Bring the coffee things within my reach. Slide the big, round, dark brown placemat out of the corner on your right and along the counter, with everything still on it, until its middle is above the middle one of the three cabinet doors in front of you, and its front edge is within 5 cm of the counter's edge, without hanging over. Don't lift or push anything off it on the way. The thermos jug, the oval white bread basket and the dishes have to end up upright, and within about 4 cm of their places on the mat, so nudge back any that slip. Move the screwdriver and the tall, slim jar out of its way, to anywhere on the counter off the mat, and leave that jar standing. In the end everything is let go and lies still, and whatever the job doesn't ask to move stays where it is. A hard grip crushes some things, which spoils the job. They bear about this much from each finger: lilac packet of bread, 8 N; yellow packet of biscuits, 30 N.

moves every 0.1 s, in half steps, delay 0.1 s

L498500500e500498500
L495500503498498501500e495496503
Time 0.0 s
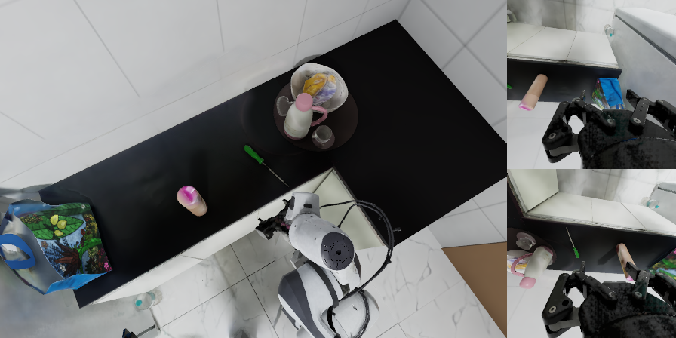C572 R512721290471588537421500438087e592675162 L407719204469587538421499438088e509677093

L488500505497494503500e491490504
L483500510496490507500e486484509
L480498516494488509500e481480510
L477498519493488511500e476474515
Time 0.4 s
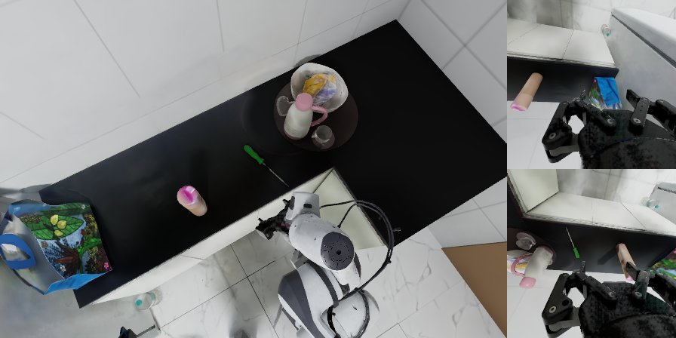C572 R512721290471588537421500438087e592675162 L405719205464587534425495434088e507675094

L474494525495486513500e471470518
L474494531496486516500e471470520
L477494538496486518500e468468523
L478492548498488518500e464464529
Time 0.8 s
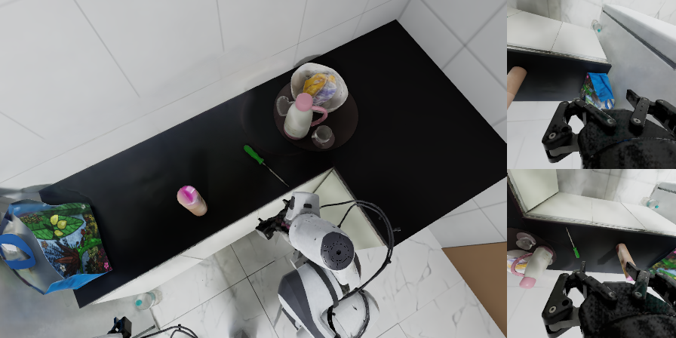C572 R512721290471588537421500438087e592675162 L400718210453584527432485428088e502669098

L480490557502490519500e462464532
L487490565503490521500e463466534
L493494572505494522500e462466538
L503496585507498522500e463466543
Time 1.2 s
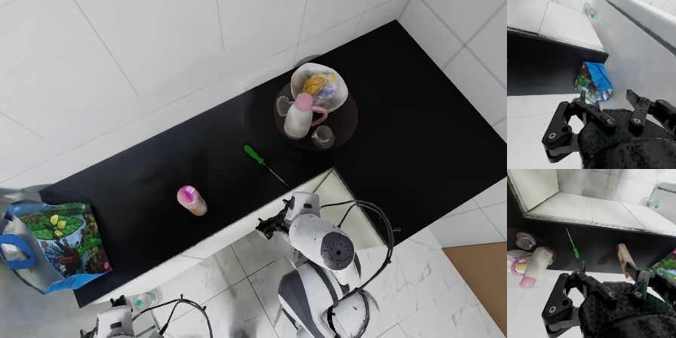C572 R512721290471588537421500438087e592675162 L397716223440576524440477423088e495662104

L510498589512500519500e463468545
L521502593514504518500e466470547
L534508599515508516500e466474549
L544516599515510514500e469474554
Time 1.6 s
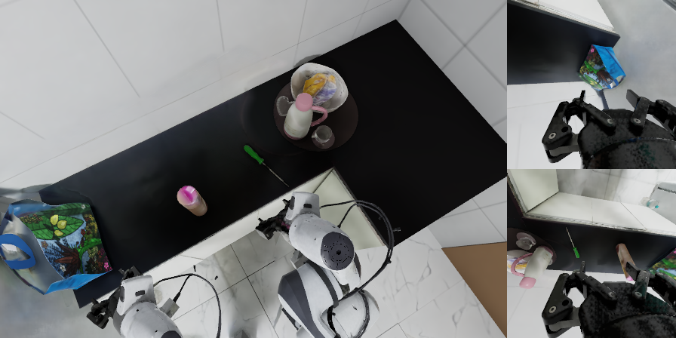C572 R512721290471588537421500438087e592675162 L400716239431566530442476422088e489657112

L555520599516514512500e468478556
L563526597515516508500e473480555
L571534591516518504500e475484556
L579538584515520499500e478486557
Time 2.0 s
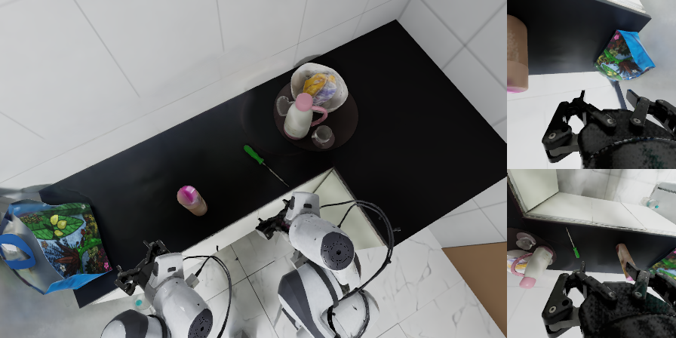C572 R512721290471588537421500438087e592675162 L413722262431556546435480427088e482652124

L583544575513522497500e481490553
L583546565512520495500e484492552
L585548557510520492500e484494550
L585548549508520492500e487496548
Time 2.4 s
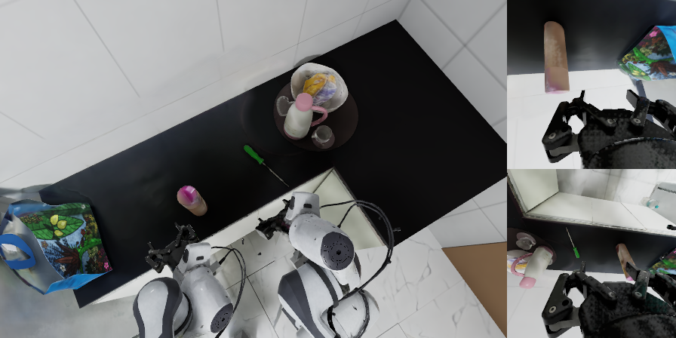C572 R512721290471588537421500438087e592675162 L432732277441554561424489436088e478649135

L577546539506518491500e490498543
L571544531504516491500e493498539
L564540523502514492500e494500535
L552534516502512492500e496500528
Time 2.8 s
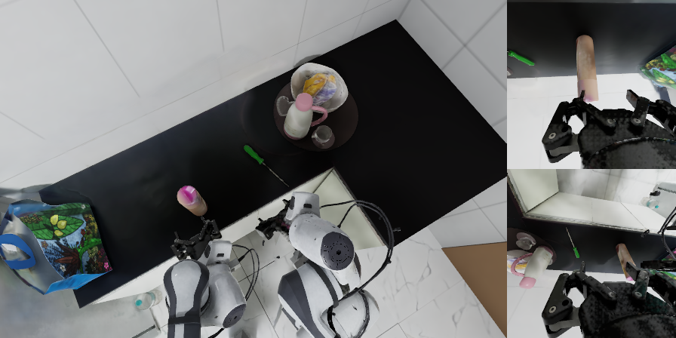C572 R512721290471588537421500438087e592675162 L447741283452555569416495445088e476649143

L542528512502508492500e497500522
L531518509501506494500e498500518
L517510506e500500510
L505504503e501500504
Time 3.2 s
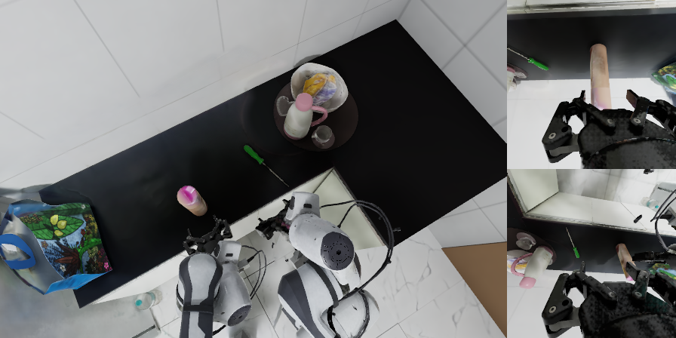C572 R512721290471588537421500438087e592675162 L456747286460557572413500451088e475649148

hold
hold
hold
hold
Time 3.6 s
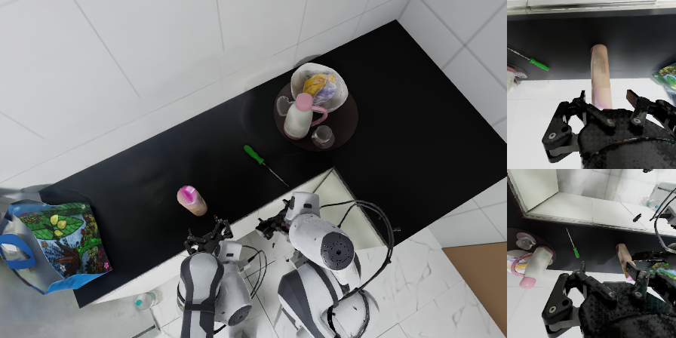C572 R512721290471588537421500438087e592675162 L456747286460557572413500451088e475649148

hold
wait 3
L492514519
L483526537
L475540554
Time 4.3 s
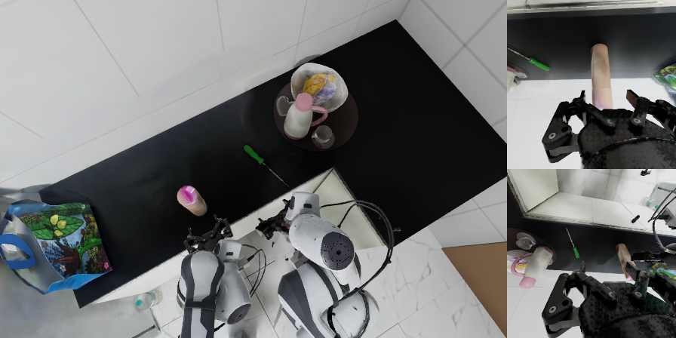C572 R512721290471588537421500438087e592675162 L456749288460557572413500451088e475649151

L475540556
L480528542
L478528542
L473530545
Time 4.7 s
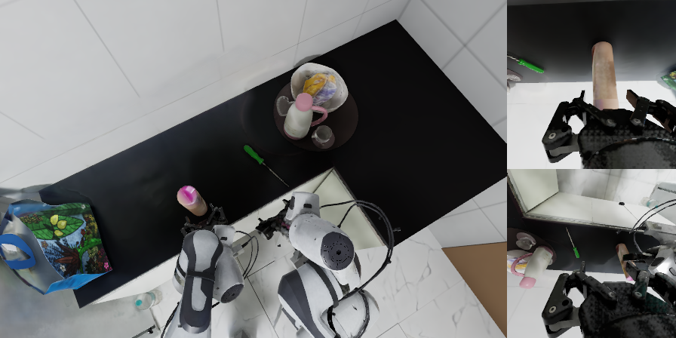C572 R512721290471588537421500438087e592675162 L451757298460557572413500451088e471652166

L482524535
L485522529
L487514528
L486518525
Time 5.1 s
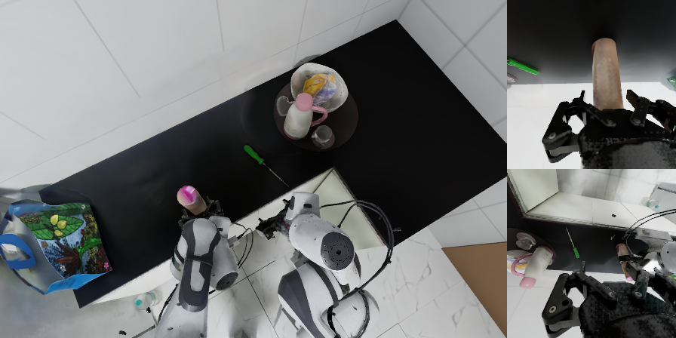C572 R512721290471588537421500438087e592675162 L447762305460557572413500452088e469655174

L493512513498502500460
L500496500500502500460
L501492496500500500460
L499498498500498502460
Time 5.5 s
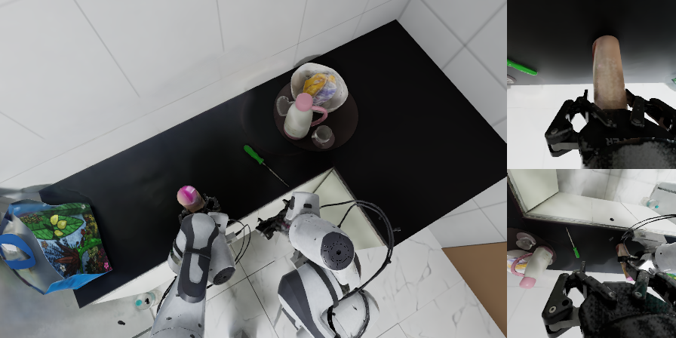C572 R512721290471588537421500438087e592675162 L446764308461557572412501452072e467656177

L500500498500500502460
L500498498500500502460
L499500498500500500460
L499500498500500500460
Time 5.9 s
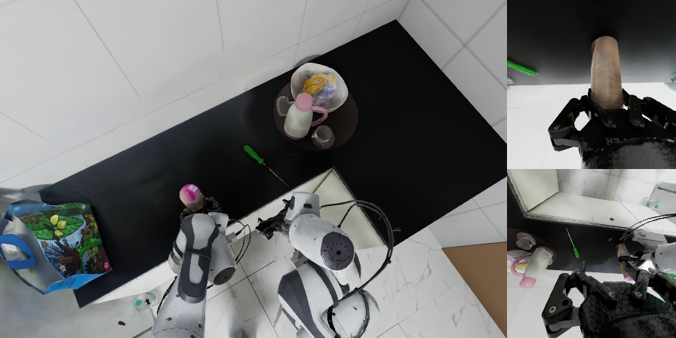C572 R512721290471588537421500438087e592675162 L446764308461557572412500452062e468656177

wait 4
L500482500
L500466500
L500450502
L500452502
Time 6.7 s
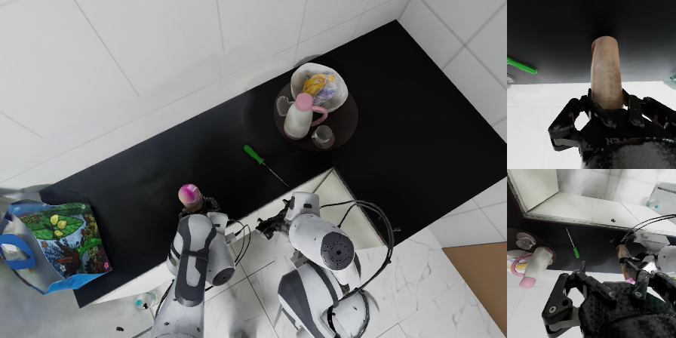C572 R512721290471588537421500438087e592675162 L445760307461557572412500452062e468655175

L500476500
L501492502
hold
L501496504
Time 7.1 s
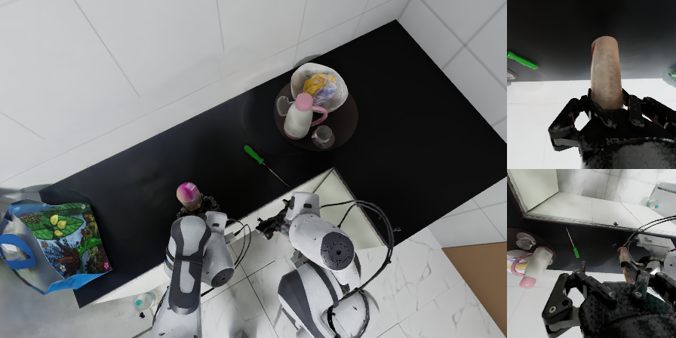C572 R512721290471588537421500438087e592675162 L445756307461557572412500452062e468654172

L499496504
L499496504
L499496504
hold
hold
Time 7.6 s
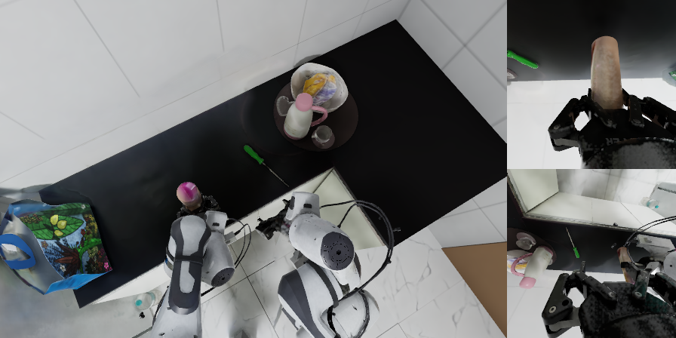C572 R512721290471588537421500438087e592675162 L445755307461557572412500452062e468654172

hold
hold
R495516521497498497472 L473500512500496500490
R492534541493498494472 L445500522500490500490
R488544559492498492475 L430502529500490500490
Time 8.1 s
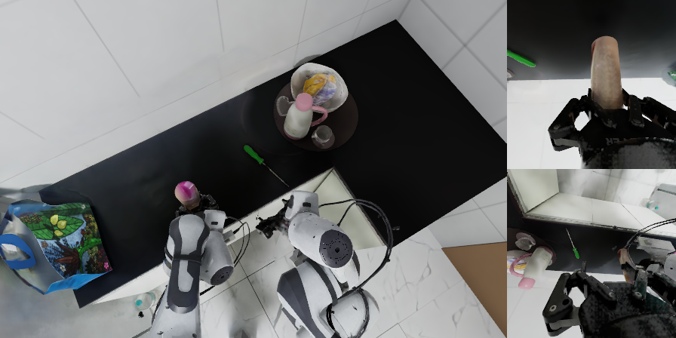C572 R512723292472589535422500438080e590672165 L442755309459557571413500450062e468655173

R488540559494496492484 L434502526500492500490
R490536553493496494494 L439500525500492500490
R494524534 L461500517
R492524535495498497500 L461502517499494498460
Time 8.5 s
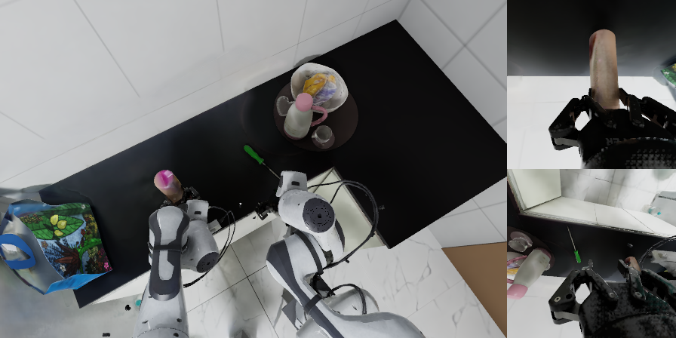C572 R510732303476592530423500436059e583660179 L428755314454556568417500444056e464658179

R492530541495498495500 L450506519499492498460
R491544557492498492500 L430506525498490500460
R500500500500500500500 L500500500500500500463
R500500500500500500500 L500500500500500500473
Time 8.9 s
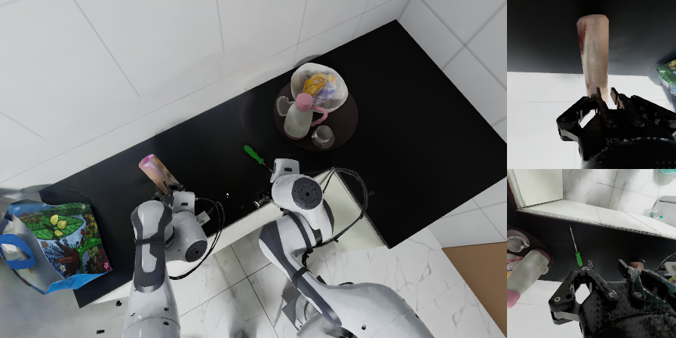C572 R508738311479594526424501435059e577654190 L418755318450557566420500440023e461660183

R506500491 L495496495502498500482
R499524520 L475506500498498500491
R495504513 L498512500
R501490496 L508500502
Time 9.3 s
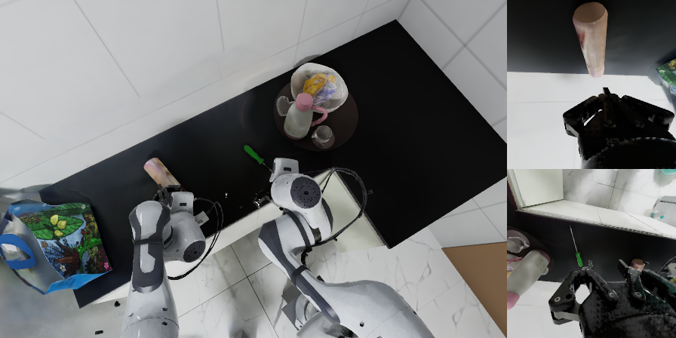C572 R508739311479594526424501436059e576654191 L417755318450557565420500439000e461660183

R501498494 L502502499
L499504496
L501504496
hold
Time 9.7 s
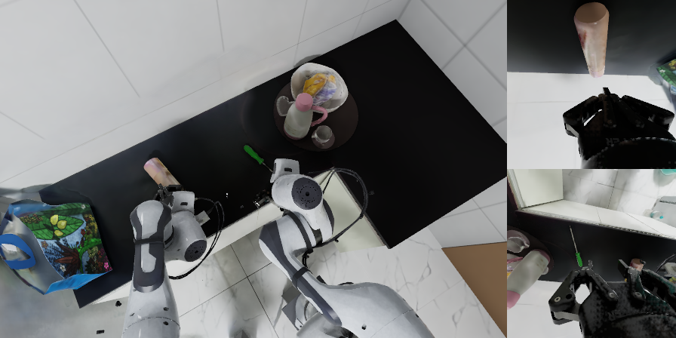C572 R509738310479594526424501435059e577654190 L417755318450557565420500439000e461660183

hold
hold
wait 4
L499504504495498495540
L498510508490498491540
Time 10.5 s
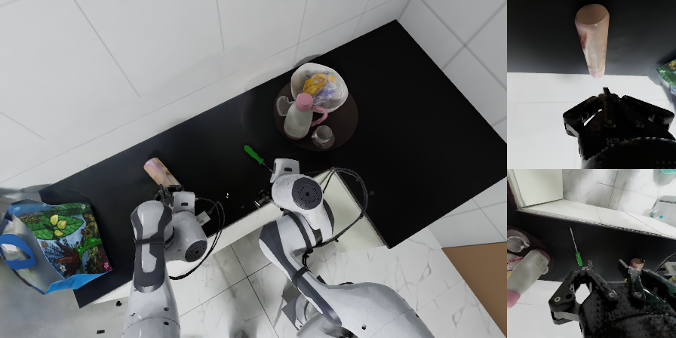C572 R509738311479594526424501435059e577654190 L418755318450557565421500439001e461660183

L495516511483498486540
L494520515481498483540
L496520516477500482540
L498520516477500482540
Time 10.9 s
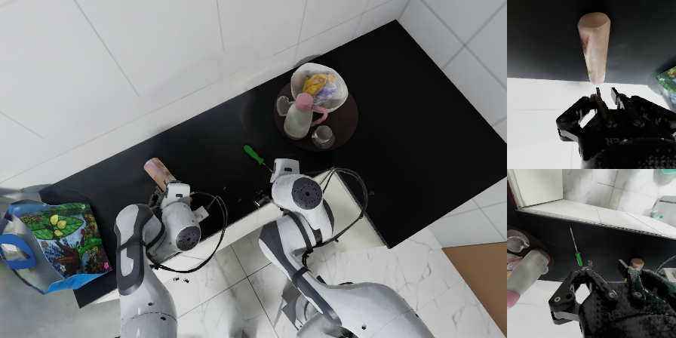C572 R509738311479594526424501435059e577654190 L417757319454567558422501438029e460661185

L498522516476498480540
L500520518476498480540
L500520518476498480532
L500518518478498480524
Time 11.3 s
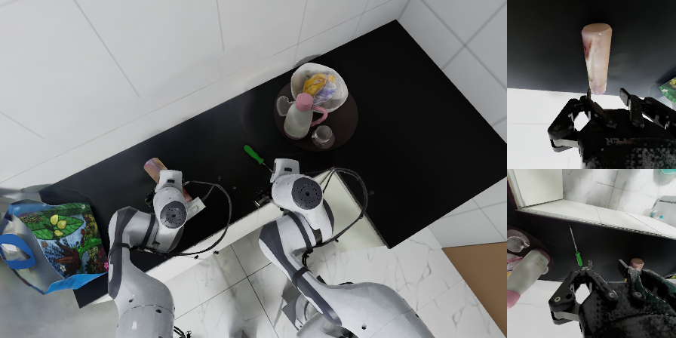C572 R508738311479594526424501435059e577654190 L416761322463581546423501436065e456664188

L498520518478500480515
L498520518478500480506
L498520518478498480500
L500516516479498483500
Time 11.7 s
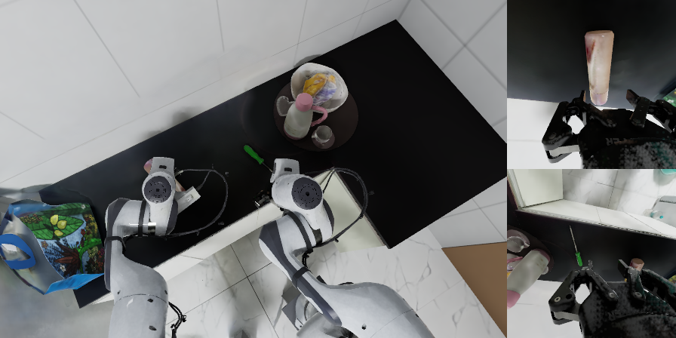C572 R508738311479594526424501435059e577654190 L416766325476592529424501435088e450671194

L501508513487500487500
L500506510490500489500
L500510508488500489500
L502512511487500487500
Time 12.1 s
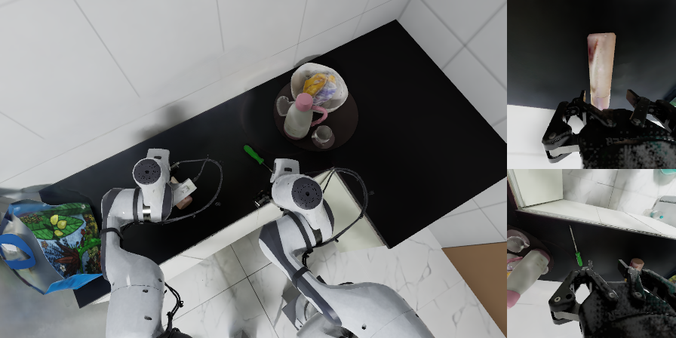C572 R508738311479594526424501435059e577654190 L415768326482596520425500434088e447677199

L501512515487500487500
L500510510487500487500
L502504509492500492500
L503502507
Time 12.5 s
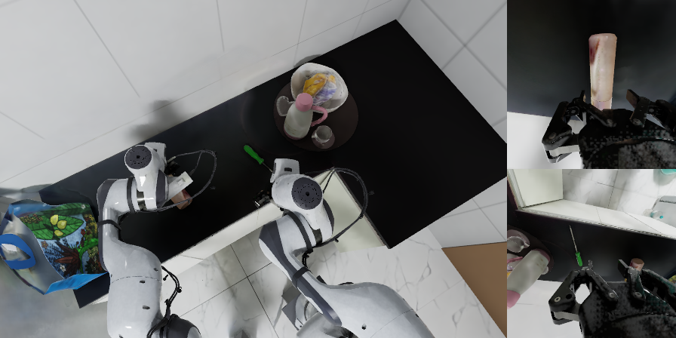C572 R508738311479594526424501435059e577654190 L415771328490599510426499433088e445685205

hold
hold
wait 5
L498520501497500495500
L495542503494498492500
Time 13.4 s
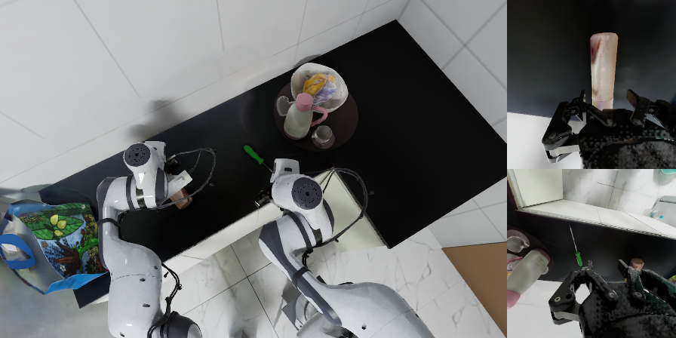C572 R509738311479594526424501435059e577654190 L415771329491599509425500433088e445687206

L491558510492498490500
L492558515492498492500
L493550511492496492500
L496542509493498494500
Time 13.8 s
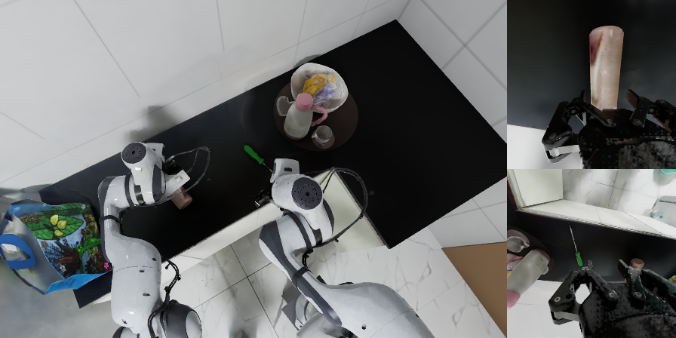C572 R509738311479594526424501435059e577654190 L414783329498600503427501432088e442697211

L494526507
L497506505498500500460
L500494502500500500460
L500498502500500500460
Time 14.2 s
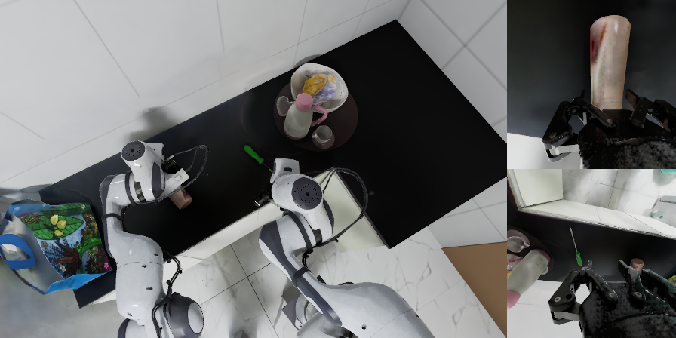C572 R509738311479594526424501435059e577654190 L414787330500600501427501432081e442704214

L500504500500500500460
L500502502500500500460
L500502502500500500460
L500502502500500500460
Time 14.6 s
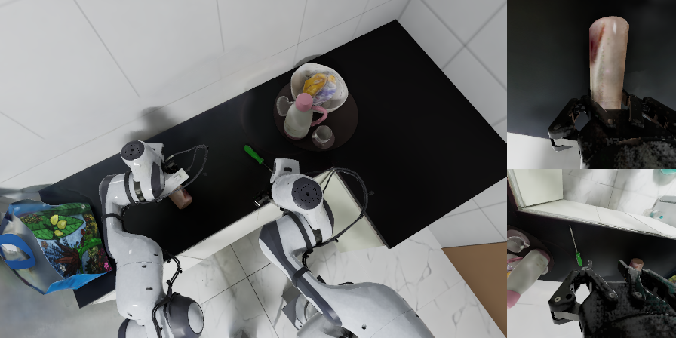C572 R508738311479594526424501435059e577654190 L413787330501600500427501432062e442704214

L500500502500500500460
hold
hold
hold
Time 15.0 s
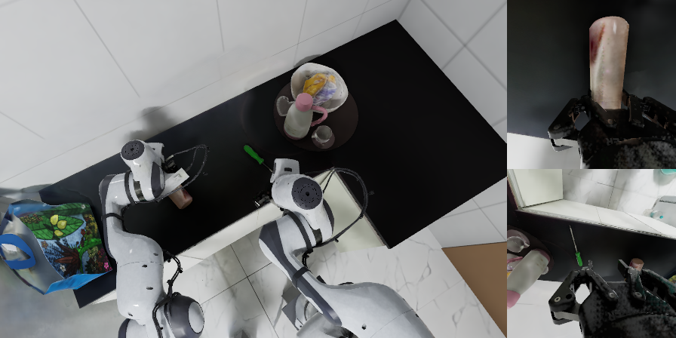C572 R508738311479594526424501435059e577654190 L413787330501600500427501432062e443705214

hold
L500486502503500503490
L500470502505500505490
L499456498505500505490
L498452491505498505490
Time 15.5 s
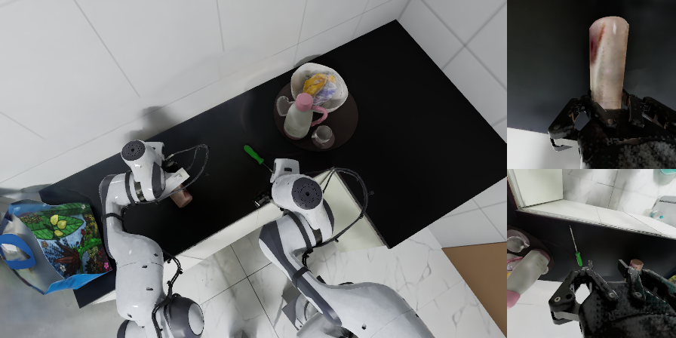C572 R508738311479594526424501435059e577654190 L414784331499600503427501432062e443702214

L499474496
L501494494
hold
L500494500
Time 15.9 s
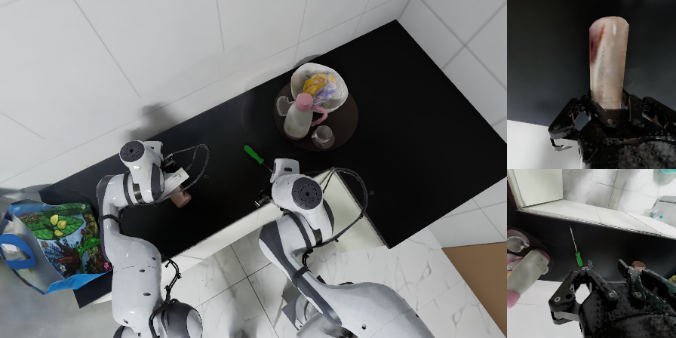C572 R508738311479594526424501435059e577654190 L413780330497600505427502431062e443697211

L500492498
L500494498
L499496496
L499496498
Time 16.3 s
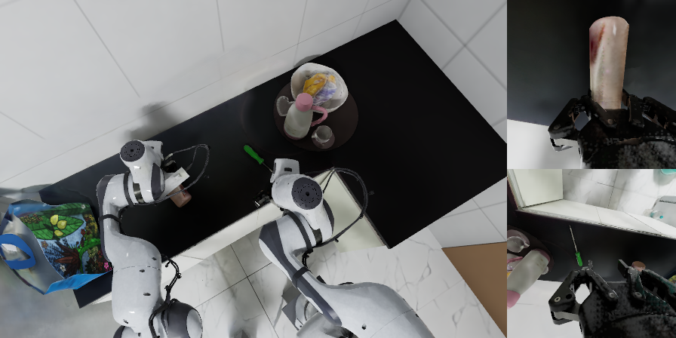C572 R508738311479594526424501435059e577654190 L413780331497600505427501431062e443697211

hold
hold
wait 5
R497510514499500498500 L489490502504496507490
R496522528497498497500 L481480504511492515490
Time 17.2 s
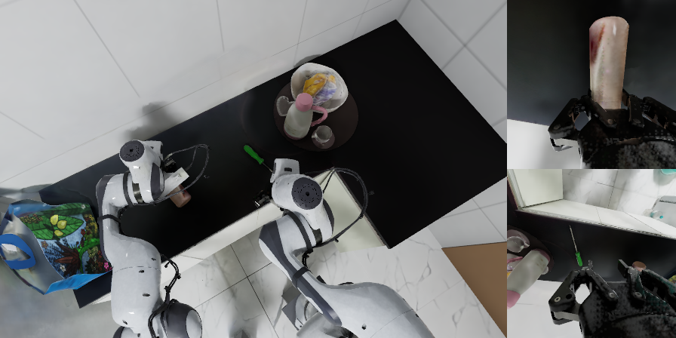C572 R508739311479594526424501435059e576654191 L413779330496600505428501431062e443696211

R492532543495498495500 L470468503517488523490
R489532545495498495500 L467466500521486525490
R487534548493496494500 L462466503523484526490
R488538553493496494500 L464468504523484526490
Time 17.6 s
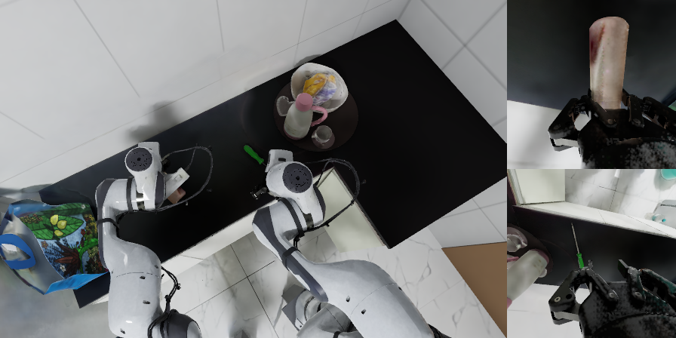C572 R507744317482596522424501435059e571651200 L407773331482597515434499425062e444688206

R490542559491498494500 L464468506522484528490
R487540556493498494500 L464468506522486530490
R487538555493496494500 L459472507520486529490
R490538553492496492500 L457474506518484529490
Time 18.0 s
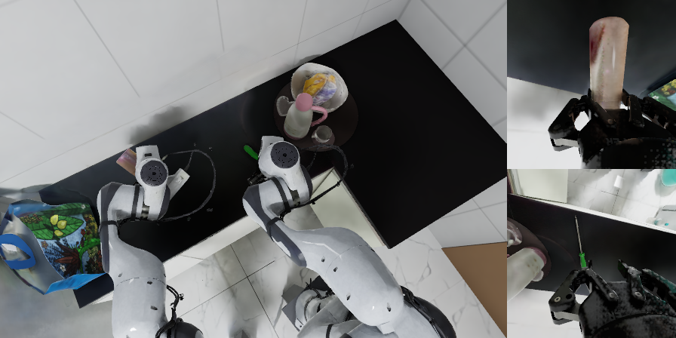C572 R505754330487598516426501433059e559649218 L398765333458587528444500417062e449680202

R489540555492496492500 L457476508517486531490
R487538556491498494500 L459476509517486533490
R489540555493498494500 L459478507517486533490
R489540555491496494500 L457478508517486533490
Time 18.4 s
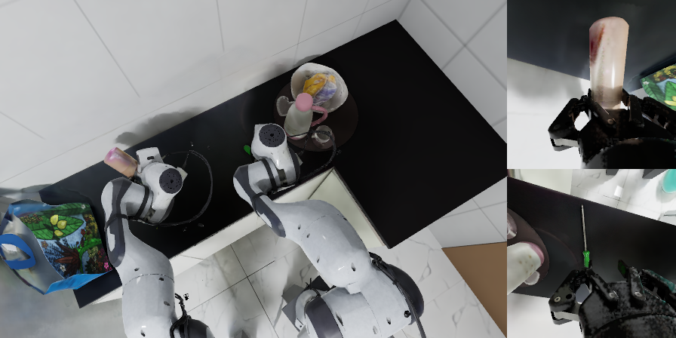C572 R503763341492599510428501431059e549652232 L389760334437571532454499411062e454679204

R489540555491496494500 L456482510517488533490
R489538557491496494500 L454484512516490535490
R490534549493498494500 L456486510516494535490
R490530543493498494500 L458488511516496537490
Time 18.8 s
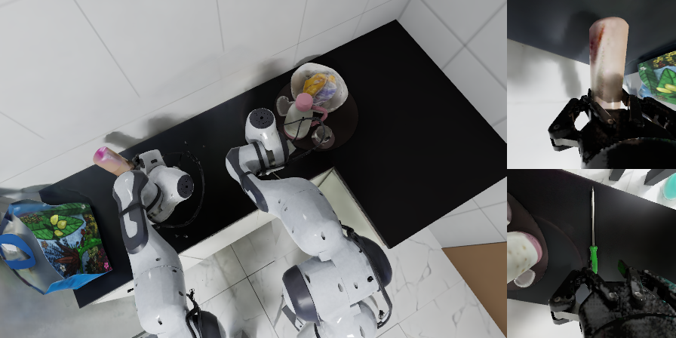C572 R501772352497600504430501429059e539659246 L380756334420550533462499408062e458682208

R493526537495498497500 L458492511516498537490
R493524537495498497500 L458496513516498537490
R497514520 L460498513514500536490
R497502505 L460496511514500536490
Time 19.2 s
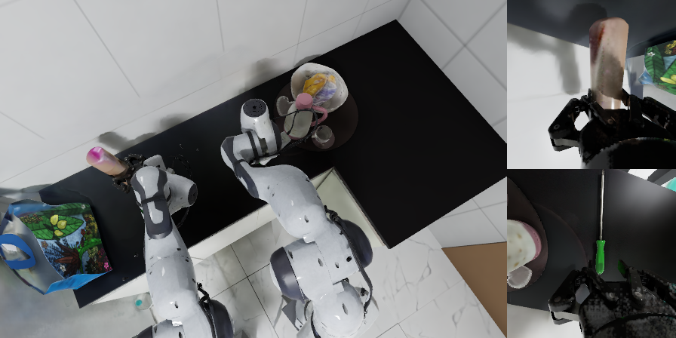C572 R499778360501600500431501428059e534665254 L371756336410525535464500407062e462688213

R499496498 L479496509509502521490
R500498498 L486500507507502516490
L484496507506500518490
L484510507505500515490
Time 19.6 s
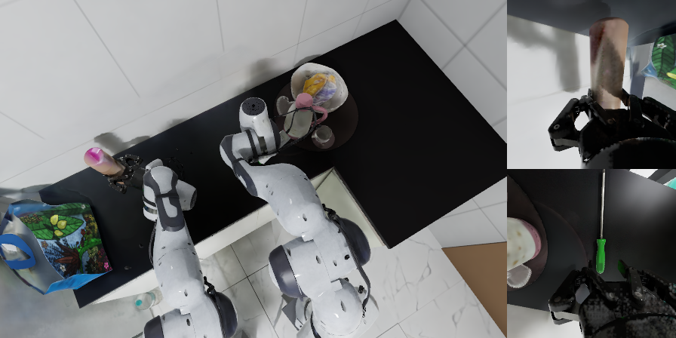C572 R499778360501600500431500428059e534666255 L366756336407508536464500407062e463695216

L498522508501502506490
L501508506
L499496504
L501506504
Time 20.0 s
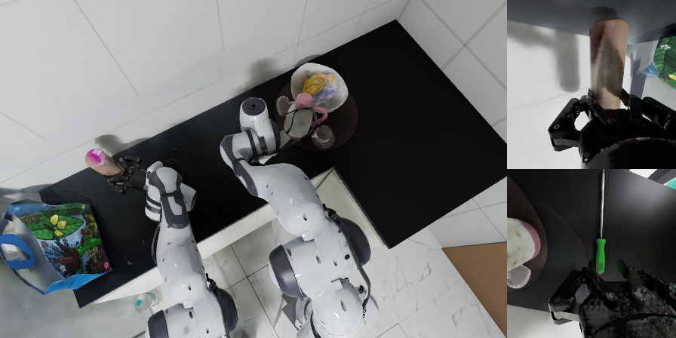C572 R499778360501600500431500428059e534666255 L365759337407503536464500407062e463699218

L501512504
L501514504
L501510504
hold
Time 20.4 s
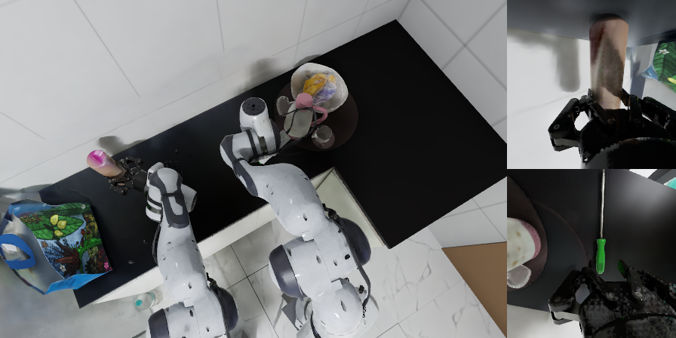C572 R499778360501600500431500428059e534666255 L365762337407504537463499407062e463700219

L501496504
L501496504
L499496504
hold
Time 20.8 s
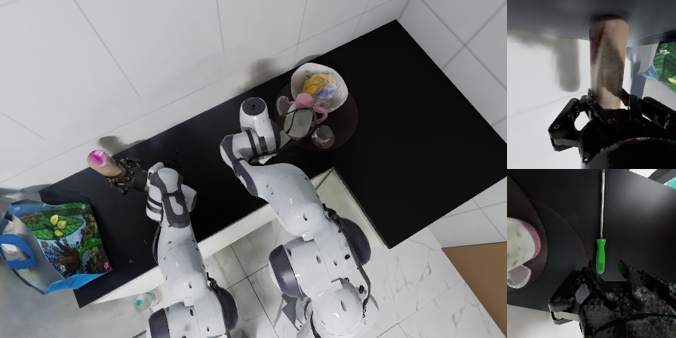C572 R499778360501600500431500428059e534666255 L365762337407503537463500407062e463700219

hold
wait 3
L500504500
L500506500
L500506500502500500526
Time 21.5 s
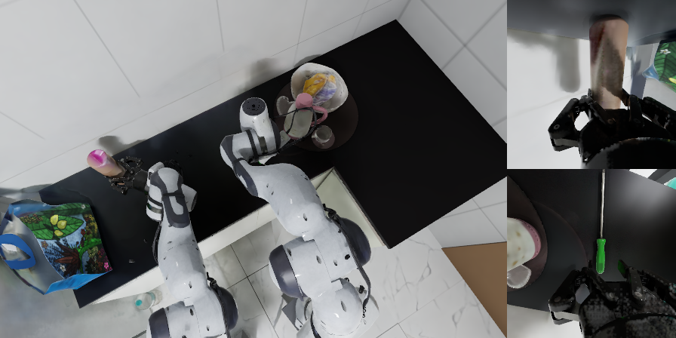C572 R499778360501600500431500428059e534666255 L365762337407503537463499407062e463701219

L500500500502500500526
L502500500500500500526
L502504499500500498520
L500506498500500498511
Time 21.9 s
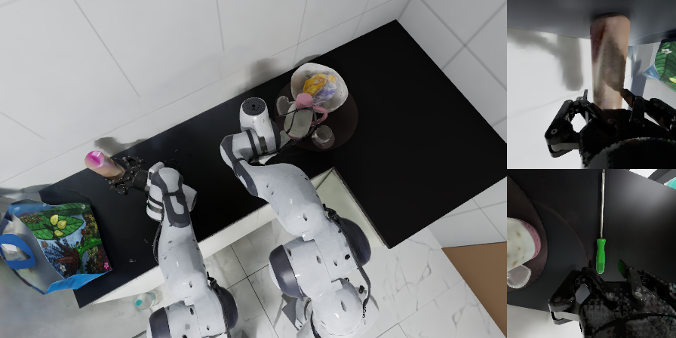C572 R499778360501600500431500428059e534666255 L365762337407502537463500407077e463701219

L500504498
hold
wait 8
L527496490
L552492479
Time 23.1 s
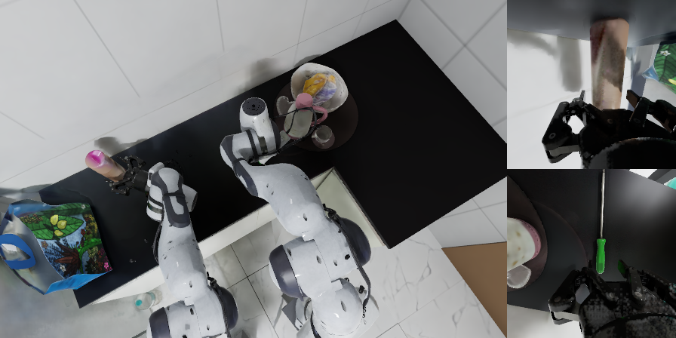C572 R499778360501600500431500428059e534666255 L365762337407503537463500407088e464700219

R500508500 L566480466499500498500
R500518502 L557472458497500495500
R499524506 L544470455496502493500
R496526507 L530464452495504488500
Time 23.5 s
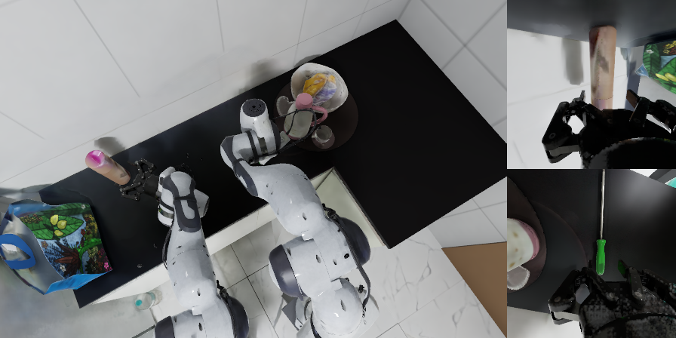C572 R499779360500600500431500428059e534666255 L377759332407505537463500407088e470691215

R496524507 L522460450493504484500
R497524505 L510452447492504484500
R499514506 L505470468494502490500
R497514505 L508478467494502490500
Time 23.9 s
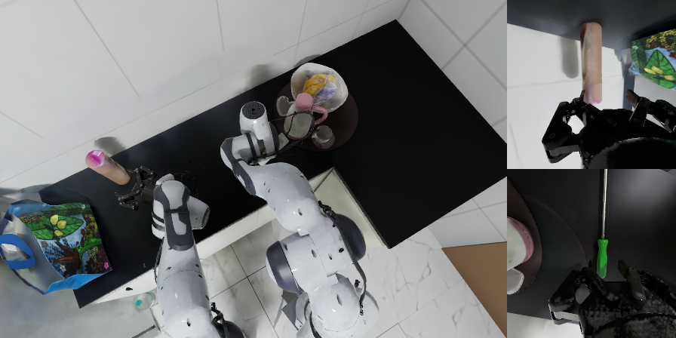C572 R498785361501600500431500428059e532668258 L382749321410518539461500408088e471673202

R497518505 L512476460493502488500
R497528505 L513454444492504482500
R499518506 L505462462495504488500
R497512505 L503482462494504490500
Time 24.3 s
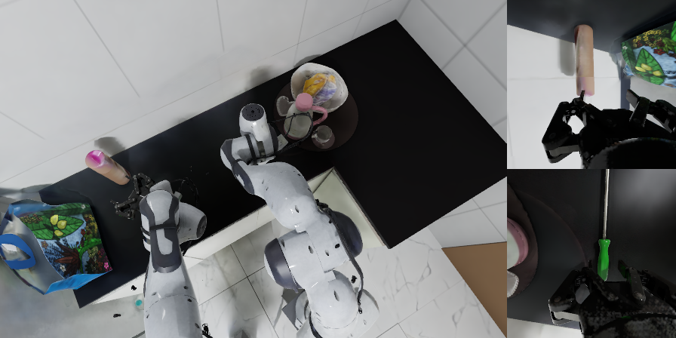C572 R498789361501600500431500428059e531670259 L384742312413528540459501409088e469664191

R497514505 L509488455492504490500
R497524505500502500500 L513466437491504486500
R499518506 L504468456494502490500
R499504504500500500460 L503488460494504490500
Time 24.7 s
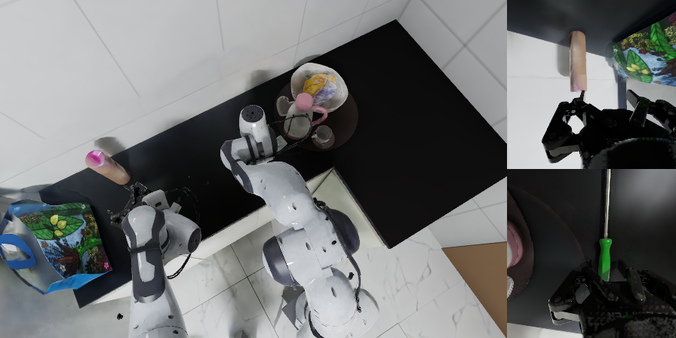C572 R498792362500600500430500428059e530671261 L386737302416537541456500410088e468657179

R500496502500500500460 L509494453492504490500
R500498500500500500460 L510474432493506488500
R500500498498500500460 L503474453496504493500
R500500500498500500461 L506490458494504492500
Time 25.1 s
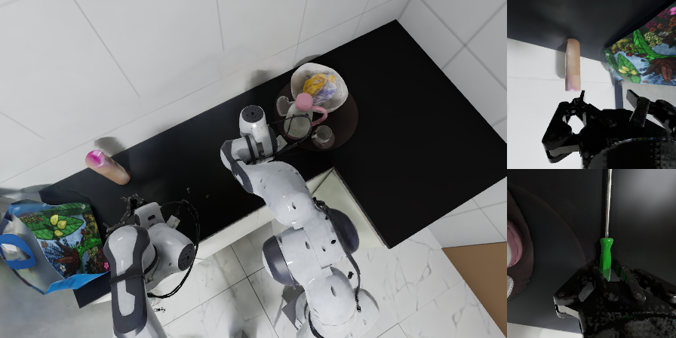C572 R498792362500600500430500428034e530671261 L387734291421545542453500412088e466652166

R500500500500500500471 L509496453492504490500
R500500502500500500474 L510480430493506488500
R500502500500500500474 L500480449496504493500
R500500502500500500474 L504492456494504492500
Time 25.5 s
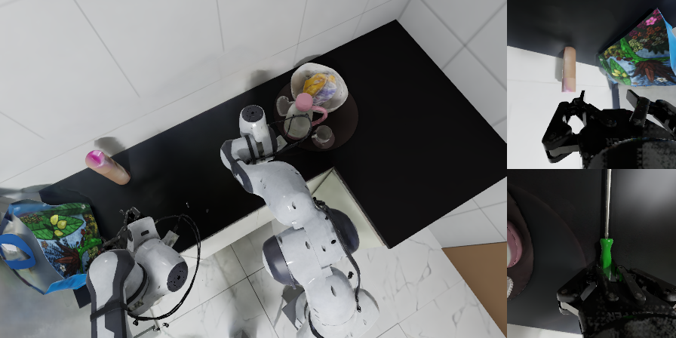C572 R498792362500600500430500428025e530671261 L389732282425551542451499413088e465650154

L509498455492506492500
L508486430492506490500
L502484449496504493500
L506492456496504493500
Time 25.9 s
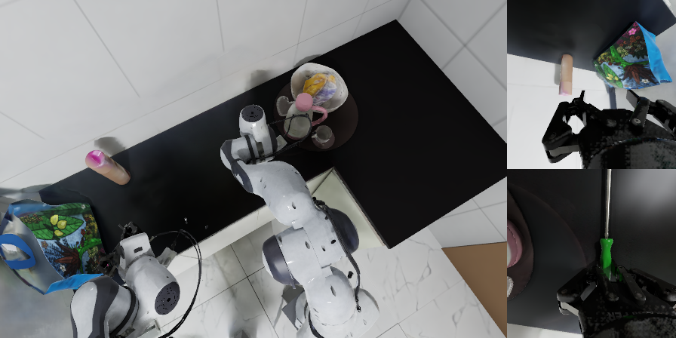C572 R498792362500600500430500428025e530672261 L391729269431558542447499415088e465650140

L509494453494504492500
L509484428492506490500
L500484447496504493500
L502492455494504492500
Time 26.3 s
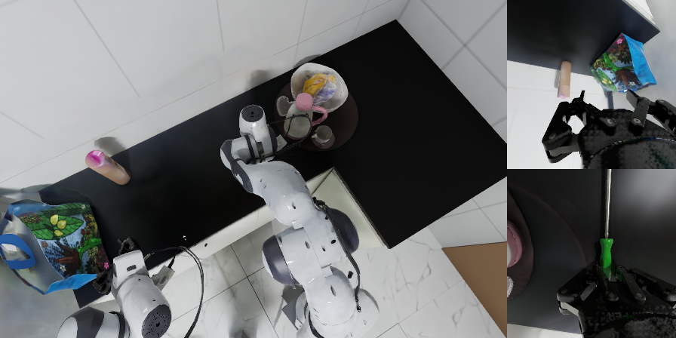C572 R498792362500600500430500428025e530672261 L393727258436564542444499417088e464652126

L507494452492504492500
L511484429492506490500
L504486448496504493500
R500492500 L505494454494504492500
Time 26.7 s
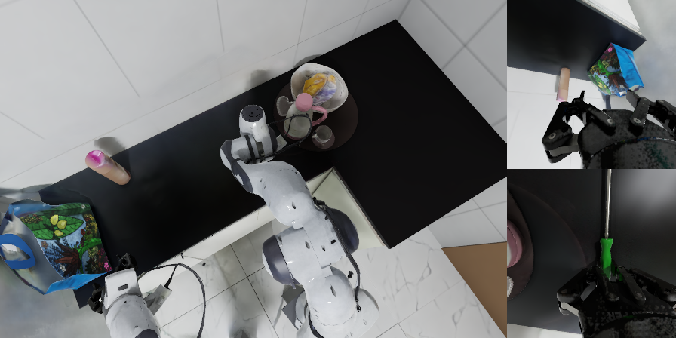C572 R498792362500600500430500428025e530671261 L394725247442570542442500419088e464656111

R500484500 L505492452492506492500
R500478498 L508482430492506490500
R501486496 L502486449496504493500
R502488499 L504492456494504492500
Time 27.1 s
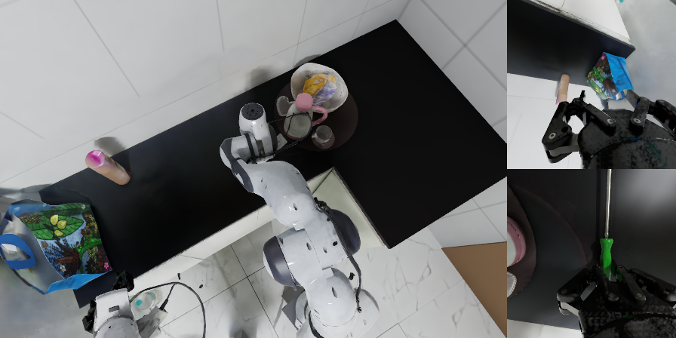C572 R497789362500600500430500428025e531671260 L396723236448575541439500421088e464664098

R502488499 L506492458494504492500
R502484499 L505484446494504492500
R502484499 L504488449495504495500
R502492499 L502498474
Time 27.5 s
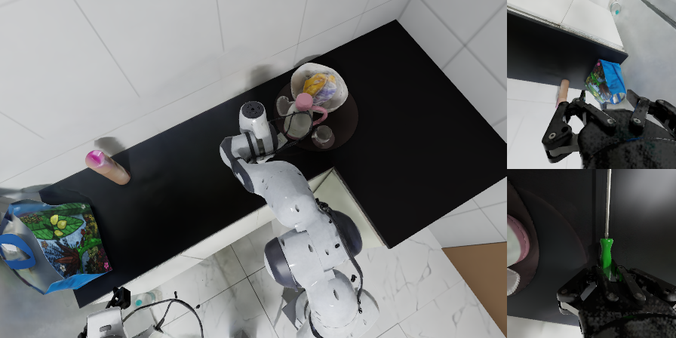C572 R497787362500600500430499428025e531670260 L397721228452579540437501423088e464671089

R500492498 L500496482497502497500
R500490498 L501494480
R500488498 L500490475499502498500
R502490499 L499492479499502498500
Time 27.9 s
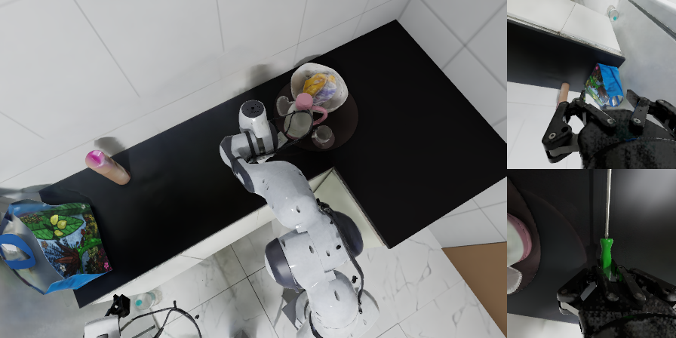C572 R497785363500600500430500428025e532669259 L398721223456581539435501424088e465675085

R502492499 L500498482
R502492499 L499496485497500497500
R500492498 L500496484
R500492498 L497492485
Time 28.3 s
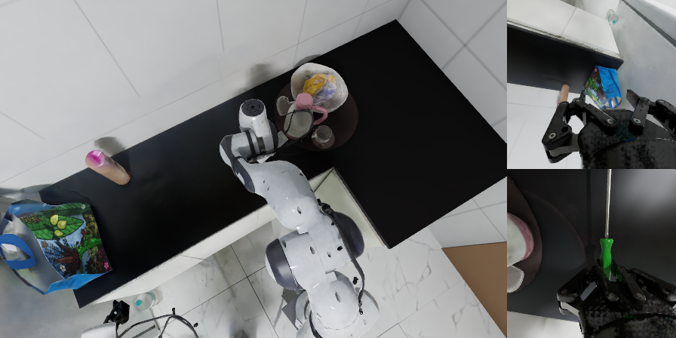C572 R497784363500600500430499428025e532669259 L399720219458582538435501424088e465677082

R500494498 L498494489
R502496499 L497498493
hold
L497496497
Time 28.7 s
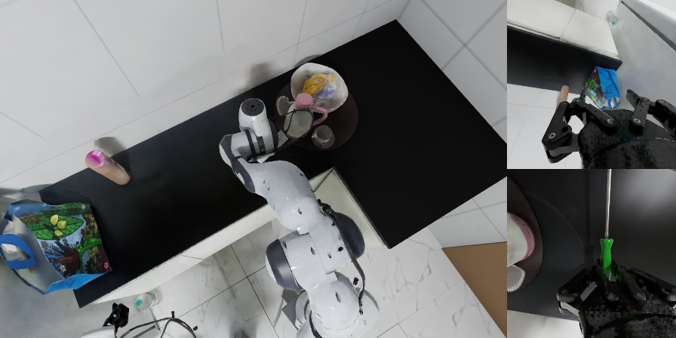C572 R497783363500600499430499428025e532669259 L399720218458582538434501424088e466679081

L497496497
L497496497
hold
hold
hold
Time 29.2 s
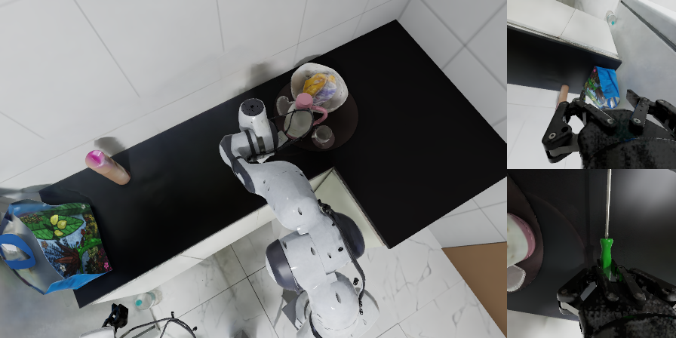C572 R498783362500600500430500428025e532669258 L398720218458582538435501424088e466679081

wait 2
R475500486500502500490
R449500474500504500490
R430500465500506500490
R436500468
R443500472500504500490
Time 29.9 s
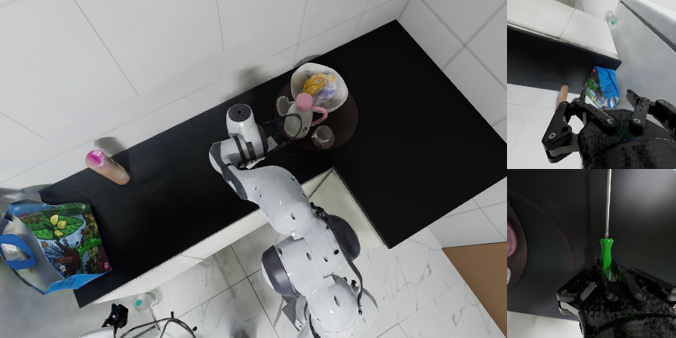C572 R487783357500600499428500430025e529668256 L398719218457582538435501424088e466679081

R465500483
R461500483502504500490
R454500479
R432500465500504500490
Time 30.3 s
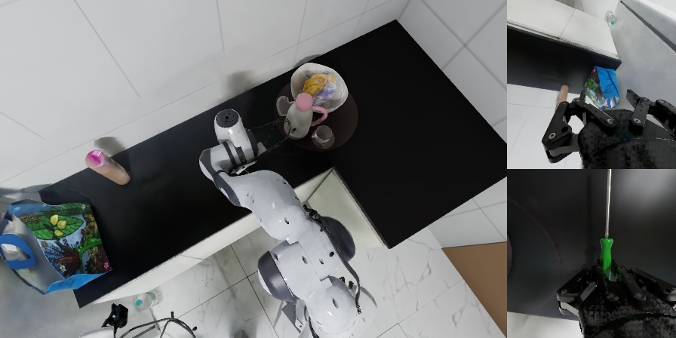C572 R479783353500600500426500432025e527668255 L398719218457582538435501424088e466679081

R458500478
R464500485500504500490
R455502481
R430502467500504500490
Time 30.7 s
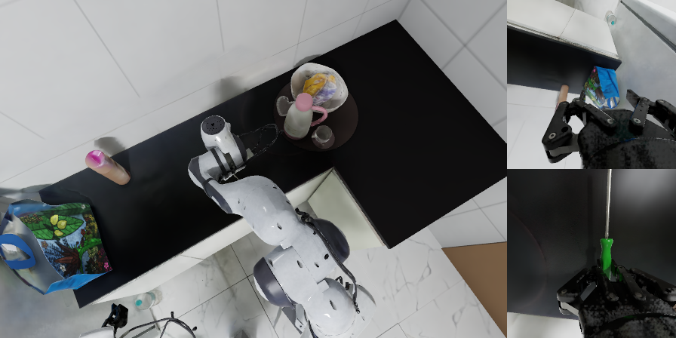C572 R468782347500600500424500434025e524668253 L398719218457582538435501424088e466679081

R456502479
R466500488500504500490
R455500481498506500490
R430502467
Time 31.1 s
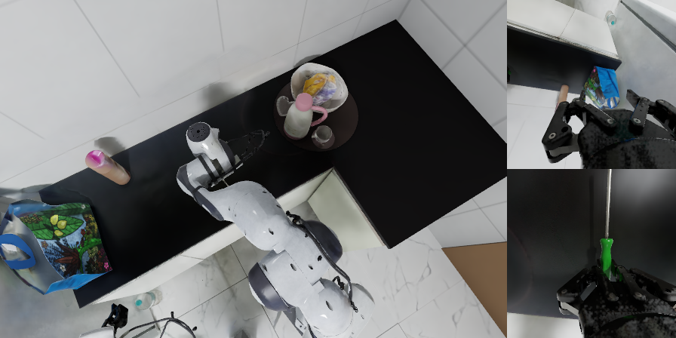C572 R457782342500600500422500437025e521669251 L398719218457582538435501424088e466679081

R452504478
R464502487500504500490
R455498481500506500490
R430500467500504500490
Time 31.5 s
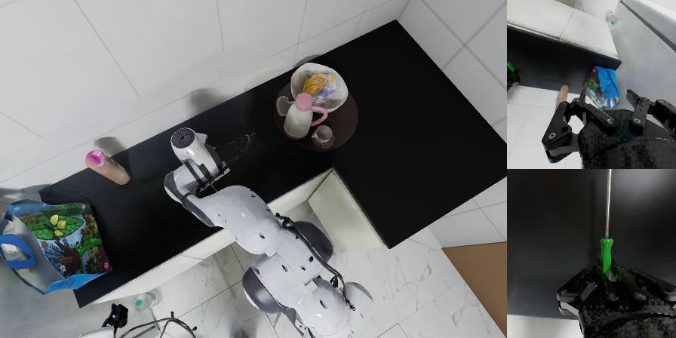C572 R449783337501600500421500439025e518671251 L398719218457582538435501424088e466679081

R456504479
R464504487500504500490
R455498481
R428498465500504500490
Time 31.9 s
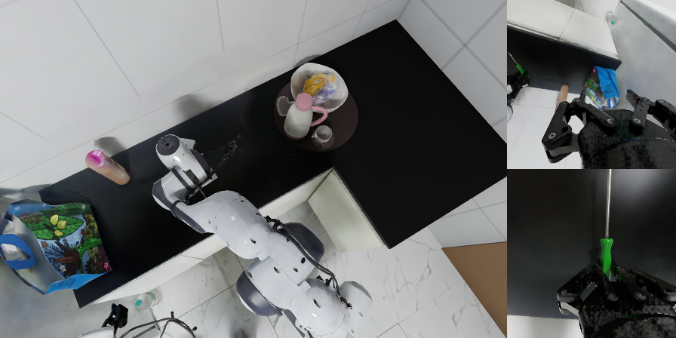C572 R437782331500600500419500441025e513673249 L398719218457582538435501424088e466679081

R456502479
R464504487498504500490
R455500483498506501490
R428500466
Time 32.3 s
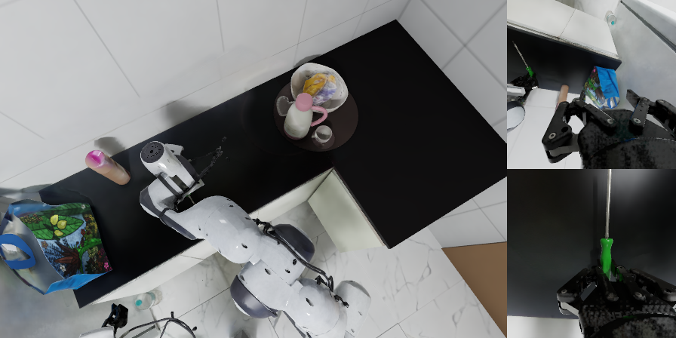C572 R426782326501600500418500443025e509676248 L398719218457582538435501424088e466679081

R454502477500502500490
R462502485500504498490
R455500483500506500490
R430500467
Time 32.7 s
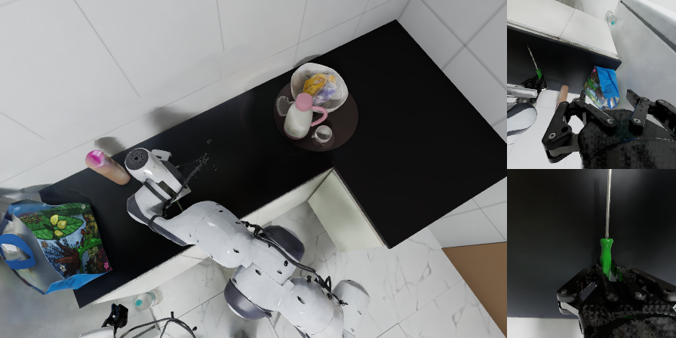C572 R417782321500600500416500445025e505679248 L398719218457582538435501424088e466679081

R456504479
R462502487498504500490
R453500481498506500490
R434504466498506500490
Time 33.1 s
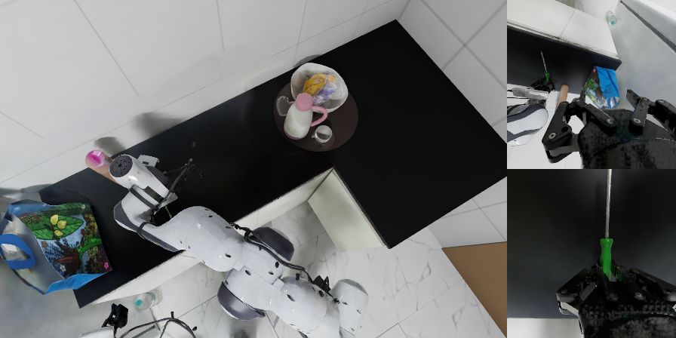C572 R406782315500600500415500448025e500685247 L398719218457582538435501424088e466679081

R456506479
R475512494
R480518497
R471524485500502500490
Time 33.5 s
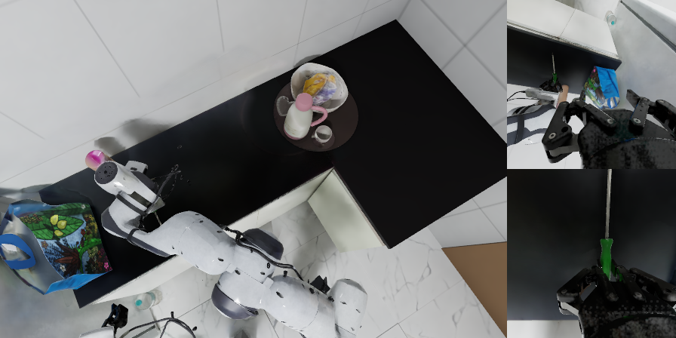C572 R398783311501600500413501450025e495691247 L398719218457582538435501424088e466679081

R476518488
R490512498
R499514504
R500520502
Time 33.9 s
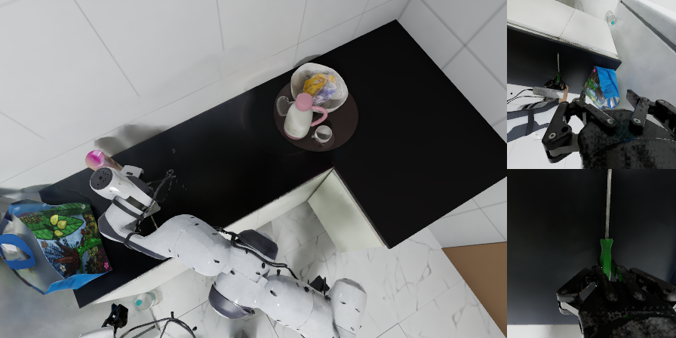C572 R393787309501600500413501451025e493695246 L398719218457582538435501424088e466679081

R494518501
R494514499
R494514499
R496514501
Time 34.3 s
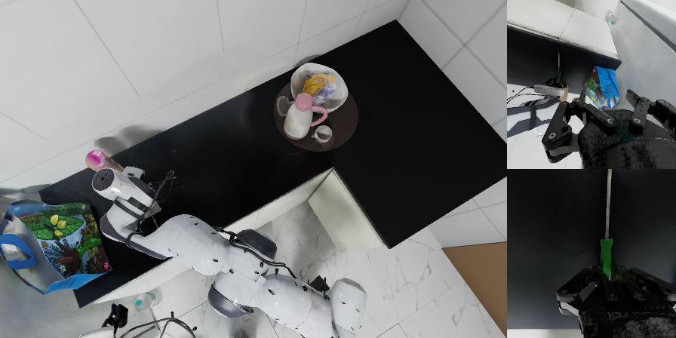C572 R393790309501600500413501451025e492697247 L398719218457582538435501424088e466679081

R496510501
R496502501
hold
hold
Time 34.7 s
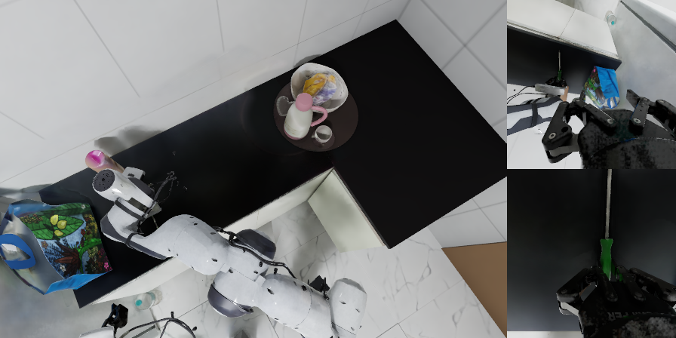C572 R393792309501600500413501451025e492697247 L398719218457582538435501424088e466679081

hold
hold
hold
hold
hold
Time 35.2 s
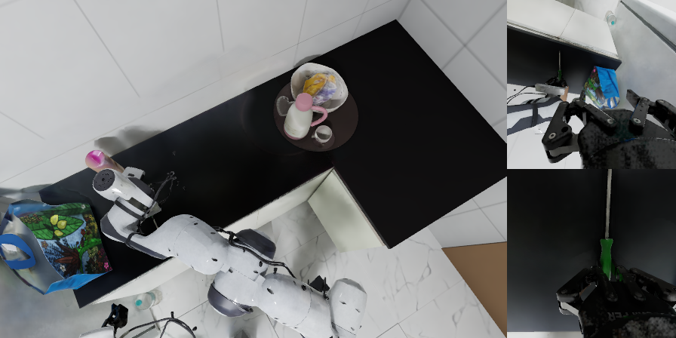C572 R393792309501600500413501451025e492698247 L398719218457582538435501424088e466679081

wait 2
R500500500500500500534
R502500500500500500534
R500500500500500500534
R500500500500500500527
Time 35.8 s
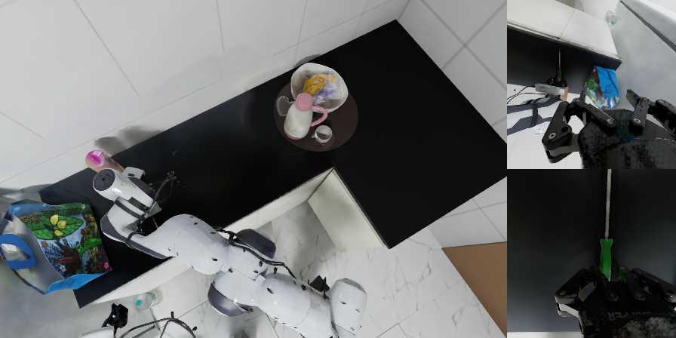C572 R393792309501600500413501451037e492698247 L398719218457582538435501424088e466679081

R500500500500500500518
R502500500500500500510
hold
hold
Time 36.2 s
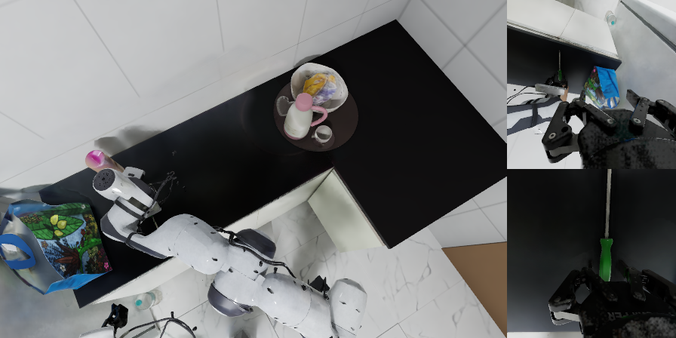C572 R393792309501600500413501451060e492698247 L398719218457582538435501424088e466679081

hold
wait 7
R502472500
R505440503
R538416513
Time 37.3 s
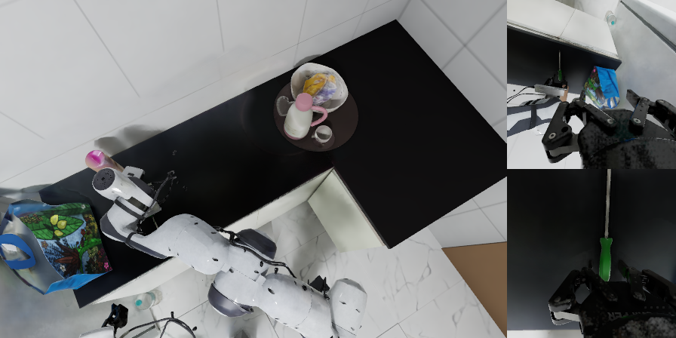C572 R392791309500600500413500451060e492697247 L398719218457582538435501424088e466679081

R566418526
R577452531
R565478528
R560494524
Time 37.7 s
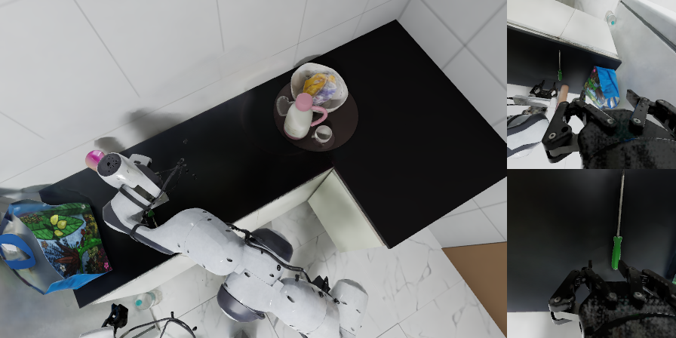C572 R405774314501600499413500451060e501683246 L398719218457582538435501424088e466679081

R541494518
R545486519
R553488521
R567488528
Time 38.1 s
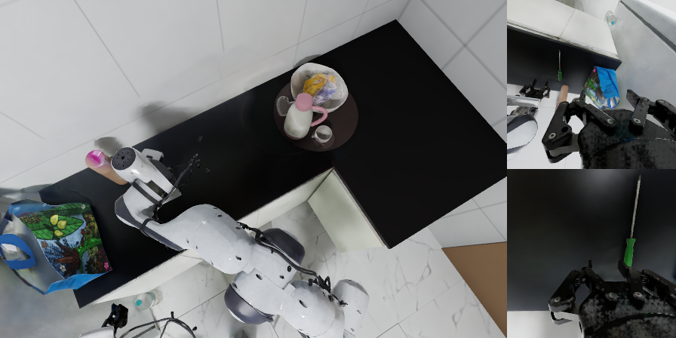C572 R415772318501600500413501451060e506677246 L398719218457582538435501424088e466679081

R547488519
R541488516
R549490520
R569486531
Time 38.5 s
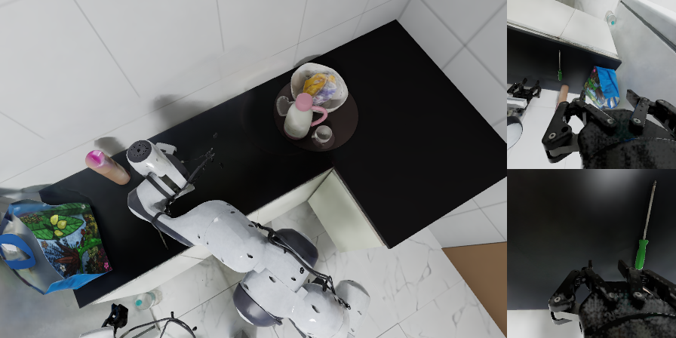C572 R426769323501600500413501451060e512672245 L398719218457582538435501424088e466679081

R546488521
R539490515
R549490520
R569484531
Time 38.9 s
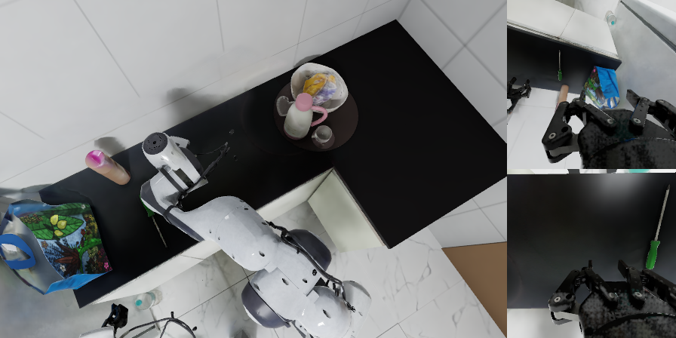C572 R436767327501600500413501451060e517668245 L398719218457582538435501424088e466679081

R548486522
R539490515
R547492519
R569484529
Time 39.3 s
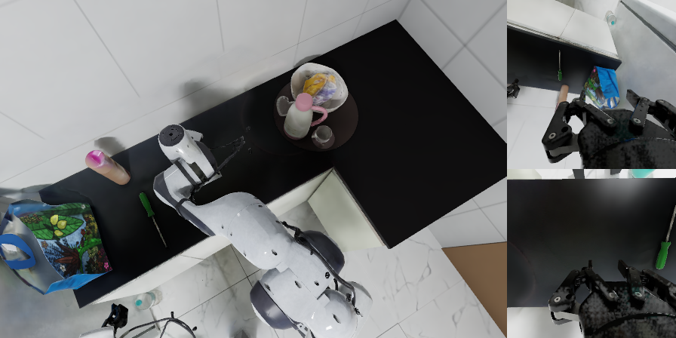C572 R447764332501600500413500451060e522664244 L398719218457582538435501424088e466679081

R549486520
R540490514
R549490520
R571484529
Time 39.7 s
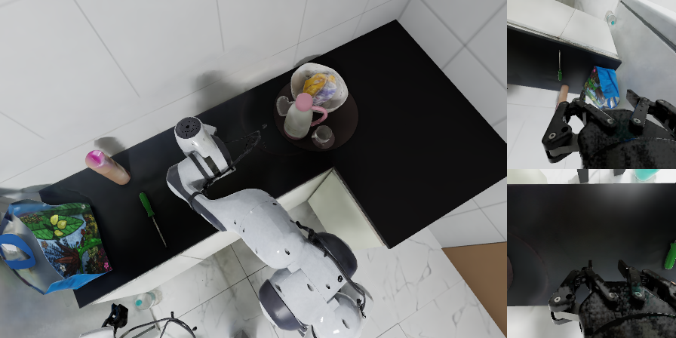C572 R458762336501600500413500451060e527662244 L398719218457582538435501424088e466679081

R549486520
R540490512
R548492515
R572484525
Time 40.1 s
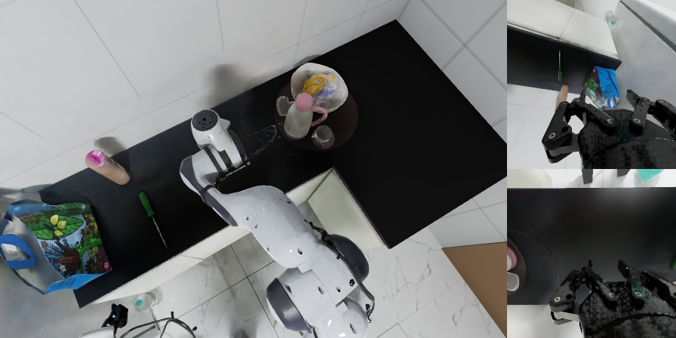C572 R467759340500600500413500451060e531660243 L398719218457582538435501424088e466679081

R550486516
R542490512500502500500
R550492516
R573486523
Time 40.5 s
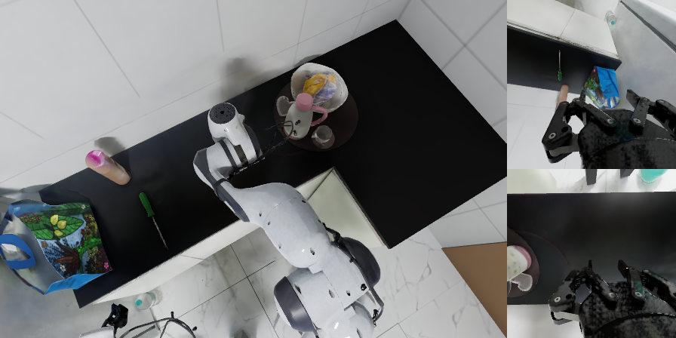C572 R480757344500600500413500451060e536658242 L398719218457582538435501424088e466679081

R548486515
R541490510502500500472
R552490514502500500472
R575486522502500500475
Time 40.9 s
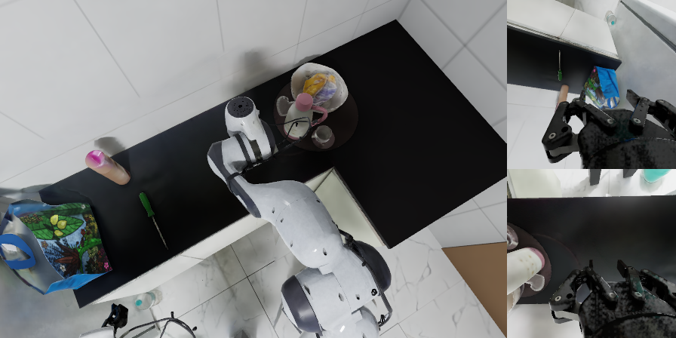C572 R492754348500600501412500452052e539656241 L398719218457582538435501424088e466679081

R550488514500500500484
R539492509500500498493
R551490512
R574484519
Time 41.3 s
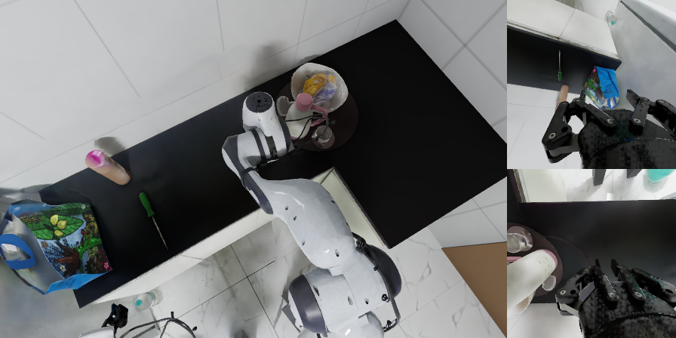C572 R501752350499600501412500452031e543655240 L398719218457582538435501424088e466679081

R551488512500500502500
R541492508502502500500
R553492510
R575486514
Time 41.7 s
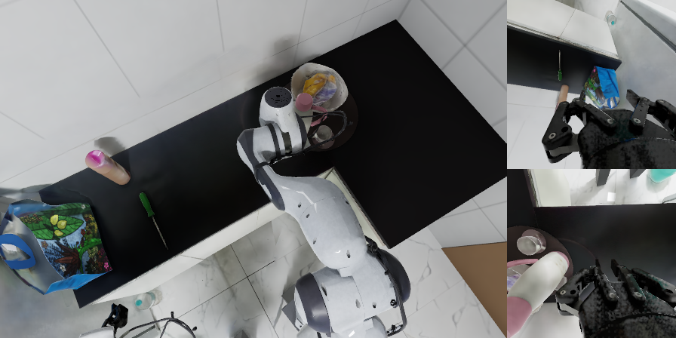C572 R513750353499600502412500452031e546655239 L398719218457582538435501424088e466679081

R551488510
R542492506500500500500
R553492509501502502500
R575488512
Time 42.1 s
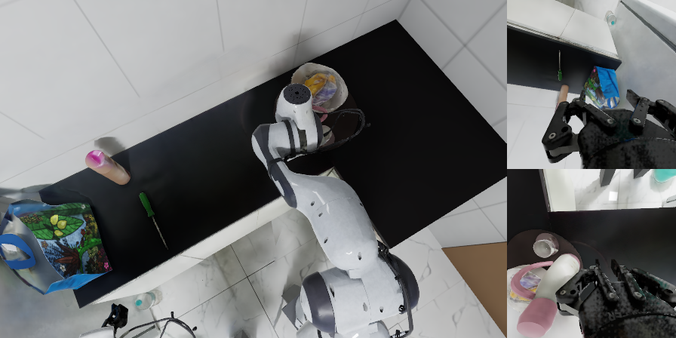C572 R524748355499600503412501453031e549654238 L398719218457582538435501424088e466679081

R550490508
R539492507502500500500
R552492508
R578488510502502500500
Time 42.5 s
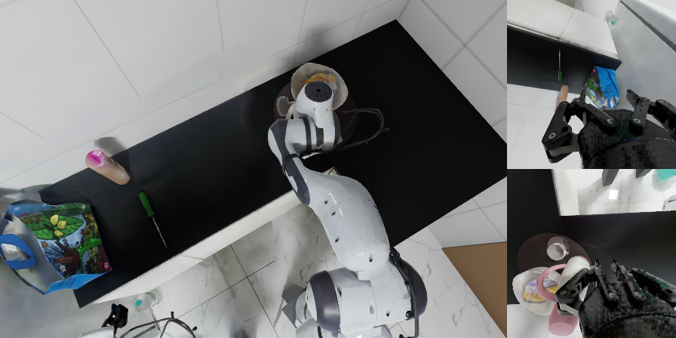C572 R538746357498600504411500454031e552653237 L398719218457582538435501424088e466679081

R550492506
R539494507502500500500
R553494510504500501500
R577492514
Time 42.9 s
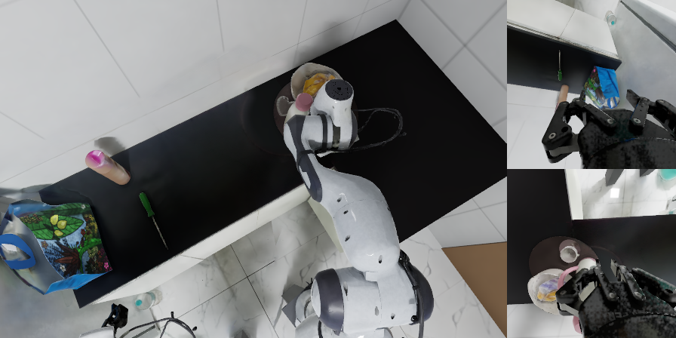C572 R550744359497600506411500455031e554653237 L398719218457582538435501424088e466679081

R549494510501502502500
R538496513504502501500
R551498518504502501500
R577500522506502501500
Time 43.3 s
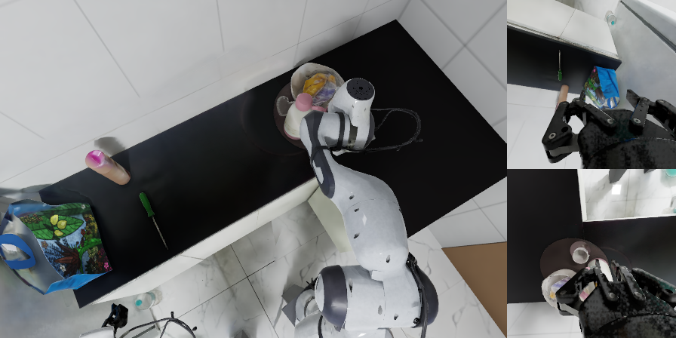C572 R562743361496600509410500456031e556653237 L398719218457582538435501424088e466679081

R550498516
R538502521504500501500
R549504526505502503500
R575506532507502504500
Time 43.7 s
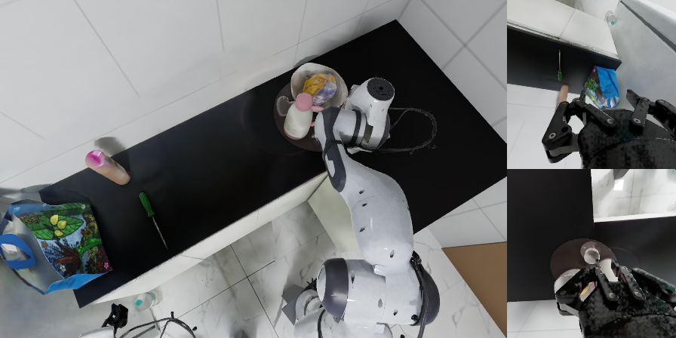C572 R573743365495599513410501457031e558654240 L398719218457582538435501424088e466679081

R549504520
R535504525506500501500
R544508533507502504500
R569514539511502505500
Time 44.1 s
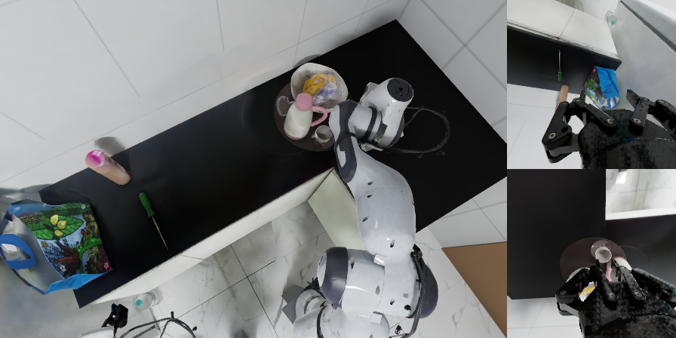C572 R584745369493598517409501458031e558656244 L398719218457582538435501424088e466679081

R545510527505500503500
R532510530507500504500
R540512538509502504500
R561522545513502505500
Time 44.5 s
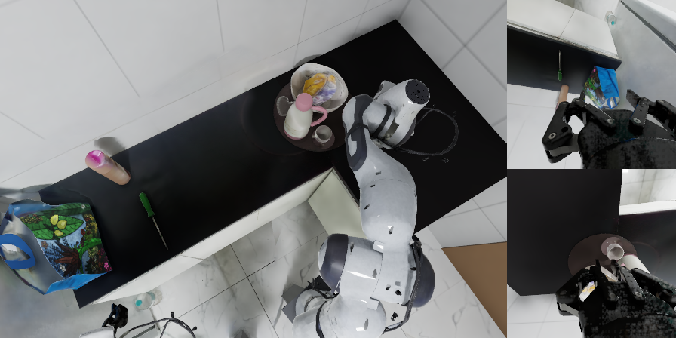C572 R594747376490597524409500459031e560658250 L398719218457582538435501424088e466679081

R540518532507500504500
R526514537509500504500
R535516545511500505500
R552526551513500505500
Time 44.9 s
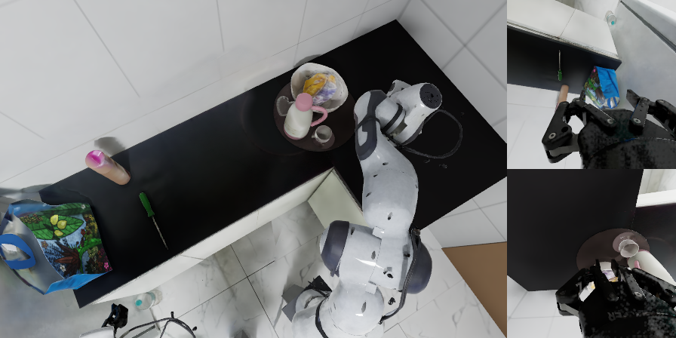C572 R602750382487595530408500460031e561662256 L398719218457582538435501424088e466679081

R534522537509500504500
R521514542511500507500
R525518551513500507500
R542534559515500508500
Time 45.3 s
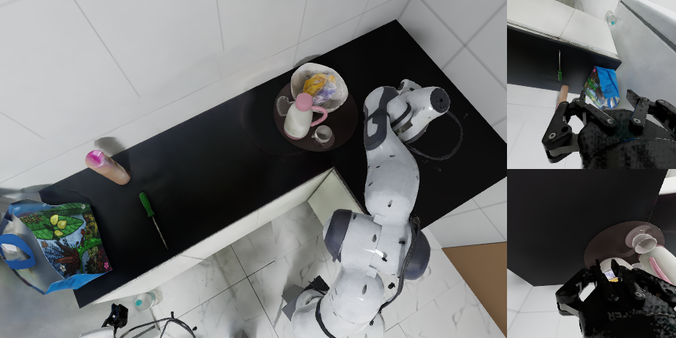C572 R610755391483591539408500461031e565668264 L398719218457582538435501424088e466679081

R527526543509498506500
R510518545511498507500
R506518555512498509500
R515540565514498510500
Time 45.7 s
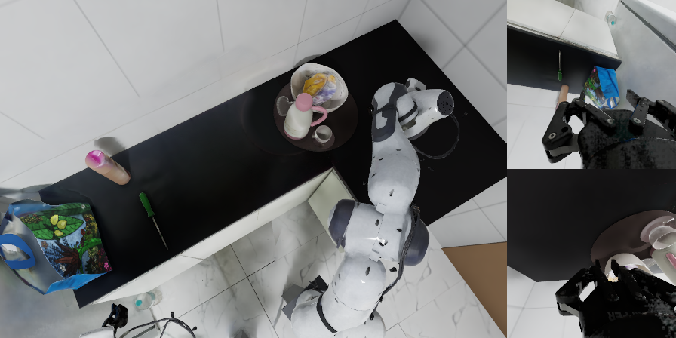C572 R615760401479586546408498461031e570676271 L398719218457582538435501424088e466679081

R513532548509498506500
R497520549511496507500
R483518554512494509500
R487538565514494511500
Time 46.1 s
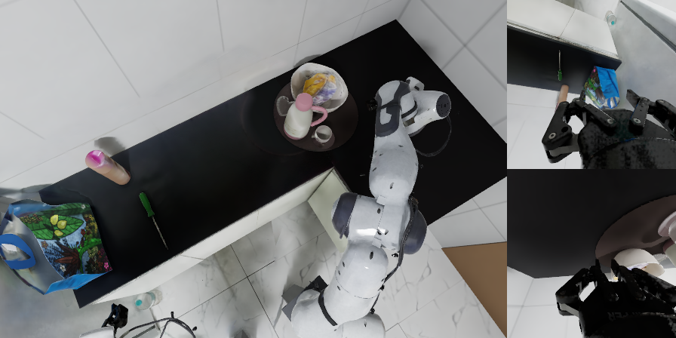C572 R616766411473581552409497459031e575685277 L398719218457582538435501424088e466679081

R495532546508498508500
R488524542509498506500
R482522543509496506500
R485538548509496506500
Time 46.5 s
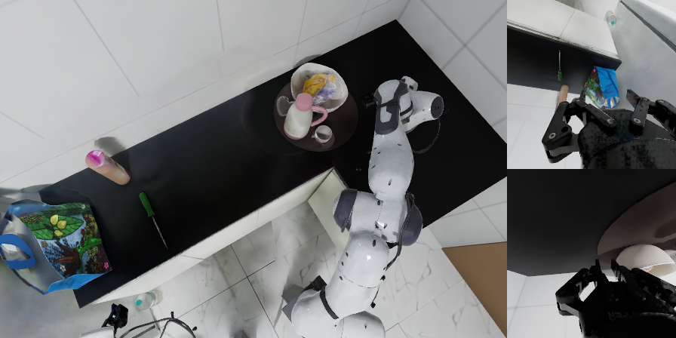C572 R613773421468575557410494456031e579695282 L398719218457582538435501424088e466679081

R493536539507498506500
R494510525505498505500
R492508515
R491516510
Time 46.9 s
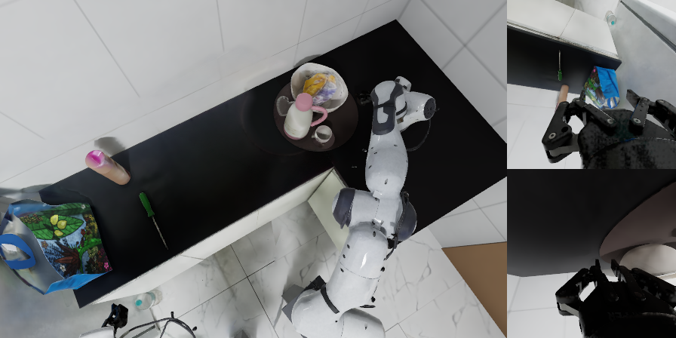C572 R612778427464572560411493455031e581704285 L398719218457582538435501424088e466679081

R491524510
R493516511
R494510507502500500500
R494510507
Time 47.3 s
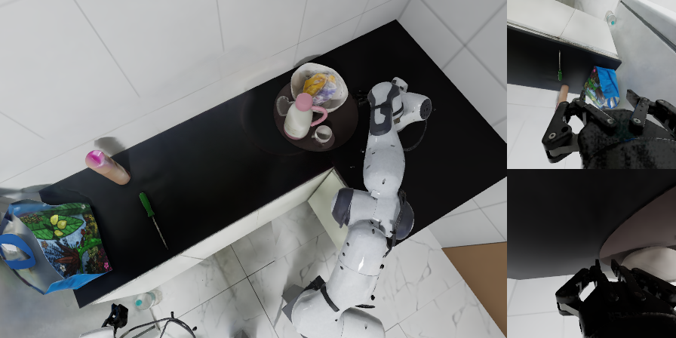C572 R610782429464572560411493455031e581708287 L398719218457582538435501424088e466679081

R494514507
R496514507
R498508508
R499502504
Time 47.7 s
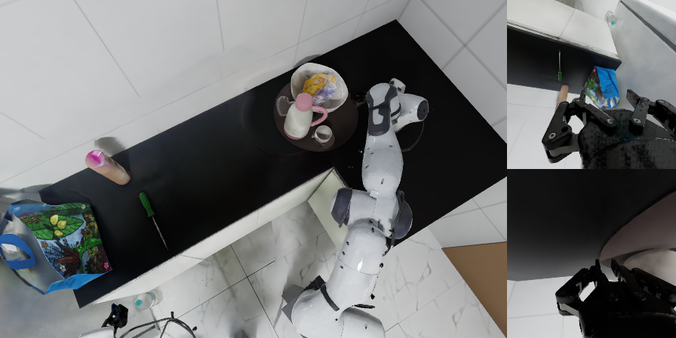C572 R609785429464571560411493455031e581710287 L398719218457582538435501424088e466679081

hold
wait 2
R500506502
R501512504
R501512504
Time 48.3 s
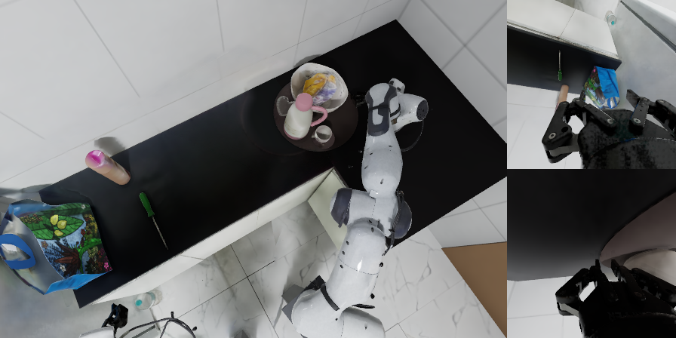C572 R609785430464571560411493455031e581711287 L398719218457582538435501424088e466679081

R501512504
R501510504
R501512504
R503512505
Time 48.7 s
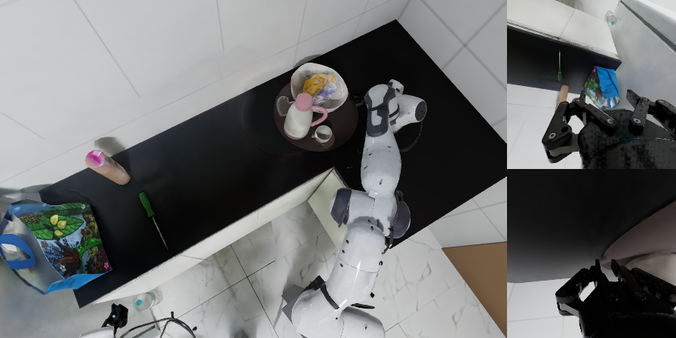C572 R609788430464571560411493455031e582713288 L398719218457582538435501424088e466679081

R501510504
R500508502
R500510502
R501508502
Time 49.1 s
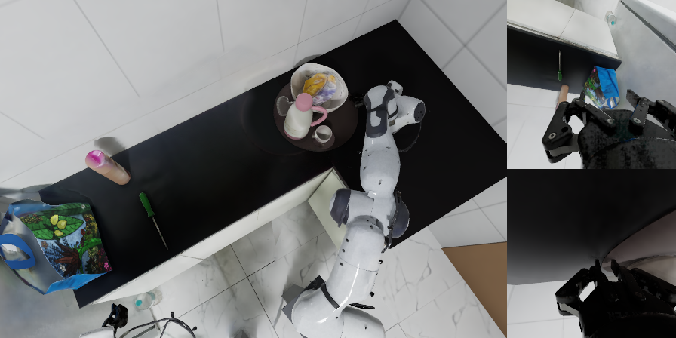C572 R610790431463571560411493455031e582715288 L398719218457582538435501424088e466679081

R500508502
R500510500
R500512500
R500516500
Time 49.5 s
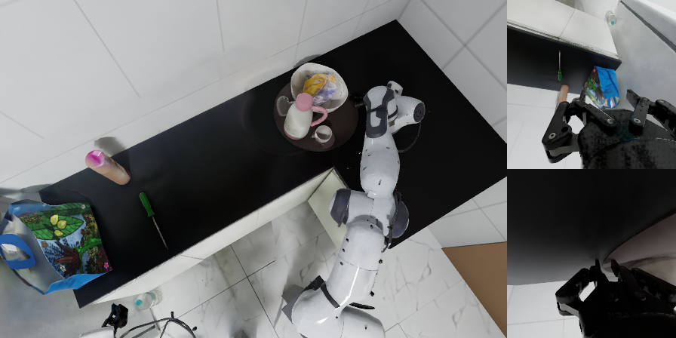C572 R610790431463571560411493455031e582716288 L398719218457582538435501424088e466679081

R500500500
hold
hold
hold
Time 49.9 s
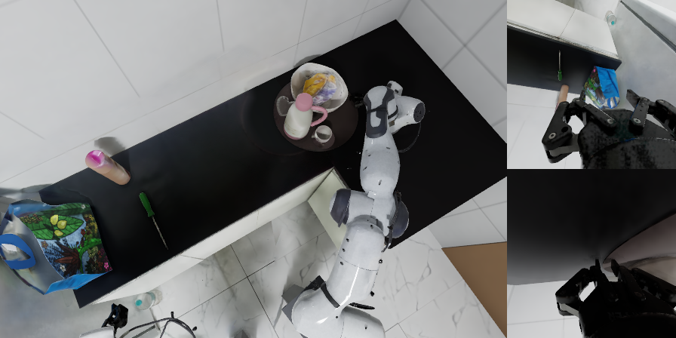C572 R610790431463571560411493455031e582716288 L398719218457582538435501424088e466679081

R500506500
R500510500
R498510500
R496510499
R492510498
R488510497
R484510496
R484510496
R485510494
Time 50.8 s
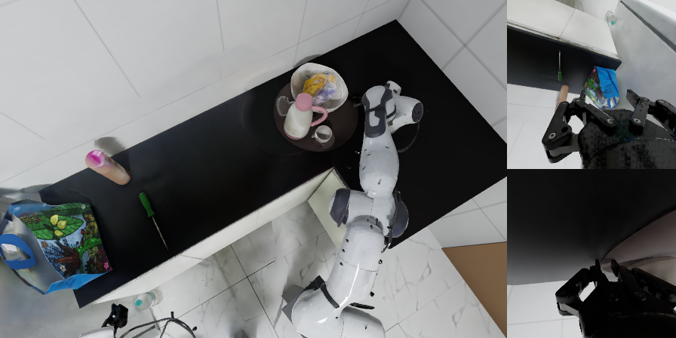C572 R608790431464571560411493455031e582715288 L398719218457582538435501424088e466679081

R483510494
R481510493
R481510495
R486510497
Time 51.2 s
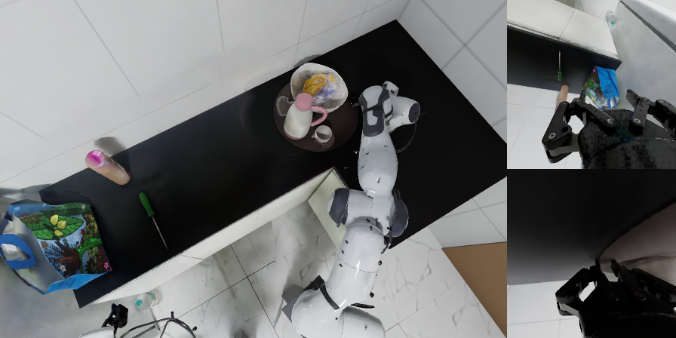C572 R606790431464571560411493455031e580713288 L398719218457582538435501424088e466679081

R485510494
R483510494
R485510494
R482510496
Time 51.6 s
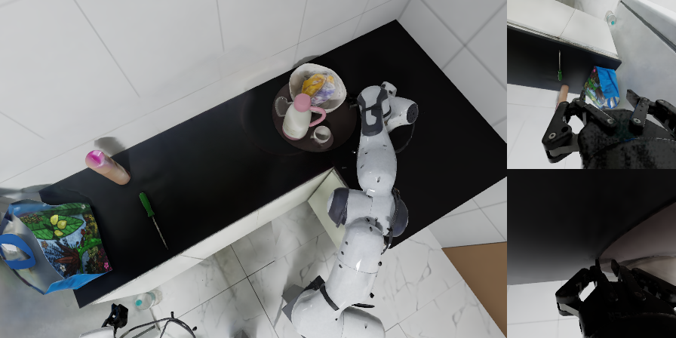C572 R604790430464571561411493455031e579711288 L398719218457582538435501424088e466679081

R482510496
R485510494
R489510495
R495510497
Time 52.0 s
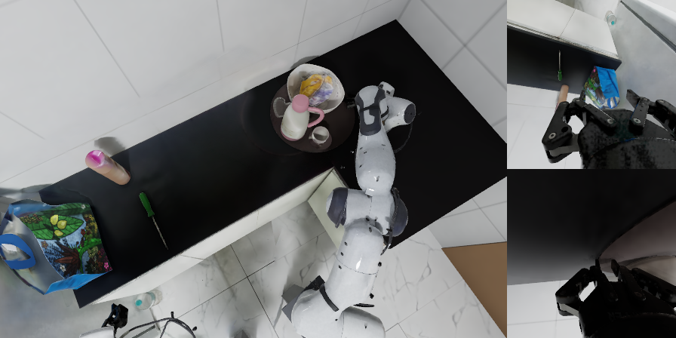C572 R602790430464571561411493455031e578710288 L398719218457582538435501424088e466679081

R495510497
R495510497
R495510497
R495510497
R495510497
R495510497
R493510496
R491510496
R487510495
R483510494500496502500
R481510493
R481510493500496502500
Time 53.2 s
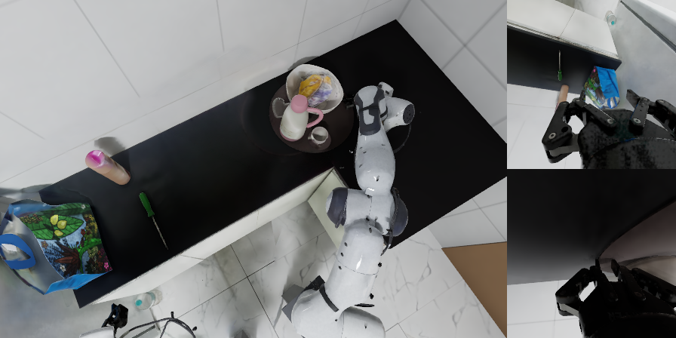C572 R601790430464571561411493454031e578709288 L398719218457582538435501424088e466679081

R477510493500494500500
R475510492
R475510492498496501500
R477510493498496501500
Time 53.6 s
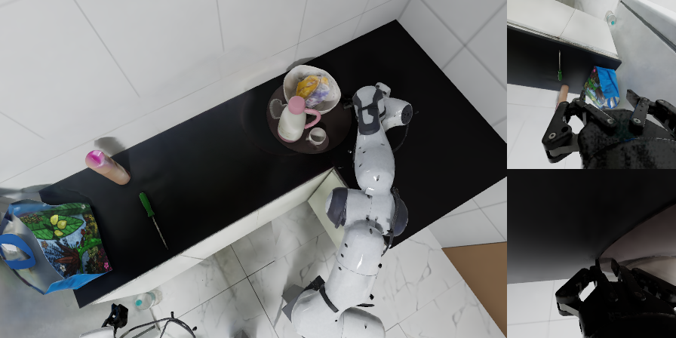C572 R598790429462570560412494452031e577707287 L398719218457582538435501424088e466679081

R477510493498494500500
R478510491
R478510491498494501500
R478510491
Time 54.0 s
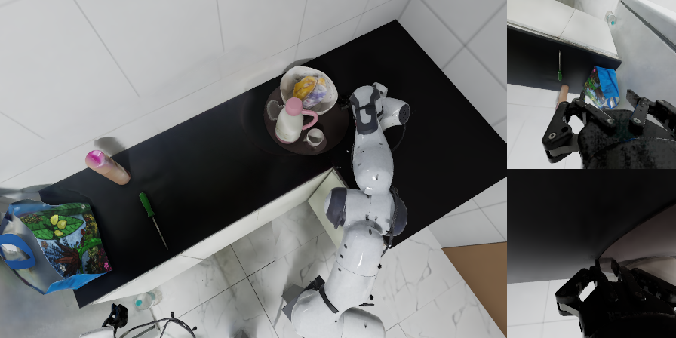C572 R594790428460571559414494450031e576706287 L398719218457582538435501424088e466679081

R480510491500494502500
R478510491
R478510491498496500500
R478510491498496500500
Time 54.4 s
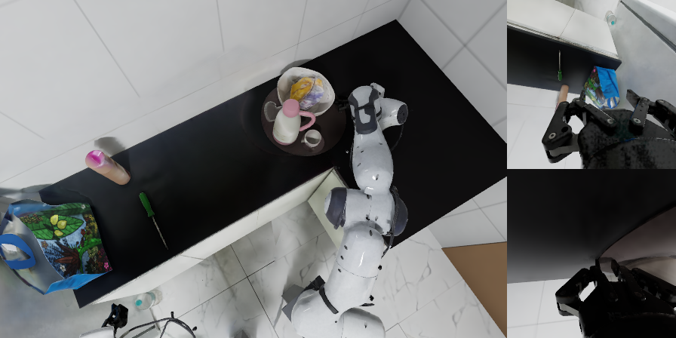C572 R590790427459570558415493448031e576705287 L398719218457582538435501424088e466679081

R478510491498494500500
R478510491
R478510489498494501500
R476510488
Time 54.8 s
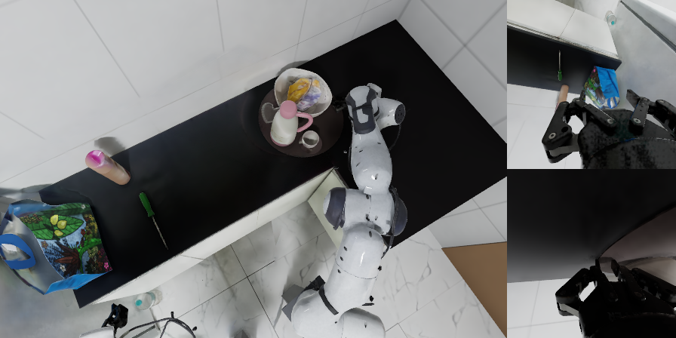C572 R588790427458571557416493446031e575703287 L398719218457582538435501424088e466679081

R478510489500494500500
R480510491
R478510491498496500500
R478510491
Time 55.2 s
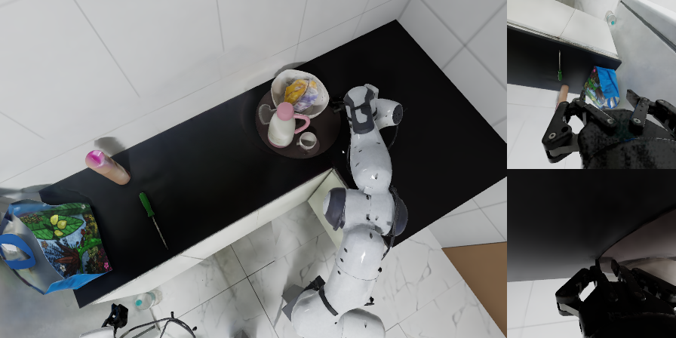C572 R584790425456570556418494443031e574701286 L398719218457582538435501424088e466679081

R478510489498494501500
R480510489
R480510489500494502500
R478510489
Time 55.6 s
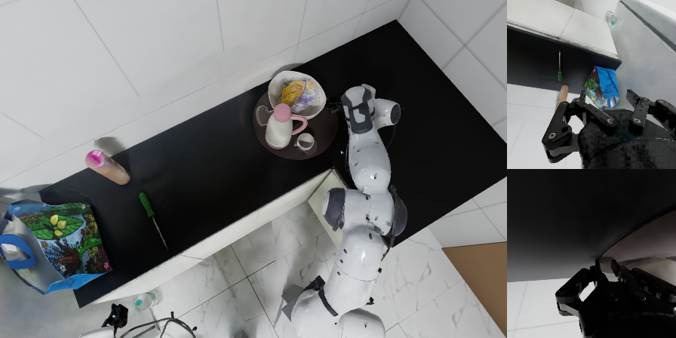C572 R581790424454570554419493441031e573700286 L398719218457582538435501424088e466679081

R476510488498496500500
R478510489498494500500
R478510489
R480510489498496501500
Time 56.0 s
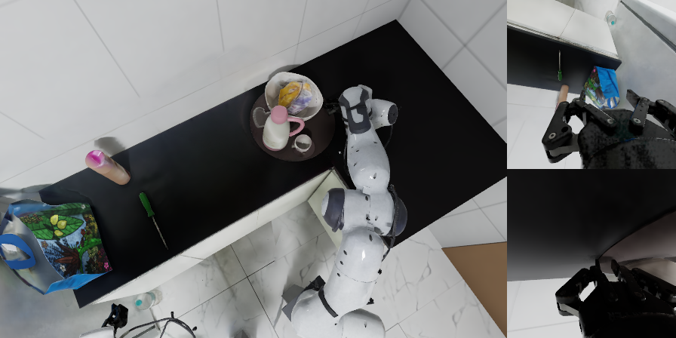C572 R577790423453571553421493439032e572699285 L398719218457582538435501424088e466679081

R478510487498494500500
R478510489
R484510490
R486510490500496502500
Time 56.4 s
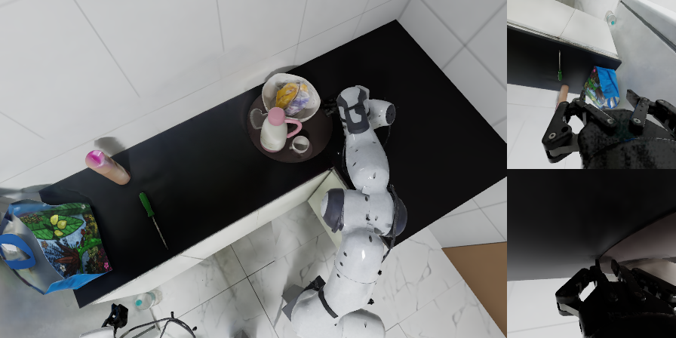C572 R574790422452571552423494437031e572698285 L398719218457582538435501424088e466679081

R484510490
R486510490
R484510490498496500500
R482510490
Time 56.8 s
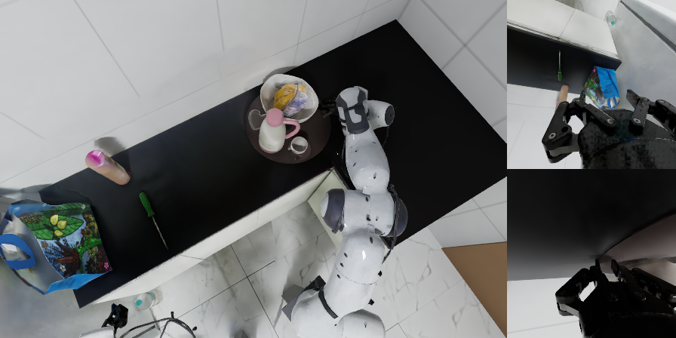C572 R572790421451570551423493436031e572697285 L398719218457582538435501424088e466679081

R484510490
R489510493
R495508497
R497508497
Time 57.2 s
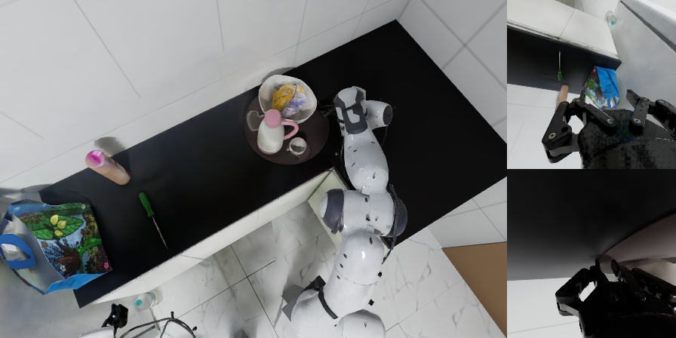C572 R571790420451571551424493435031e571696284 L398719218457582538435501424088e466679081

R497508497
R497508497
R497508497
R497508497
R497508497
R495508497
R493508496498496500500
R491510496
R489510495
R489510495
R485510494
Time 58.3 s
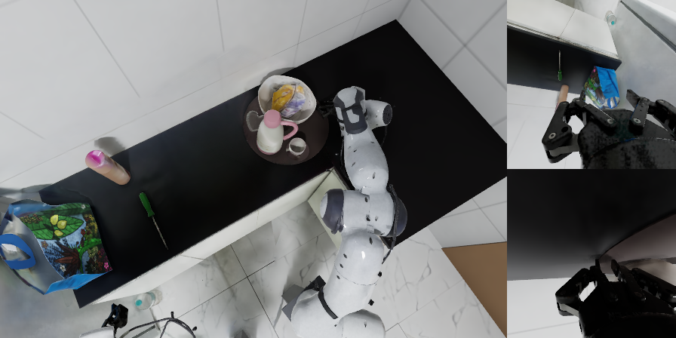C572 R570790420450571550425493434031e571696284 L398719218457582538435501424088e466679081

R483510494500498500500
R481510493
R483510492500496502500
R483510492
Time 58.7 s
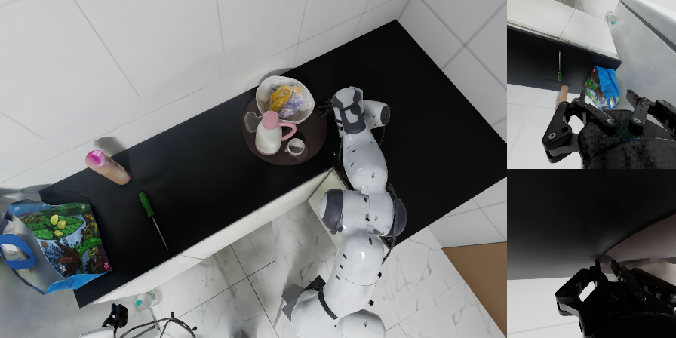C572 R568790419450570550425494434032e570695284 L398719218457582538435501424088e466679081

R483510492
R483510492498496500500
R481510492
R483510492
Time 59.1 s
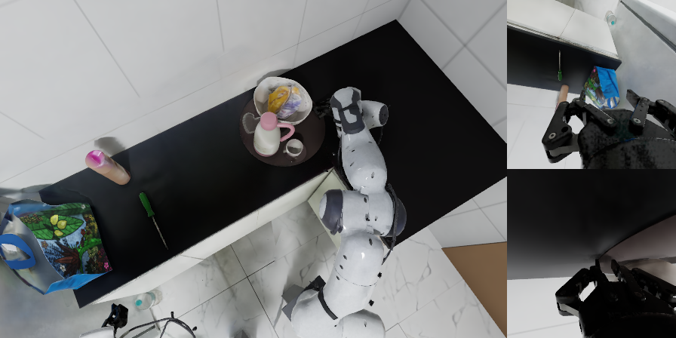C572 R565790419448570549426493433032e570695284 L398719218457582538435501424088e466679081

R483510492
R483510492498496500500
R483510492
R483510492
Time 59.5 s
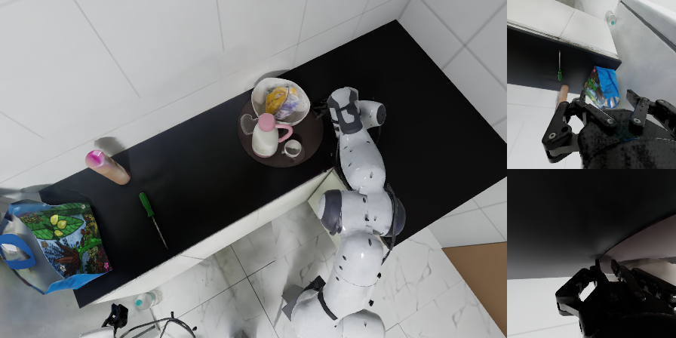C572 R563790418448570548427493432032e569694284 L398719218457582538435501424088e466679081

R484510490
R484510490498496500500
R484510490
R485510492
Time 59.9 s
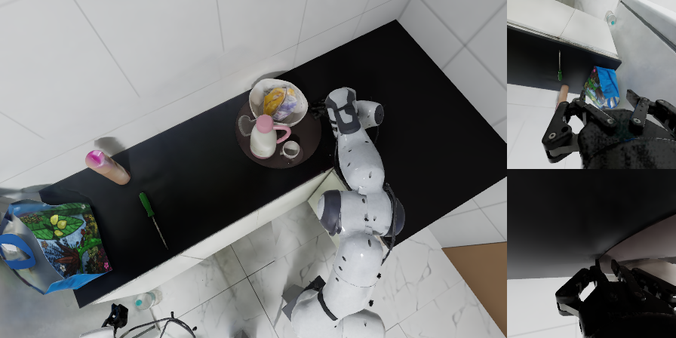C572 R560791417447571547429493430032e568693284 L398719218457582538435501424088e466679081

R484510490
R482510490500496500500
R484510490
R485510492
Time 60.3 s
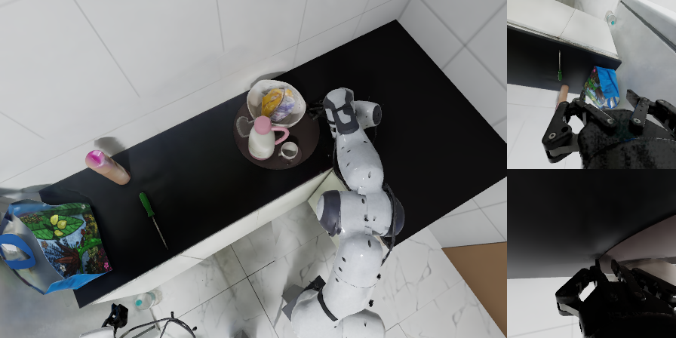C572 R558791417447570547430493429032e568693283 L398719218457582538435501424088e466679081

R485510492498498500500
R483510492
R484510490498496500500
R484510490
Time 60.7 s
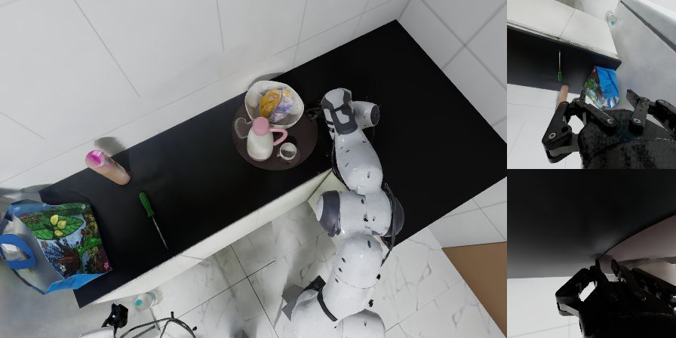C572 R556791416446570546430493429032e567692283 L398719218457582538435501424088e466679081

R484510490
R484510490498496500500
R484510490
R486510490
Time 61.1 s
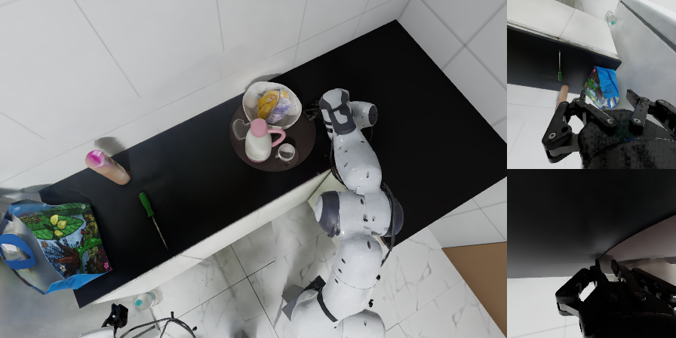C572 R553791415445570545431493428032e566692283 L398719218457582538435501424088e466679081

R484510488498496500500
R484510488
R484510490
R484510490500496500500
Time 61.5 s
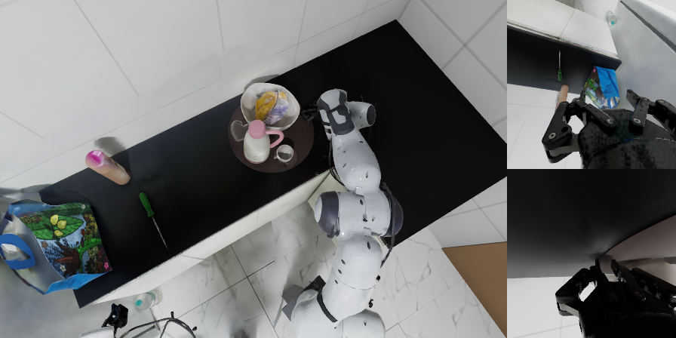C572 R551791414445571544432493427032e566691283 L398719218457582538435501424088e466679081

R484510490
R486510489
R486510489
R484510490498496500500
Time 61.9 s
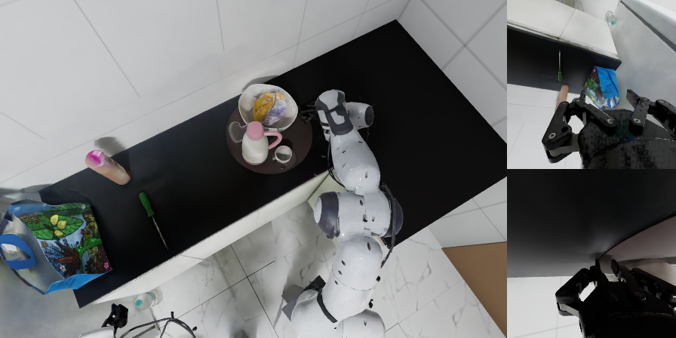C572 R549791413444570544433494426032e565690282 L398719218457582538435501424088e466679081

R484510490
R486510490
R486510489
R484510488498496500500
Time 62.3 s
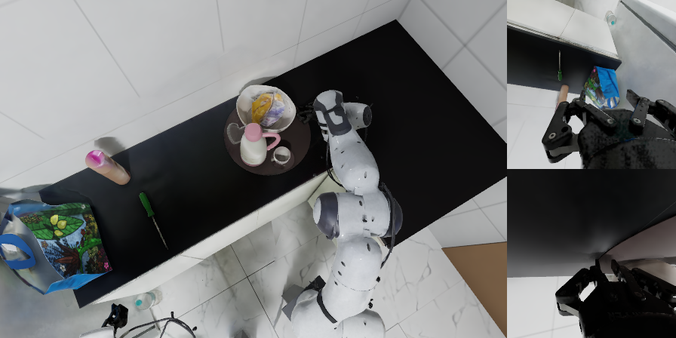C572 R546791412443570543435493425032e565690282 L398719218457582538435501424088e466679081

R484510488
R486510490
R486510489
R484510488498496500500
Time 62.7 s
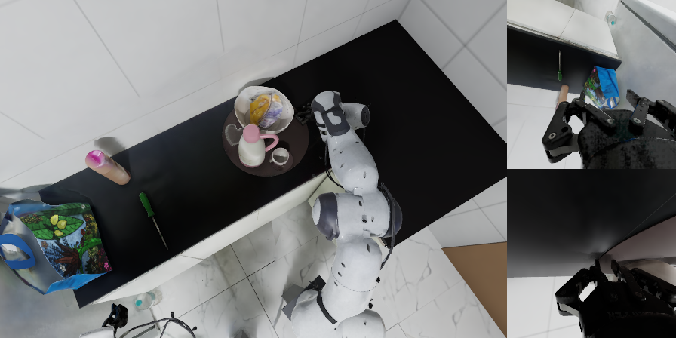C572 R545791411443570542435493424032e564689282 L398719218457582538435501424088e466679081

R484510488
R486510489
R486510489498496500500
R484510488
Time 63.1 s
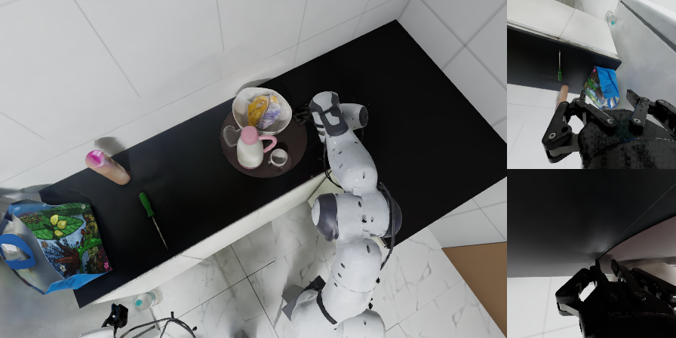C572 R542791410442571541437493423032e564688281 L398719218457582538435501424088e466679081

R484510488
R484510488
R490510491
R495510495
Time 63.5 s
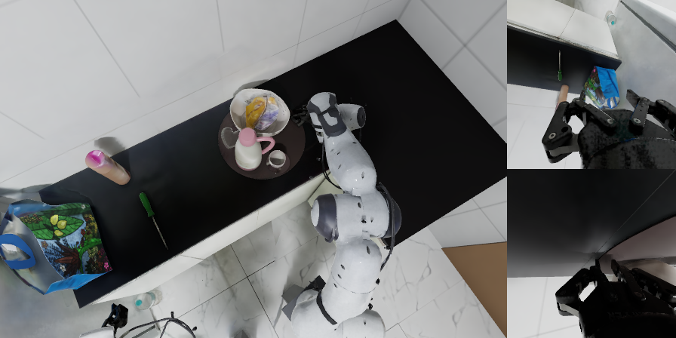C572 R540791409442571540437493422032e563688281 L398719218457582538435501424088e466679081

R497508495
R497508495
R497508495
R497508495
R497508495
R497508495
R497508493
R496510491
R495510488500498500500
R493510486
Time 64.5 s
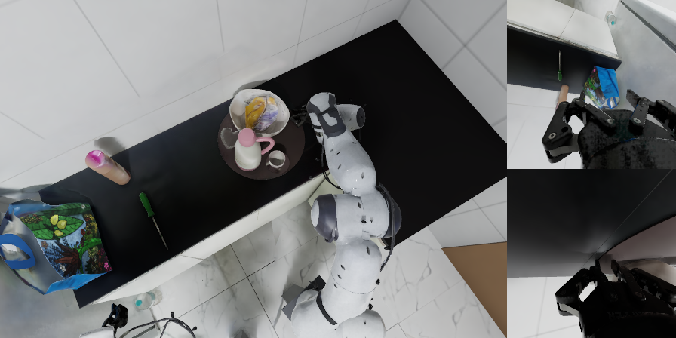C572 R539791409442571540437493422032e563687281 L398719218457582538435501424088e466679081

R491510486
R492510484
R492510482
R491510479
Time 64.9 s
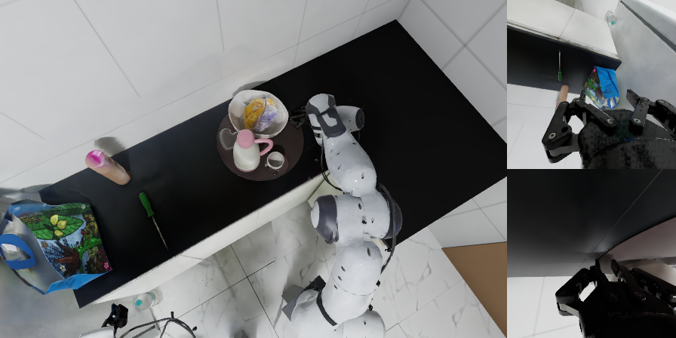C572 R538791407442570540438493422032e563686280 L398719218457582538435501424088e466679081

R491510479
R490510481
R492510482
R492510482
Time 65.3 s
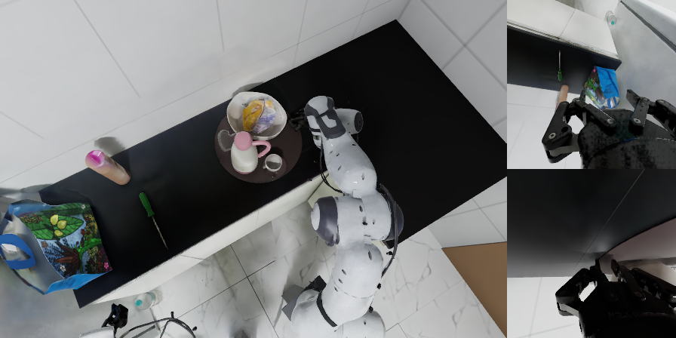C572 R537791404442570540438493422032e562684278 L398719218457582538435501424088e466679081

R490510481
R490510481
R490510481
R490510481
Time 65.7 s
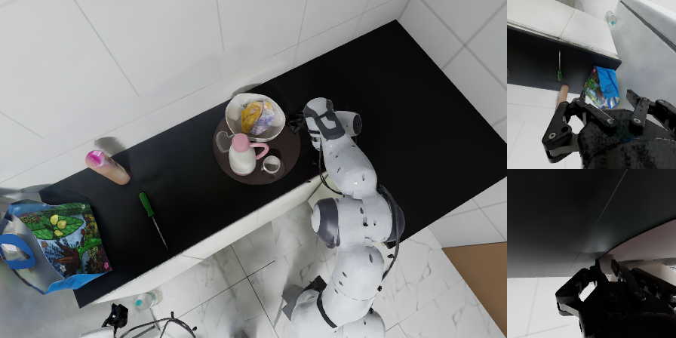C572 R536791402442570540438493422031e562682277 L398719218457582538435501424088e466679081

R490510481
R490510481
R489510479
R489510479
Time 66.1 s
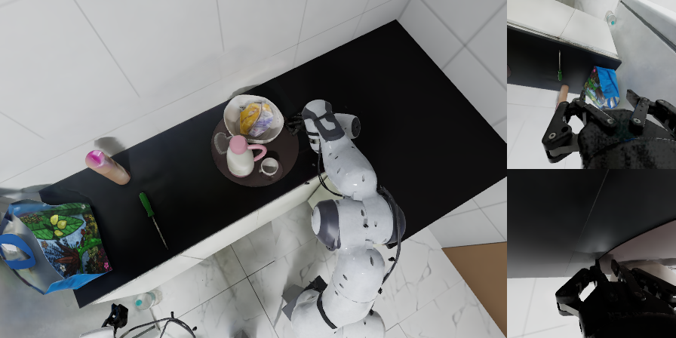C572 R534791399442570540438493422031e562681276 L398719218457582538435501424088e466679081

R490510481
R490510483
R490510483
R488510481
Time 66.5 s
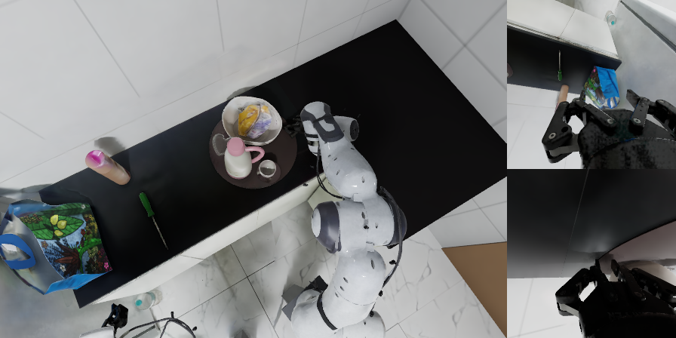C572 R532791397442570540438493422031e561679275 L398719218457582538435501424088e466679081

R488510481
R490510481
R490510481
R490510481
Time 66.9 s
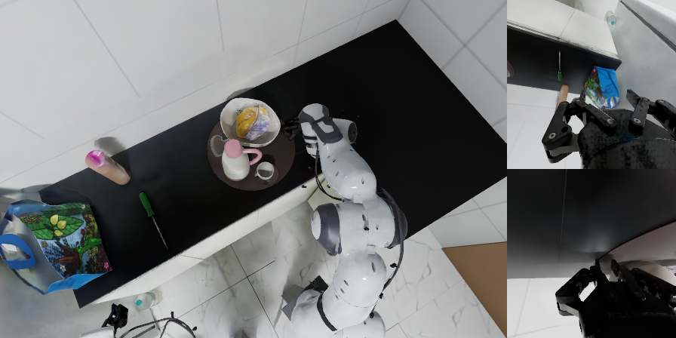C572 R530791394442570540438493422032e561677274 L398719218457582538435501424088e466679081

R488510481
R488510481
R488510481
R488508481
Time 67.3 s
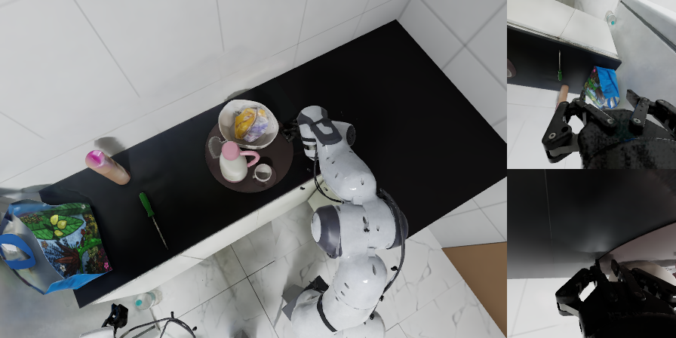C572 R529791391442570540438493422031e560676272 L398719218457582538435501424088e466679081

R488508481
R488508483
R490508483
R490508483
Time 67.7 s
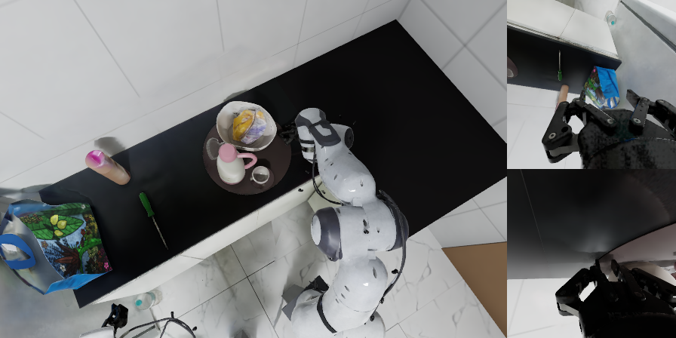C572 R527791389442570540438493422031e560675271 L398719218457582538435501424088e466679081

R488508483
R488508483
R488508483
R488508483
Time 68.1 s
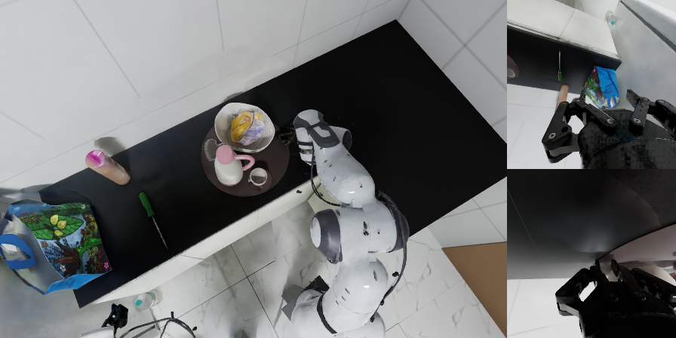C572 R525791386442570540438493422031e559673270 L398719218457582538435501424088e466679081

R488508483
R488508483
R488508483
R488508483
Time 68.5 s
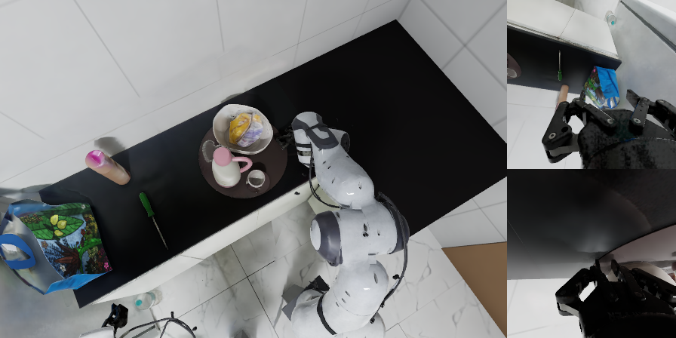C572 R524791384442570540438493422032e559672269 L398719218457582538435501424088e466679081

R493508488
R493508488
R491508488
R491508488
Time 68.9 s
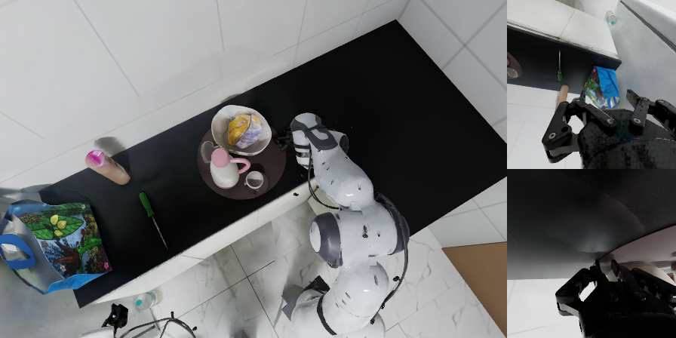C572 R522791382442570540438493422031e558671268 L398719218457582538435501424088e466679081

R492508490
R497508495
R497508495
R497508495
R497508495
R497508495
R497508495
R497508495
R495508495
R496508493
R492508490
R491508488
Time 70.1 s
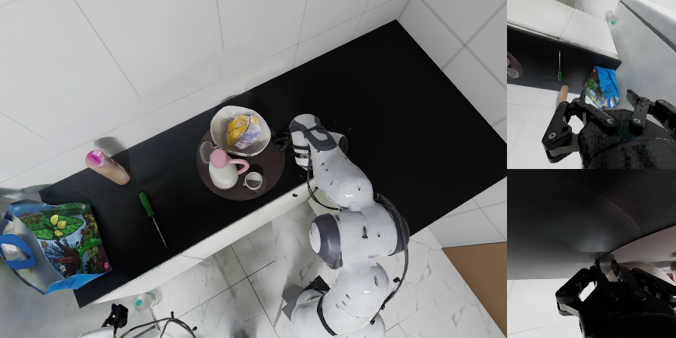C572 R521791382442570540438493422031e558671268 L398719218457582538435501424088e466679081

R487508487
R487510487
R485510484
R486510482
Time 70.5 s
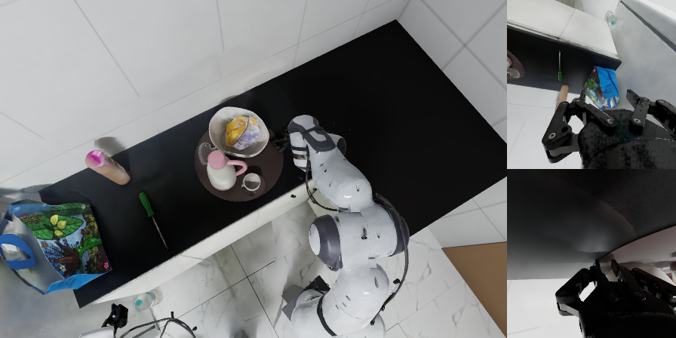C572 R520791380442570540438493422031e558670267 L398719218457582538435501424088e466679081

R486510482
R485510484
R485510484
R486510482
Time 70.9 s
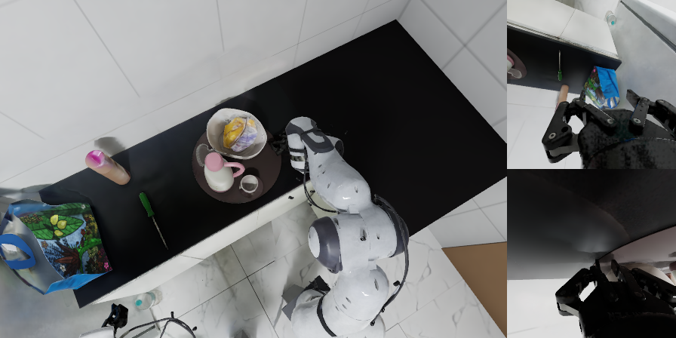C572 R517791378442570540438493422032e557669266 L398719218457582538435501424088e466679081

R486510482
R486510482
R485510484
R483510484
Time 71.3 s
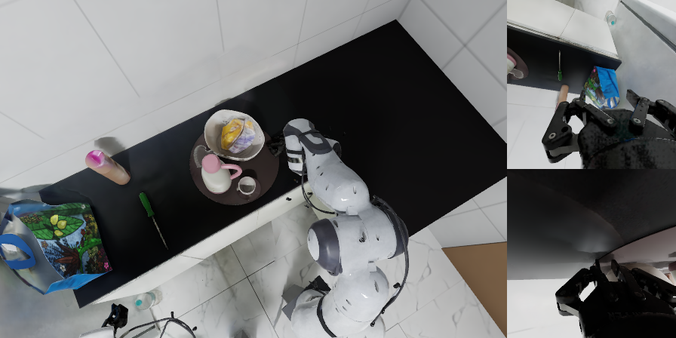C572 R516791376442570540438493422031e556669265 L398719218457582538435501424088e466679081

R483510484
R484510482
R486510482
R485510484
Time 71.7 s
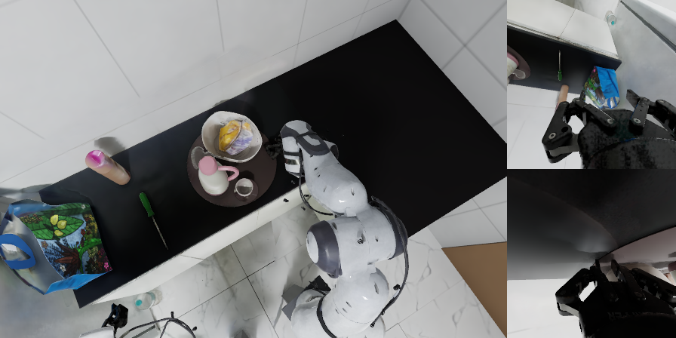C572 R513791374442570540438493422032e555668264 L398719218457582538435501424088e466679081

R485510484
R485510484
R484510482
R483510484
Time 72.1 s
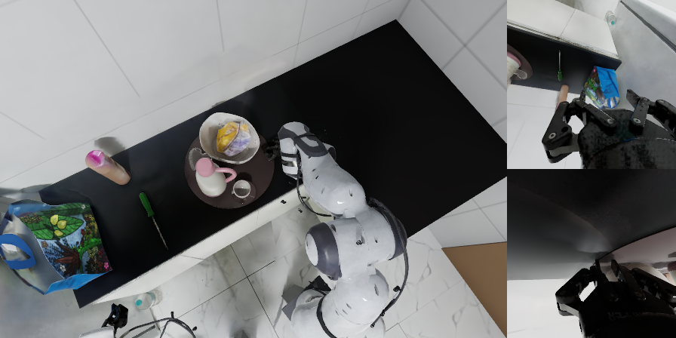C572 R510791372442570540438493422031e555667263 L398719218457582538435501424088e466679081

R483510484
R485510484
R485510484
R486508482
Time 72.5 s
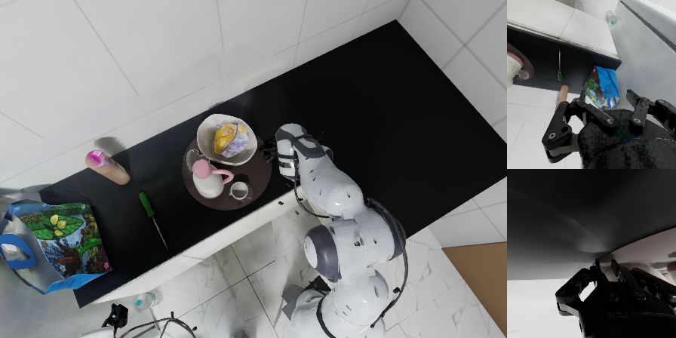C572 R508791370442570541438493422032e554667263 L398719218457582538435501424088e466679081

R484508482
R483510484
R485508486
R485508486
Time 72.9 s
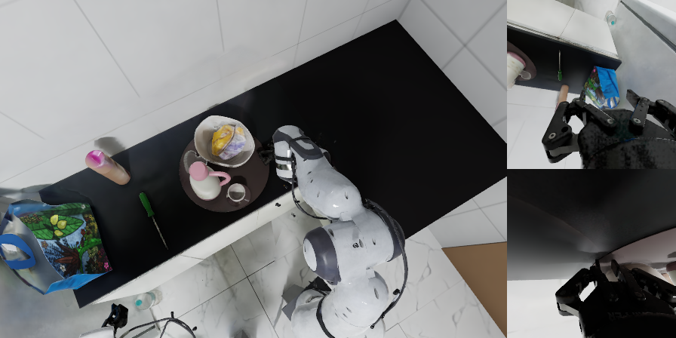C572 R505791368442570540438493422032e553666262 L398719218457582538435501424088e466679081

R483508484
R483508484
R485508484
R485508486
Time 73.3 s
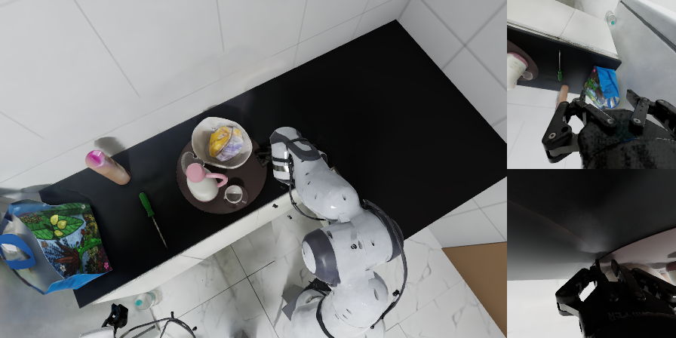C572 R503791366442570540438493422032e552666261 L398719218457582538435501424088e466679081

R485508486
R483508486
R483508484
R483508484
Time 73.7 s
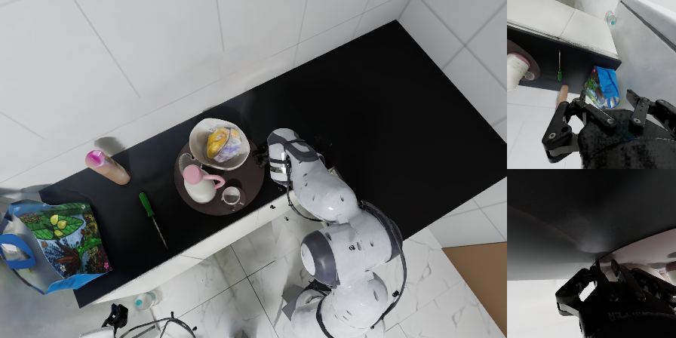C572 R501791364442570540438493422032e551665260 L398719218457582538435501424088e466679081

R488508489
R490508489
R488508489
R488508489
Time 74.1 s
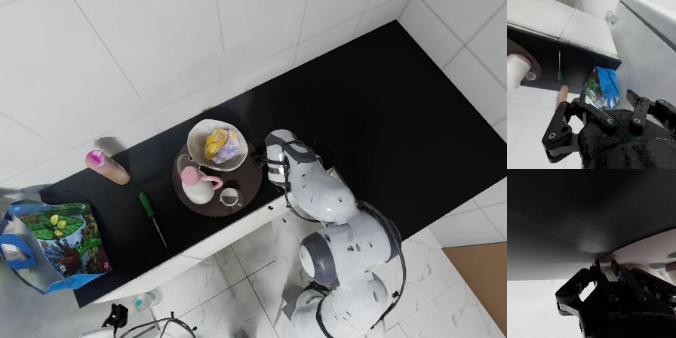C572 R499791363442570540438493422032e551665260 L398719218457582538435501424088e466679081

R487508487
R487508487
R488508489
R492508492
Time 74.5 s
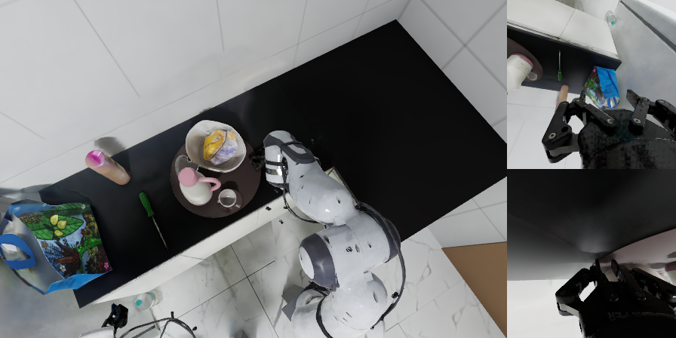C572 R497791362442570540438493422032e550665260 L398719218457582538435501424088e466679081

R497508495
R497508495
R497508495
R497508495
R497508495
R497508495
R497508495
R507484496
R517460496
R546428495500498498500
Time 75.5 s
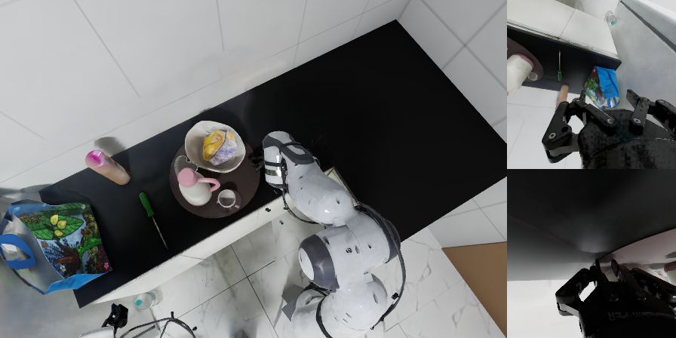C572 R498789361442571540438493422031e550663258 L398719218457582538435501424088e466679081

R565416493499498498500
R575420487492496490540
R569422487488494481540
R566418491486494474540
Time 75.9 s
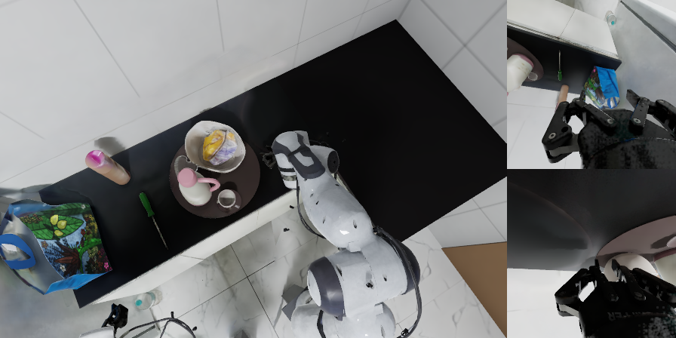C572 R511773359446575537440495420038e553656244 L398719218457582538435501424088e466679081

R566418489486492474540
R572420490484492474536
R572420492484492474527
R559432495487494476519
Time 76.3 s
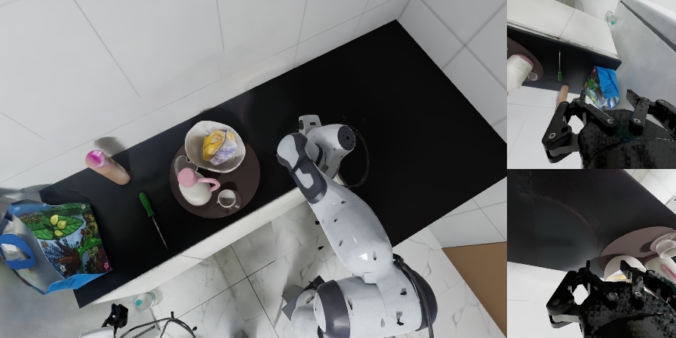C572 R525756357460588526444499417073e555652233 L398719218457582538435501424088e466679081

R546446496490496481510
R523476499496498491500
R508492502
hold
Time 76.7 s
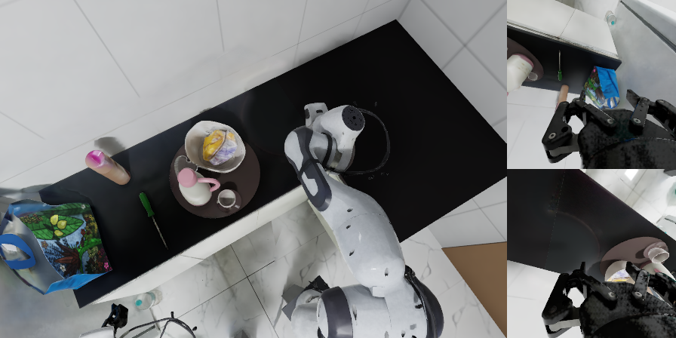C572 R533747356469593520446500416087e556651229 L398719218457582538435501424088e466679081

R499498504
R499496504
hold
hold
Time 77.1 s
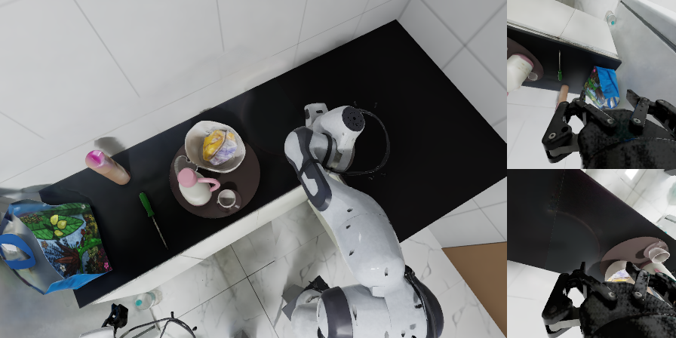C572 R533748356469593520446500416087e556651229 L398719218457582538435501424088e466679081

hold
R485510484503492497460
R470522468504484491460
R460532453507480487460
R460532452510478486460
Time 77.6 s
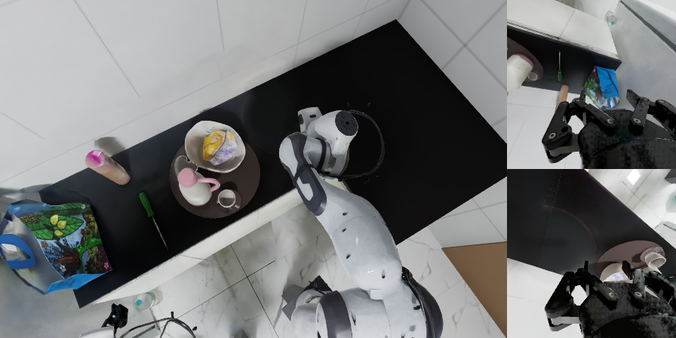C572 R529751352471594519454504411070e555650227 L398719218457582538435501424088e466679081

R468528460507480489460
R466528459507480489460
R465530459507478487460
R465528457507482487461
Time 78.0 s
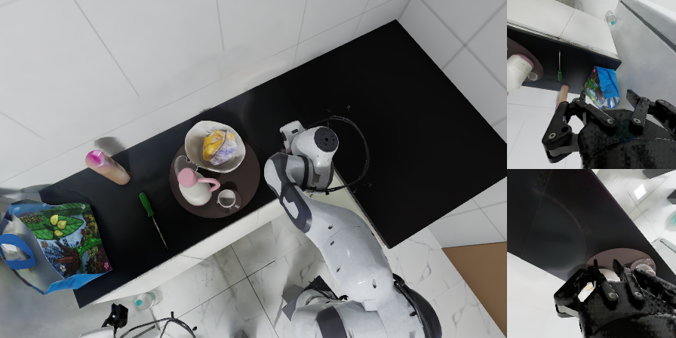C572 R521757343475595520470512405034e554650222 L398719218457582538435501424088e466679081

R465528457507482487470
R465528457509478488479
R466528459509480490488
R466528459507482489500
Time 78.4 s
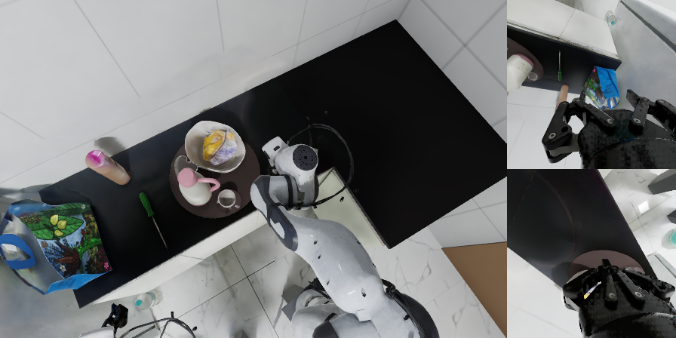C572 R512763334480596522486519403001e552649219 L398719218457582538435501424088e466679081

R466530459507478487500
R464528461507480487500
R464532461509482490500
R466534461507482489500
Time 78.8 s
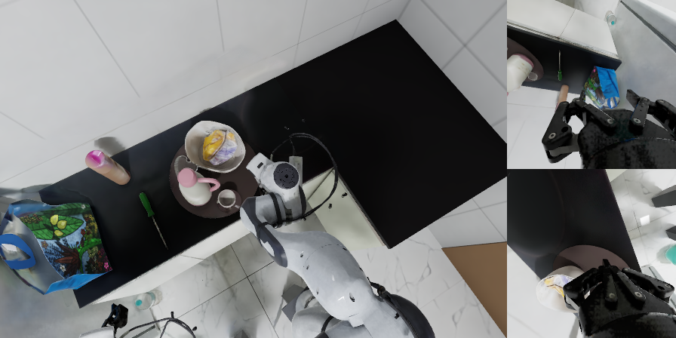C572 R505769327484596523502524403000e551649217 L398719218457582538435501424088e466679081

R462538460507482489500
R466542469506486491500
R474542481505492495500
R480538487503494497500
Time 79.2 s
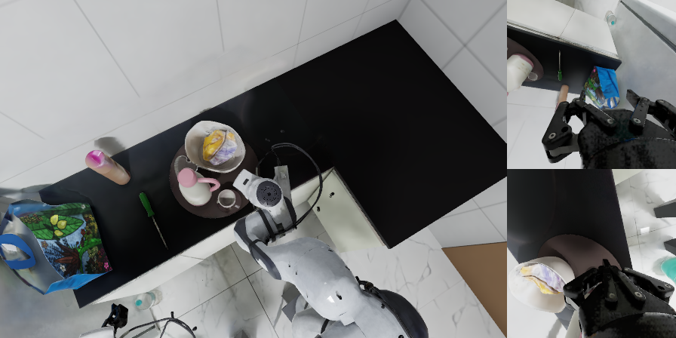C572 R498776319488596526516528405000e549649217 L398719218457582538435501424088e466679081

R487526493
R491520496
R492520498500498498500
R492522498
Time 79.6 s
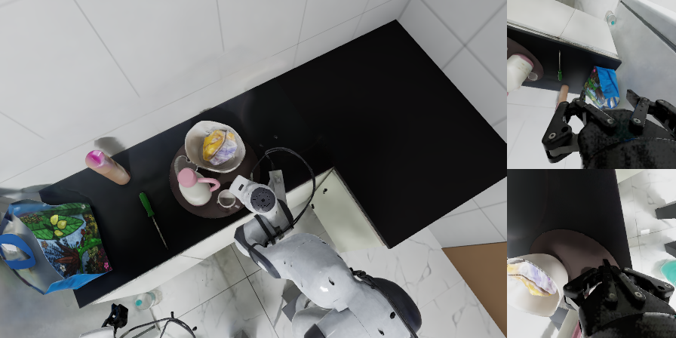C572 R494783316489596527520528406000e548650223 L398719218457582538435501424088e466679081

R492516500
R494512501
R494512499
R494514499
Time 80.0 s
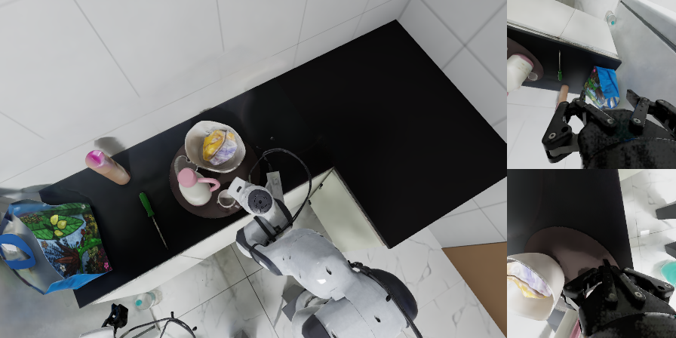C572 R493786316489596527520528406000e547651226 L398719218457582538435501424088e466679081

R494512499
R498508501
hold
hold
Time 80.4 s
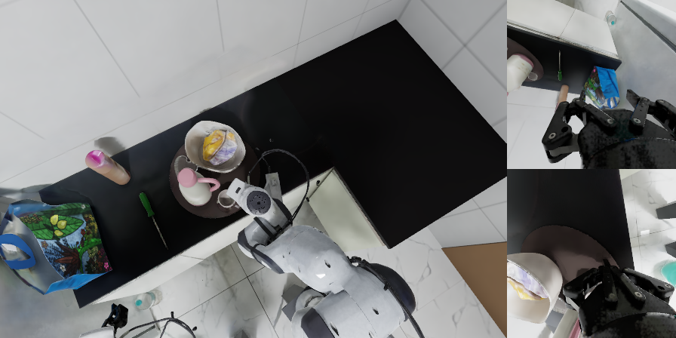C572 R492788316489596527520528406000e547651229 L398719218457582538435501424088e466679081

hold
hold
R498504500
R500508500
R500510500
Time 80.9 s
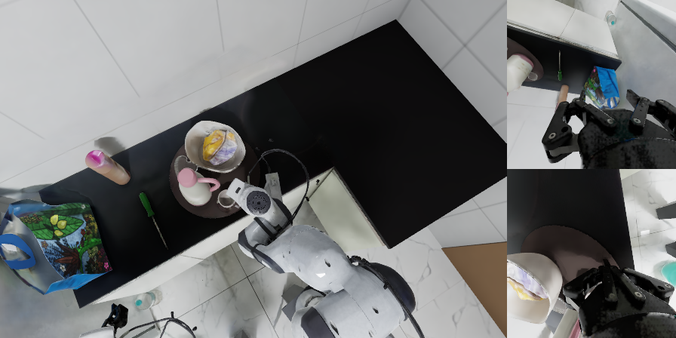C572 R492789316489596527520528406000e547651229 L398719218457582538435501424088e466679081

R501508502
R500506502
R500506502
R500506500
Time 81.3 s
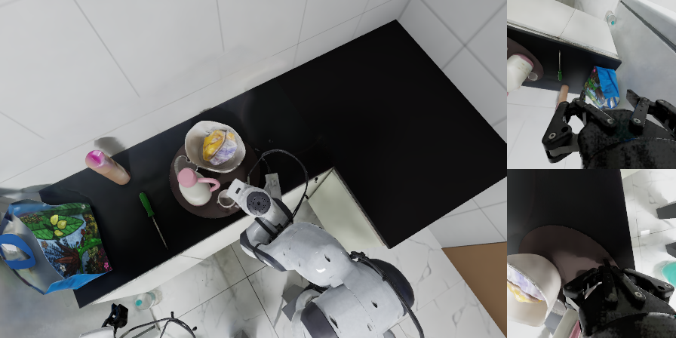C572 R492790316489596527520528406000e547652231 L398719218457582538435501424088e466679081

R502504500
R502504500
R502506500
R500506500
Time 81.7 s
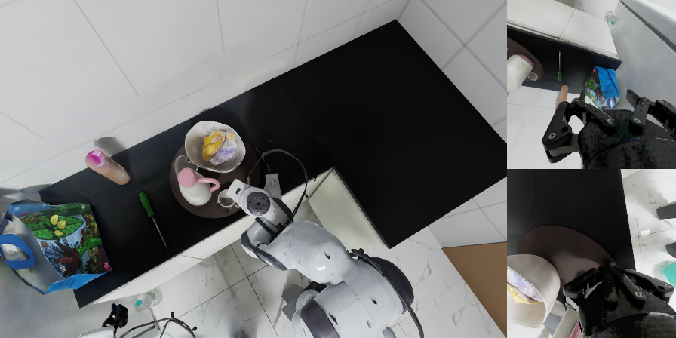C572 R492791316489596527520529406000e547652232 L398719218457582538435501424088e466679081

R500500500
hold
hold
hold
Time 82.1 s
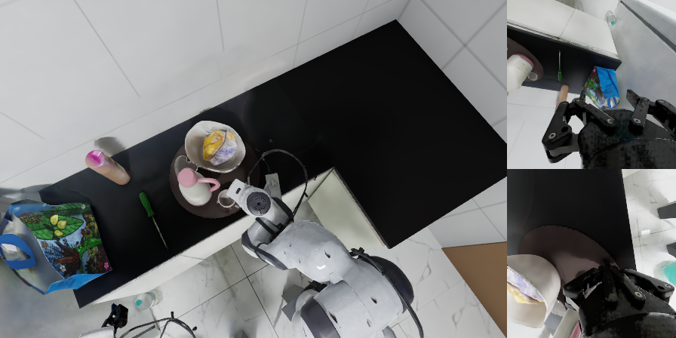C572 R492791316489596527520529406000e547652233 L398719218457582538435501424088e466679081

hold
R500498500
R500496500
R495496497
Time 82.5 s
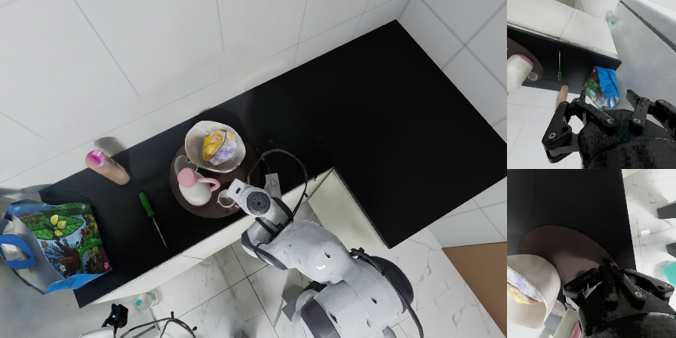C572 R492791316489596527520528406000e547652233 L398719218457582538435501424088e466679081

R491496496
R489498495
R490498498
R488500497
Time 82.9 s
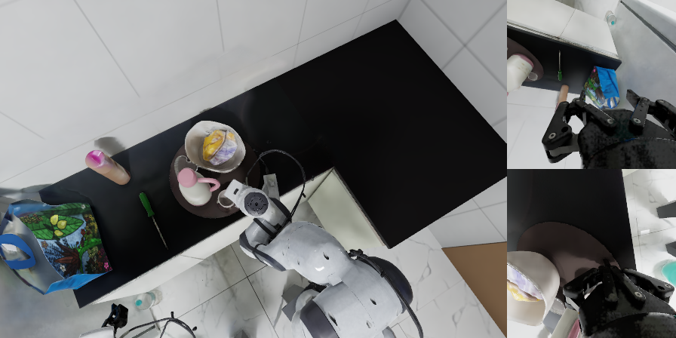C572 R490791315489596526520528406000e547652232 L398719218457582538435501424088e466679081

R486500497
R486500499
R486500499
R490500500
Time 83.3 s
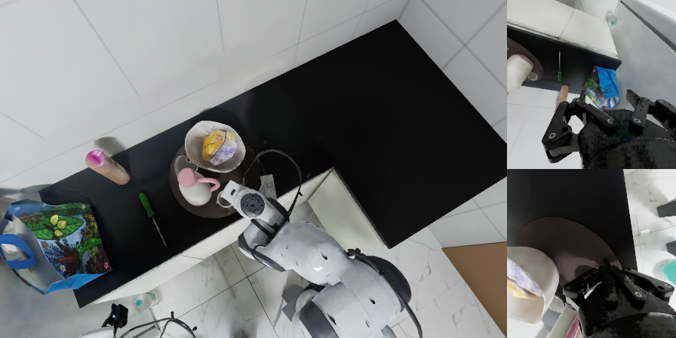C572 R487791315489596527520528406000e546652233 L398719218457582538435501424088e466679081

R492500500
R490500500
R488502499
R488502499
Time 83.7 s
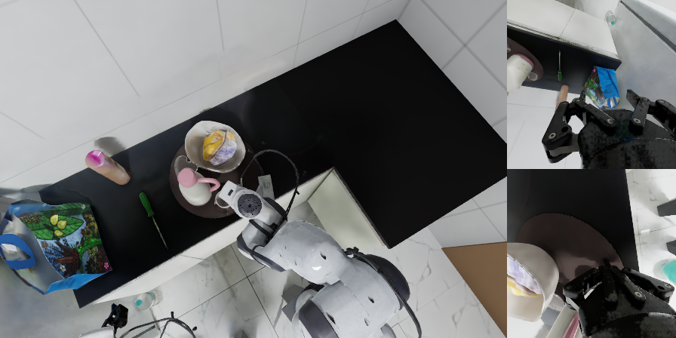C572 R485791314489596527520528406000e546652233 L398719218457582538435501424088e466679081

R496500501
hold
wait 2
R523482506
R547466509
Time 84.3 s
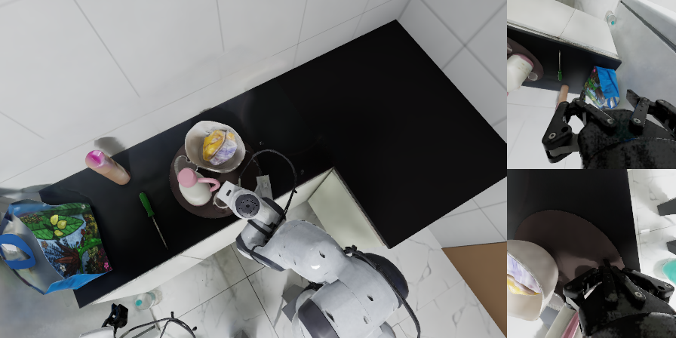C572 R485790314489596526520528406000e546652232 L398719218457582538435501424088e466679081

R571436513
R573422511500502502500
R572420525494512507540
R569430539491522510540
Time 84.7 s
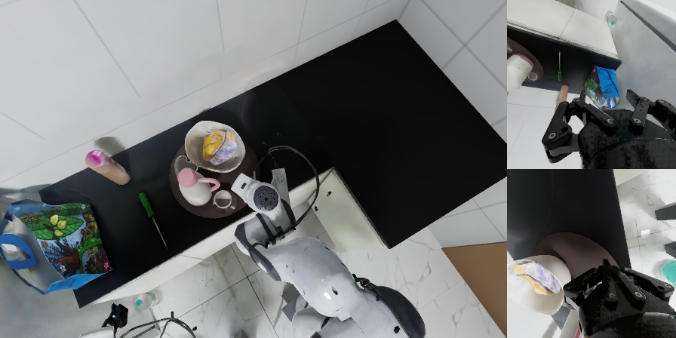C572 R497779317489596527519529406000e548650219 L398719218457582538435501424088e466679081

R556448550489526512540
R545456552489530514540
R539460550486530515540
R541460553486530515540
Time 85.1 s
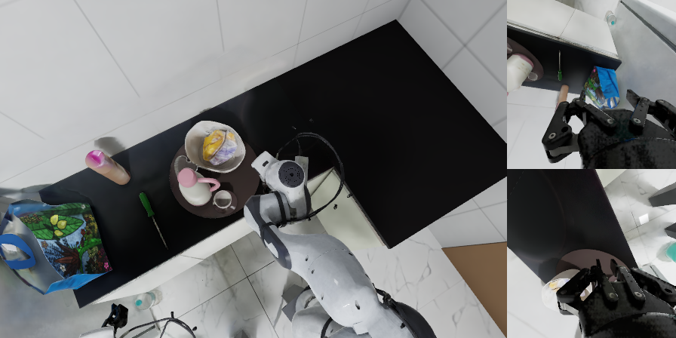C572 R509767326485596523497523403028e552649214 L398719218457582538435501424088e466679081

R542460555487530513540
R543458553489530514540
R541460553489532514533
R543460551488532516525
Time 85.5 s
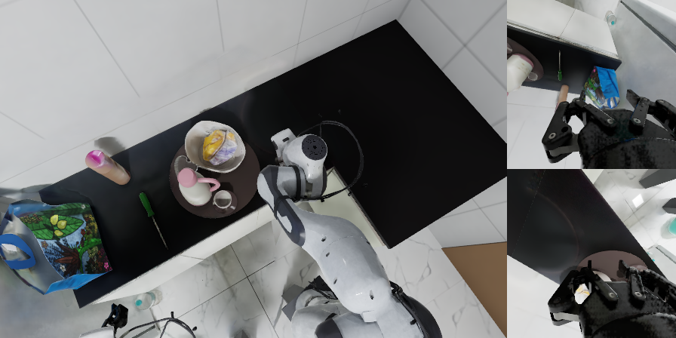C572 R518758338480596518472512405062e553649219 L398719218457582538435501424088e466679081

R535466545489524512516
R528472537491520510508
R514486520495512505500
R505498505
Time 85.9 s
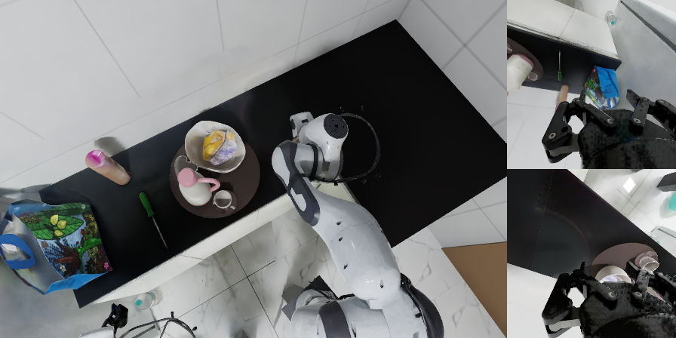C572 R526750347474595515452501412087e555650224 L398719218457582538435501424088e466679081

hold
hold
hold
hold
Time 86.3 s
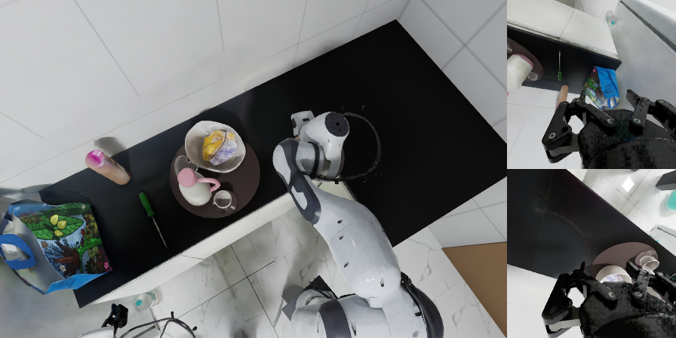C572 R526750347473595515452500412087e555650225 L398719218457582538435501424088e466679081

hold
hold
hold
hold
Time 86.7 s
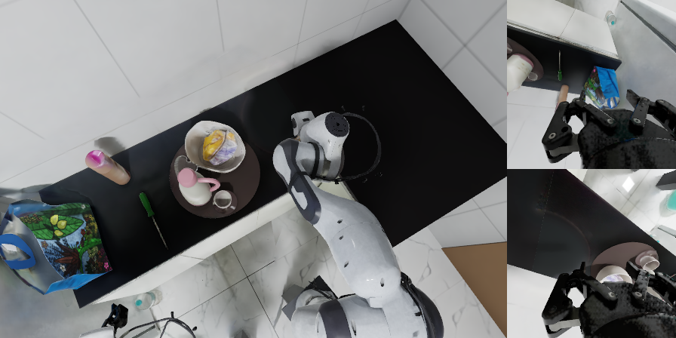C572 R527750348473595515452500412087e555650225 L398719218457582538435501424088e466679081

hold
hold
hold
hold
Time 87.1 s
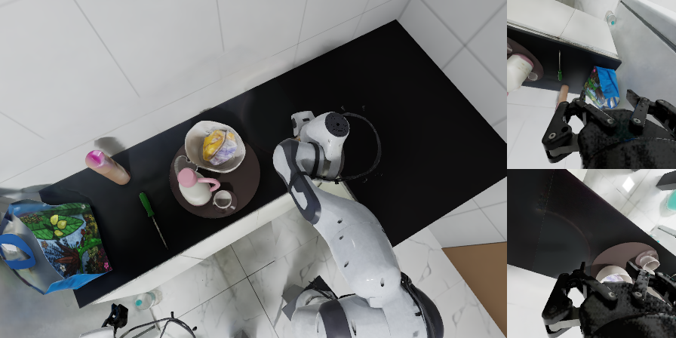C572 R527750348474595515452500412087e555650225 L398719218457582538435501424088e466679081

hold
hold
hold
hold
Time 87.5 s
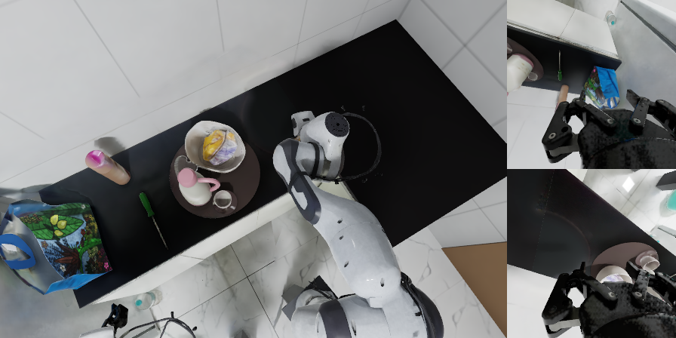C572 R527750348474595515452500412087e555650225 L398719218457582538435501424088e466679081

done
